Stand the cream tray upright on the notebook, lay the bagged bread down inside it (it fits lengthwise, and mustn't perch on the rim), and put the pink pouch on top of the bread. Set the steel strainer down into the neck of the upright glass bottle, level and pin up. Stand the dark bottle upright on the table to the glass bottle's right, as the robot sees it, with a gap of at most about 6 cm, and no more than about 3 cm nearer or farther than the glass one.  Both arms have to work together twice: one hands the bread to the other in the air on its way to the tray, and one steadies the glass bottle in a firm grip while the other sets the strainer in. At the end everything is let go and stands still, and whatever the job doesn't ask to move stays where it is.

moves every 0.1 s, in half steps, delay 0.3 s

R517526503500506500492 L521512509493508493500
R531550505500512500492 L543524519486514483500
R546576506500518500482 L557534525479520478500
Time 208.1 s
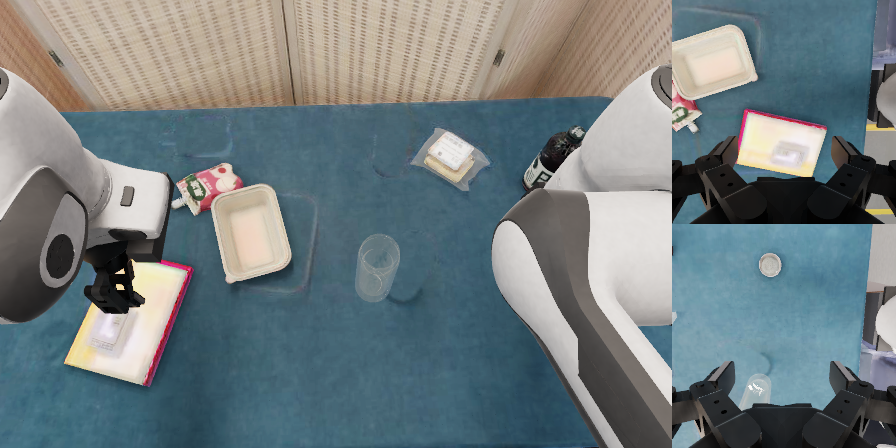C566 R563646298500600498500498400085e565560181 L439646298501600498499498400085e439559182

R558594505499522498487 L564540531476522473500
R563602506499524498491 L562542535474522474500
R547576503498518497500 L544530527479516481500
R547574503498518497487 L544528527479516481500
R548574505498520497487 L547528525479518478500
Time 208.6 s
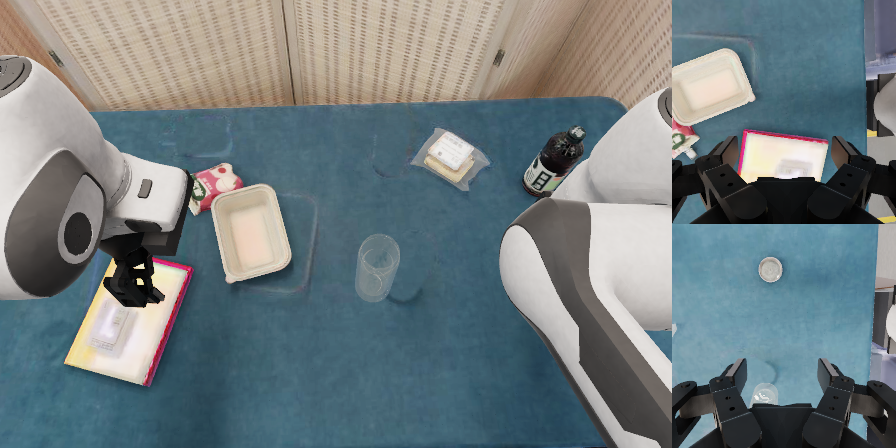C566 R568654299499600500493500400064e564558184 L446650300509599491491492401085e437556189

R555584508500522497491 L556530526479520474500
R544570503499516498500 L541524520482516478500
R548574502498518497486 L542526521482516478500
R550578504498520497485 L546526523481518477500
R558588505498524497489 L556528526480520472500
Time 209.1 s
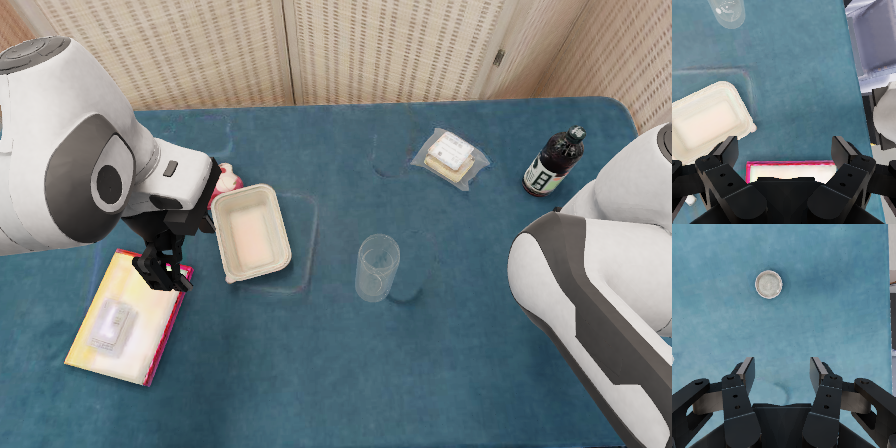C566 R576666301499600500482500402051e563555192 L455655304519596481480485403085e436552204

R546570502498518497500 L542522521482516478500
R550574501496518498489 L545526525482516478500
R554576503498518497489 L547528525481516474500
R563584506498520497493 L554530528481518470500
R550568501496514498500 L541524523484514477500
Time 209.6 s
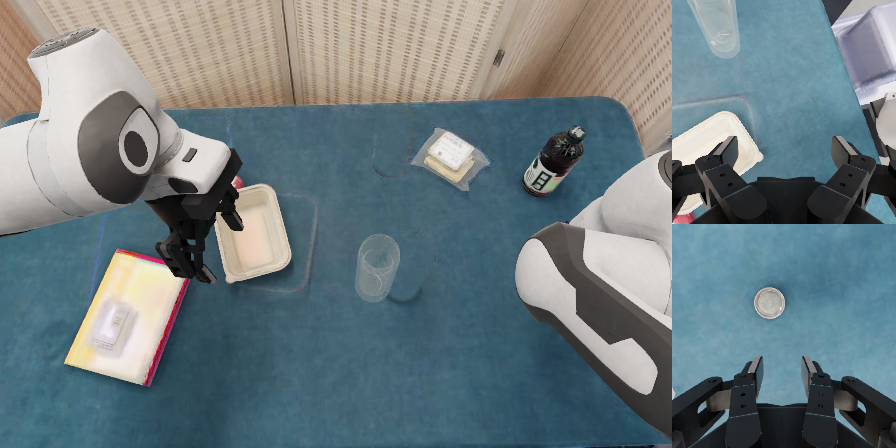C566 R584678302499600501472500404034e564552204 L462660308528591471469480407085e437551217

R547574501496514498493 L550532528483516473500
R548580505496514498493 L560536533481520467500
R542566507499512498494 L554530528483518470500
R533572506497510500500 L559538534482518468500
R523576505497506500500 L567542538482520464500
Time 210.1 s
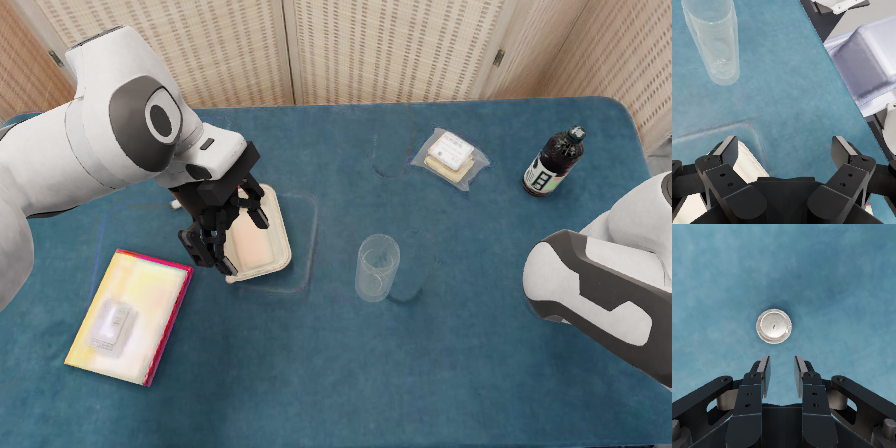C566 R592689303499600501463501407021e567551217 L471664311537584461458478412085e440553231

R515562504 L556534534485516469500
R511546505 L561538537484518464500
R508528504 L570542539484518460500
R506514505 L558532532486516466500
R506508505 L563538536486516463500
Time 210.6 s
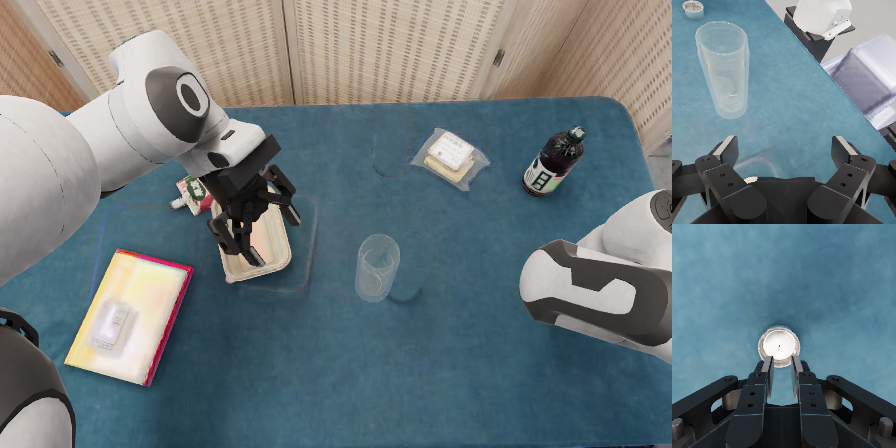C566 R596700303500600501459501409017e570552229 L481670315547573450446479419085e443557247

R505508504 L567540538484516457500
R504508502 L553530533487512465500
R503510500 L557536535486512460500
R503510500 L560536536486512456500
R503510500 L551526530488510462500
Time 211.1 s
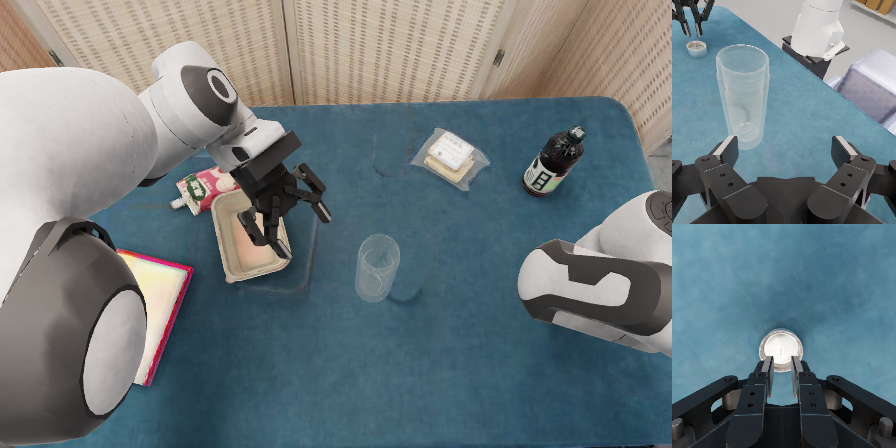C566 R596701304500600500459500409017e571553232 L492676320555558441435486425085e447566263

R503510500 L549530524490508465500
R503510500 L546526516491508470500
R503508500 L545522512492506471500
R503508500 L534512510494504477500
R503504500 L528510505496502483500
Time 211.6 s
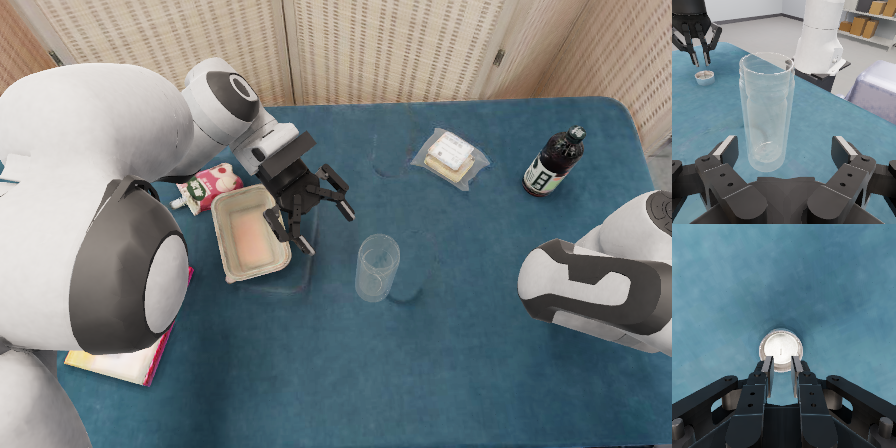C566 R596701304500600500459500409017e571553232 L502682323561544434429494430085e448577276

L522506499496502488500
L519504496496500491500
L519504496496500491500
L520506493497500492500
L520508493497500492500
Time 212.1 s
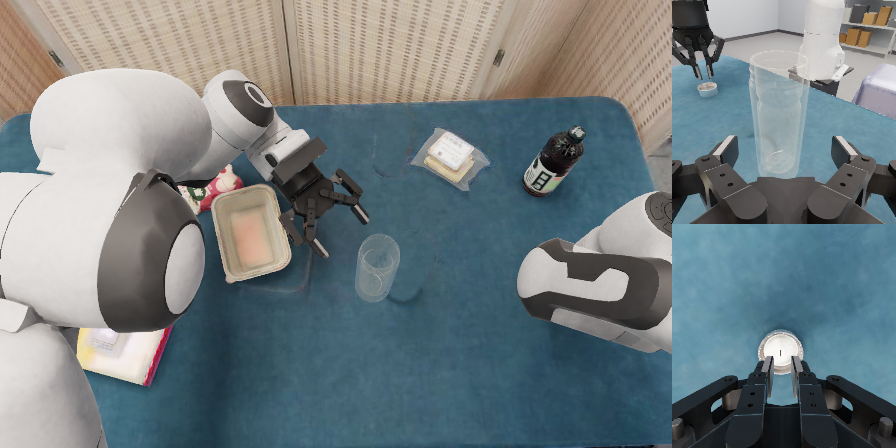C566 R596702304500600500459500409017e571553234 L507686323563537431427498432085e449582280

L521510492498498494500
L518510494498498494500
L514508495
L510508497
L509508499
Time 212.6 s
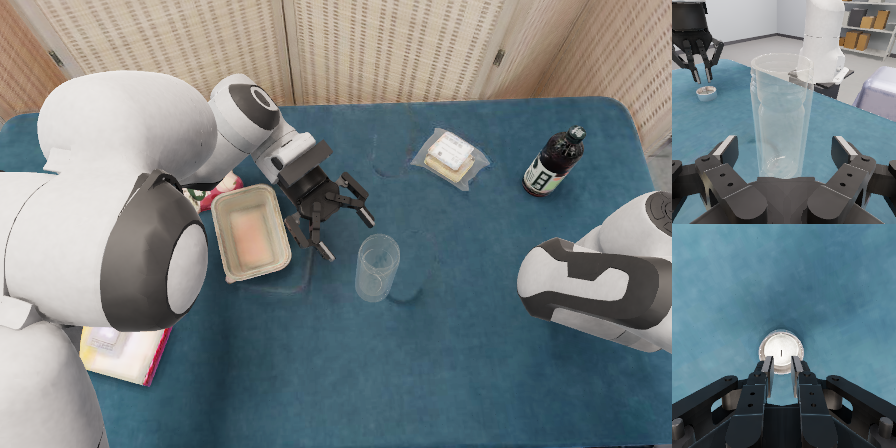C566 R596702304500600500459500409017e571553234 L510686322563536431426498433085e449583281

L509508499
L509508499
L509508499
L508508497
L506506498
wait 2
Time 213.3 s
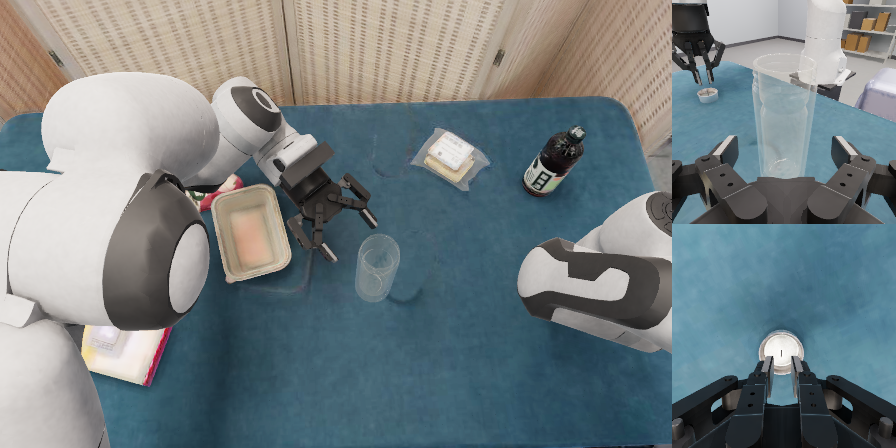C566 R596702304500600500459500409017e571553234 L511686321563534431427499432085e450583281

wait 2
R503520500 L512506486
R503540500 L526514471
R503548500 L537520456
R500550497 L542522448
R497536500 L537518452
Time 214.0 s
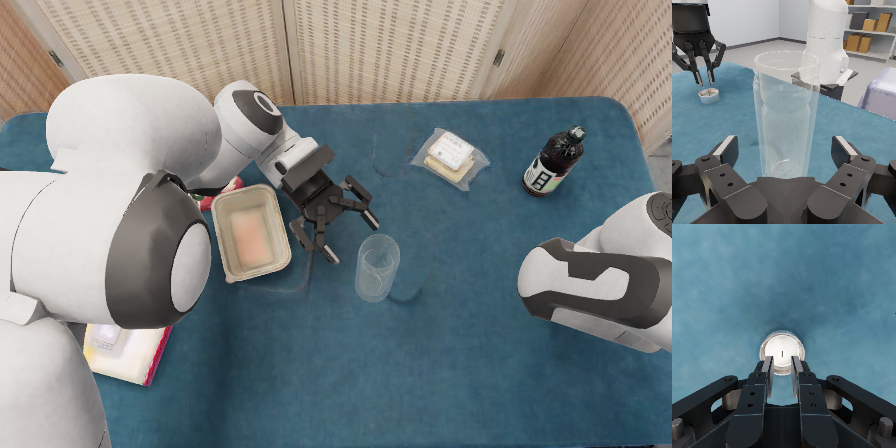C566 R597703304500600501459500409017e571553234 L512688321564534431427500432085e450584281

R495520503 L530512459
R500500500 L500500500
R500500500 L500500500500500500500
L495496506
L495496503
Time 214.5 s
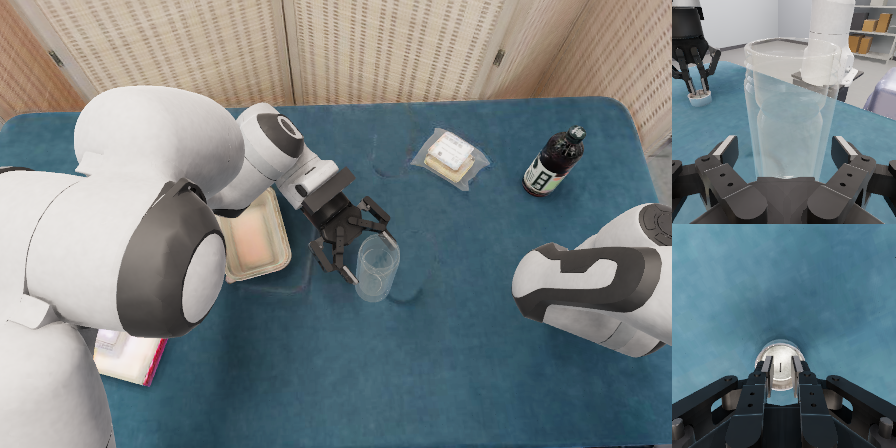C566 R598708303500600501459500409018e572555241 L520693313564533430426499432085e453584281

L495496503
R497500502 L494492499
R493500507 L495488493503500500500
R493500507 L495488493
R493502505 L495488493
R492506503 L495488493
R491508501 L495490496
R491508501 L495490496
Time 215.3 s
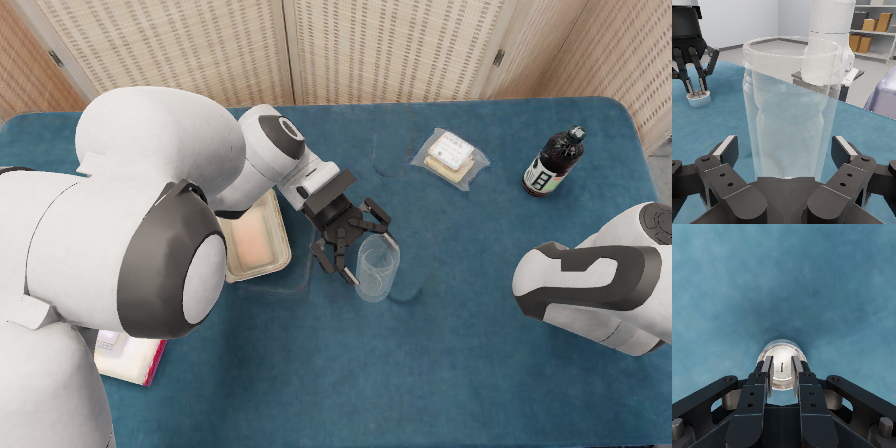C566 R598708304500600501459501409018e572555241 L520693313564533431426500432085e453583280

R491506504 L496494498
R492504506 L496496498
R492502506
R492502506
R491500504
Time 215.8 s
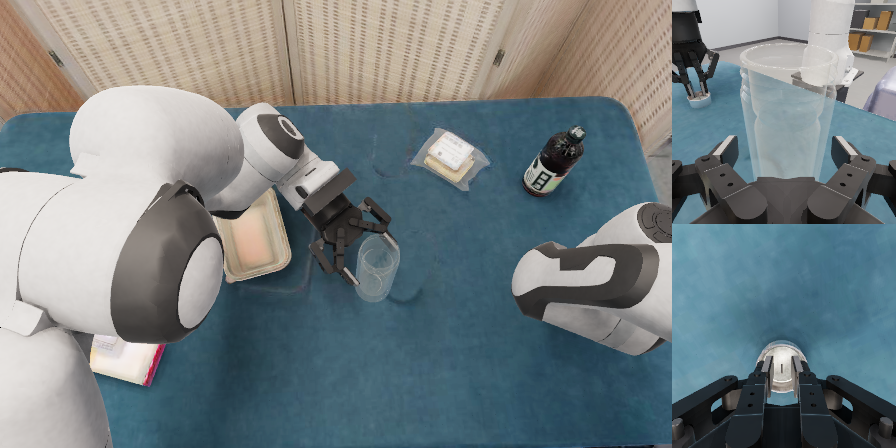C566 R598709303500600500459500409018e573555242 L520691313564534431427500432085e453582279

R491500504500500500482 L497498500500500500460
R491500504500500500482 L497498500500500500460
R491500504500500500486 L497498500500500500460
R491500504 L497500500500500500460
R491500504 L498500501500500500460
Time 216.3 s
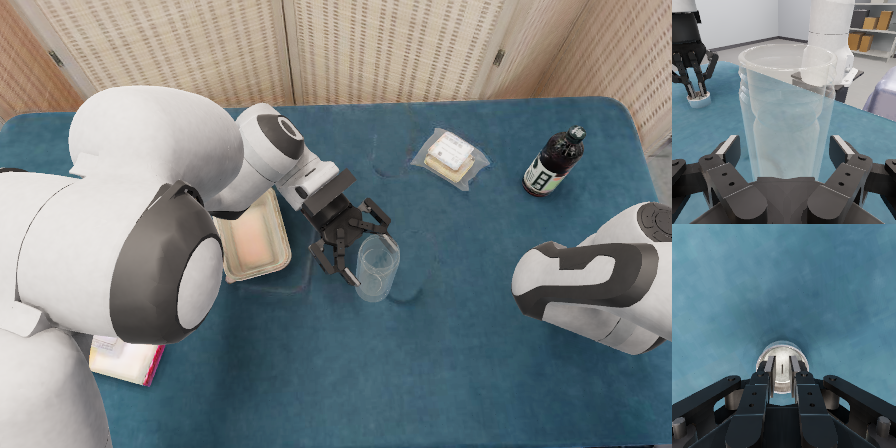C566 R598710304500600500459500409009e573556242 L519691313564534431427500432077e453582279

R491500504 L498500501500500500460
R492500503 L498500501500500500460
R495500503
R497500502
hold
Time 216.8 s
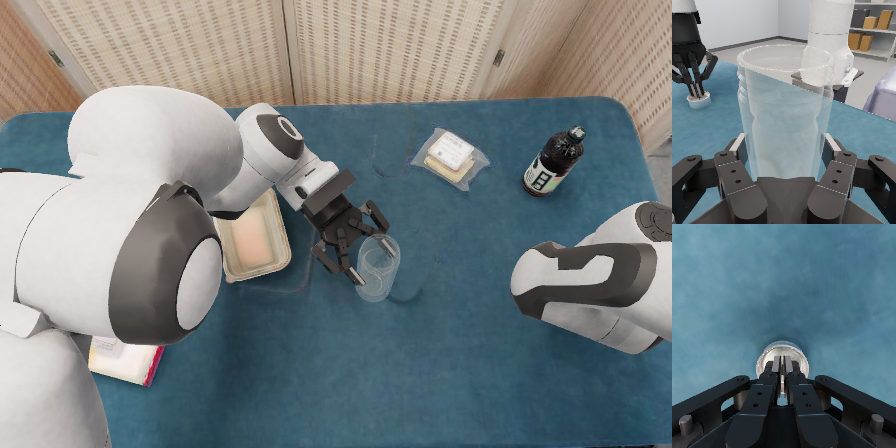C566 R598710304500600500459500409003e573556242 L519691312564534431427500432064e453582279

hold
R496472501 L498504501
R494444502 L500508500
R477420502500504500497 L500508500
R463402500500506500497 L500508500
R458404496500506500497 L500508500
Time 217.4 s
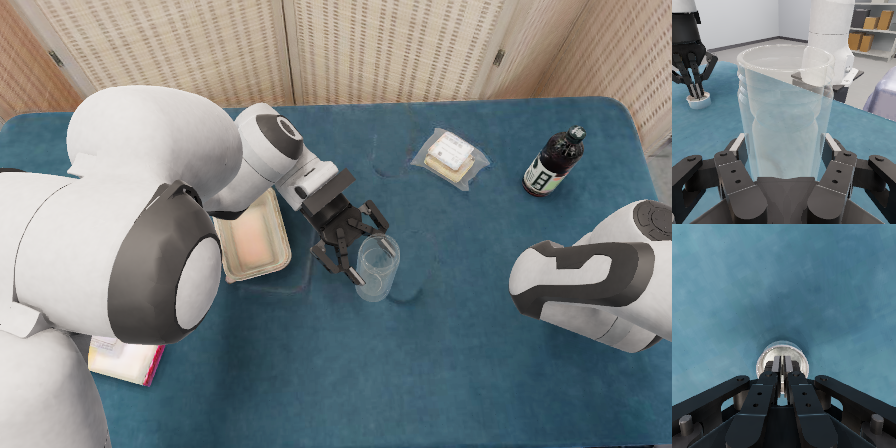C566 R597709305500600500459500409003e572555241 L519691313564534431427500432064e453582279

R445408492502508499497 L500508500
R436416489502510499497 L500508500
R428422485499512498497 L500508500
R446444480499508498497 L500508500
R446444480499508498497 L500508500
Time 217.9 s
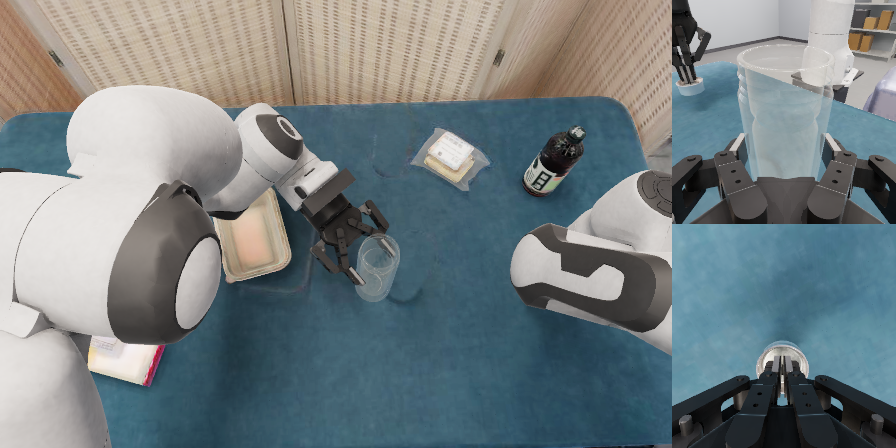C566 R590696308499600500455500410003e569552229 L519691313564534431427500432064e453582279

R446442480499510498497 L500508500
R437436484499512498497 L500508500
R451448483499510498497 L500508500
R446442487500510500497 L500506500
R443440489500512500497 L500508500
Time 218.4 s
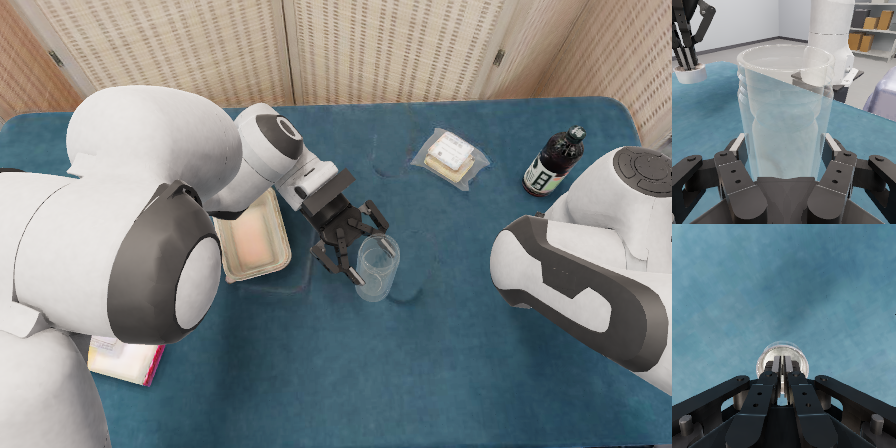C566 R579686309500600500450500413003e565551217 L519691313564534431427500432064e453582279

R435432492498514501497 L500508500
R450446492500510500497 L500508500
R447446494500510500497 L500506500
R443448492497512500497 L500508500
R431444493497514500497 L500508500
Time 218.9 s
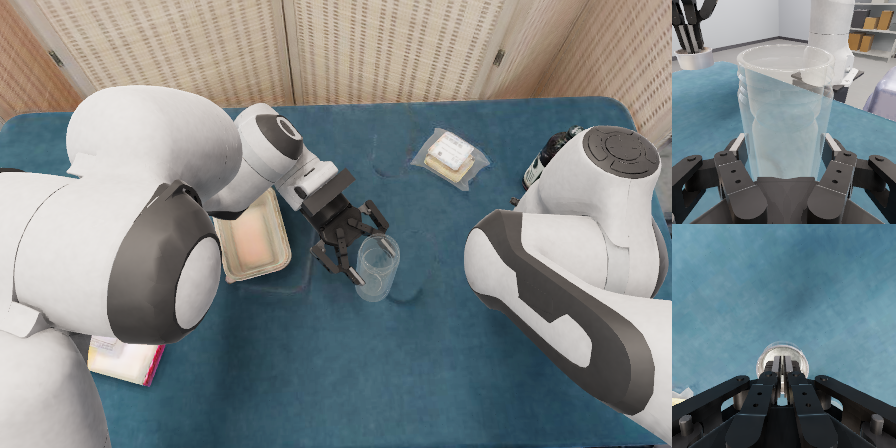C566 R567676310500600500445500416003e563552209 L519691313564534431427500432064e453582279

R448454493497512500497 L500508500
R444454494499512498497 L500508500
R439456494497512500497 L500508500
R429454497497514500497 L500508500
R447462494498510501497 L500508500
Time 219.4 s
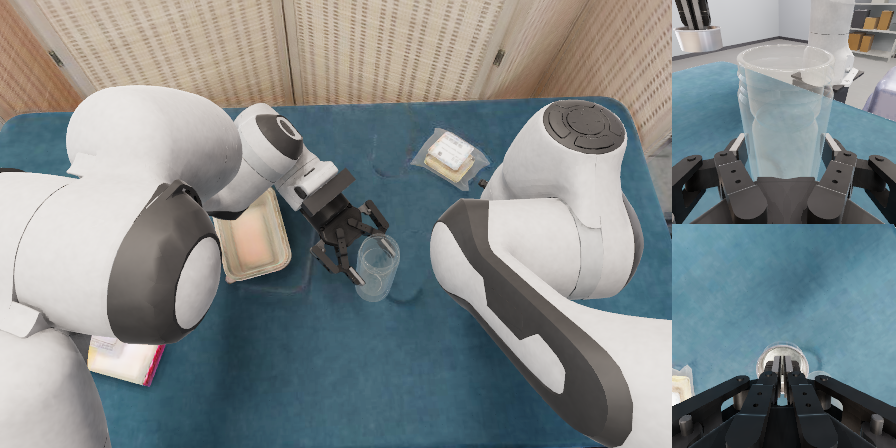C566 R555668311500600501441500420003e562552204 L519691313564534431427500432064e453582279

R443464496497510500497 L500506500
R440464496497512500497 L500508500
R429462497497514500497 L500508500
R446470497497512500497 L500508500
R440472499497512500497 L500508500
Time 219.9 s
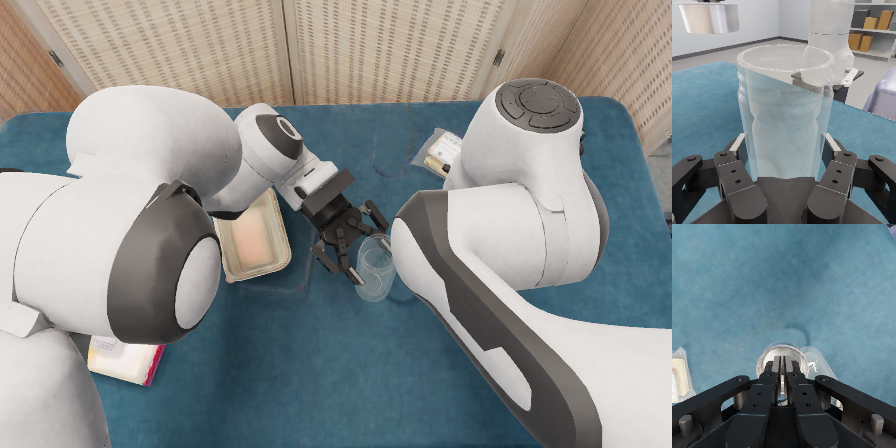C566 R542662312499600501436500423003e561553203 L519691313564534431427500432064e453582279

R440476501497514500497 L500508500
R438476503496514498497 L500508500
R448480503496512498497 L500508500
R455490503494510499497 L500508500
R464500501494508499497 L500508500
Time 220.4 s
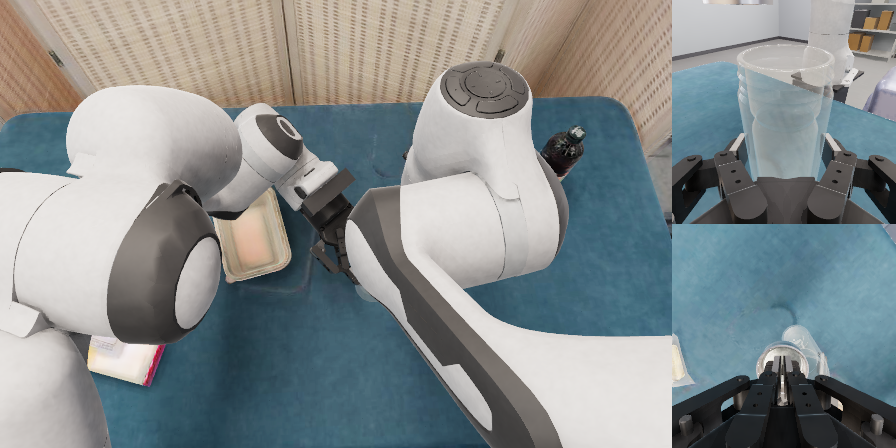C566 R529657313499600502431501427003e559553203 L519691313564534431427500432064e453582279

R471506501494508499497 L500508500
R480506500494508499497 L500508500
R487510499497506500497 L500508500
R496512501 L500508500
R500514500 L500508500
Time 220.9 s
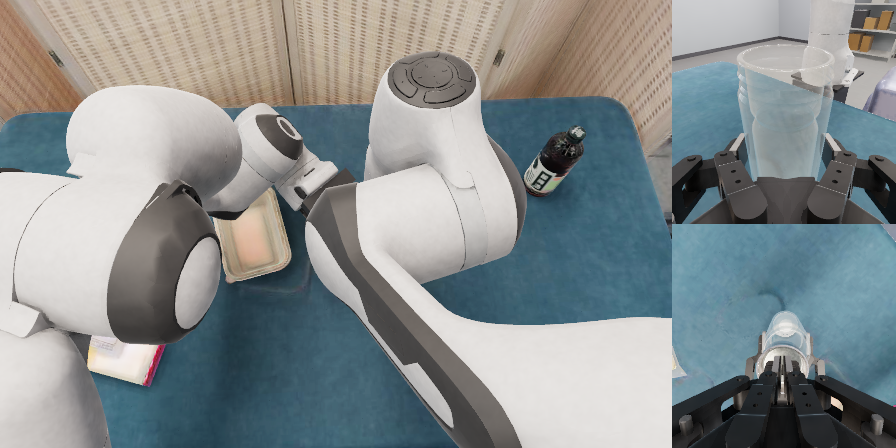C566 R520656313500600501428501430003e558552207 L519691313564534431427500432064e453582279

R501516502 L500508500
R501518502 L500506500
R503516500 L500508500
R504512499 L500508500
R506508498 L500506500
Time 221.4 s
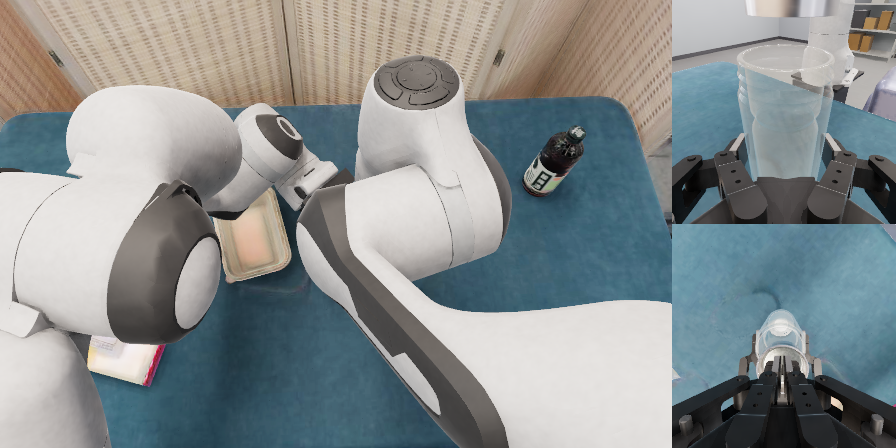C566 R518659313500600500428500431003e557552209 L519691313564534431427500432064e453582279

R509504499 L500508500
R509502499 L500508500
R509502499 L500508500
R509502496 L500506500
R509502496 L500506500
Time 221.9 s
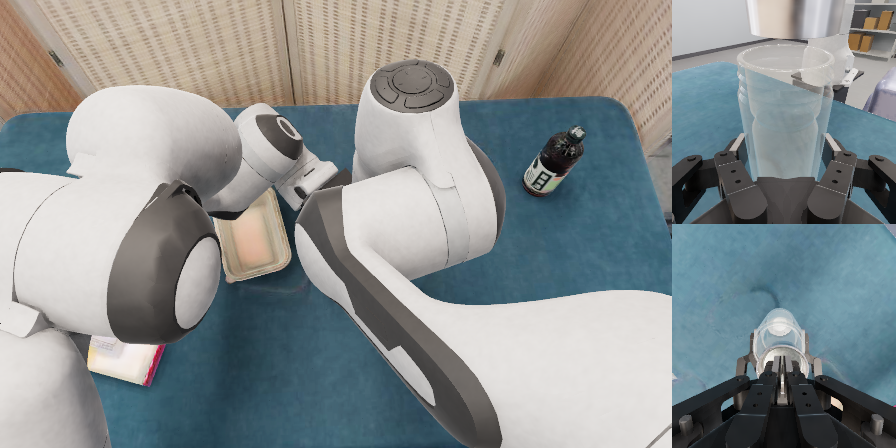C566 R517660314499600499427499431003e557552211 L519691313564534431427500432064e453582279

R509502496 L500508500
R509502496 L500506500
R509502496 L500508500
R508500497 L500508500
R508498497 L500508500
R507496500 L500506500
R507496500 L500508500
R507496500 L500508500
R507496500 L500506500
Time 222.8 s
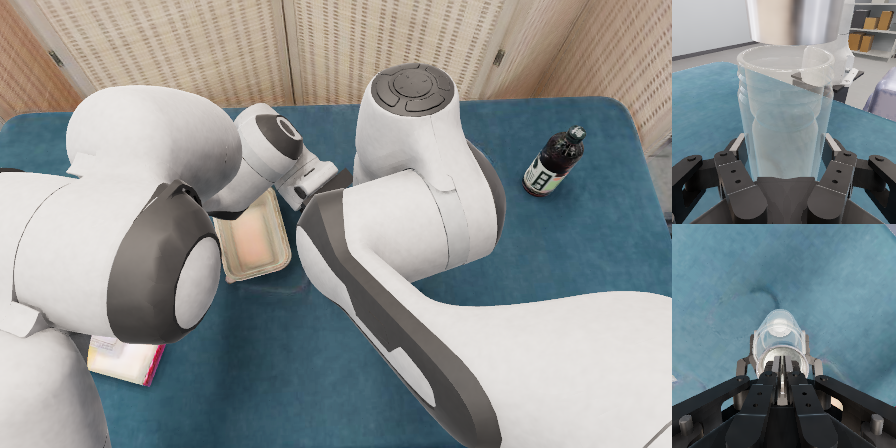C566 R517661314499600500427499432003e557552211 L519691313564534431427500432064e453582279

R507496500 L500508500
R507496500 L500508500
R506496498 L500508500
R506496498 L500508500
R504496499 L500508500
R506498501 L500508500
R504498502 L500508500
R503500500 L500508500
R503500500 L500508500
R509500499 L500506500
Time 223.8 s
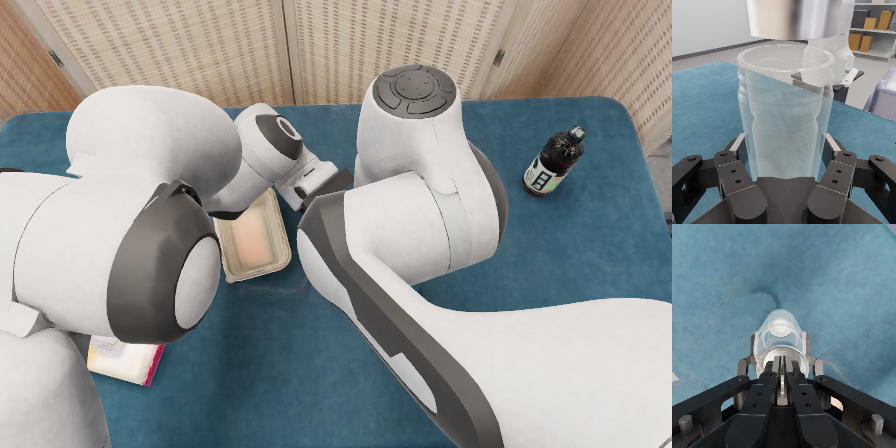C566 R518661313499600500427500432003e557552210 L519691313564534431427500432064e453582279

R514502495 L500506500
R514500495 L500508500
R512506496 L500508500
R509510499 L500506500
R506516501 L500508500
R506516501 L500508500
R504512502 L500506500
R502508503 L500508500
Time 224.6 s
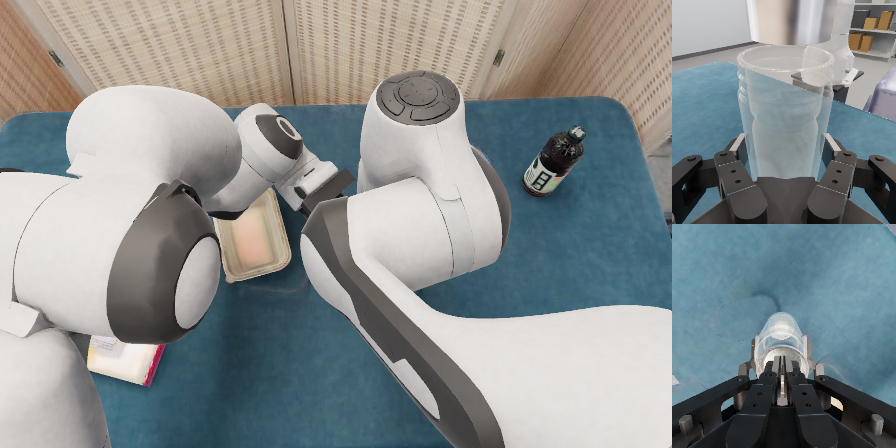C566 R519662312500600500426500432003e557552209 L519691313564534431427500432064e453582279

R501506504 L500508500
R501504504 L500508500
R501504504 L500508500
R501504504 L500508500
R501504504 L500508500
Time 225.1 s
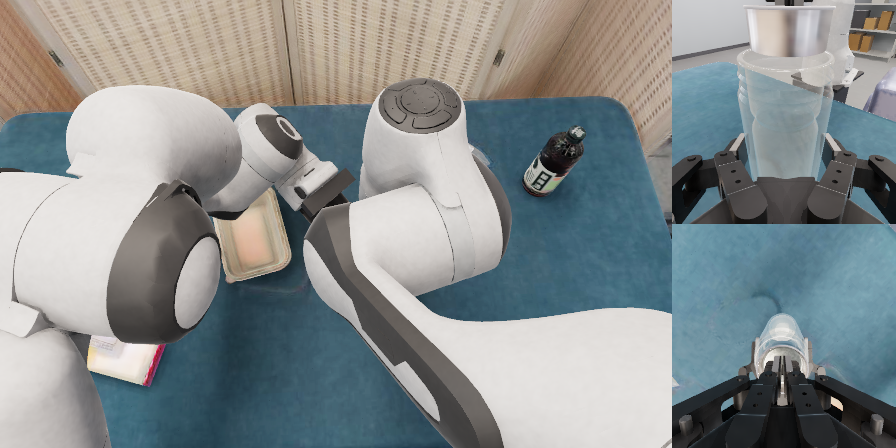C566 R519663312500600501426500433003e557552209 L519691313564534431427500432064e453582279

R501504504 L500508500
R501504504 L500508500
R501502504 L500508500
R501502504 L500508500
R501500504 L500508500
R500498503 L500508500
R500496503 L500508500
R500496503 L500506500
R500496503 L500508500
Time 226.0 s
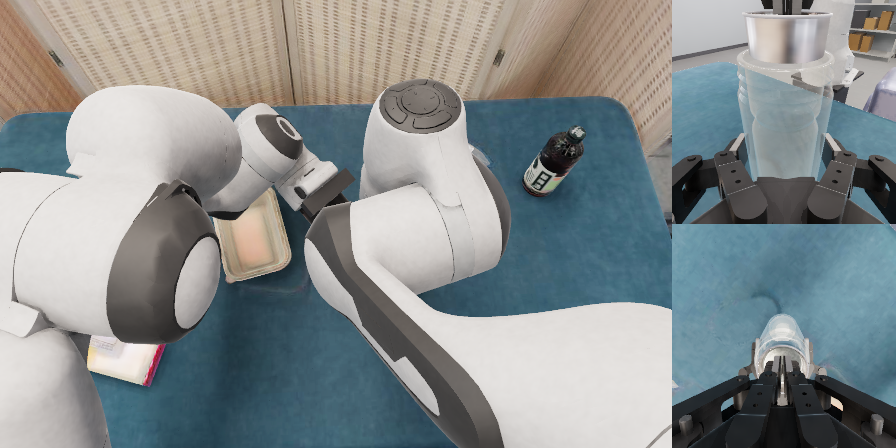C566 R520664312500600500426500433003e557552210 L519691313564534431427500432064e452582279

R500496503 L500508500
R500496503 L500508500
R500496503 L500508500
R500496503 L500508500
R500496503 L500506500
L500508500
L500508500
L500508500
L500508500
L500508500
R499508498 L500508500
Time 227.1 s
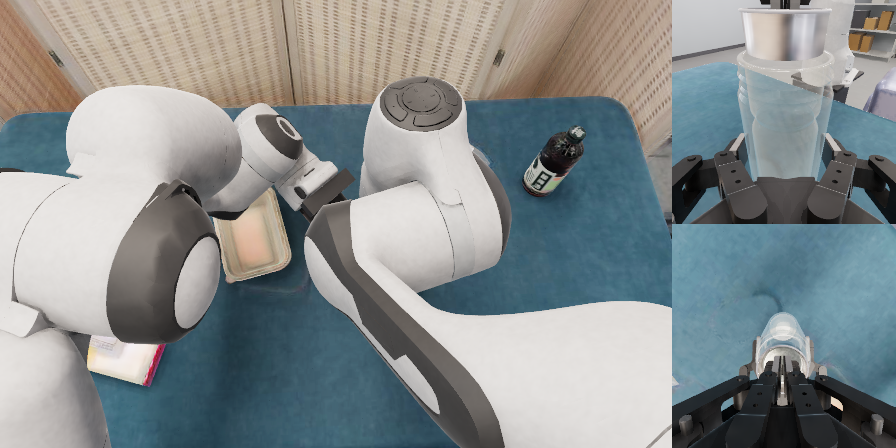C566 R519664313500600501427500432003e557552210 L519691313564534431427500432064e452582279

R500514497 L500508500
R499516498 L500508500
R500518500 L500508500
R500520500 L500508500
R501520502 L500508500
R501522502 L500508500
R500524500 L500508500
R502522499 L500508500
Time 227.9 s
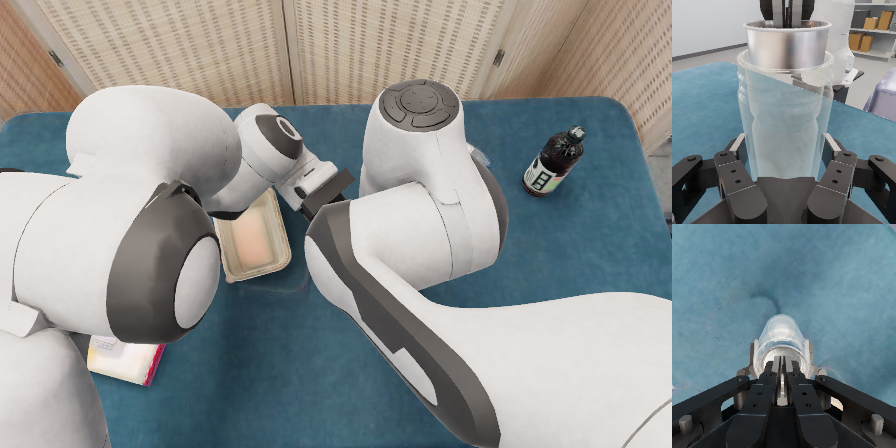C566 R519665312500600499427499432003e557552212 L519691313564534431427500432064e452582279

R502524499 L500508500
R503526498 L500508500
R503524498 L500508500
R503526498 L500508500
R503526498 L500506500
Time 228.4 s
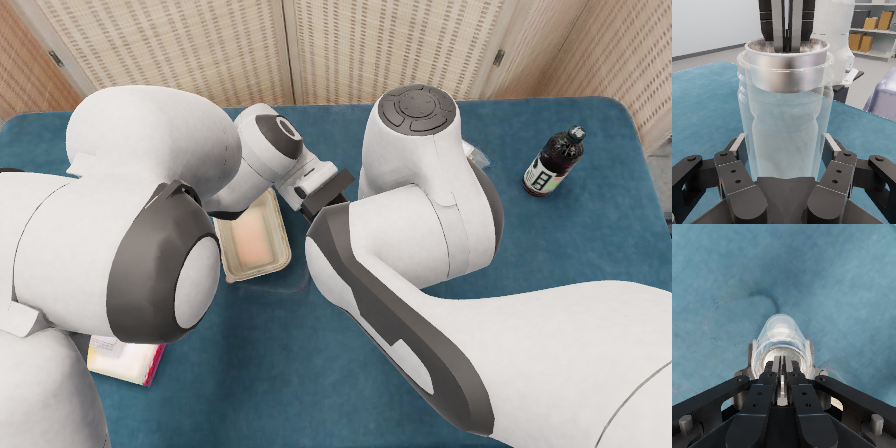C566 R519668313499600499427498432003e557552214 L519691313564534431427500432064e452582279

R503524498 L500508500
R503524498 L500508500
R505524497 L500508500
R505522497 L500508500
R504524495 L500508500
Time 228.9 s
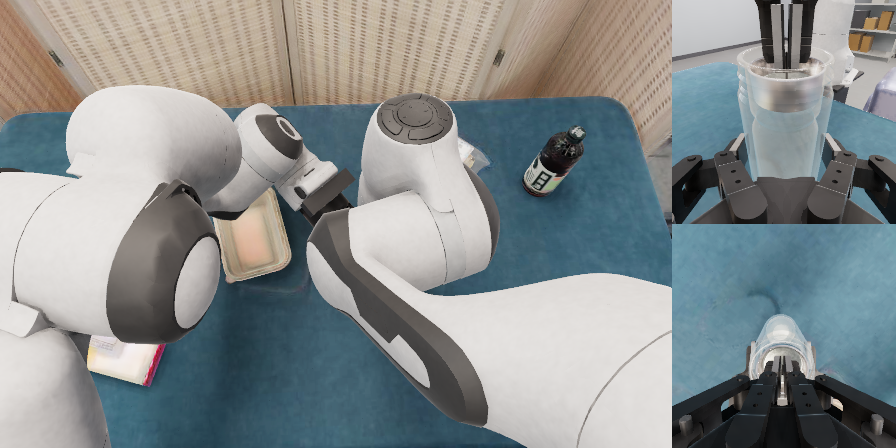C566 R519671313499600499427498432003e557552216 L519691313564534431427500432064e452582279

R502526496 L500508500
R502524496 L500508500
R502524496 L500508500
R503526498 L500506500
R502524496 L500508500
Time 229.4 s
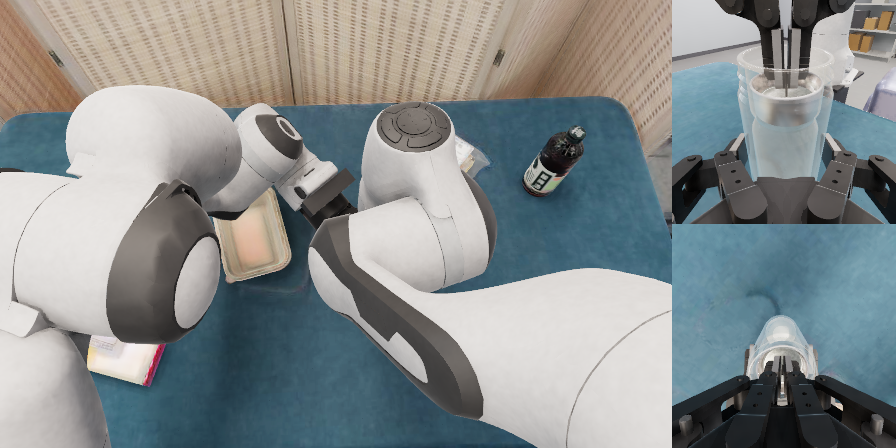C566 R519674313499600499427498431003e557552218 L519691313564534431427500432064e452582279

R502530496 L500508500
R500500500500500500497 L500508500
L500508500
L500508500
L500508500
R500500500500500500514 L500508500
R500500500500500500508 L500508500
R500500500500500500506 L500508500
L500506500
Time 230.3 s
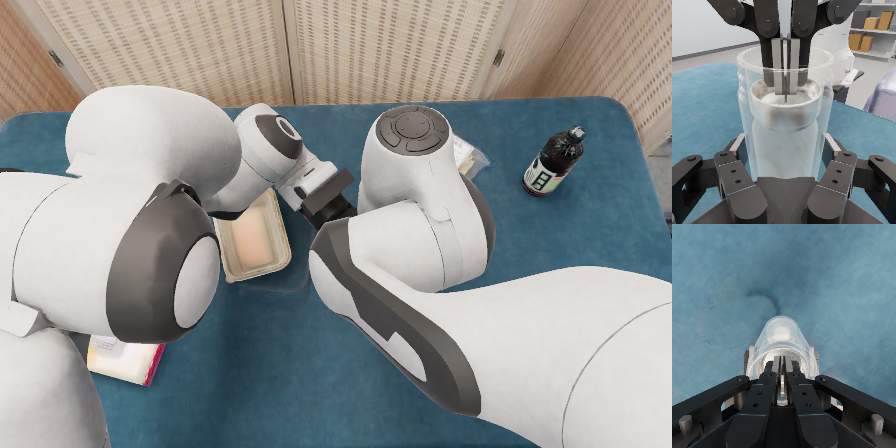C566 R519675313499600499428499431004e556552219 L519691313564534431427500432064e452582279

L500506500
L500506500
L500506500
L500506500
L500508500
L500506500
L500506500
L500506500
R500474500 L500506500
R500446500 L500506500
R504416502 L500506500500500500521
R507392503 L498506501498500501521
R532400514503492500507 L498506501498500501521
R553422523501486502507 L499502498498500501514
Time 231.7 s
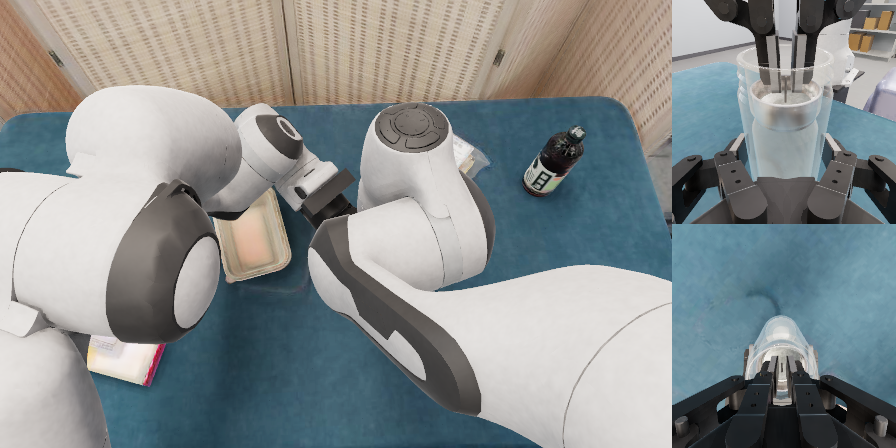C566 R519674313499600498428498431010e557552218 L519691313564534431427501432064e452582279

R561452523500484500500 L500494500500502500506
R573480529498482501508 L488484514
R576496534497478500508 L475478527
R580502539497476500505 L463474541
R559504531497480500500 L466472539
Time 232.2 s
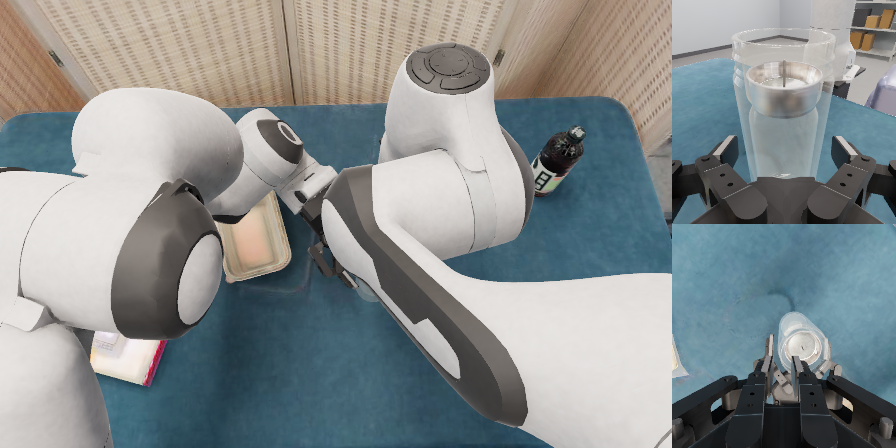C566 R526659318499600500432499427019e558552212 L519694312564535432427500432085e452583280

R558506537497480500509 L459470539
R559506541499478498509 L456472539494504499500
R568504547499476498506 L452472539496504501500
R555504539499482498500 L462474532496504501500
R557504542499482498508 L465478523502508506494
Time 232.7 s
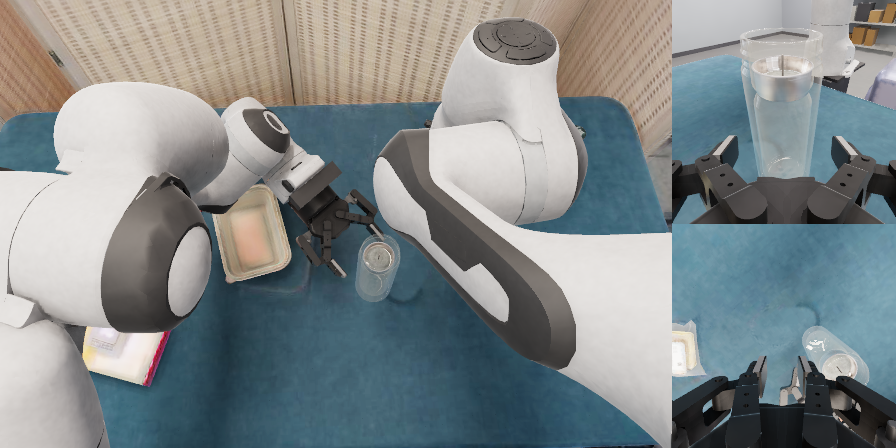C566 R540659325499600500442499418032e560551216 L513693318565536433428502431085e450583281

R561506545499478498508 L469480515508514514494
R569506552499476498505 L470478509514516520500
R555506542500482500500 L479476508512514516500
R560506546500482500508 L477474506516512518494
R561506547499478498508 L473476504518514522494
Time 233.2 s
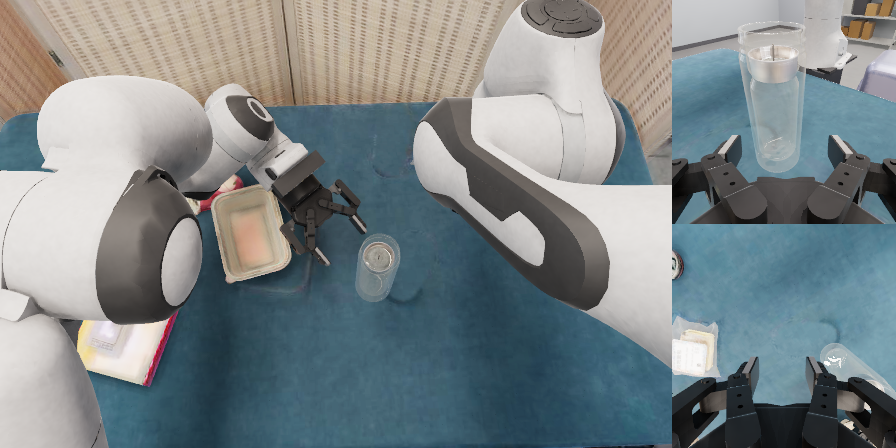C566 R552659332499600500453499412043e561551222 L506693323562540433426502433079e448584282

R570506553499476498506 L467478502523514525500
R554504545499480498500 L473476497518510522500
R558506547499480498509 L471474494518510522494
R561506547499478498509 L466476490518510522494
R569504552499476498508 L461478491520512525500
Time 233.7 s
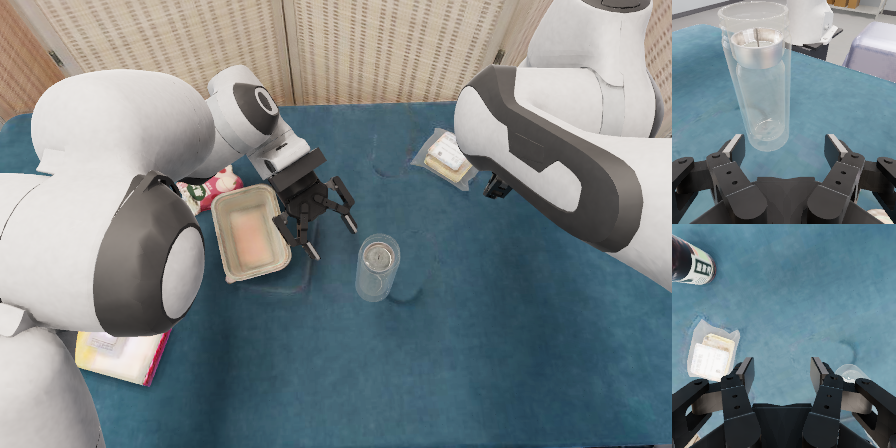C566 R565660340499600500465499406051e564552229 L501694325552554433420501439073e449581279

R555504542499482498500 L470476489515508521500
R559504544499480498508 L471476491518510522494
R561504547497478500508 L471476494519510523494
R567504553497476500506 L468478496520510525500
R556504544497482500500 L475476493515508521500
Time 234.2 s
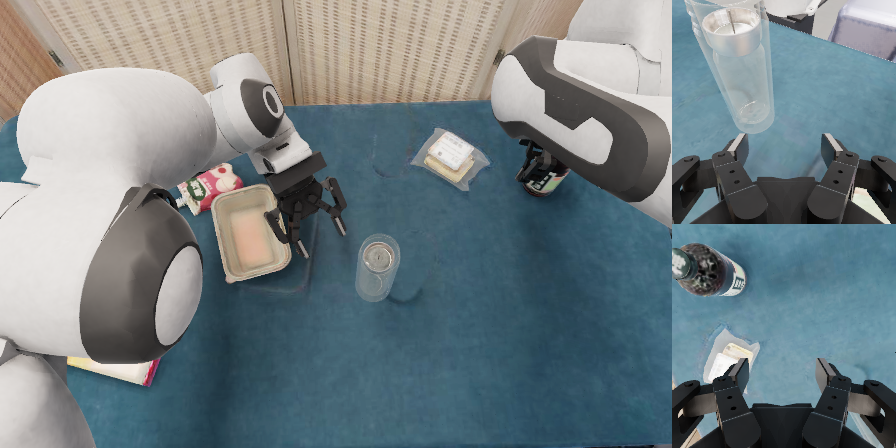C566 R578660348499600500477500403062e566554237 L496694325540566437416499446066e451576274

R558504547497480500509 L475476496516506523494
R559504549497478500509 L473476500517506524494
R566504554497476500508 L471478504520508528500
R551502544497482500500 L478476501516504523500
R554512545497480500507 L479476505517506524494
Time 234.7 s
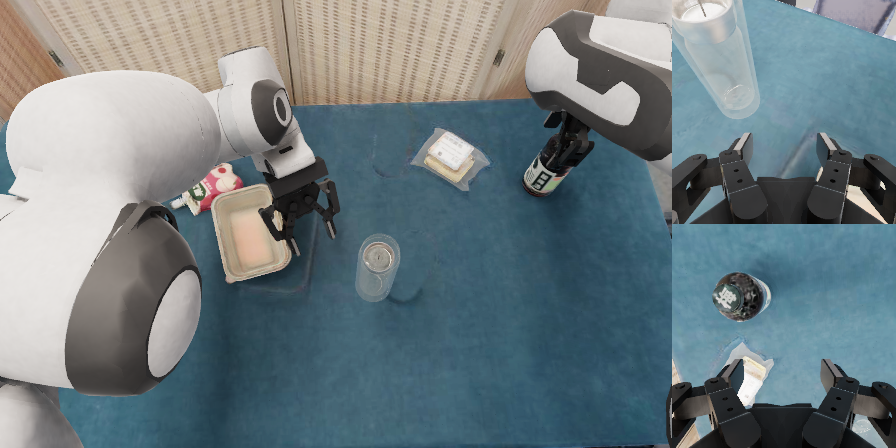C566 R590661356500600501489501401073e570556245 L491694326528577443412497453057e452572270

R557522548497476500507 L474476509521508529494
R550524546497478500500 L474478511520508528500
R537542538497486500500 L474476519525510531494
R524558530498492501500 L473478527529512533494
R508546521 L471478535532514538491
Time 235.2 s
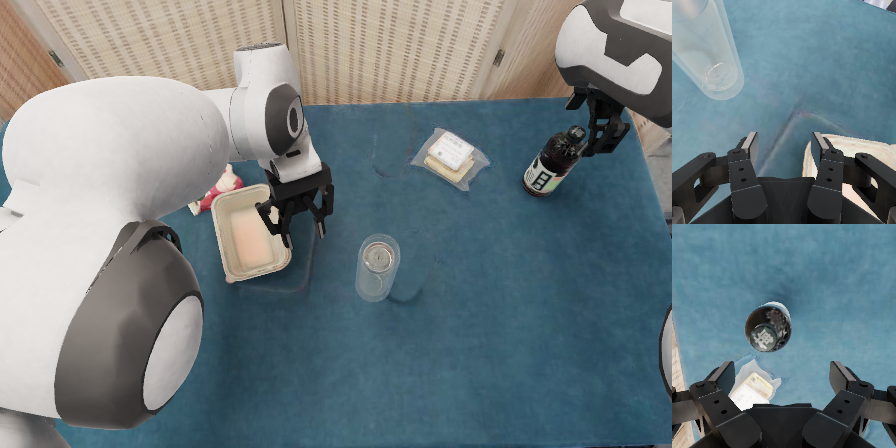C566 R603663363500600501503501400085e573560253 L487695329513586451409491460049e454569266

R498530518 L474478539534516540495
R494510516 L475480537535516542491
R492496516 L477484536535516542494
R490492514 L474490533532514538491
R492492513 L473496531532512534495
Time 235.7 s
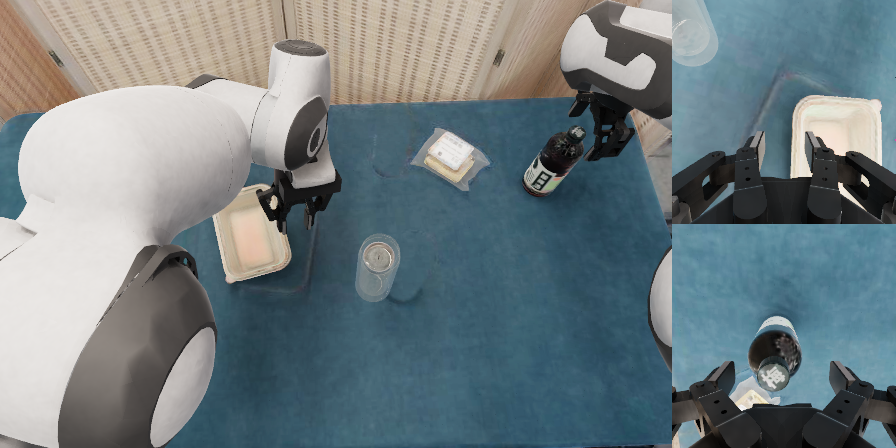C566 R608672366500600498507498400085e576564260 L482695336488594468407479471037e457567263

R490496510 L476494522523504525500
R490498507 L478500514516498516500
R489500505 L478504511509492509500
R489500505 L478506511506492505500
R489500505 L480508510506490505500
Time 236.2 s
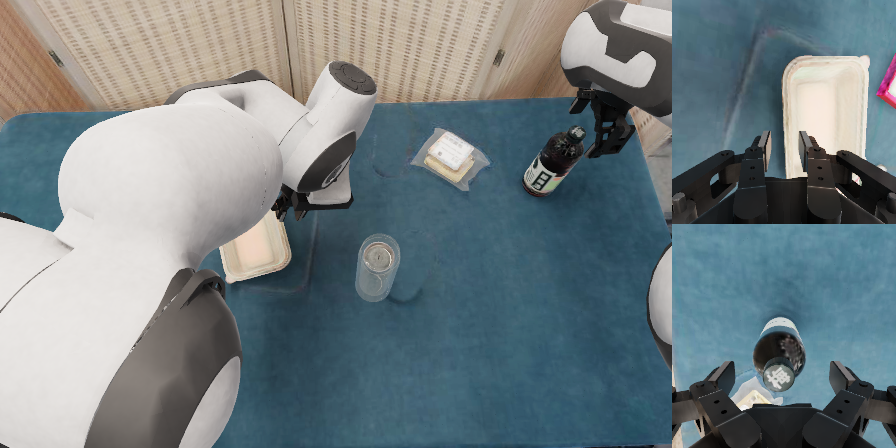C566 R608671367500600499508499400085e576564260 L479697341467593487409465479027e461567261

R489500505 L483506510506492505500
R489500505 L484506509506492505500
R489500505 L484504509505492504500
R491500504 L484500509505490504500
R494500502 L487496509505490504500
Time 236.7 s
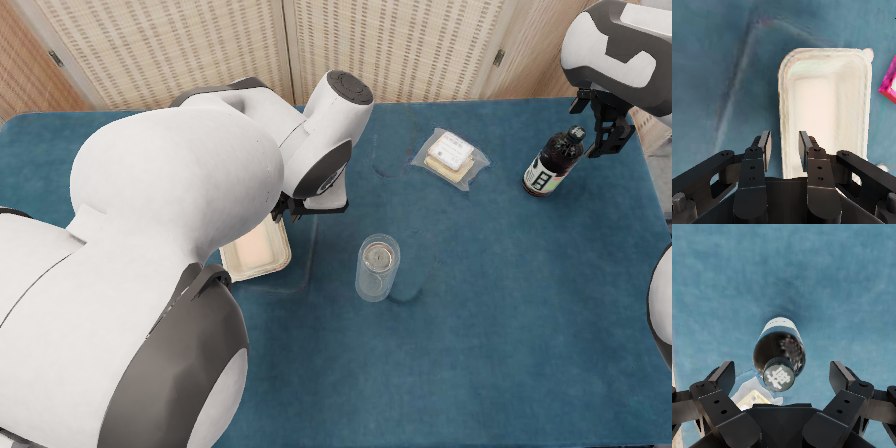C566 R608671367500600499508499400085e576564260 L477700342466593488409464479027e462568262

L489492508505492504500
L491488509505492504500
L493486507505492504500
L493486507505492504500
L493486507505492504500
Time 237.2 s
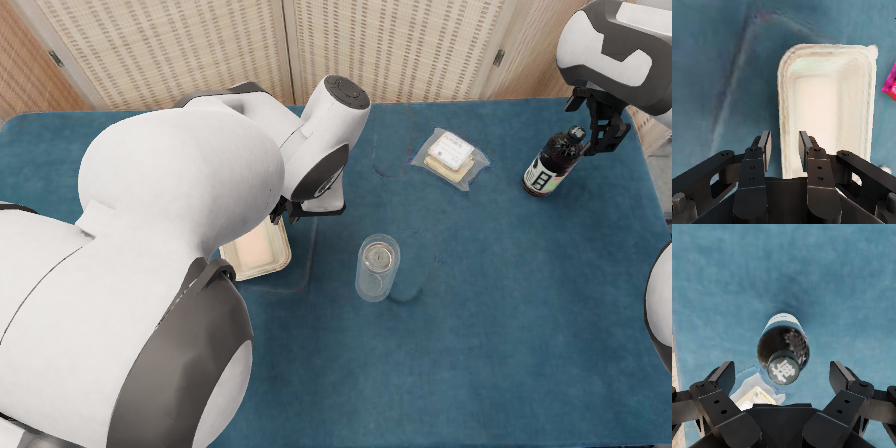C566 R606671368500600500508500400085e576564260 L476702342465593488409464479027e462569263

L493486507505492504500
L493486507505492504500
L495486506504494502500
L498488504
L501488502
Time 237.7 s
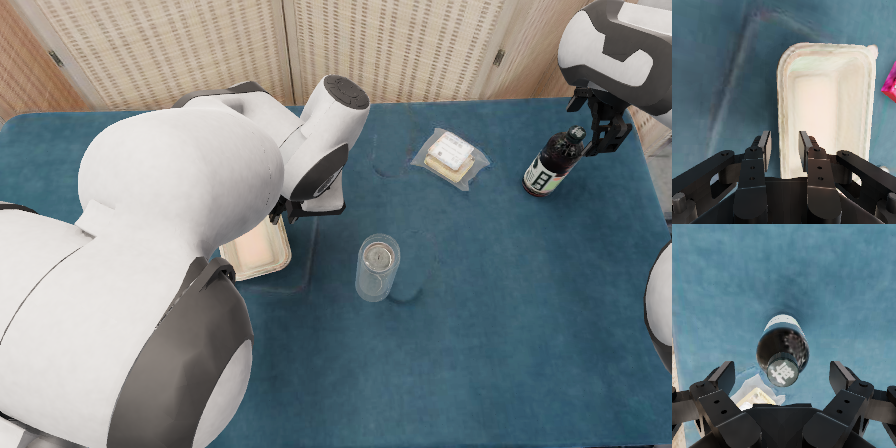C566 R607671368500600500508500400085e576564260 L475702343465593488410463477027e462569263

L503490500
L503490500
L502490499
L502490499
L502490499
L502490499
L502490499
L502490499
L502492499
L500494497
L498498497
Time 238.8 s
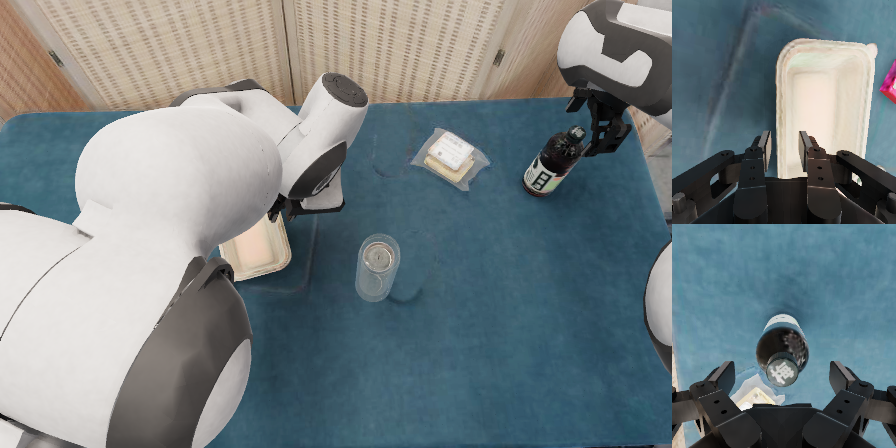C566 R607671368500600500508500400085e576564260 L475702343465593489410463475027e462569263

L497500495
L497500495
L497500495
L497500495
L497500495
L497500495
L497500495
L497500495
L499500496
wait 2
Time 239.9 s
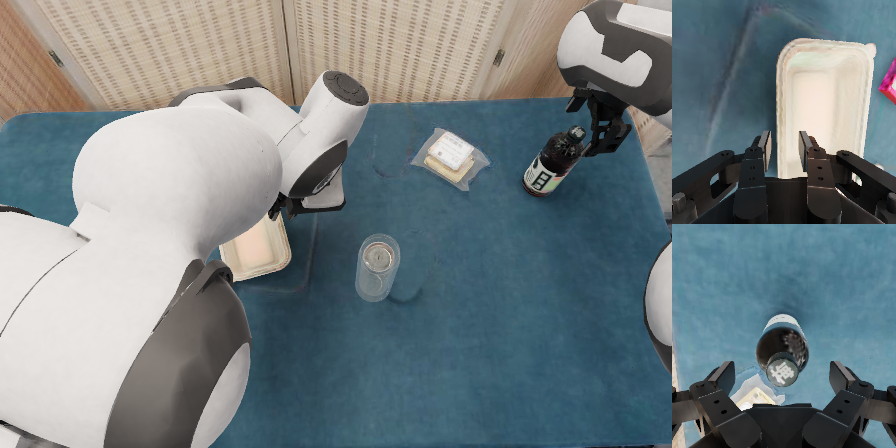C566 R607671368500600500508500400085e576564260 L475701344465593489411463474027e462569262

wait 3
R500518500 L495518496
R500536500 L488536494
R500554500 L484554492
R498566501 L481566494
R501566504 L483568500
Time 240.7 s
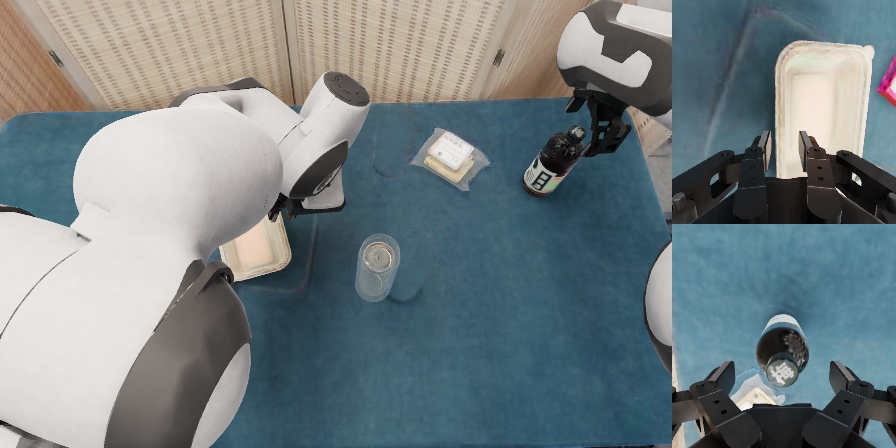C566 R607671368500600500508500400085e576565261 L475701343464593489411463475027e462569263

R500562507 L485564503
R500542507 L490548507
R501526509 L495532511
R499512508500500500460 L499520513503500498473
R499506508500500500460 L502514513505500497473
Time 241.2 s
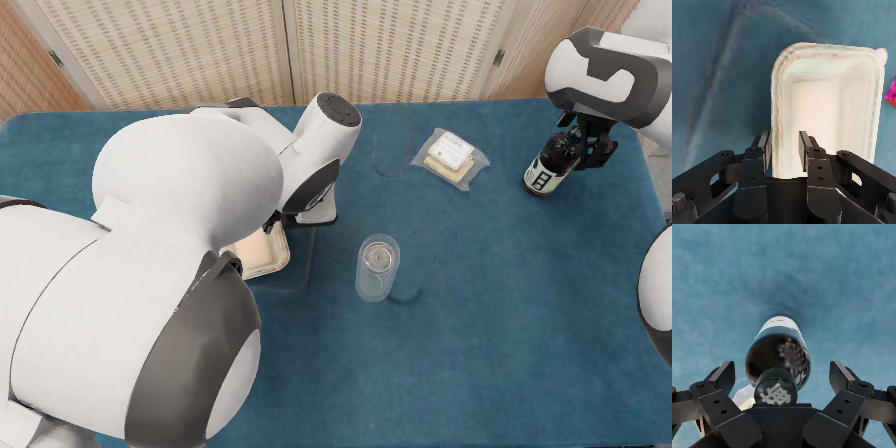C566 R607681367500600500508500400085e576566263 L471709340463592488411461475027e463571265

R499504508500500500460 L502514513505500497477
R500504507500500500460 L504514512503500498485
R499504506498500501460 L503514510502500496490
R499506506498500501460 L503514510502500496490
R499506506498500501460 L503514510502500496490
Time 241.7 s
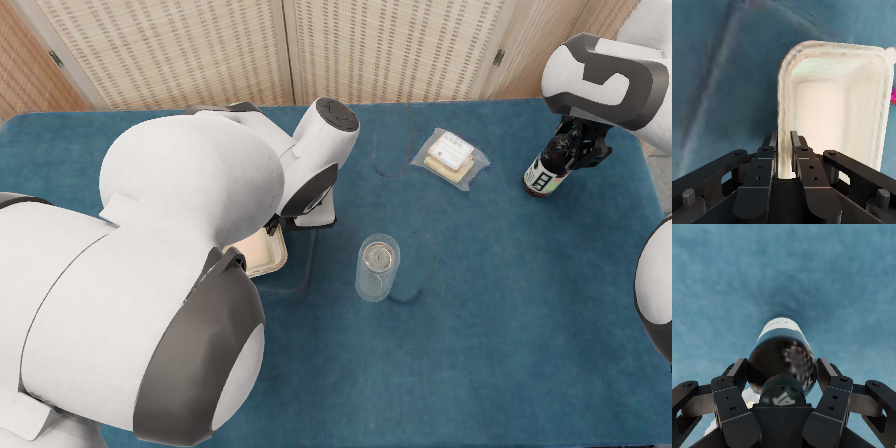C566 R607683367500600500508500400062e577567264 L471711340463592488411461474010e463572266

R499506506498500501460 L506514508502500496493
R499506506 L507514510502500496493
R499506506 L507514510502500496493
R499506506 L507514510
R499506506 L507514510
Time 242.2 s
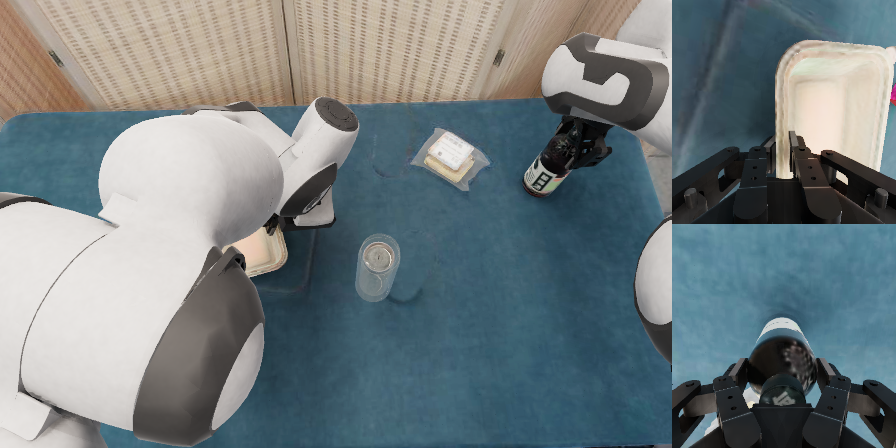C566 R607683367500600501508501400060e577567264 L470711340463592488412461474007e463572266

R499506506 L507514510
R499506506 L506514508
R492480499 L501484504
R485456493 L498458501
R463452472 L490448493500492497493
R443448455 L480440482500484497493
R431448441 L473442470499478498493
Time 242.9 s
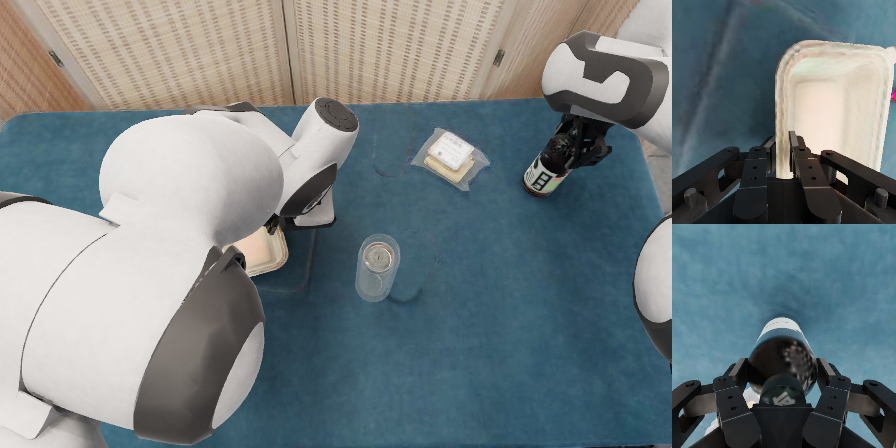C566 R607683367500600500507500400060e576567264 L471711341463592489411462474007e463572266

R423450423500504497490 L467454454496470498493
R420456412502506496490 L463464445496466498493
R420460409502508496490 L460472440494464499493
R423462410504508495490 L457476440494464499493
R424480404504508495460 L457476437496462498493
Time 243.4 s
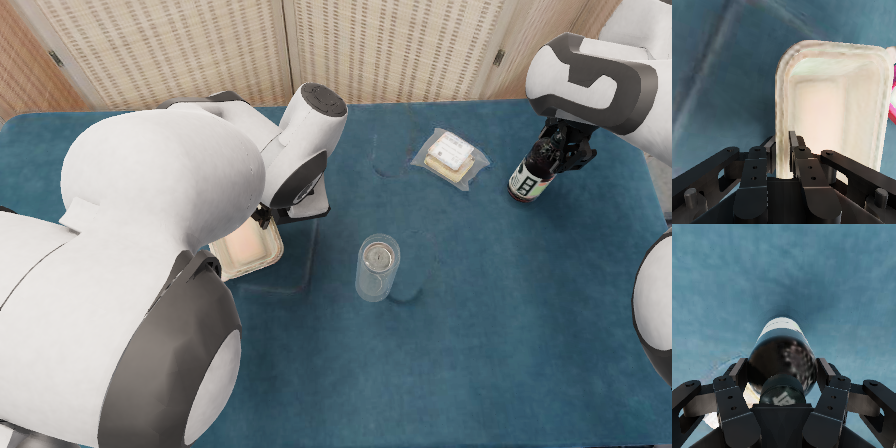C566 R597681363498600498510498400060e574564260 L467705341465593487414463464007e460569263

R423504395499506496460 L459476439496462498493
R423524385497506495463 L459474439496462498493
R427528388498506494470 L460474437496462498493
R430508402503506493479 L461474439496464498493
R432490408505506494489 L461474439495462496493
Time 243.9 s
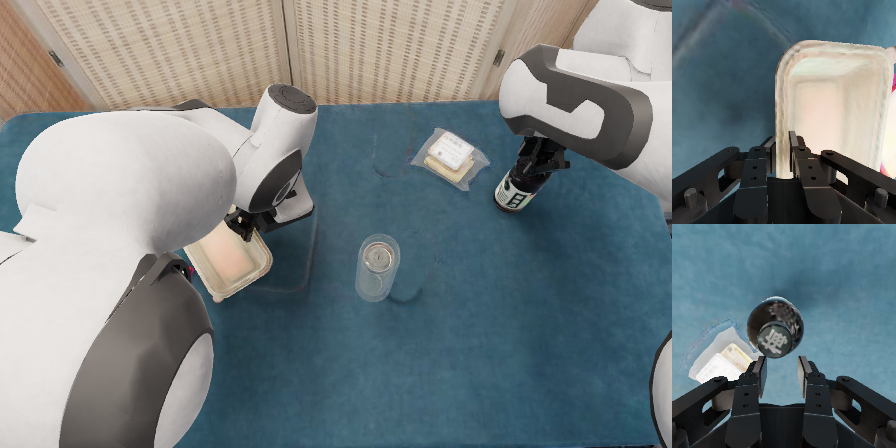C566 R582673353498600500508500400025e569557247 L459704334469593480424463446007e456566260

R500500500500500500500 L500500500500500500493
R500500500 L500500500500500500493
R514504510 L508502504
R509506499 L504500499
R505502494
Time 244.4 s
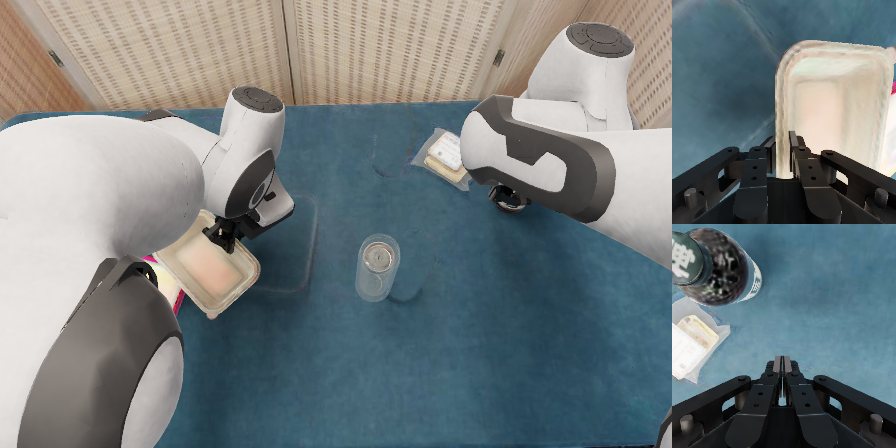C566 R570678341498600497508497400001e566555241 L452703328473593475435463434007e453563258

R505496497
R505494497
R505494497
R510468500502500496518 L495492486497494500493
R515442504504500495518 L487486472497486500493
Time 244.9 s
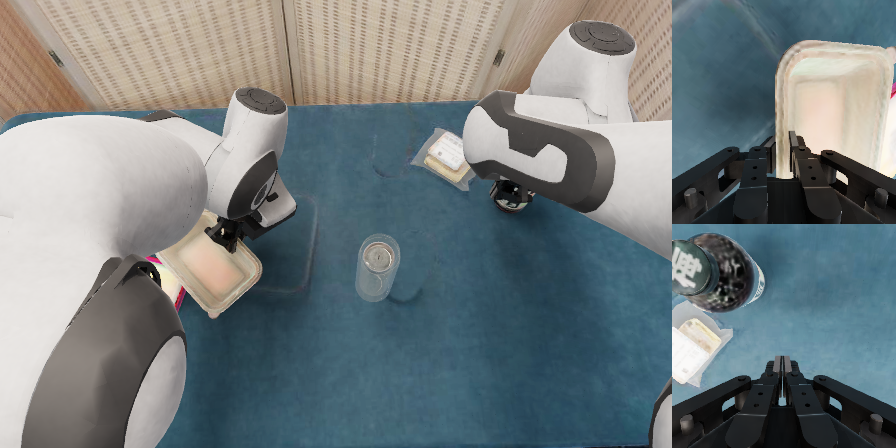C566 R571679343497600496508497400001e566555243 L453703329472593475434463435007e453564258

R532422517505500494540 L479478456496476498493
R549412524506500491531 L471472442493470497493
R548428515504500492523 L478470445495474496493
R562448522501498492535 L469472446497468495493
R571468528500498493526 L462474446497462495493
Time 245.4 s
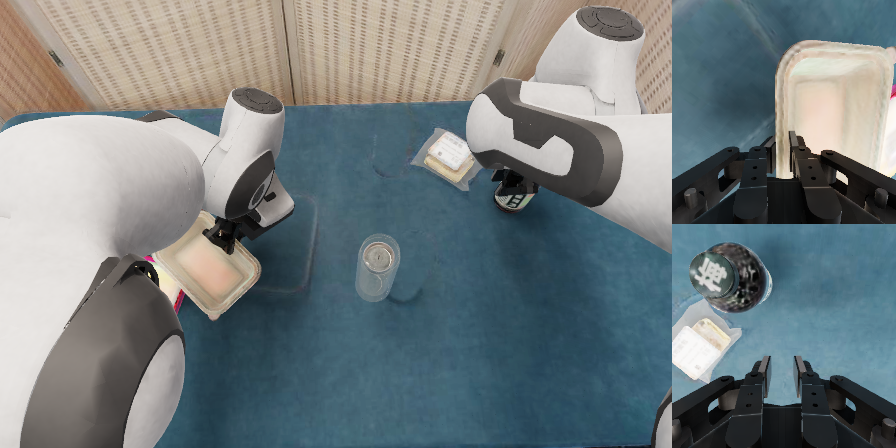C566 R571675345497600498507498400022e566555242 L452703328472593474437462432007e453564258

R571480528498498494518 L463478448497464495493
R576496537497498495528 L453480448497460495493
R579508545497498495520 L447480447498454497493
R564528538497498495519 L438478448498448497493
R550544528497500495510 L434478449499446496493
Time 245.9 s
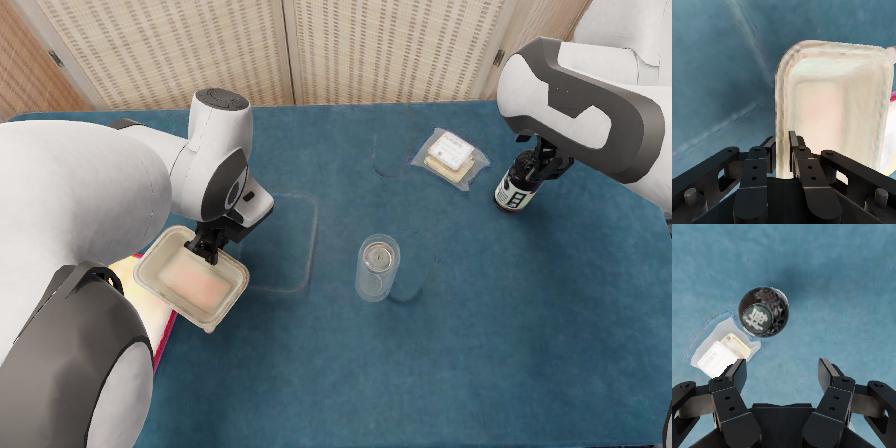C566 R581665352498600501507501400065e568555243 L444701322478592468452461421007e449561255

R530536515497500495500 L433478454498444494493
R519520509 L433478457498444494493
R512502506 L434478463498444494493
R511492505504498495500 L433478469499444496493
R511488502504498495500 L435480471499444496493
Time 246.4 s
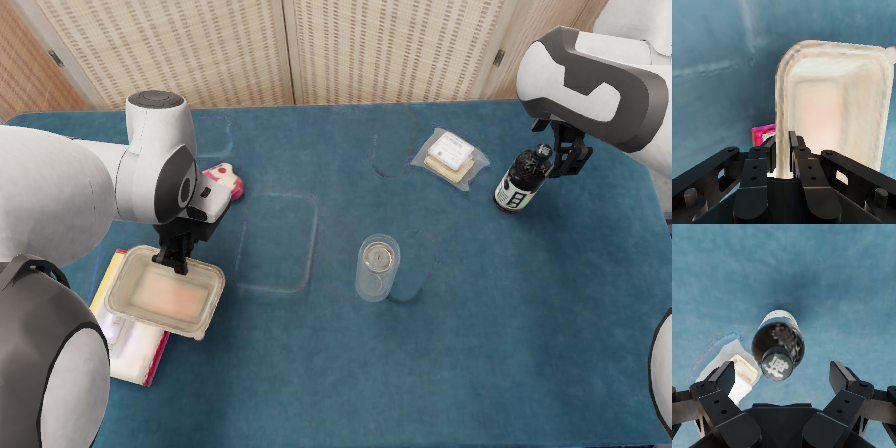C566 R590671357498600499507499400085e570559251 L431699316489592463478462410007e444559252

R511490502504498495500 L436480472499444496493
R510490500 L438482475498444494493
R512490499 L443482479498446494493
R510492497 L463484487498460494493
R510492497 L471490491497462495493
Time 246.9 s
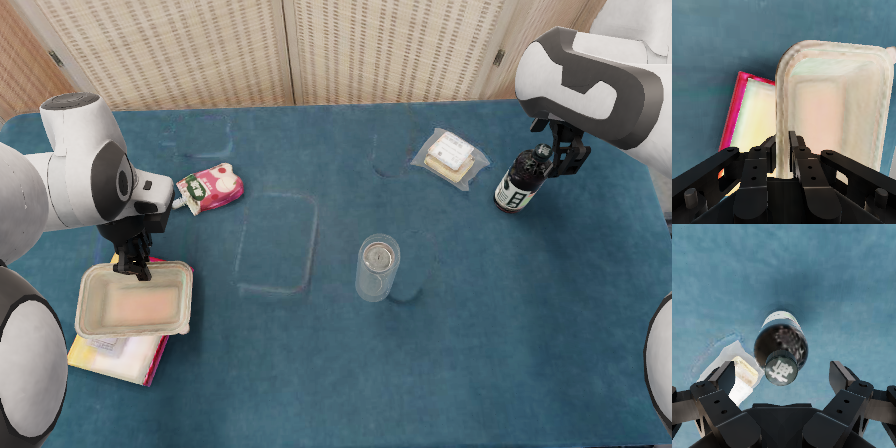C566 R590672358498600499507499400084e570559252 L415698313501593462509462408007e438559251

R510492497 L480496492497462495493
R510492497 L485500493497466495493
R510492497 L488510494497476495493
R510492497 L492516496497486495493
R508492494 L496518498497492495493
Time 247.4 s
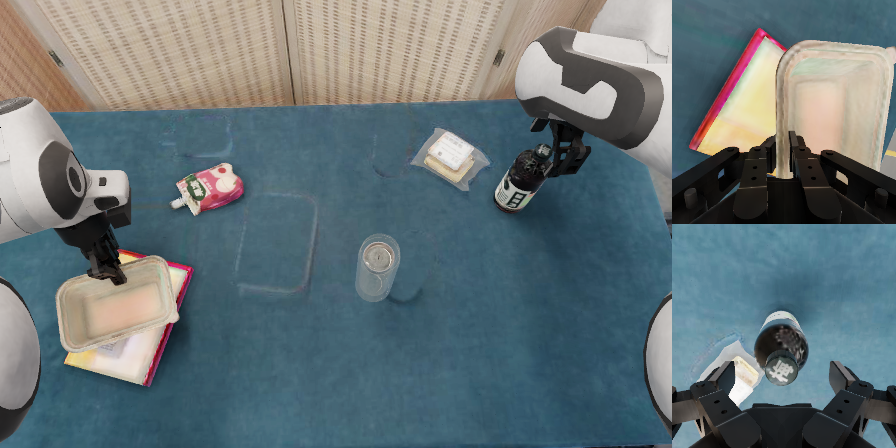C566 R590672358498600499507499400084e570559252 L406697311510593464530463412007e435559251

R505494494 L497520500498494497493
R503494493 L497520500
R503494493 L496520501
R503494493 L494520502
R503494493 L497514502
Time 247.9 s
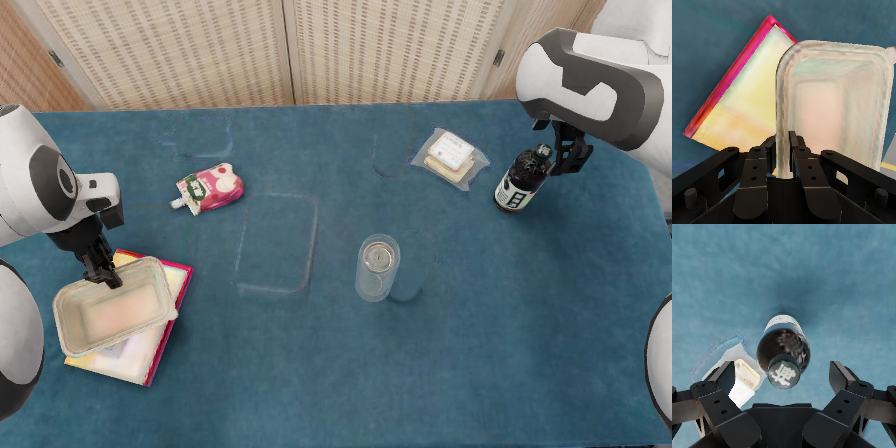C566 R591671359500600500508500400084e570559252 L403699310513592464538462416007e434560254

R500496493 L500510503501498494493
R500498493 L502506503503500493493
R497500492 L502504503503500493493
R497502492 L502502503503500493493
R497502492 L504502502503500493493
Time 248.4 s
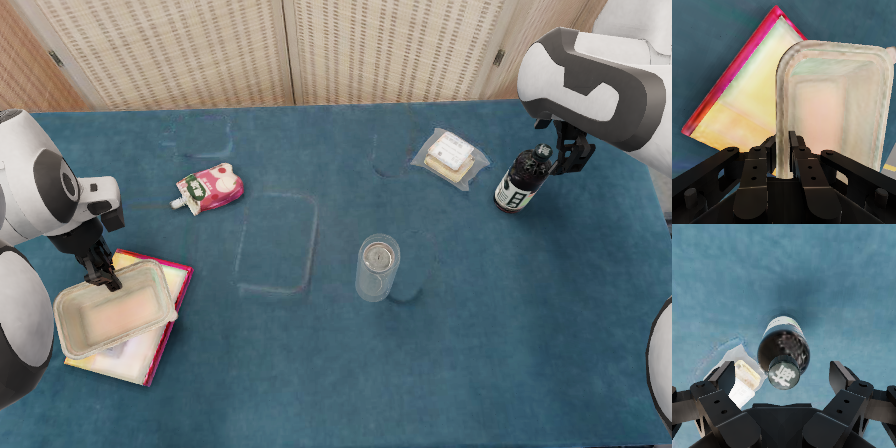C566 R591671359500600500508500400084e570559252 L402702310513592463539461417007e434561256

R498502494 L504502502503500493493
R497502495 L504502502503500493493
L504502502503500493493
L504502502503500493493
hold
hold
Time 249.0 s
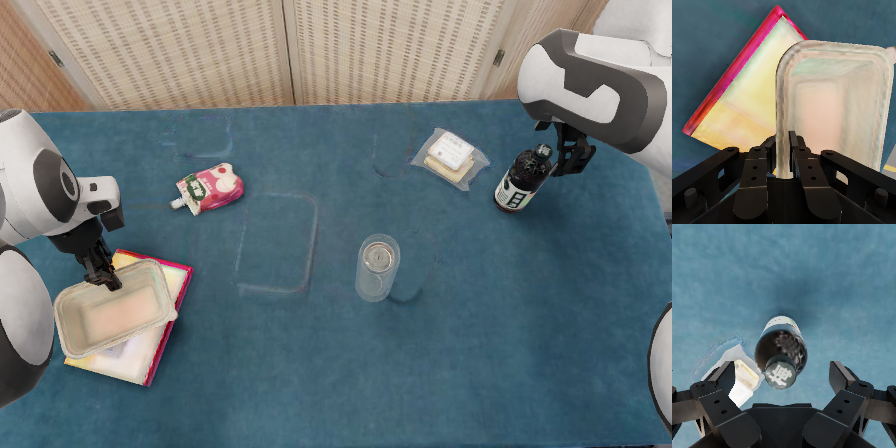C566 R591671358500600500508500400084e570559251 L402702310513592464540461417007e434561256

hold
hold
hold
hold
hold
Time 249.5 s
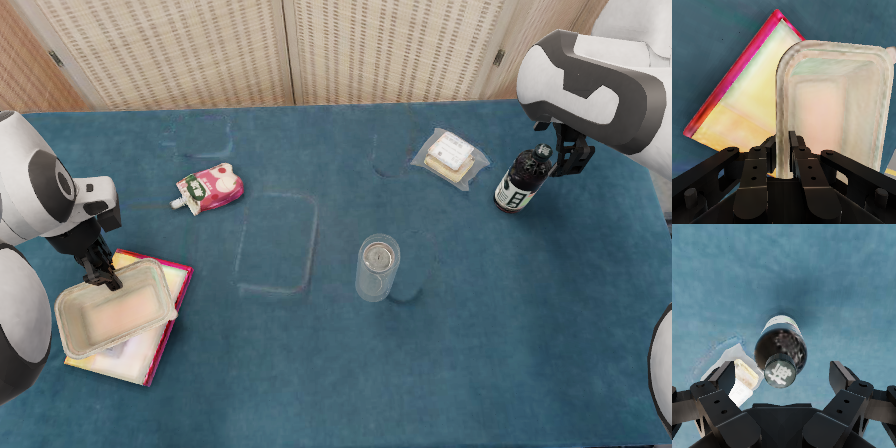C566 R591671358500600500509500400084e570559251 L402702310516592465539461416007e434561256

hold
hold
R498520501 L498516501500502500493
R497540502 L495532503500504500493
R497560502 L495540503
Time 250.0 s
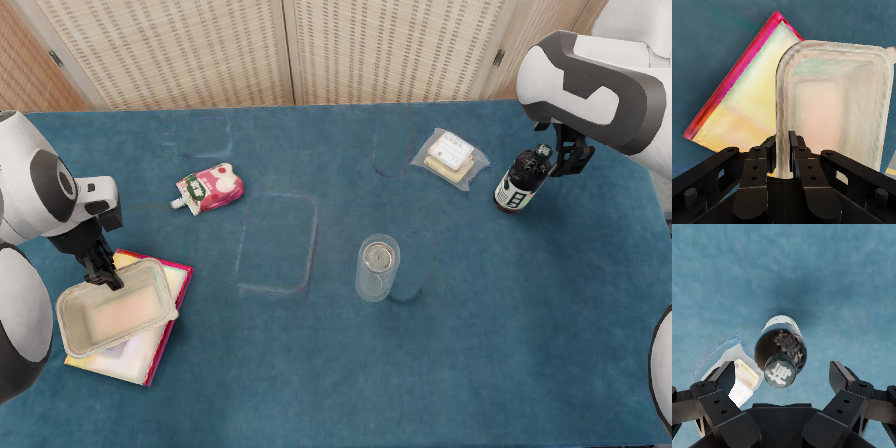C566 R591671358500600500508500400084e570559251 L403702311516592465538461416007e434562256

R498574504 L495542503
R499576506 L497530502
R500572507 L498518504
R501552509 L496508505
R503532510 L498506504
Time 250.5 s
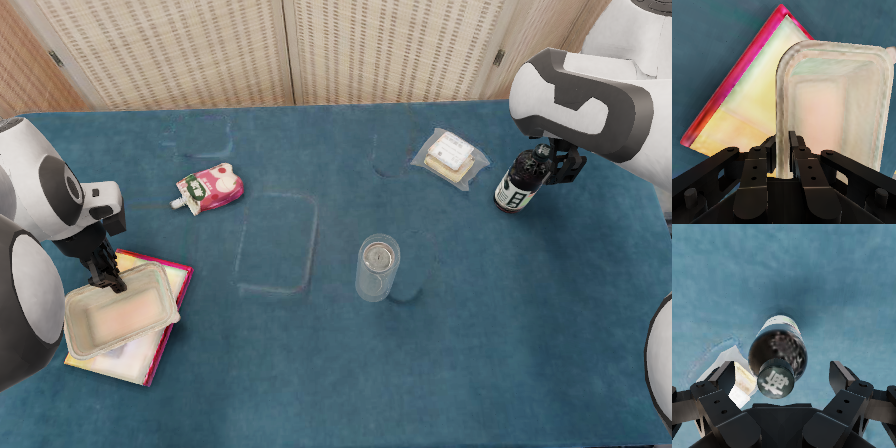C566 R590677357500600501508501400084e571559253 L403707310516592464537461416007e434563259

R503516510497500500460 L498506504501500502516
R503506510498500501460 L498506504501500502516
R503504510498500501460 L498506504501500502516
R503506510498500501460 L498506504501500502507
R501506509497500500460 L498504504
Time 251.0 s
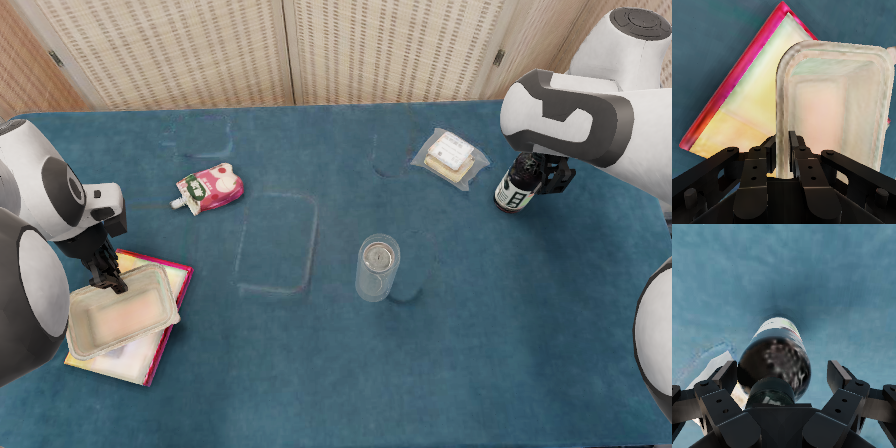C566 R590684357500600500508500400076e571561256 L402707311516592464536460416012e434564261

R501508509497500500460
R501508509497500500460
R501508509498500501460
R501508509
R501508509
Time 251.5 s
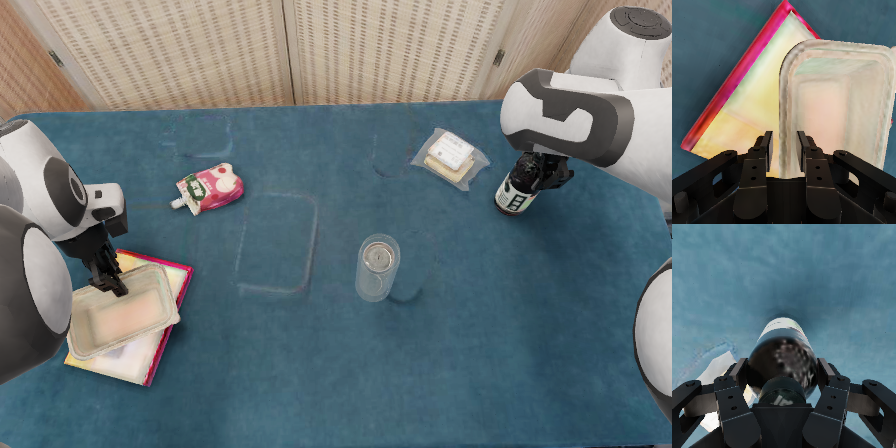C566 R590684357501600500508500400059e571561256 L402708311516592464536461415023e434564261

R501508509
R501508509
R499484506 L497476507
R495462503 L493452517
R477450485 L501426526502500499500
R457438467498502501490 L511404526502500496500
R456442465 L512416516
R443450448 L533422508505500497512
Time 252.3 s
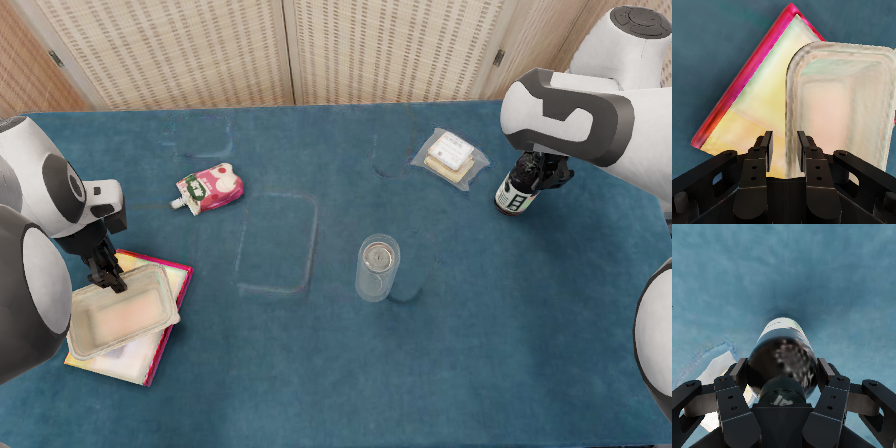C566 R590684357501600500508500400059e571561256 L402707312515592465536462415023e434564261

R435462433 L553430502509500496512
R430472422499502498490 L568434498511500495509
R425476416 L585434496513500491511
R425476416 L594432494516500488510
R429474421503502498490 L594436494518498487507
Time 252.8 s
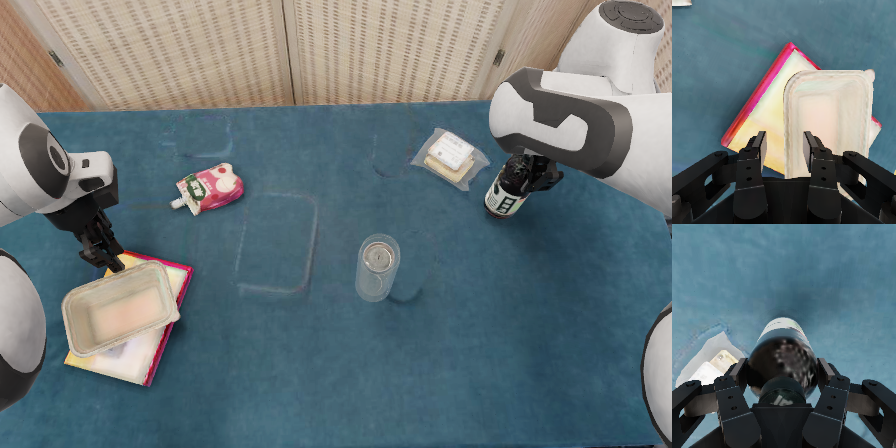C566 R582679352500600499507499400059e569558250 L405695320519594471534466412035e434560254

R430474422506504498490 L594436494519498489510
R430474422506504498490 L593438495520498490510
R433476423506502498490 L590442495520498490507
R430478422506502498490 L593442495520498490510
R428478424507502500490 L593442495522498489510
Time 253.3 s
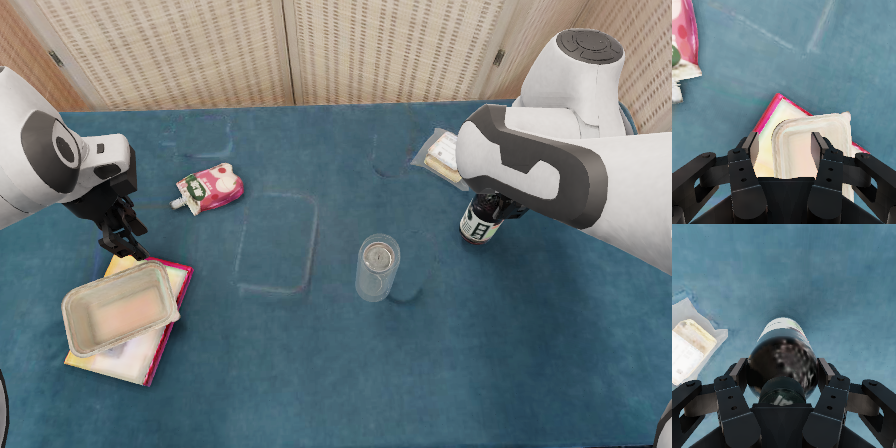C566 R568679339500600497506497400059e565554240 L420684323525595480530473408052e435555242

R430478427507504500490 L590444495520498490506
R430480427506504501490 L590444495520498490510
R432482428506504501490 L590446495520498490510
R436484435507504503490 L584448494520498490508
R451484452507504503490 L563462489515498494500
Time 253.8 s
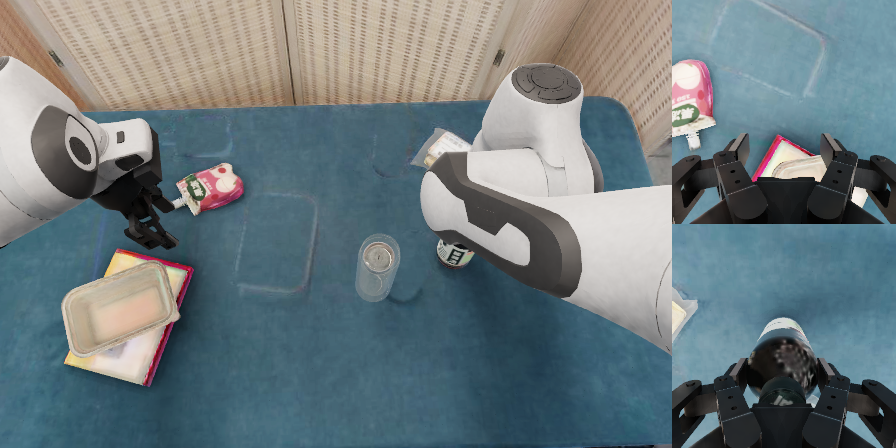C566 R556679327502600497505497400059e562552230 L435675327530595492527484405066e435553231

R464488464505504504490 L554466486513498493509
R475492476505502504490 L547472486511496495510
R483496483505502504490 L545474487509496496509
R483496487505502504490 L542478487508498497500
R482496488505502504490 L538480485507498495500
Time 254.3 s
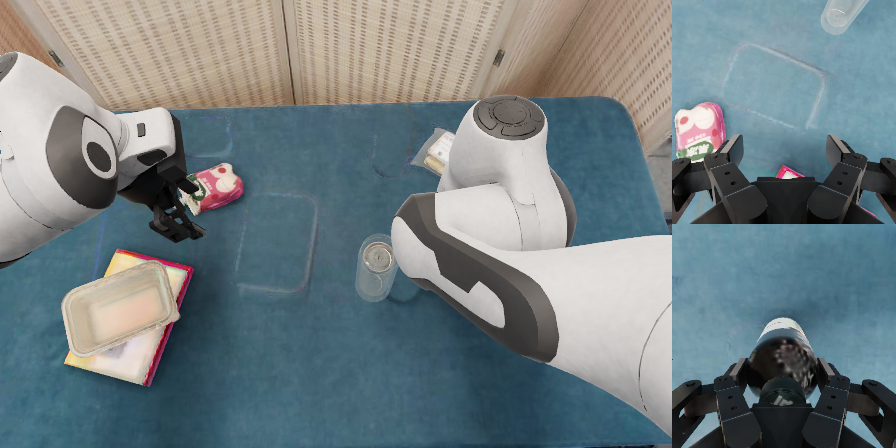C566 R547680318503600497504497400059e561551222 L447667329535594503526493404080e434552223

R483494490503502505490 L532484487505498497500
R481494491503502505490 L528486485505496497500
R481492491503502505490 L527486486505496497500
R483494493505502504490 L528486485505498497500
R483494493505502504490 L526486484
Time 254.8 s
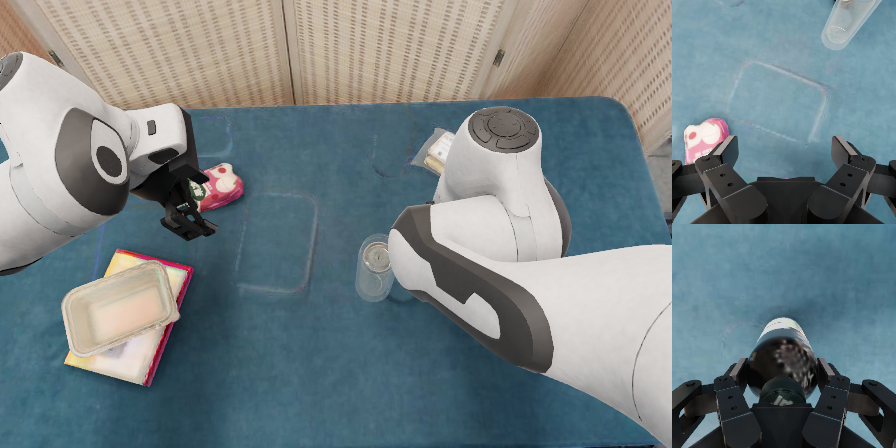C566 R546681316502600497503497400059e561551222 L453664330536593507526497403085e434551219

R484492494505502504490 L521490485
R487490495 L516492484
R488488497 L513496483
R488486497 L513496483
R488486497 L513496483
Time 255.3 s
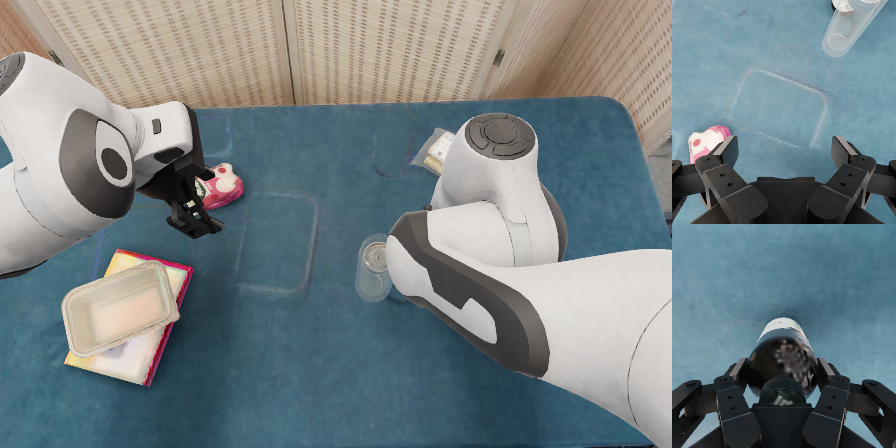C566 R545682315502600498503498400059e560551222 L455662330537592509525500403085e434551218

R488486497 L513496483
R488486497 L513496483
R488486497 L513496483
R490486497 L511496485
R495488496 L506498488
R499492498 L500498493
R502496499 L496500498
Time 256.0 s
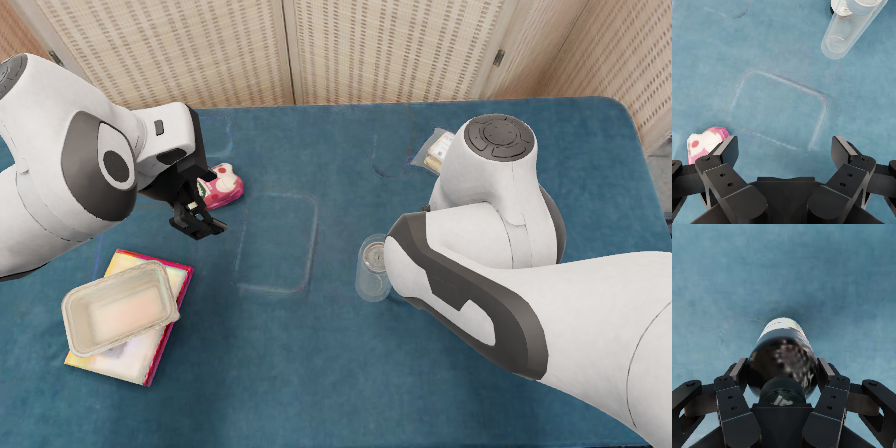C566 R544682315501600499503499400059e560551221 L457662329537592509526499403085e434551217

L496502501
L494502502
L494502502
L494502502
L495502503
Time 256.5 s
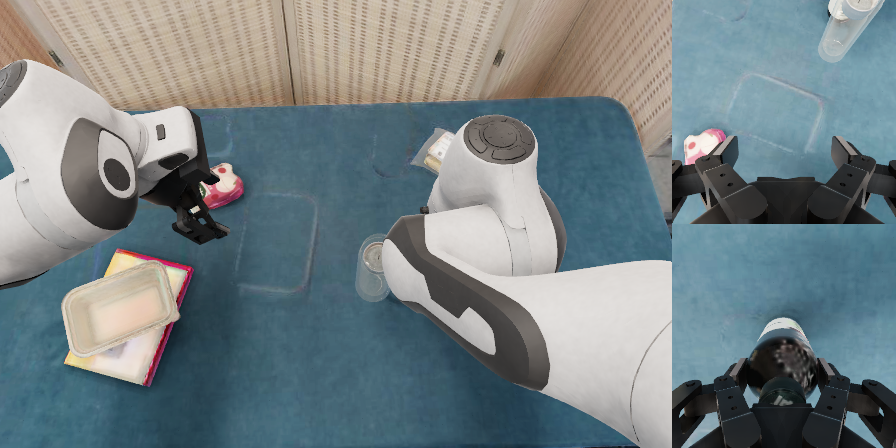C566 R543681315501600500503500400059e560551219 L458661328538592510526500404085e433551215

L495502503
L495502503
L495502503
L495502503
L497502502
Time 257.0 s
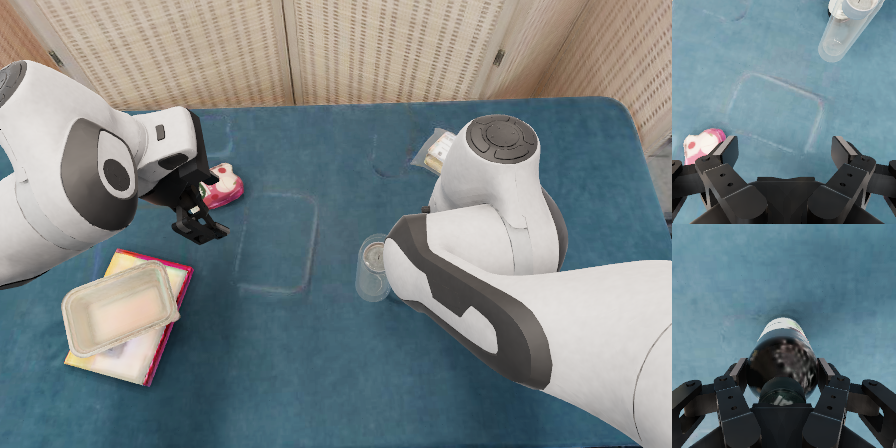C566 R543681315501600500502500400059e561551219 L458661328538592510527499404085e433551215

L497502502
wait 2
R502510499
R502520499
R502528499
R501534502
R500530503498500501526
R499522506497500500526
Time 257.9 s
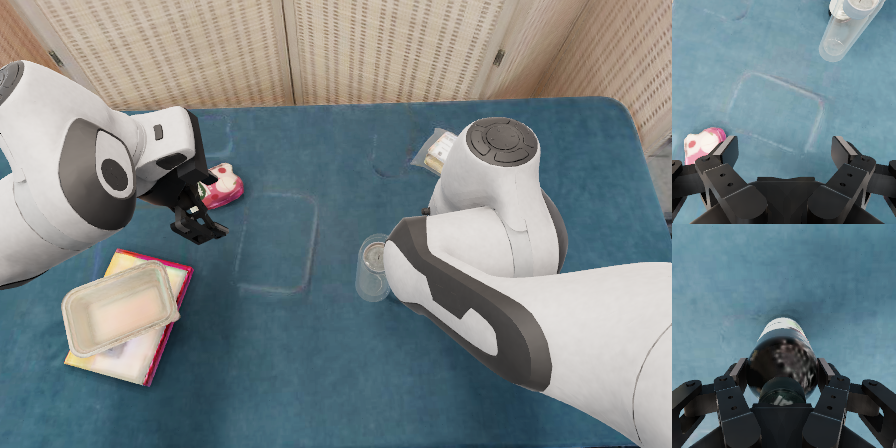C566 R543681314501600500502500400059e561551219 L457661328538592510527499404085e433551215

R499516508497500500526
R499512508497500500519
R499512506497500500510
R499512506
R499514506
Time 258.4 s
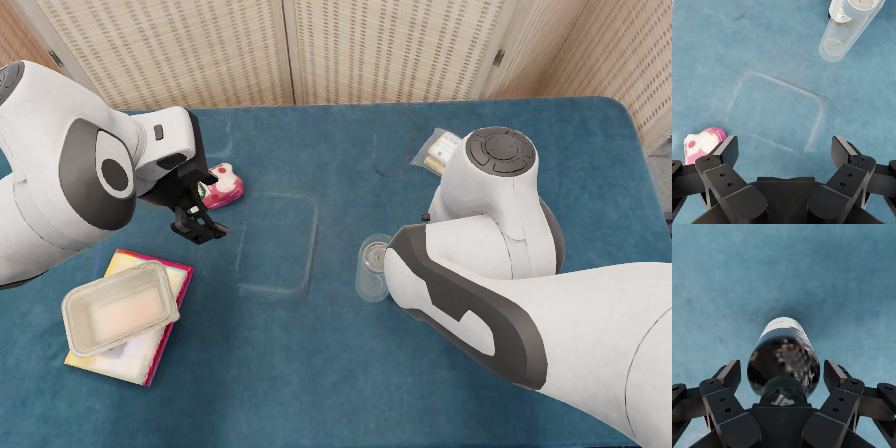C566 R543684314500600501502501400079e561551221 L457661328538592510527499404085e433551215

R501514504
R501514504
R500514503
R500514503
R500514503
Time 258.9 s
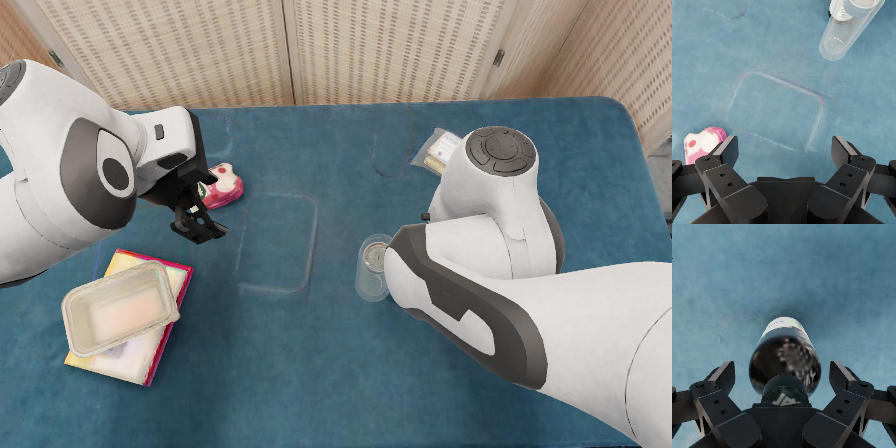C566 R543684314500600501502501400085e561551220 L457661328537592510527499404085e433551215

R500514503
R500484503
R500454503
R500418503
R500388500
R508378519500504503500
R517382537502508506500
R528414556503514510500
R536446570502516513500
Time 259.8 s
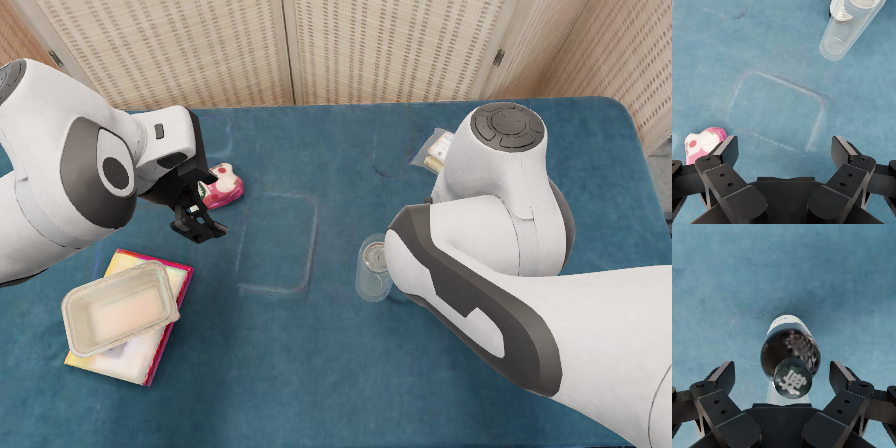C566 R543674316501600501501501400085e561551216 L457661328537592510527499404085e433551215

R540472580500518514500
R533492560497512510500
R532502568497512510500
R530508577498514511500
R534508592500518514500
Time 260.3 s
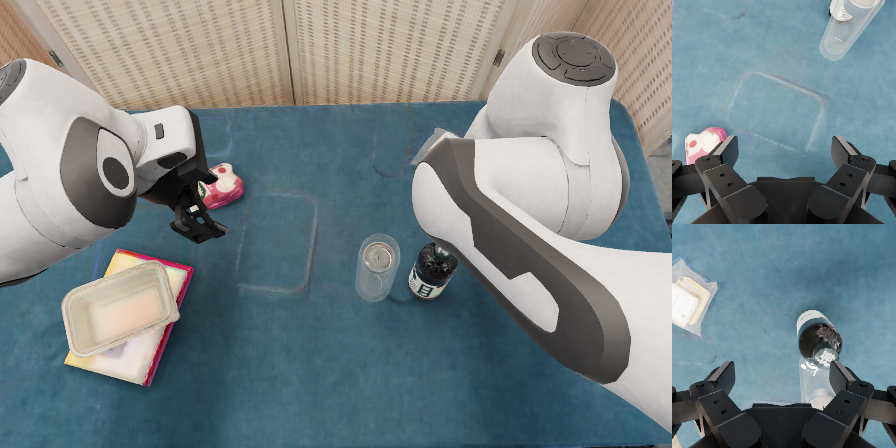C566 R548658327494600507491507401085e563551212 L457661328537592510526500404085e433551215

R529510575500512510500
R531522578501514512500
R531534581502516513500
R534544589503518515500
R530538569501512512500
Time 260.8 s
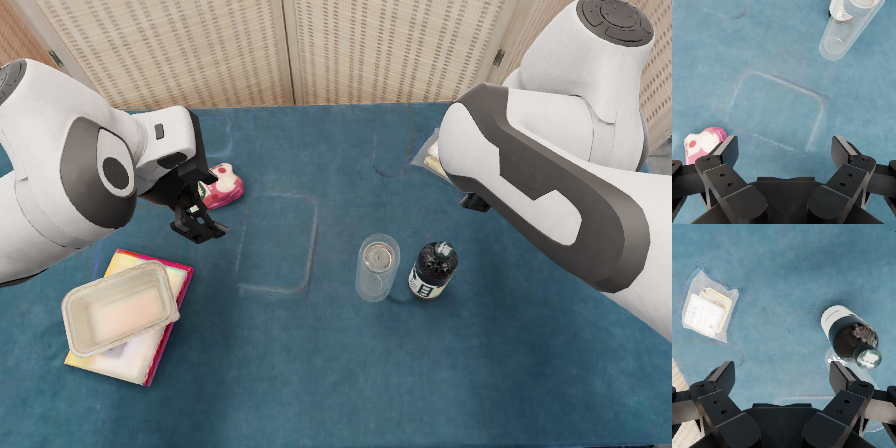C566 R553658339488599510479507403085e563551222 L457661328537592510526499404085e433551215

R529550568501512512500
R526560567502512513500
R526570575503516515500
R522558558501510512500
R526564560501510512500
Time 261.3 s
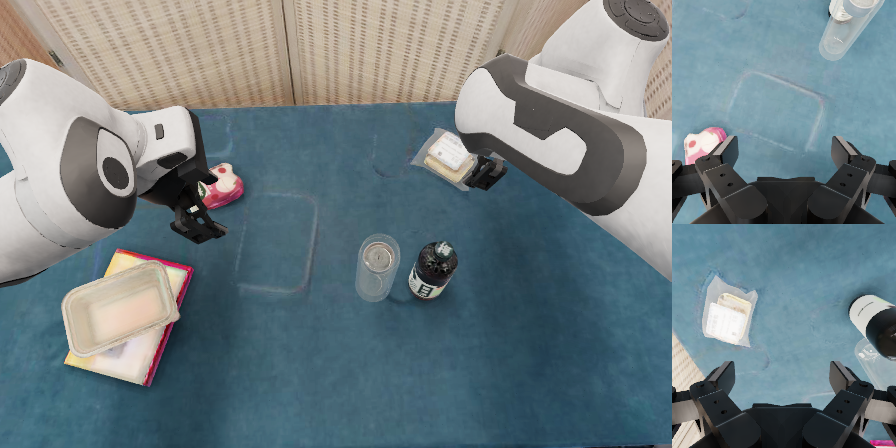C566 R557663351481597514467507406085e564553234 L457661328538592510526499404085e433551215

R525568563502512513500
R527574569503514515500
R524562557503510510500
R523568560501510512500
R521570564502512513500
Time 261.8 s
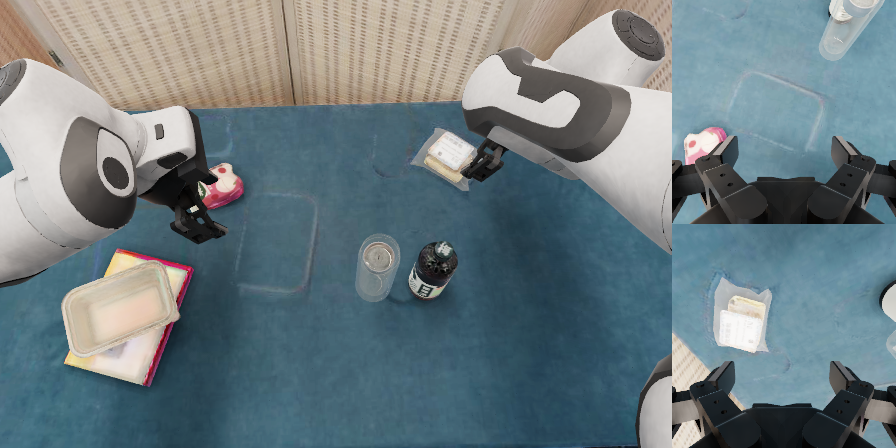C566 R561673360475595518456505410085e565557246 L457661328538592510526499404085e433551215

R523576570502514516500
R519562558502508513500
R514566551503506510500
R509560547503506510500
R506558543503504510500
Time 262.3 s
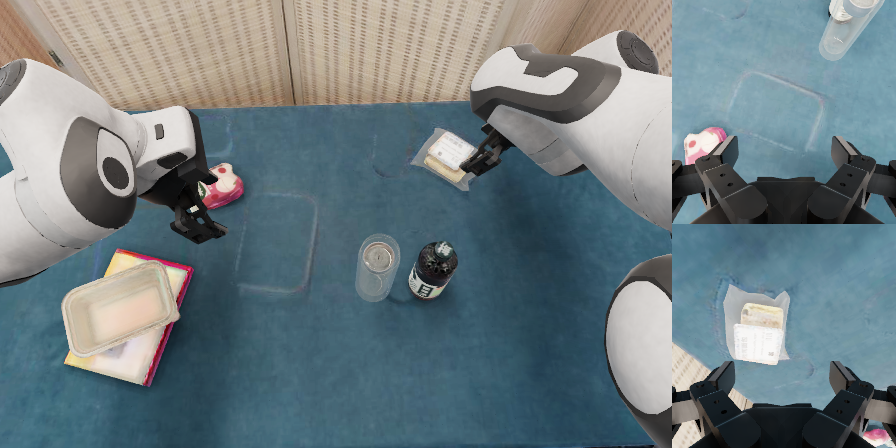C566 R565684368469593522446502416085e567562258 L457661328538592510526499404085e433551215

R504548536503502508500
R502544530
R500538524
R498534521
R498530518
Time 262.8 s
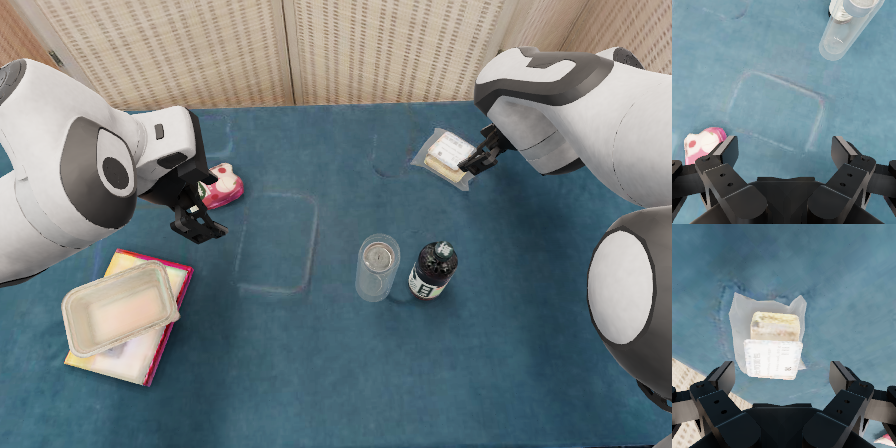C566 R567693373466591524442500419085e569568267 L457661328538592510526499404085e433551215

R498530518
R500530517
R500530517
R500526514
R500520514
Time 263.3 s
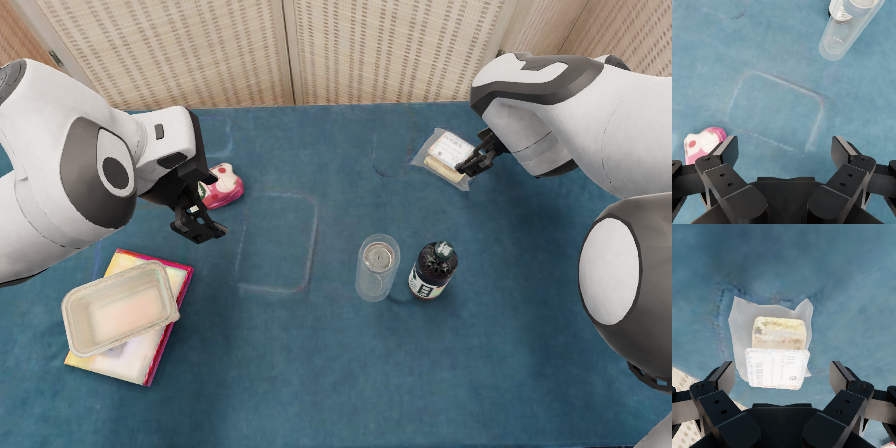C566 R567698375466591524442500419085e570571270 L457661328538592510526499404085e433551215

R500514514
R499510513
R499508513
R501508512
R500510510
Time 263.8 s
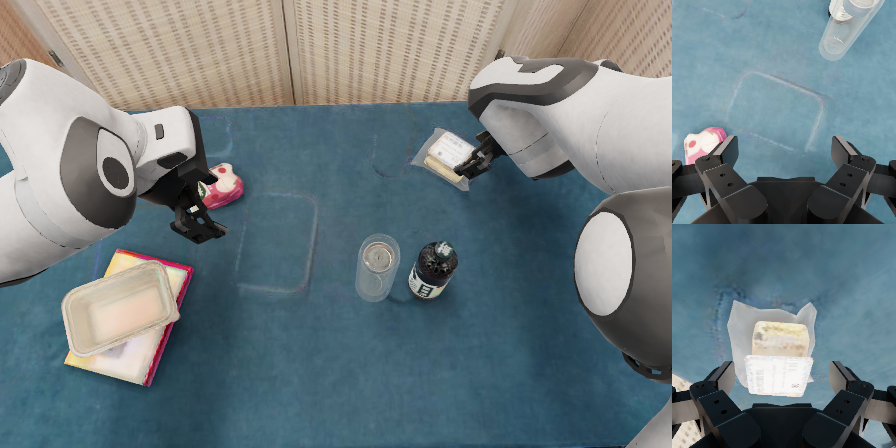C566 R567700375466591524442499419085e570572272 L457661328538592510526499404085e433551215

R500510510
R500510510
R500510510
R500510510
R500510510
R500508507
R501504504
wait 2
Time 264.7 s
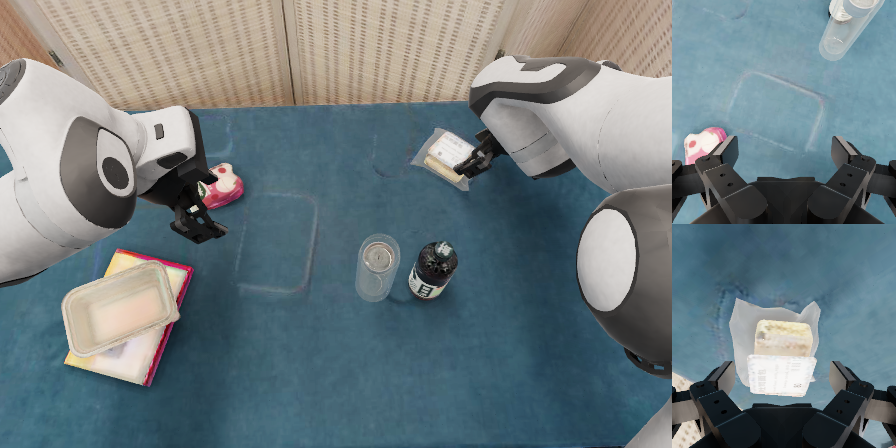C566 R567701376465590524443500418085e571573272 L457661328538592510526499404085e433551215

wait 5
R498520501
R498540504500498500500
R496560505
R497572507
R496570508
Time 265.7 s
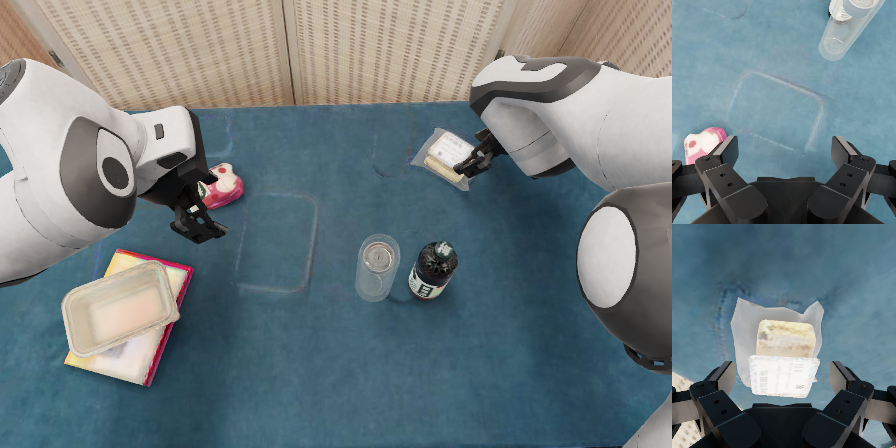C566 R567702377465590525443500418085e572574273 L457661328538592510526499404085e433551215

R497564510
R497546510
R495538503
R496534501
R497534500
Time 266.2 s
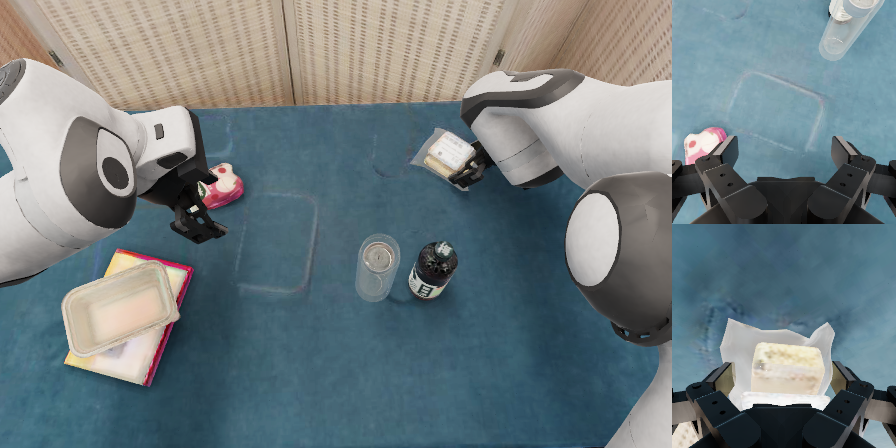C566 R567712378465590525443501418085e573579278 L457661328538592510526499404085e433551215

R497532500497500500460
R499530498497500500460
R498528497497500500460
R497528495497498500460
R497528495497498500460
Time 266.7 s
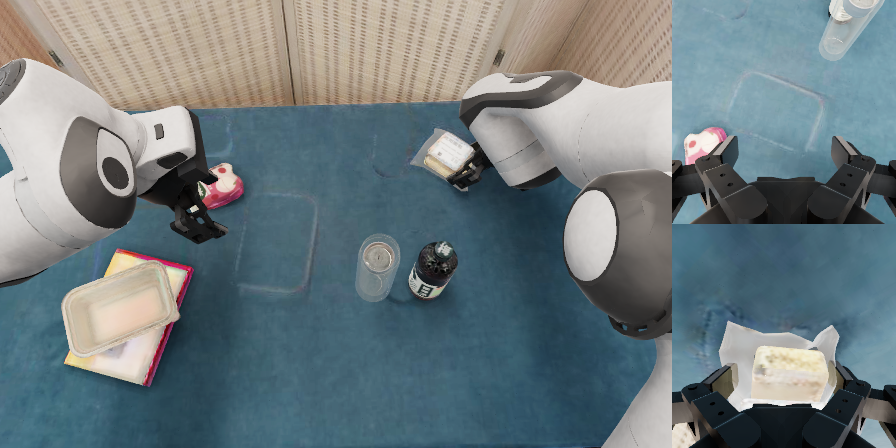C566 R566714378464590525443501418080e573581279 L457661328538592510526499404085e433551215

R497528495497498500460
R497528495
R497528495
R497528495
R497528495
R495500496
R495472496
R477444485497494500490
R456420473496488501490
R433416457494480499460
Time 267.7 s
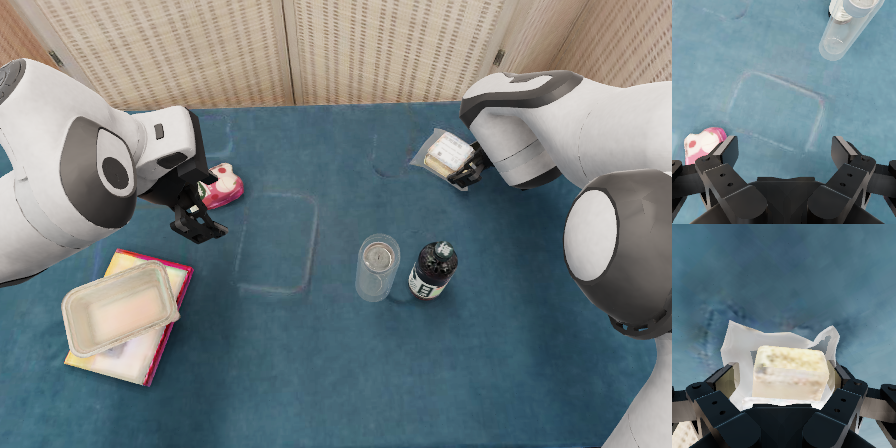C566 R567714379465590526443501418078e573580279 L457661328538592510526499404085e433551215

R416424442494476499460
R410440429493476497460
R433462434493482497460
R438468431492480496490
R438470431492478496490
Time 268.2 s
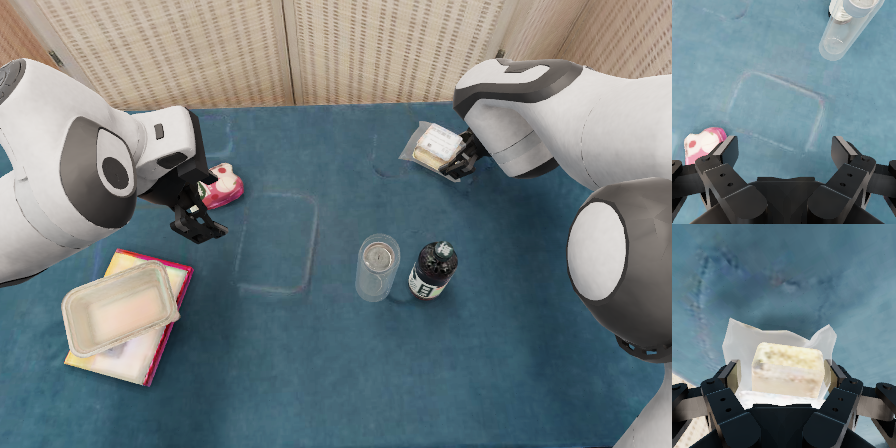C566 R558704378461589524451502413074e571575275 L457661328538592510526499404085e433551215

R432466428493474497490
R447468440493480497490
R441466439495478496490
R439464435495476496490
R430462430495474496490
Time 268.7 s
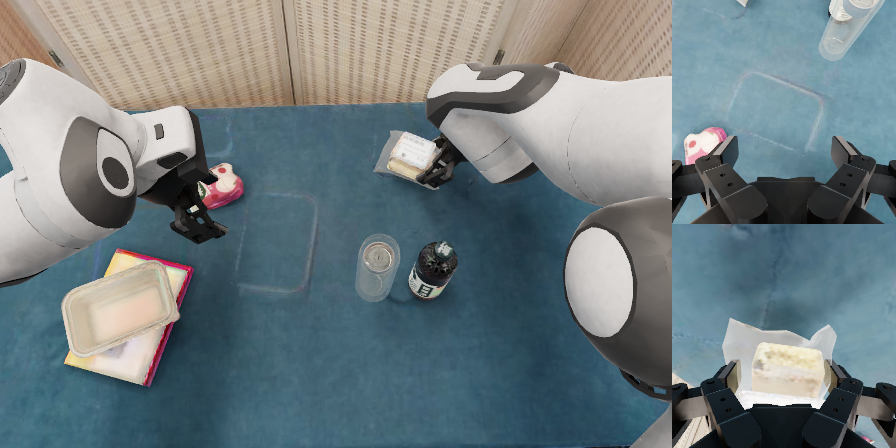C566 R545700371459589518462501407074e567571270 L457661328538592510526499404085e433551215

R447468440495480496490
R445468436497478495490
R441466434497476495490
R433464430495472496490
R450470440495478496490
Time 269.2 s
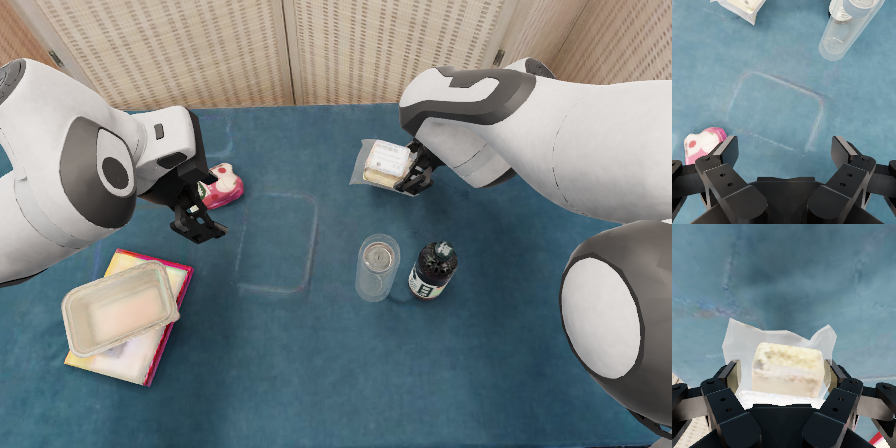C566 R532695364457589512474501403073e564567266 L457661328538592510526499404085e433551215

R449470438497478495490
R446468435497476495490
R437466429497472495490
R453472441497478495490
R450470440497478495490
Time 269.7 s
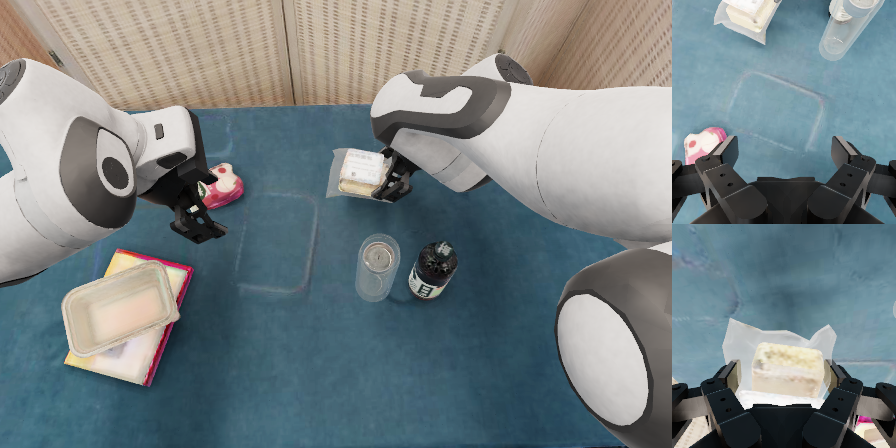C566 R520691358455589507487501401073e561564262 L457661328538592510526499404085e433551215

R447470437495476493490
R438468431495474493490
R455474441495480493490
R453472441497480495490
R450472437495478493490
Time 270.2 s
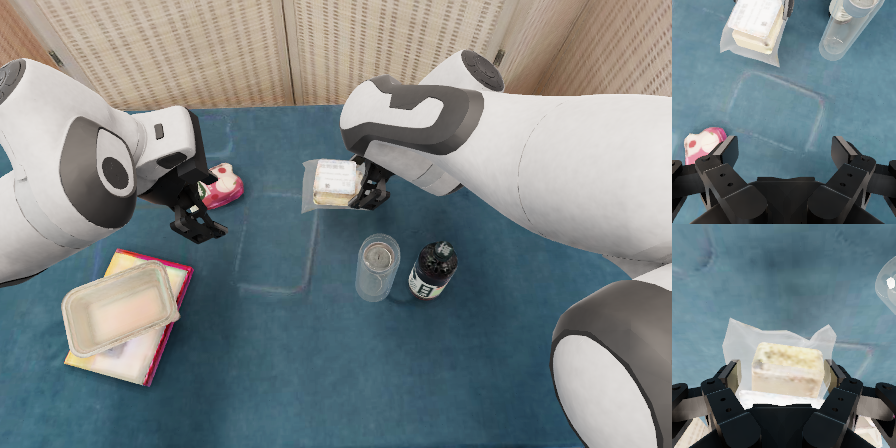C566 R507687351455589501501501400073e558562258 L457661328538592510526499404085e433551215

R442470433495474493490
R459474443497480492490
R453474445497480492490
R449474446497478492490
R446476448495478493490
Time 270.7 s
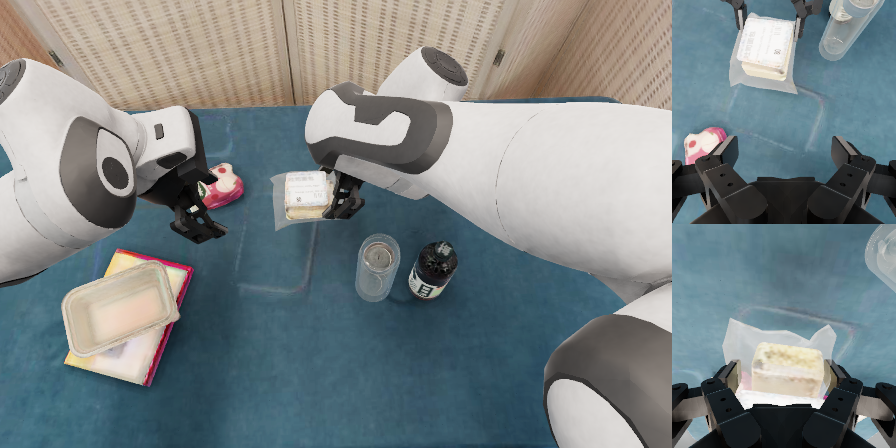C566 R495683344455589495514501401073e555561255 L457661328538592510526499404085e433551215

R443478452495484493490
R449482460495490493490
R461486466495496493490
R479490474495500493490
R485494479495502493490
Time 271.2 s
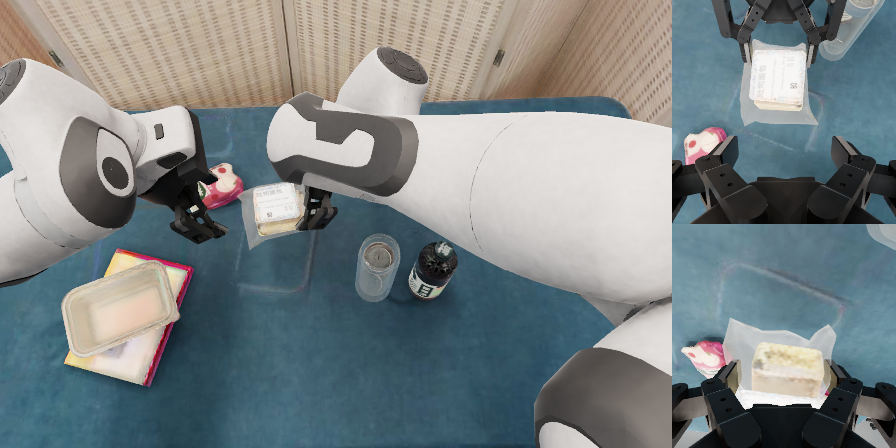C566 R483679337456589490527502404073e553560253 L457661328538592510526499404085e433551215

R487494482497502492490
R486494483497504492490
R484496484497504492490
R485496486497504492490
R486498488497502492490
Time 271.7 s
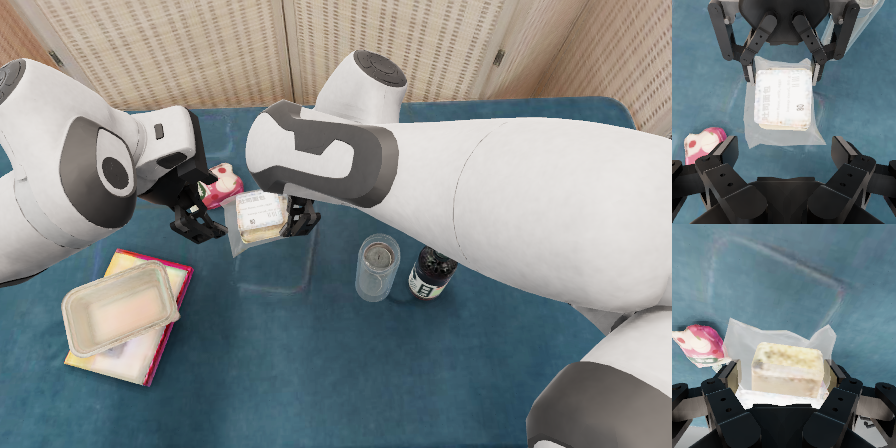C566 R477679334456589488529502404073e552560253 L457661328538592510526499404085e433551215

R485498489499502491490
R489500491499502491490
R494502492498504494490
R498502494498504494490
R502504496498504494490
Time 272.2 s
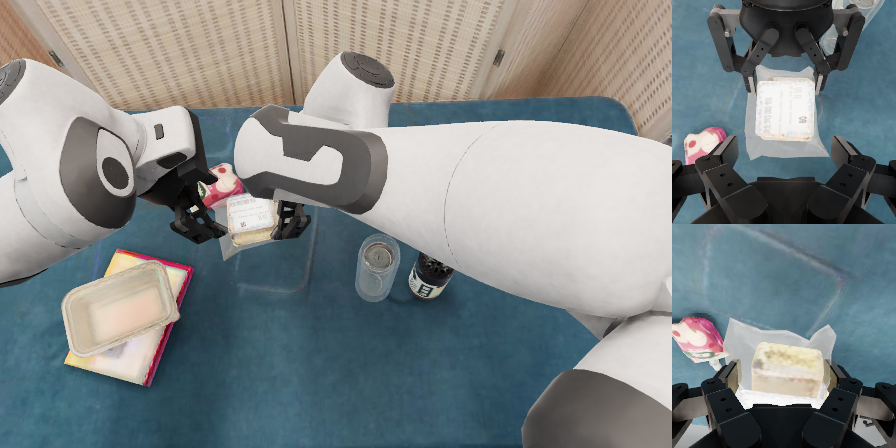C566 R473678332456589488529501404073e551560252 L457661328538592510526499404085e433551215

R502504496498504494490
R502504496498504494490
R502504496498504494490
R502504496498504494490
R502504496498502494490
R503502498
hold
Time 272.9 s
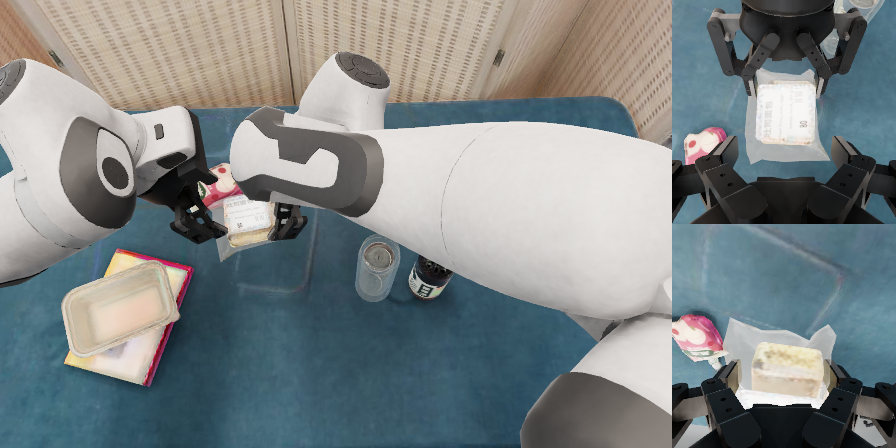C566 R473677332456589488528500404073e550560252 L457661328538592510526499404085e433551215

R506502501
R506500501
R503500500
R503500500
hold
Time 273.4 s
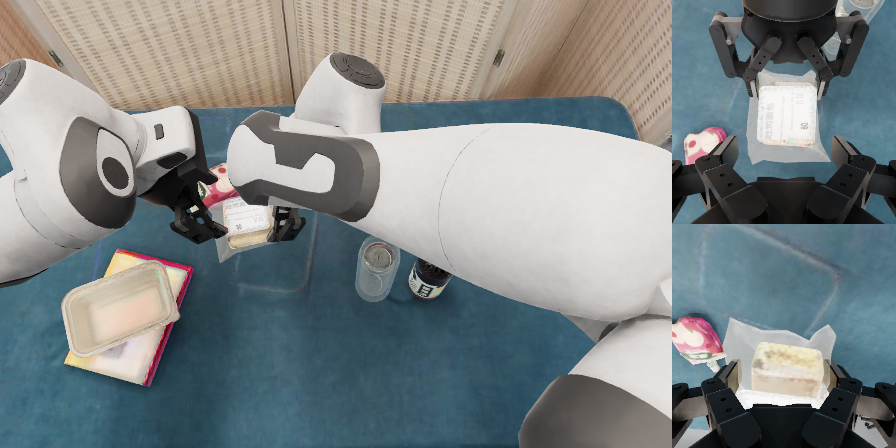C566 R472678331458590487528499404073e550560252 L457661328538592510526499404085e433551215

hold
hold
hold
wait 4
L504524502500496500500
L507548503500494500500
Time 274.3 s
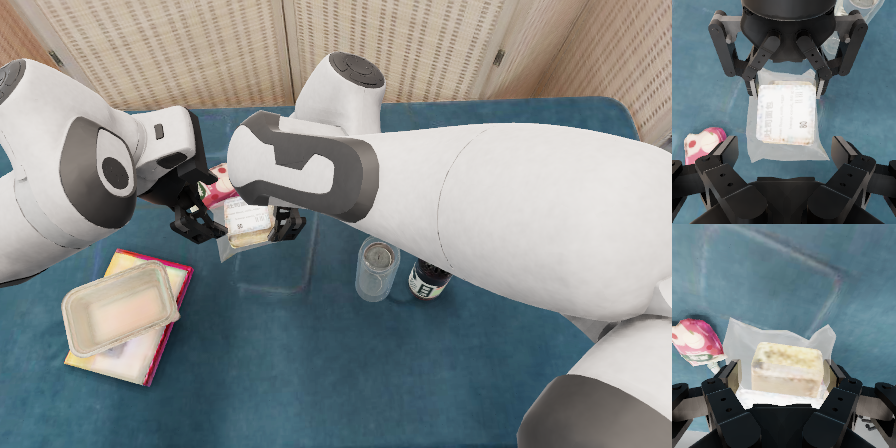C566 R473678332459590488527499404073e550560252 L457661328538592510526499404085e433551216

L512570506500492500500
L518586512501494502500
L526590516
L530590521
L528578522
L524568523
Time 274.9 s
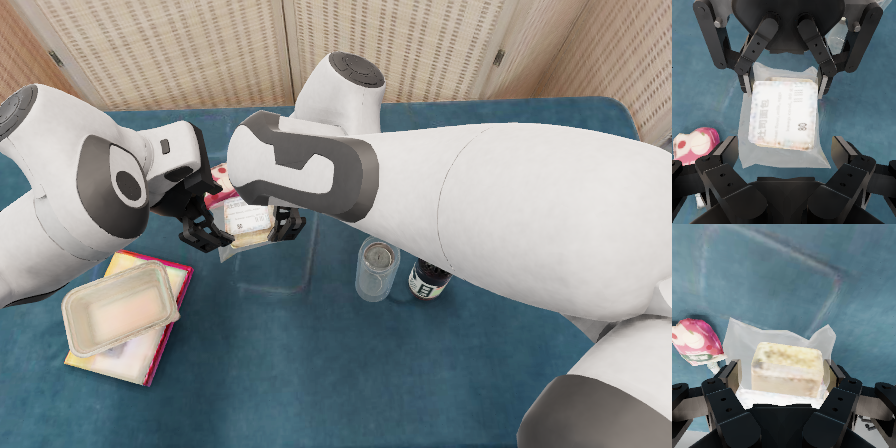C566 R473678331459590487528499404073e550560252 L458669327540591511530498405085e434551219

L516546518
R497496502 L510532515
R494490502 L508524514
R494488502 L505520514
R493490500 L505520514499500506460
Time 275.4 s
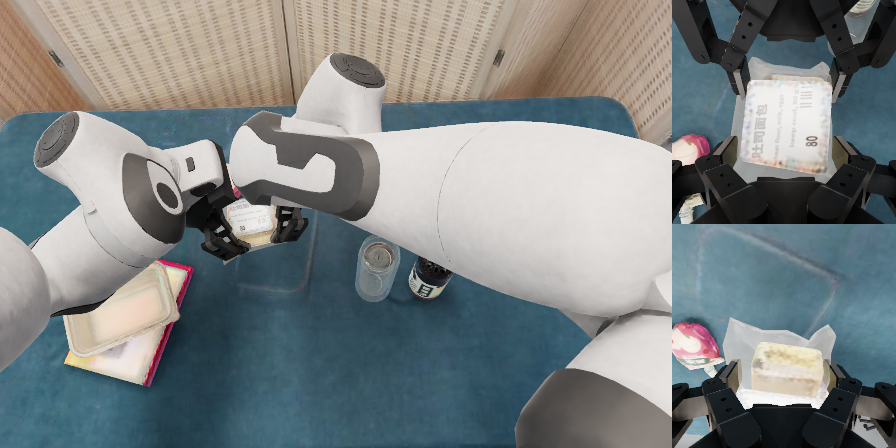C566 R474679331459590486528498404072e550561253 L462679328540591511530499405085e437552228

R493490500 L507520513499500506460
R493490500 L507520513499500506460
R492490499 L507522510499500506460
R492490499 L507522510499500506460
R492490499 L507522510499500506460
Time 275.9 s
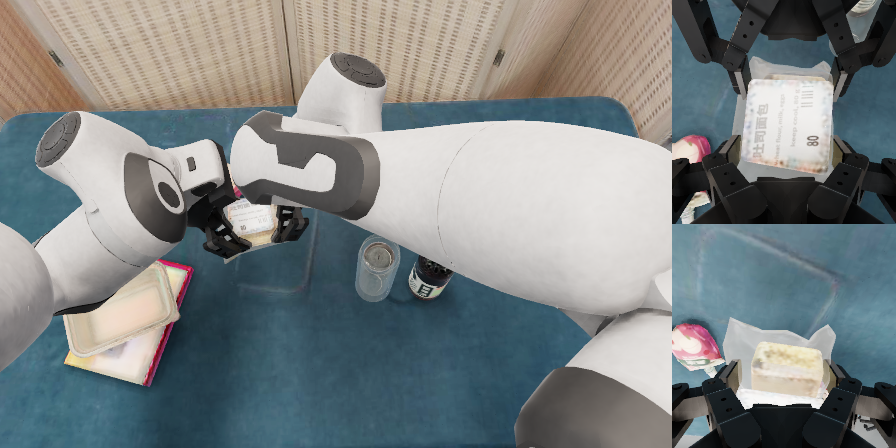C566 R474679331459590486528498404072e550561253 L462679329539591512530499405077e438552228

R492490499 L507522510
R492490499 L507522510
R492490499 L507522510
R492490499 L507522510
R492490499501502502514 L507522510
R492490499501500502513 L506522508
R493490497501500502513 L507522507
R496494498501502502507 L507520507
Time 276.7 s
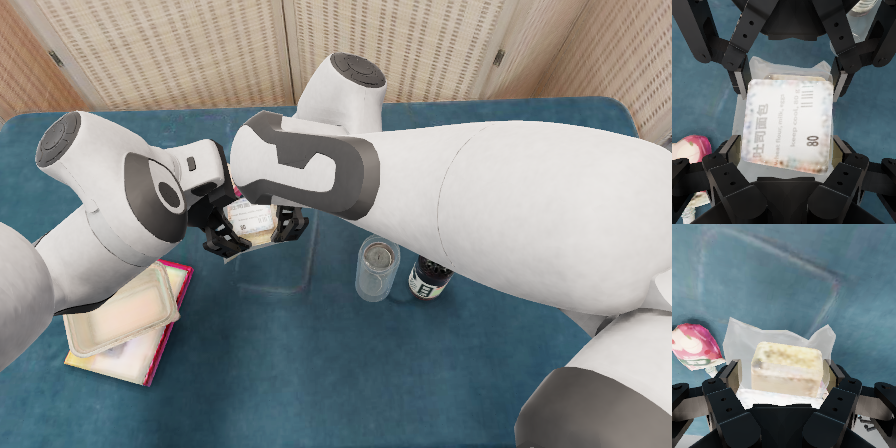C566 R474679332459590487528498404072e550561253 L462679329539591512530500405077e438552228

R509506499 L507512510
R519518499 L505502514
R523526498 L503498515
R523528498 L503496515
R523528498 L503496515
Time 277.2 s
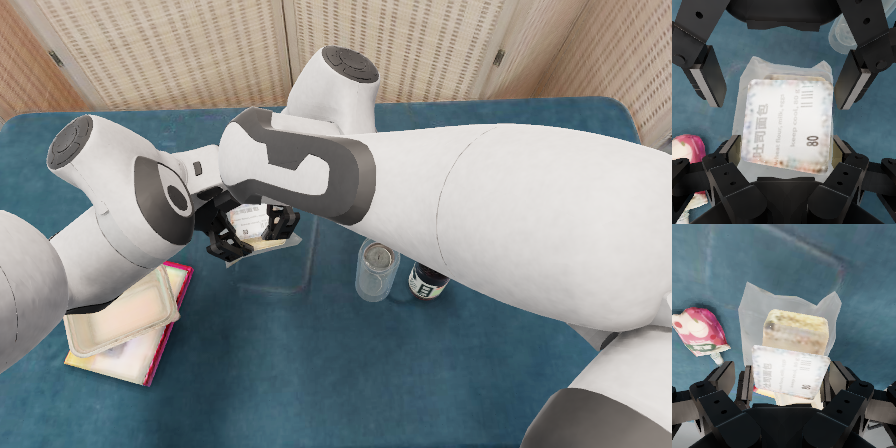C566 R470674332457590489528501404085e550560251 L463682328538592510530498404077e439552230

R523528498 L503496515
R523528498 L503496515
R536502502 L503496515
R547476503 L503498510
R561452503497502495500 L502498506
R573432499498502494500
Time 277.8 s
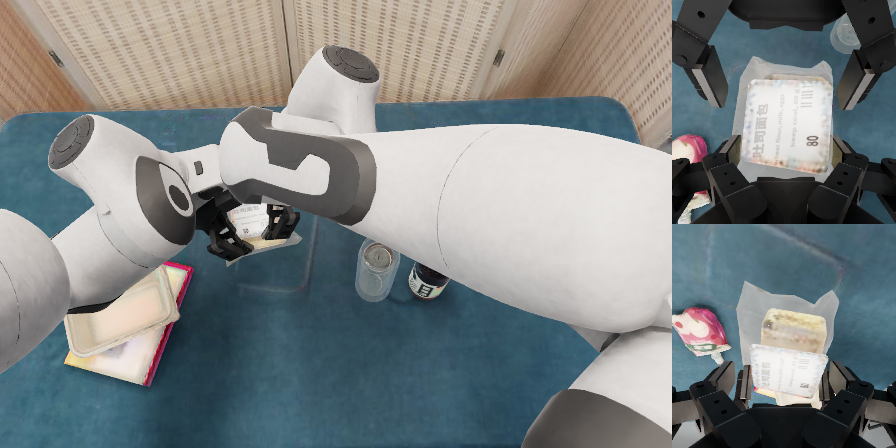C566 R470675332457590489528501404085e550559250 L463682329537592511530499404077e439552231

R568438496498500494500
R582452488499502488500 L483502493
R595470479498502484500 L467502484
R609482474498504480500 L448504476500496500490
R590492475498504484500 L453504475
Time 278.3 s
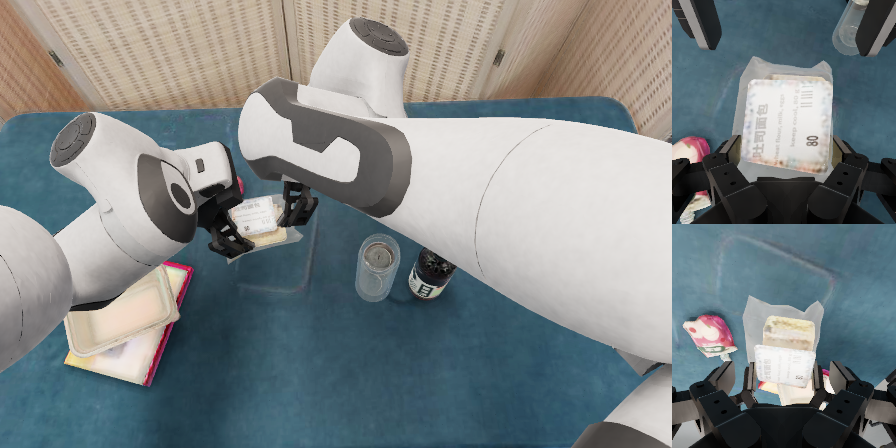C566 R478665334458590489526500403085e553557245 L463682330537592511530500404077e439552231

R595492474500506483500 L438504461503498500490
R598490472499506481500 L426500452
R608488469499506478500 L414498441506500501490
R592490474500504483500 L428494448
R595488474500504483500 L428494444506500501490
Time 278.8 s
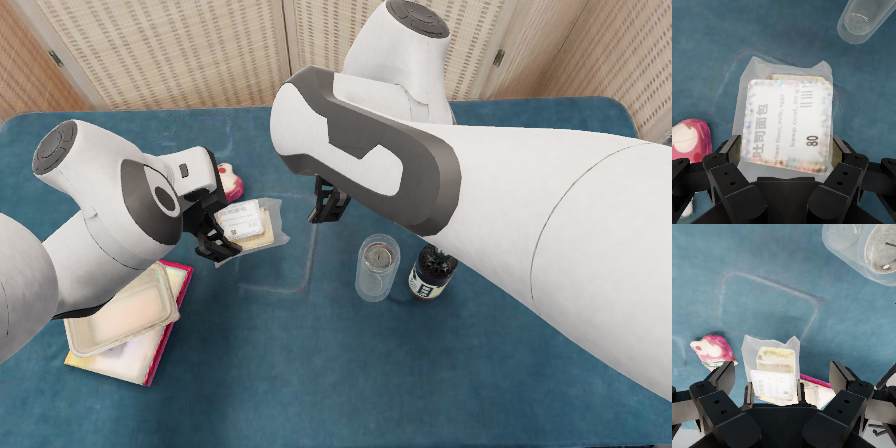C566 R492661332463593491522499403085e556554237 L456684328537592512533499406077e438552230

R599486471499506481500 L426494442506502501490
R609486471498506480500 L419496438506502501490
R592490474500506483500 L432496446
R593488472500506483500 L430496444506502501490
R598488472500506483500 L431496441
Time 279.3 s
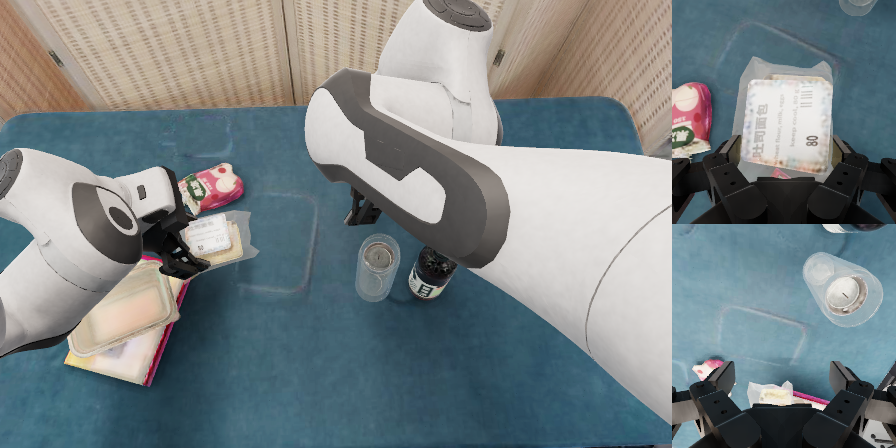C566 R506657330471595493519498402085e558552229 L442685322536592515536501407077e434552225

R608486469500506480500 L423498437506502501490
R589490473500506483500 L439498445
R593488472500506483500 L438498444
R595488471500506483500 L436498442504502499490
R606486469499508481500 L429500438
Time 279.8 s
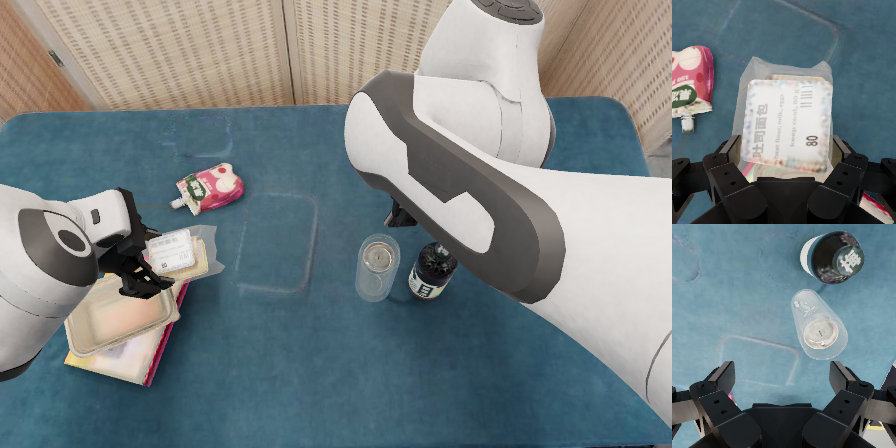C566 R521653328478597495515498401085e559551221 L428686315535592518538504407077e431552219

R589490473498506484500 L443498445
R592488471500506483500 L445500444503502498490
R595488471500506483500 L445502444
R601488469500508480500 L441504441503502498490
R588490472500506483500 L453502448
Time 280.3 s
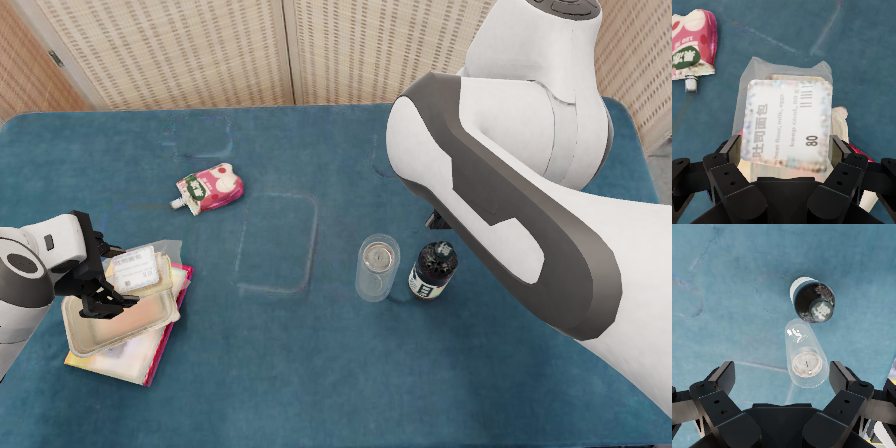C566 R535650326485599497510499401085e560551214 L414687308533592521540506409077e429552215

R579492473500506486500 L470506458502504496490
R570494474498506487500 L487510468502506496490
R566496475498504487500 L497514472500508497490
R560498477499504488500 L500516476499506496490
R554498479497504490500 L499516478499506496490
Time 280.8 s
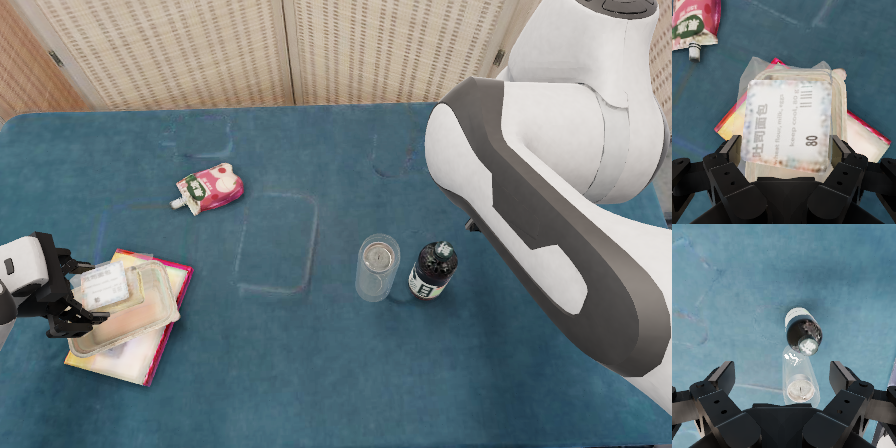C566 R548647324492600499506500400085e560552208 L403688302532592523542508410077e428552213

R546500479497502490500 L502516482499504496490
R543500481497502490500 L501514484
R540502481499502491500 L503512488
R540502481497502492500 L503512488
R540502481497502492500 L502512489
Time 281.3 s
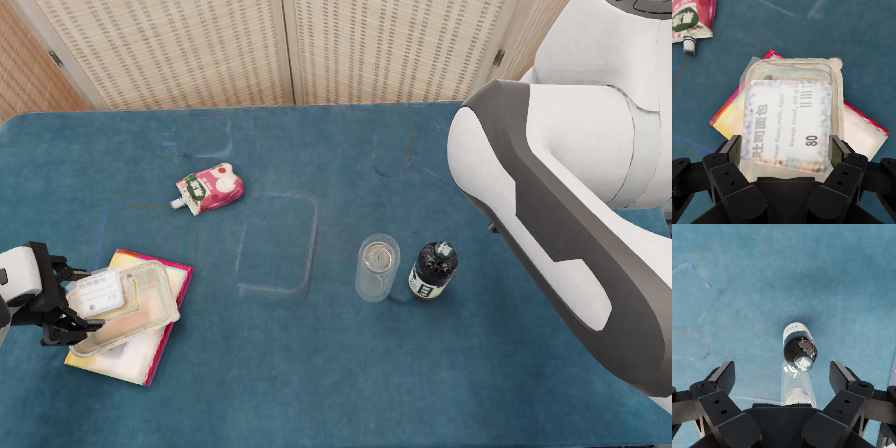C566 R555645322496600501504501400085e560552205 L401690299532592523541508409076e427552214

R536504482497502492500 L503510490
R530506483497500492500 L503508493
R526506484495500493500 L504506495
R523508484495500493500 L504504495
R521508485495500493500 L504504495
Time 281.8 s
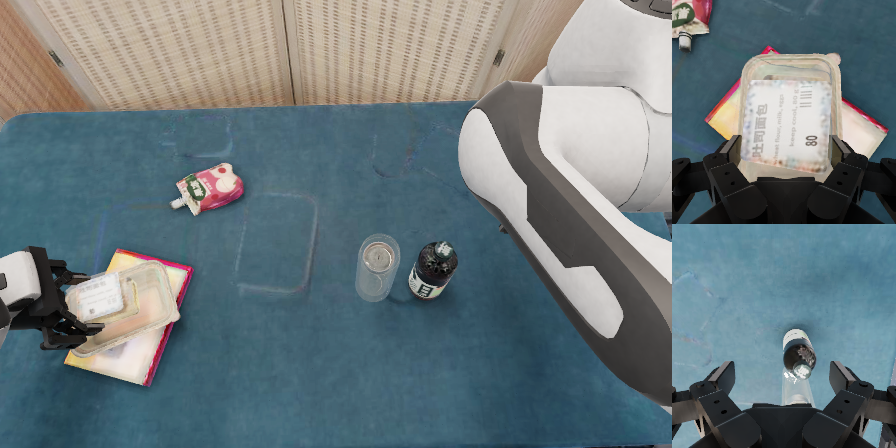C566 R558644322498600501503501400085e560552204 L401691298533592523541508409076e427552215

R521506485495500493500 L504502495
R521506485495500493500 L504502495
R522506486497500495500 L504502495
R521506488497500495500 L504502495
R521506488497500495500 L504502495
R521506488497500495500 L504502495
R521506488497500495500 L505502497
R521506488497500495500 L505502497
R518506487497500495500 L506502498
R513504491 L506502498
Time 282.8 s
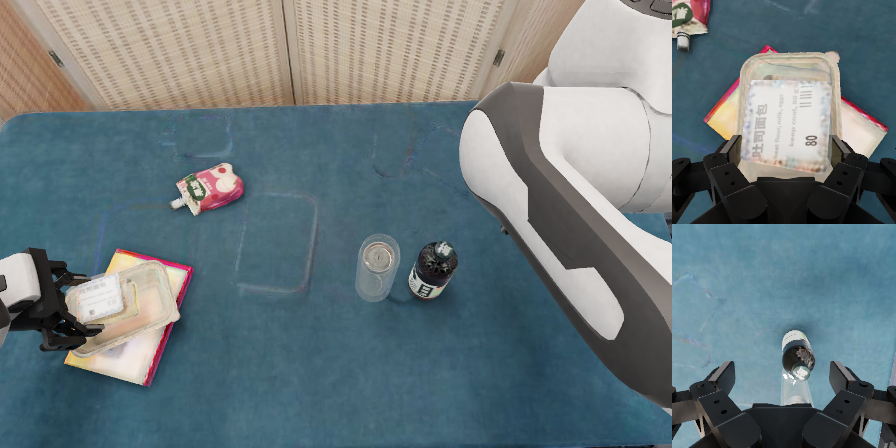C566 R559644321498600501503501400085e560552204 L401692298533591523540508409076e427552216

R505502494 L506500498
R502500496 L503500498
L503500498
L503500498
L503500498
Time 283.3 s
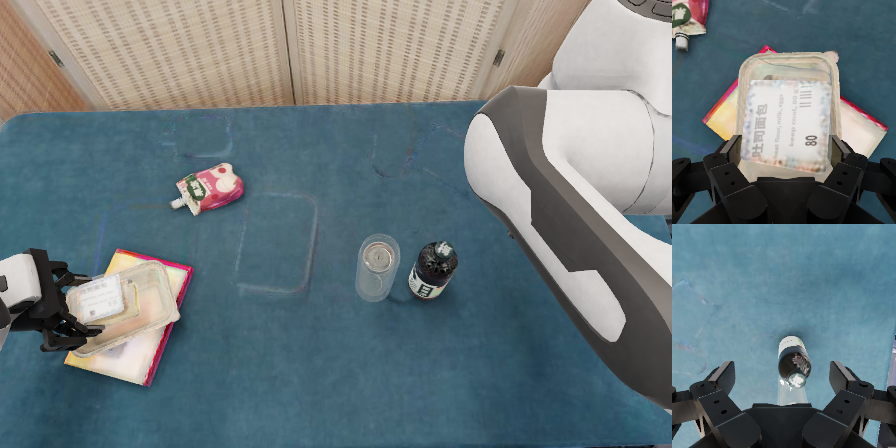C566 R561645320500600499502499400085e560552204 L401692298534591523540508409076e427552216

L504500499
L504500499
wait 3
L500518500499502498490
L496538501
L493552500
L490560500
L486556500495504503490
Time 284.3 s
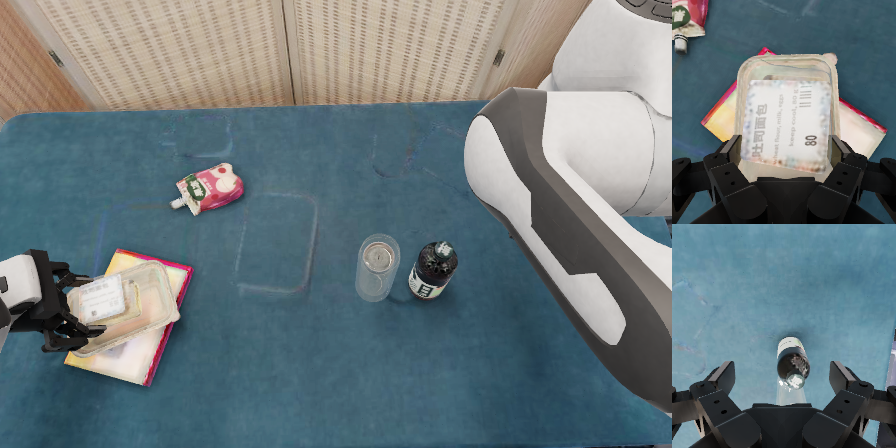C566 R561645320500600499502499400085e560553203 L402693298535591523540508409076e427552217

L484550502496504505490
L484534502496502505490
L485520503
L488508504498500504514
L491502504500500503509
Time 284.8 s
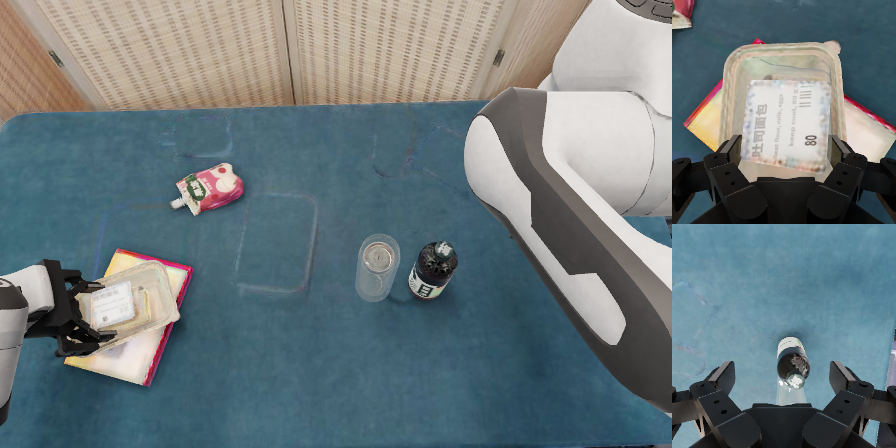C566 R561645320500600499502499400085e560553203 L402701297537590523539507408076e427553229

L494500502500500503509
L496500501
L496502501
L496502501
L496502501
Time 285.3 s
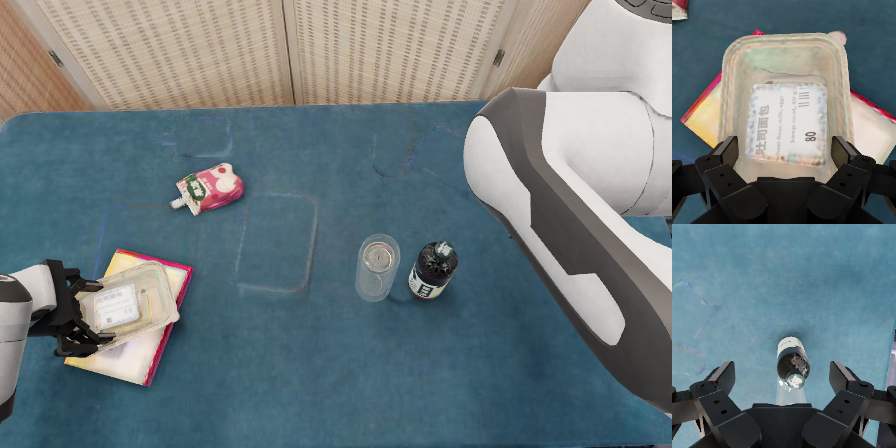C566 R561645320500600499503499400085e560553203 L401703298536591522538507408085e428554234

L494502499
L496502498
L496502498
L496502498
L508476504494498512500
L519450509490498524500
L538430529486496532500
L559414551490494534500
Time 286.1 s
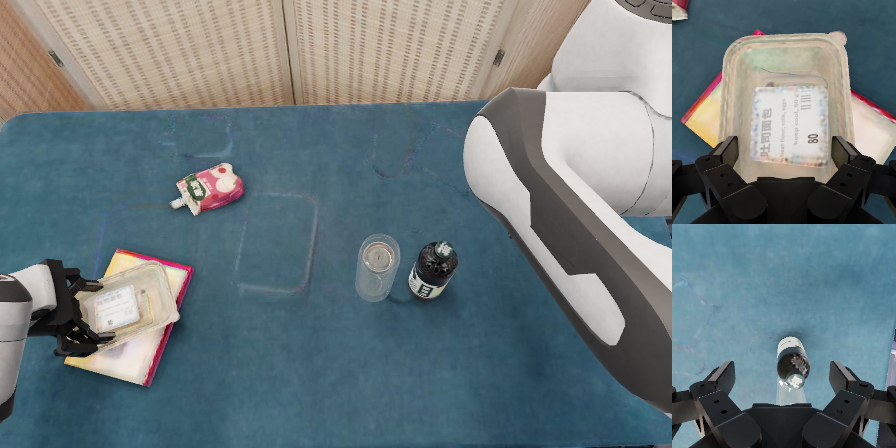C566 R561645320500600499503499400085e560553203 L401703298536591521538507408085e428554232

L562434566497492527500
L552460573500492520500
L542486573498492514500
L522500555497494512500
L519508565494496512500
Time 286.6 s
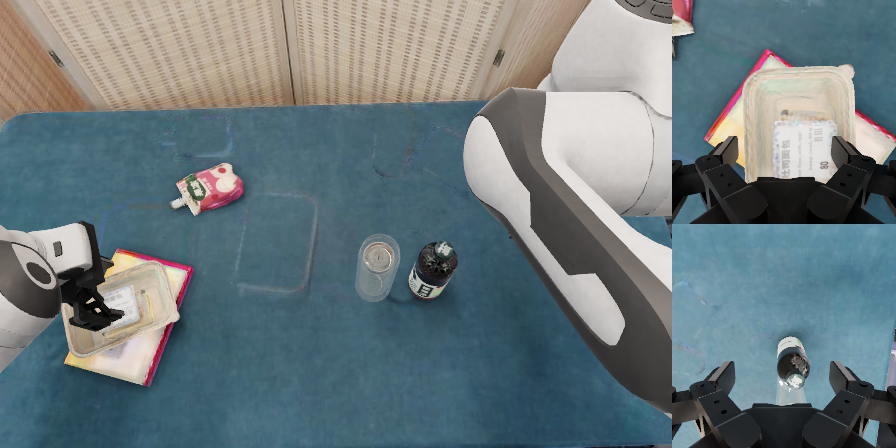C566 R561645320500600499503499400085e560553203 L409693306520597512536504407085e430552223

L521514574494496512500
L526516587492496513500
L521514574494496512500
L524516579494496512500
L525514580493496510500
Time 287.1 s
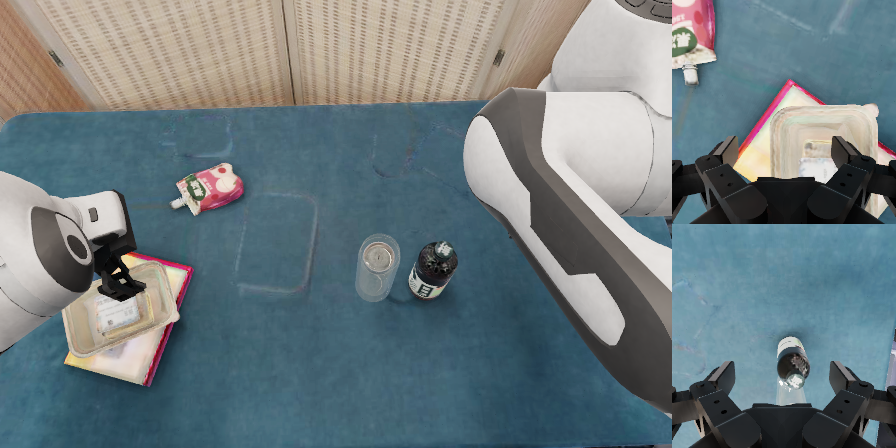C566 R561645320500600499503499400085e560553203 L416692317516598511536505407085e433552229

L528514588493496510500
L522510573494496509500
L525512576493496510500
L526512577493496510500
L530510587491496511500
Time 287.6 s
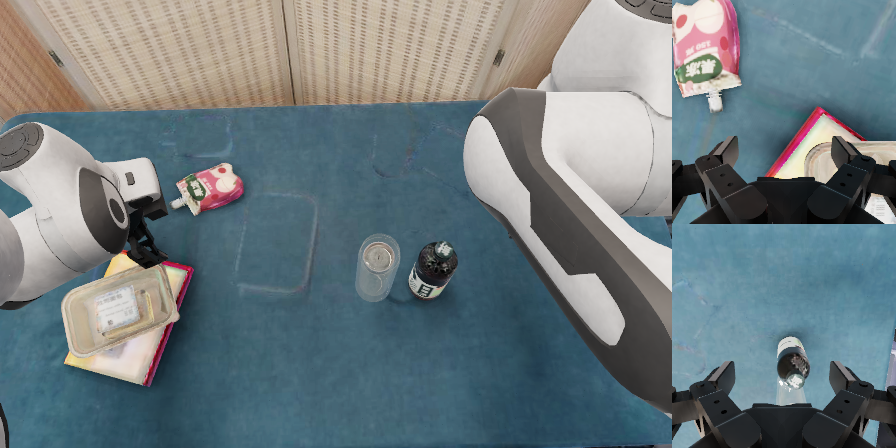C566 R561645320500600499503499400085e560553203 L422694331511599508536504407085e437555242

L522508573493496507500
L526510577493496507500
L525510580493496510500
L530510589493496510500
L524508574494496509500
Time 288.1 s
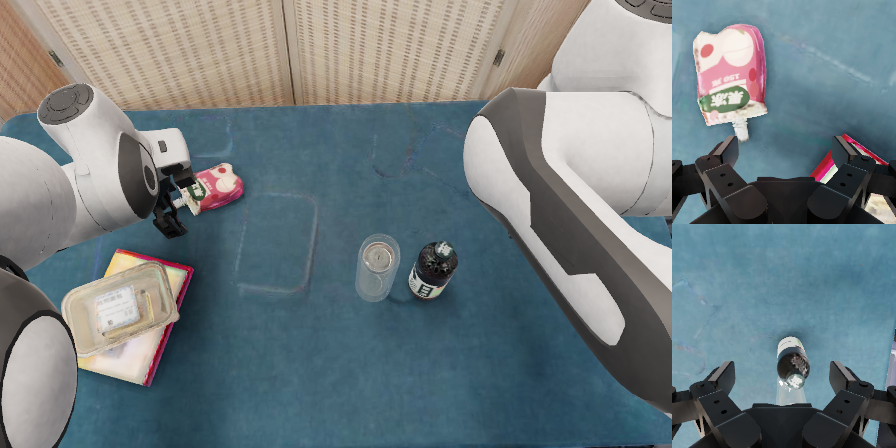C566 R561645320500600499503499400085e560553203 L428696344508600505536502407085e441559252

L522516573494496509500
L517522564493496510500
L513524562494496509500
L511522556494494509500
L505514541496494508500
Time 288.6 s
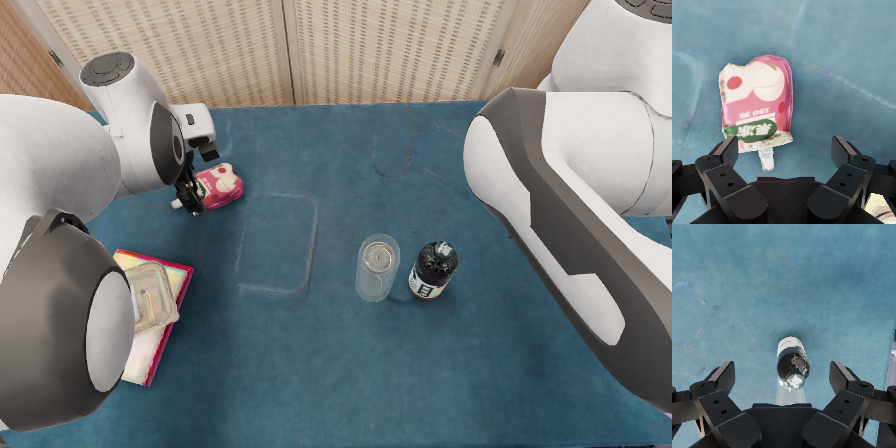C566 R561645320500600499503499400085e560553203 L435698356505600502535500406085e445565262

L499514530497494507500
L498514521499496506500
L497514517499496506500
L496514515501496504500
L497514517501494504500
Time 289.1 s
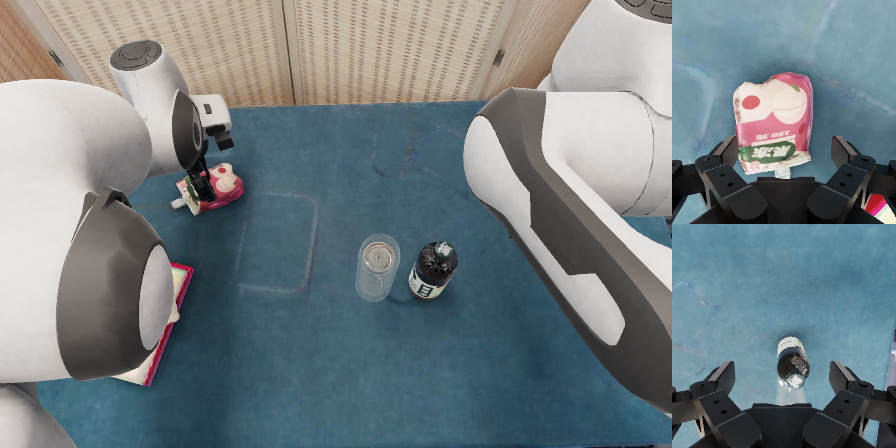C566 R561645320500600499503499400085e560553203 L437703363502600499535499406085e447570269

L497514517502494503500
L498514518502494503500
L497510520502494503500
L497504520504494502500
L496498518504494502500
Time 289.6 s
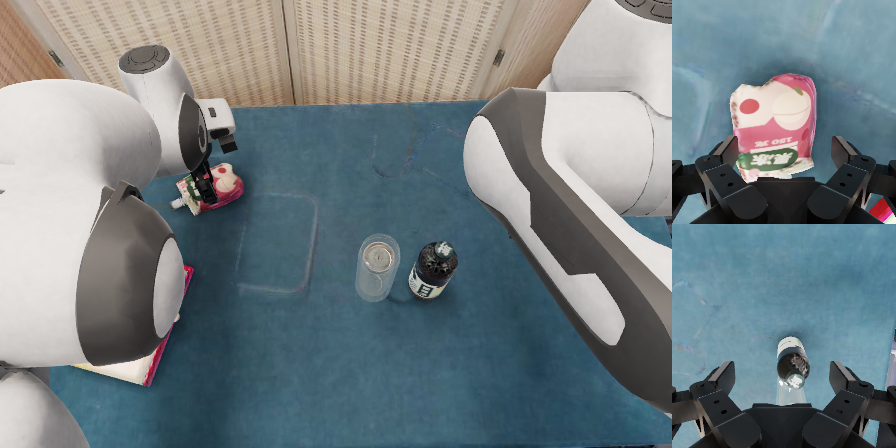C566 R561645320500600499503499400085e560553203 L438706363501600498535497406085e448572271

L494494516504494502500
L496494515506494501500
L496494515504494502500
L496494515504494502500
L495494513504494502500
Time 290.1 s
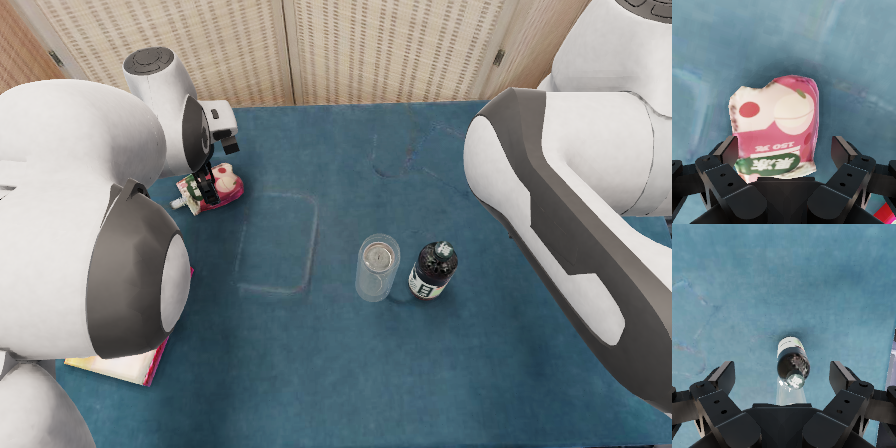C566 R561645320500600499503499400085e560553203 L438708364501600497535497406085e449574273

L495494513504494502500
L495494513504494502500
L495494513504494502500
L495494513504494502500
L495496511504496502500
L496496508
L496498505
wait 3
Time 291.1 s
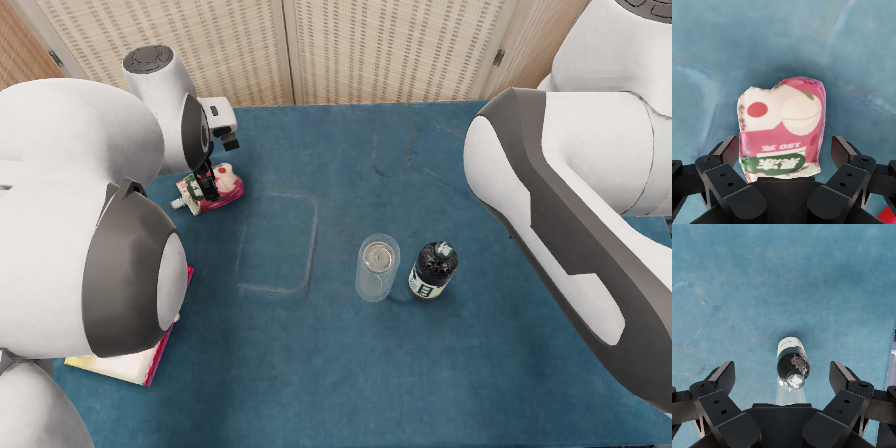C566 R561645320500600499503499400085e560553203 L437707365501600499537499407085e448574273

hold
L496506501
L495510503500498500500
L493516505
L495520503
L498522504
L500518503
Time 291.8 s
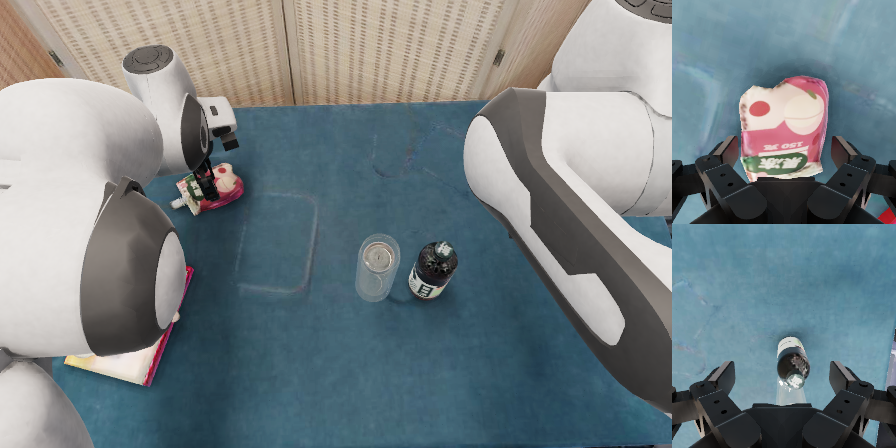C566 R561645320500600499503499400085e560553203 L437708366500600499537499407085e448574273

L502518503
L502518503
L502514503
L502516503
L501516502
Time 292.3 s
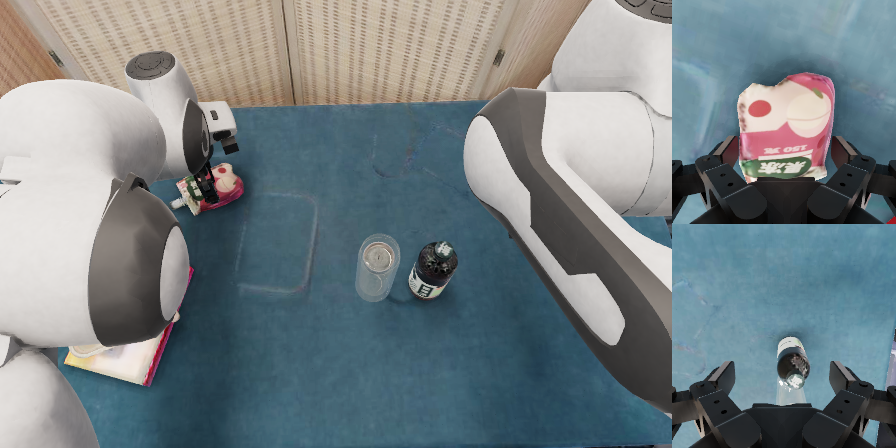C566 R561645320500600499503499400085e560553203 L436711366500600499537499407085e447576275

L501514502
L502516503
L502518503
L502518503
L502520503
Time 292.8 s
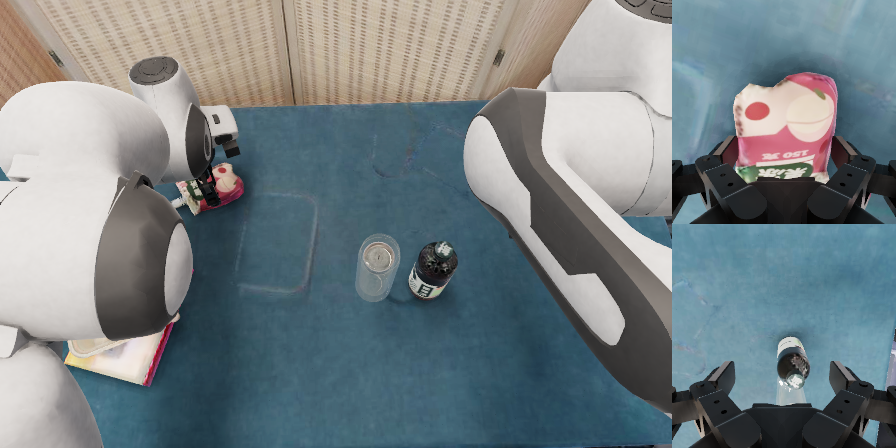C566 R561645320500600499503499400085e560553203 L436714366499600499537499407085e448577276

L502520503
L504516502
L504516502
L505518504
L504518502
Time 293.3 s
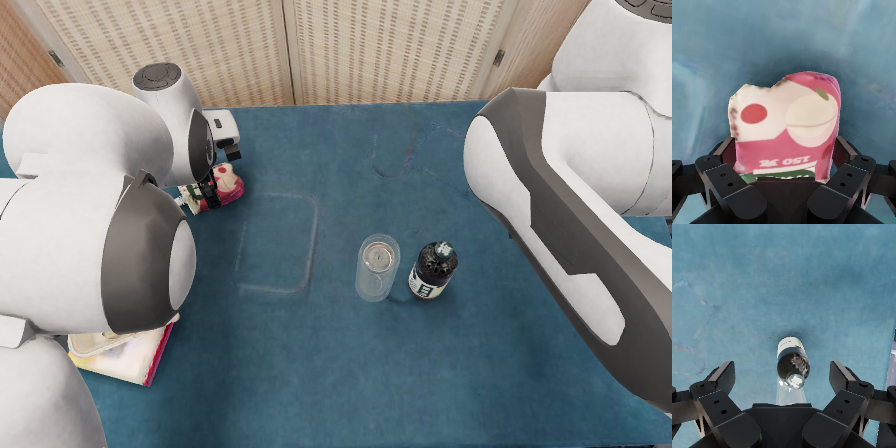C566 R561645320500600499503499400085e560553203 L436717366499600499537499407085e448579278

L504524502
L500500500500500500500
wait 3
L500498500
L500496500
L500494500500500500494
L500492500500500500494
L502494499500500500460
L501498494498500501460
L503498493497500500460
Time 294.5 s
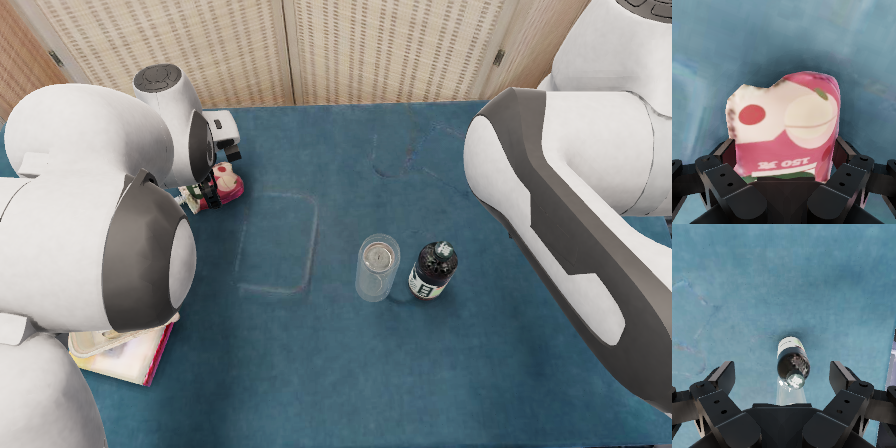C566 R561645320500600499503499400085e560553203 L436717366499600499537500407080e447579278

L501500492497500500460
L501500492497500500460
L501500492497500500460
L501500492
L501500492
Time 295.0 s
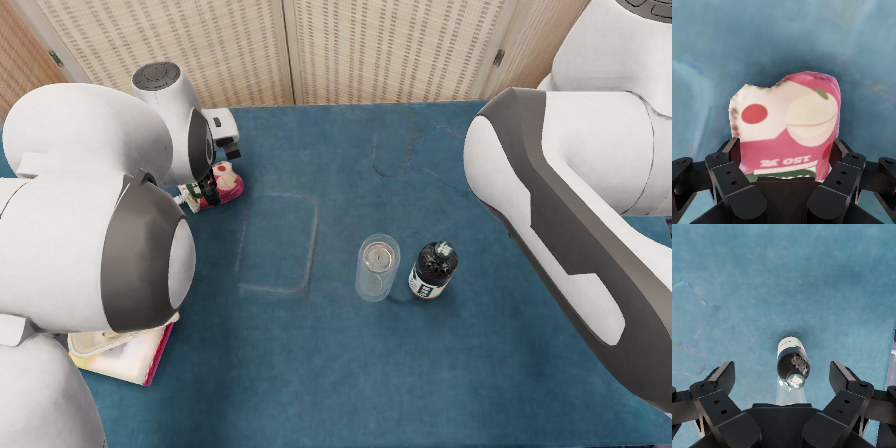C566 R561645320500600499503499400085e560553203 L436716367499600500537500407074e447579278

L501500492
L501500492
L501498492
L503496493
L503468493
L500442493
L483418476
L465400461
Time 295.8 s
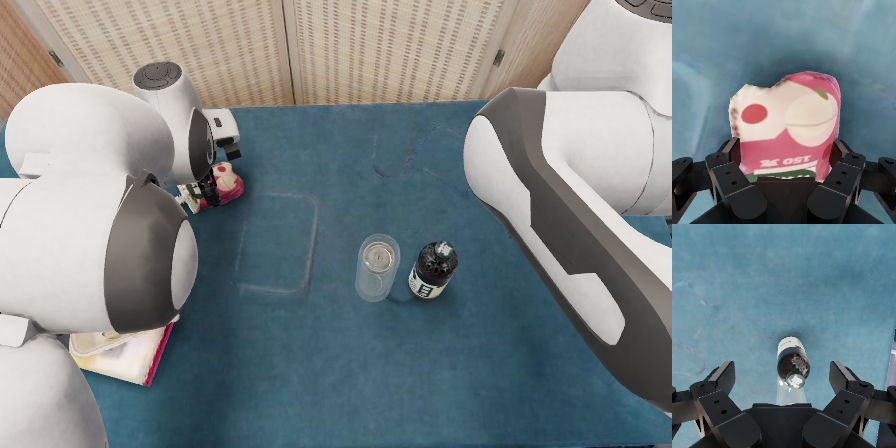C566 R561645320500600499503499400085e560553203 L436716366499600499537500407074e448578277

L448408441
L438426424
L436444413
L436454411502506499490
L436458411504508499490
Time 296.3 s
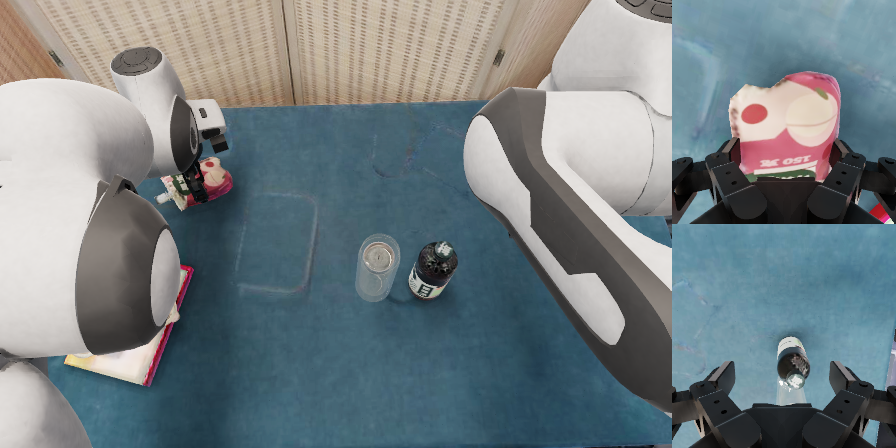C566 R561645320500600499503499400085e560553203 L431706363499600498539499408074e446573272

L438458417504508499490
L444456415507508500490
L450454413507508500490
L454454412507508500490
L464454408507508500490
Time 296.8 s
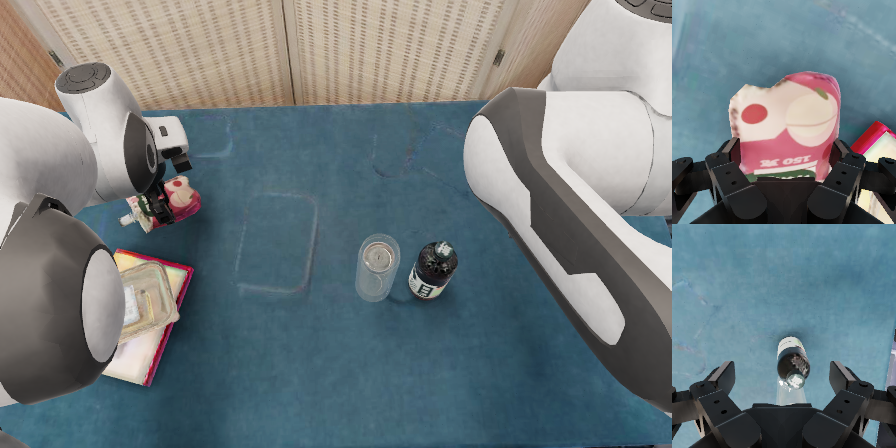C566 R561645320500600499503499400085e560553203 L418701348499600496540496408074e441565262

L469456404509506499490
L475456403509506499490
L482458400510508500490
L489456399510508500490
L494458399510506500490
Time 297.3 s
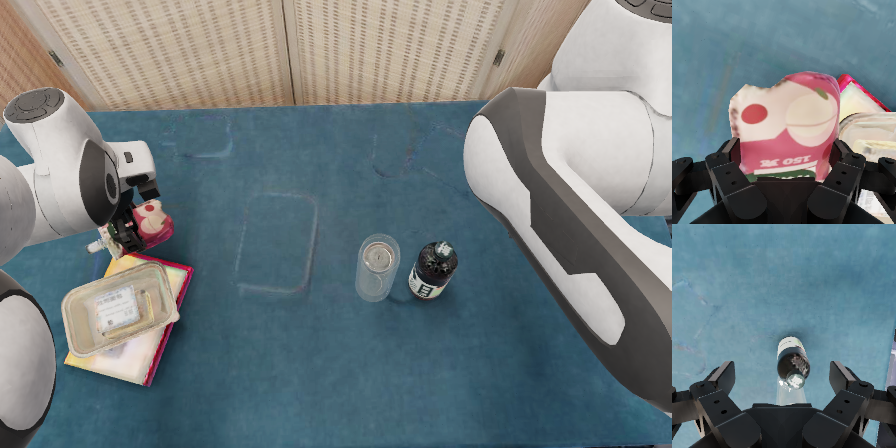C566 R561645320500600499503499400085e560553203 L410697334499600495539496408074e437559251

L497460404510504500490
L500464414510502500490
L501468426510502500490
L502472437510500500490
L502474452509500499490
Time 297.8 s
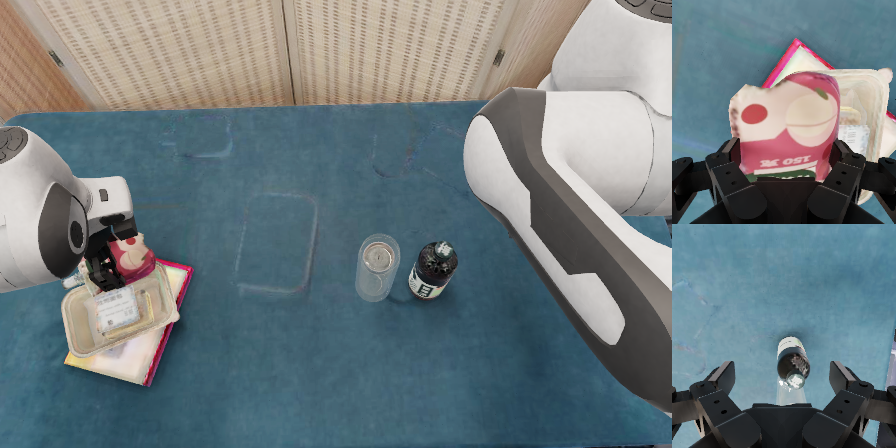C566 R561645320500600499503499400085e560553203 L407692316499600495537496407074e433553234

L500484463507500500490
L501492470507502500490
L500498476507502503490
L498502480507502503490
L496502483507502503490
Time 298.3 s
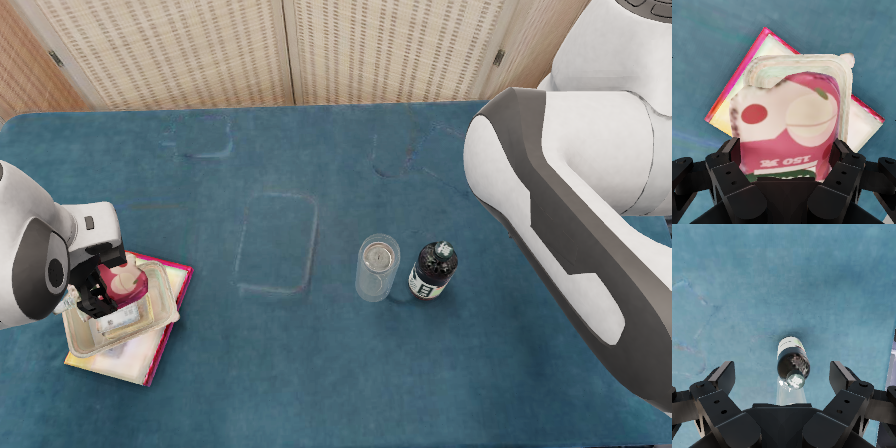C566 R561645320500600499503499400085e560553203 L406690305500600497537497407074e431552221

L495502486507502503490
L495502489508502504490
L495498493508502504490
L496494498510502503490
L498492501508502501490
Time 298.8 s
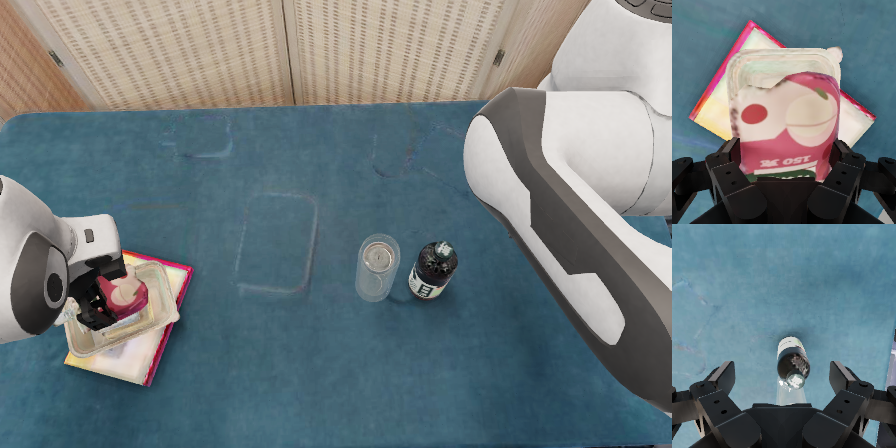C566 R561645320500600499503499400085e560553203 L406692301500600496537496407074e430552219

L497490502508502501490
L497490502507502503490
L498490504507502503490
L498490504507502503490
L498490504507502503490
L498490504507502503490
L498490504507502503490
L498492501507502503490
L500494500507500503490
hold
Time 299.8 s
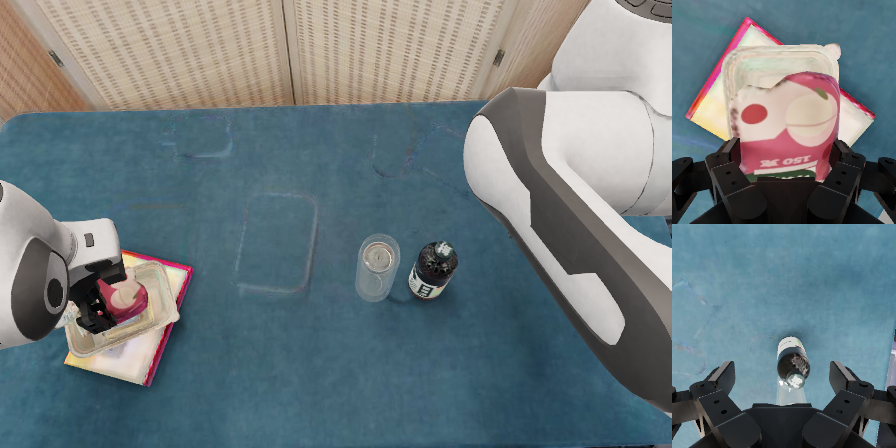C566 R561645320500600499503499400085e560553203 L406692300500600496537496407074e430552218

hold
hold
hold
hold
hold
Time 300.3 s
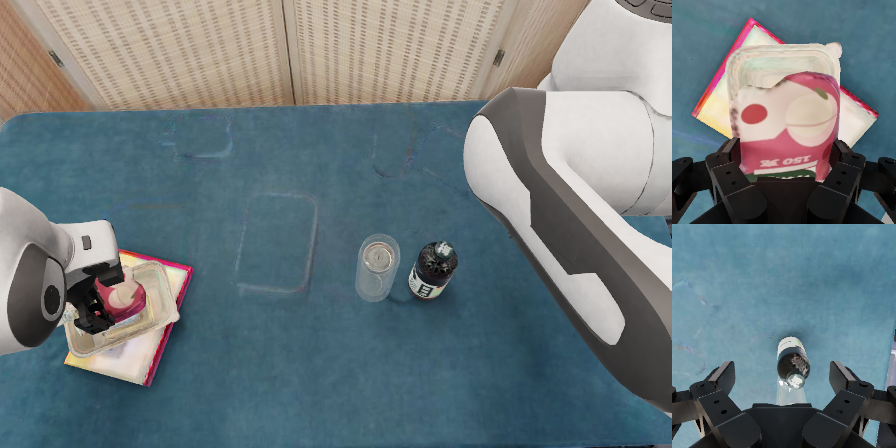C566 R561645320500600499503499400085e560553203 L406691300499600499536499407074e430552216

hold
hold
hold
L494524499500504497490
L492546499500506497490
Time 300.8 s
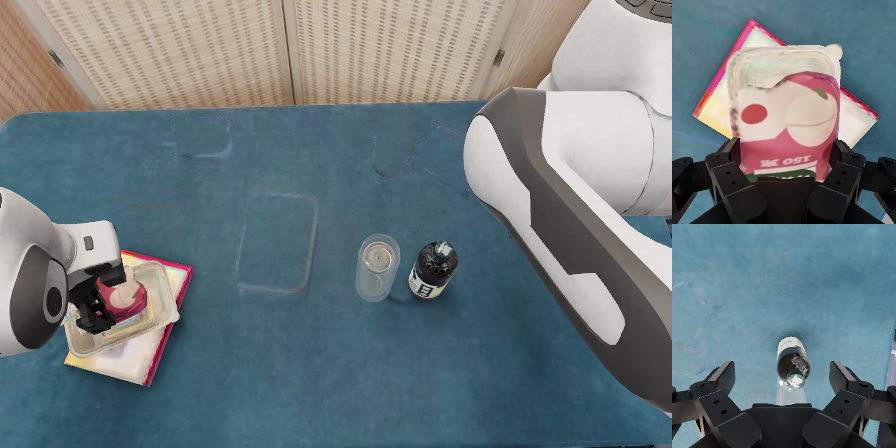C566 R561645320500600499503499400085e560553203 L406691300499600500536500407074e430552216

L490558497500506497490
L490564497498506497490
L496548501498504497490
L496532505
L497518507499504498514
L496510508499504498511
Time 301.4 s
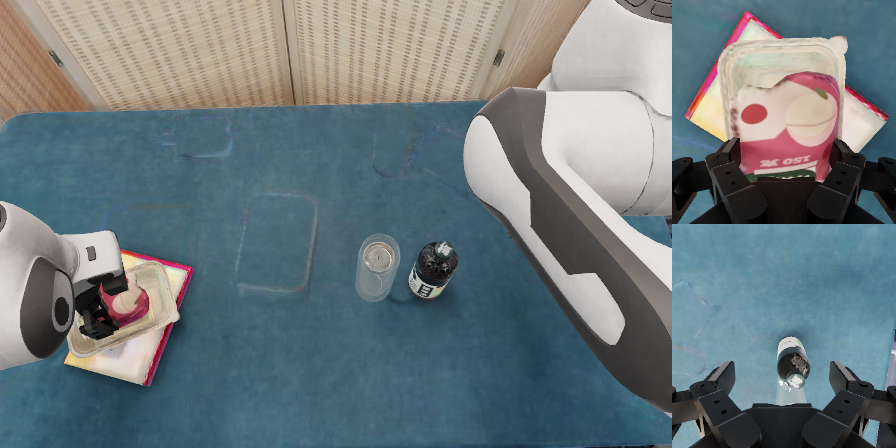C566 R561645320500600499503499400085e560553203 L405697299499600501536501407074e430552221

L496508508499504498511
L496508508498504497506
L497508507
L497508507
L496508505
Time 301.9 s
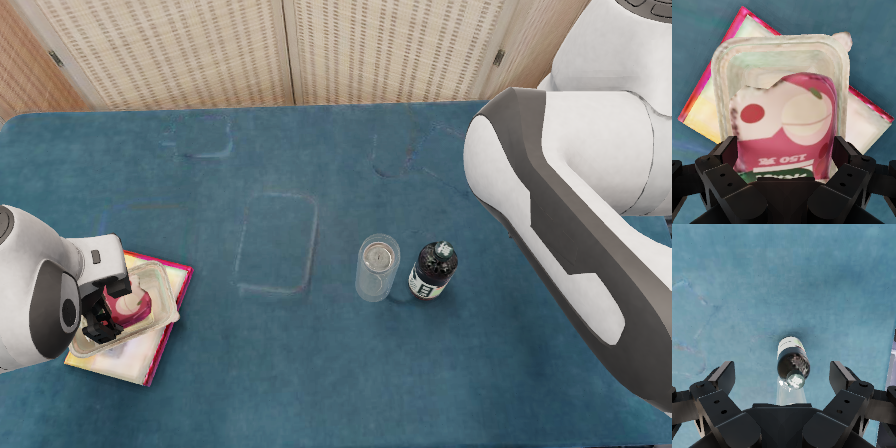C566 R561645320500600499503499400085e560553203 L405699299499600501536501407085e430552224

L496508505
L496508505
L496508505
L496508505
L496486505
L498464504
L497442502
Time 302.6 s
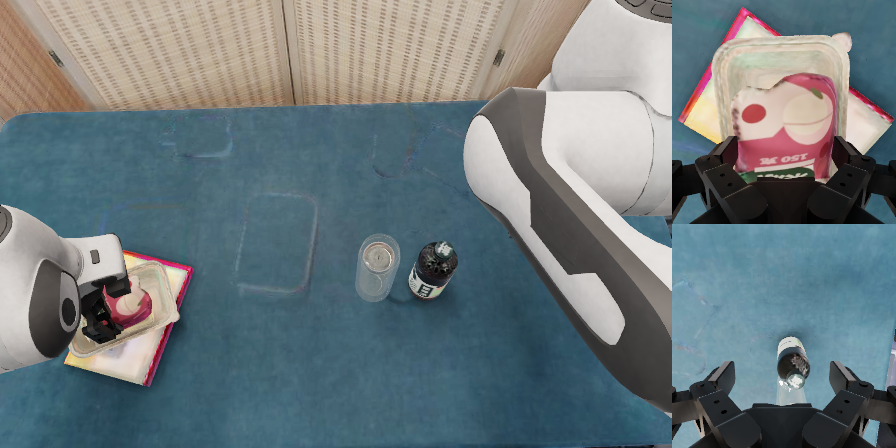C566 R561645320500600499503499400085e560553203 L405699299500600501535501406085e430552224

L500424500
L500398497
L500380493
L499374491
L496372488501496504500
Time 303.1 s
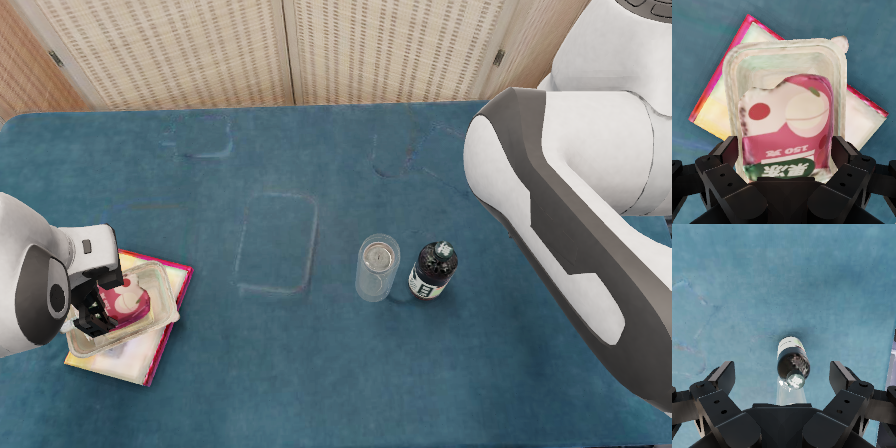C566 R561645320500600499503499400085e560553203 L405695301501600499533499406085e430552221

L497390485502496506500
L496406483500496507500
L494440482500494507500
L493466483497494507500
L490484483497494507500
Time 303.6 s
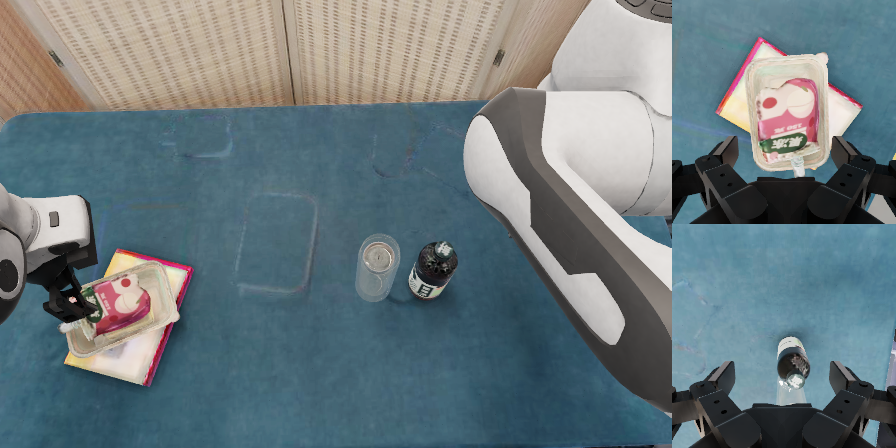C566 R561645320500600499503499400085e560553203 L406673302503600501532500405085e430553202

L488494484496494508500
L488496484496494508500
L488496484496496508500
L490496485496496508500
L490496485496496508500
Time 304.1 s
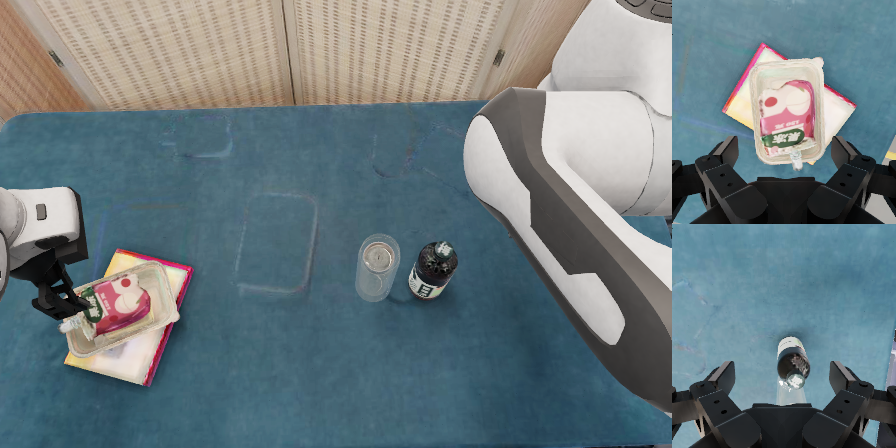C566 R561645320500600499503499400085e560553203 L406668302503600502532501405085e431554196

L490494485496496508500
L490496485496496508500
L490496485496494508500
L487496485497494507500
L487496485497494507500
L487496485497496507500
L490496485497496507500
L490496485497496507500
L490496485497496507500
L490496485497496507500
L490496485497496507500
L492496486496496505500
L496496491
L500496493
L499498496
L500498497
hold
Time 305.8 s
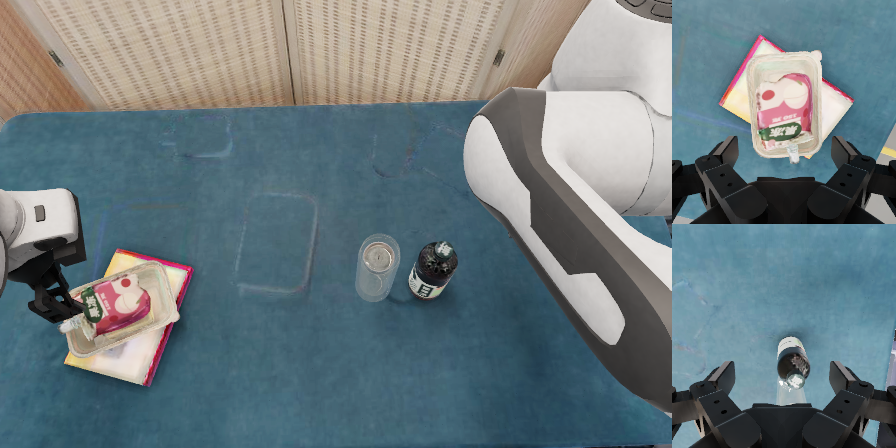C566 R561645320500600499503499400085e560553203 L405668300501600500533500406085e432554196

hold
hold
hold
hold
hold
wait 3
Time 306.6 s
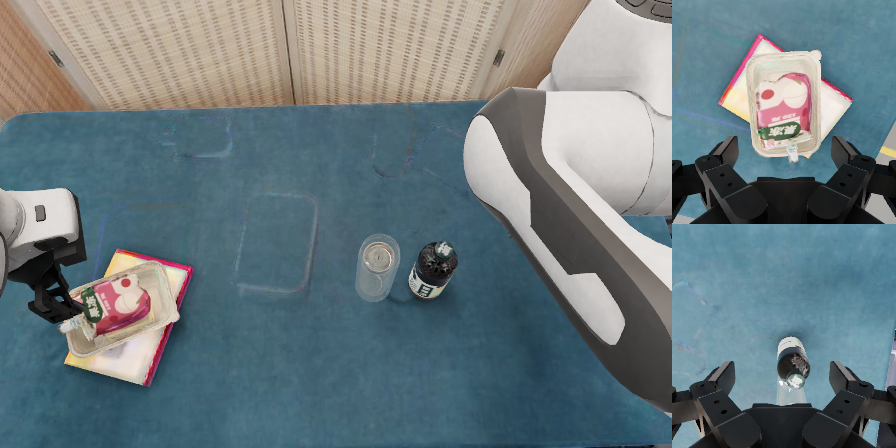C566 R561645320500600499503499400085e560553203 L405667300500600500534500406085e432555195

hold
hold
hold
hold
hold
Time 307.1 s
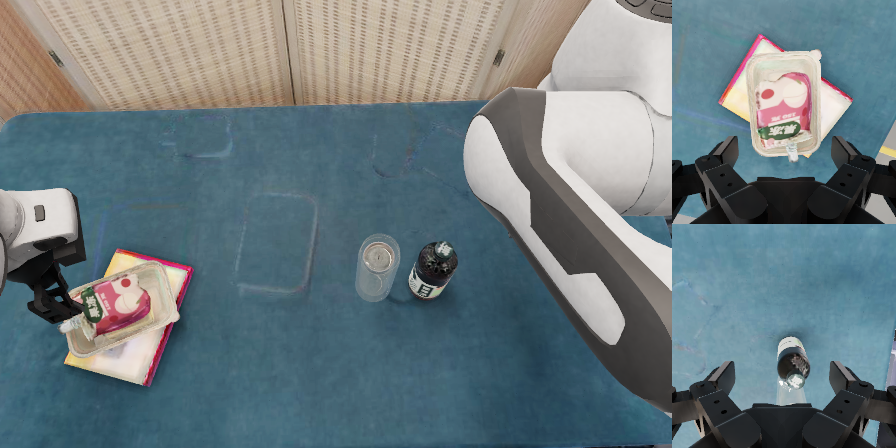C566 R561645320500600499503499400085e560553203 L405667300500600500534500406085e432555195

done
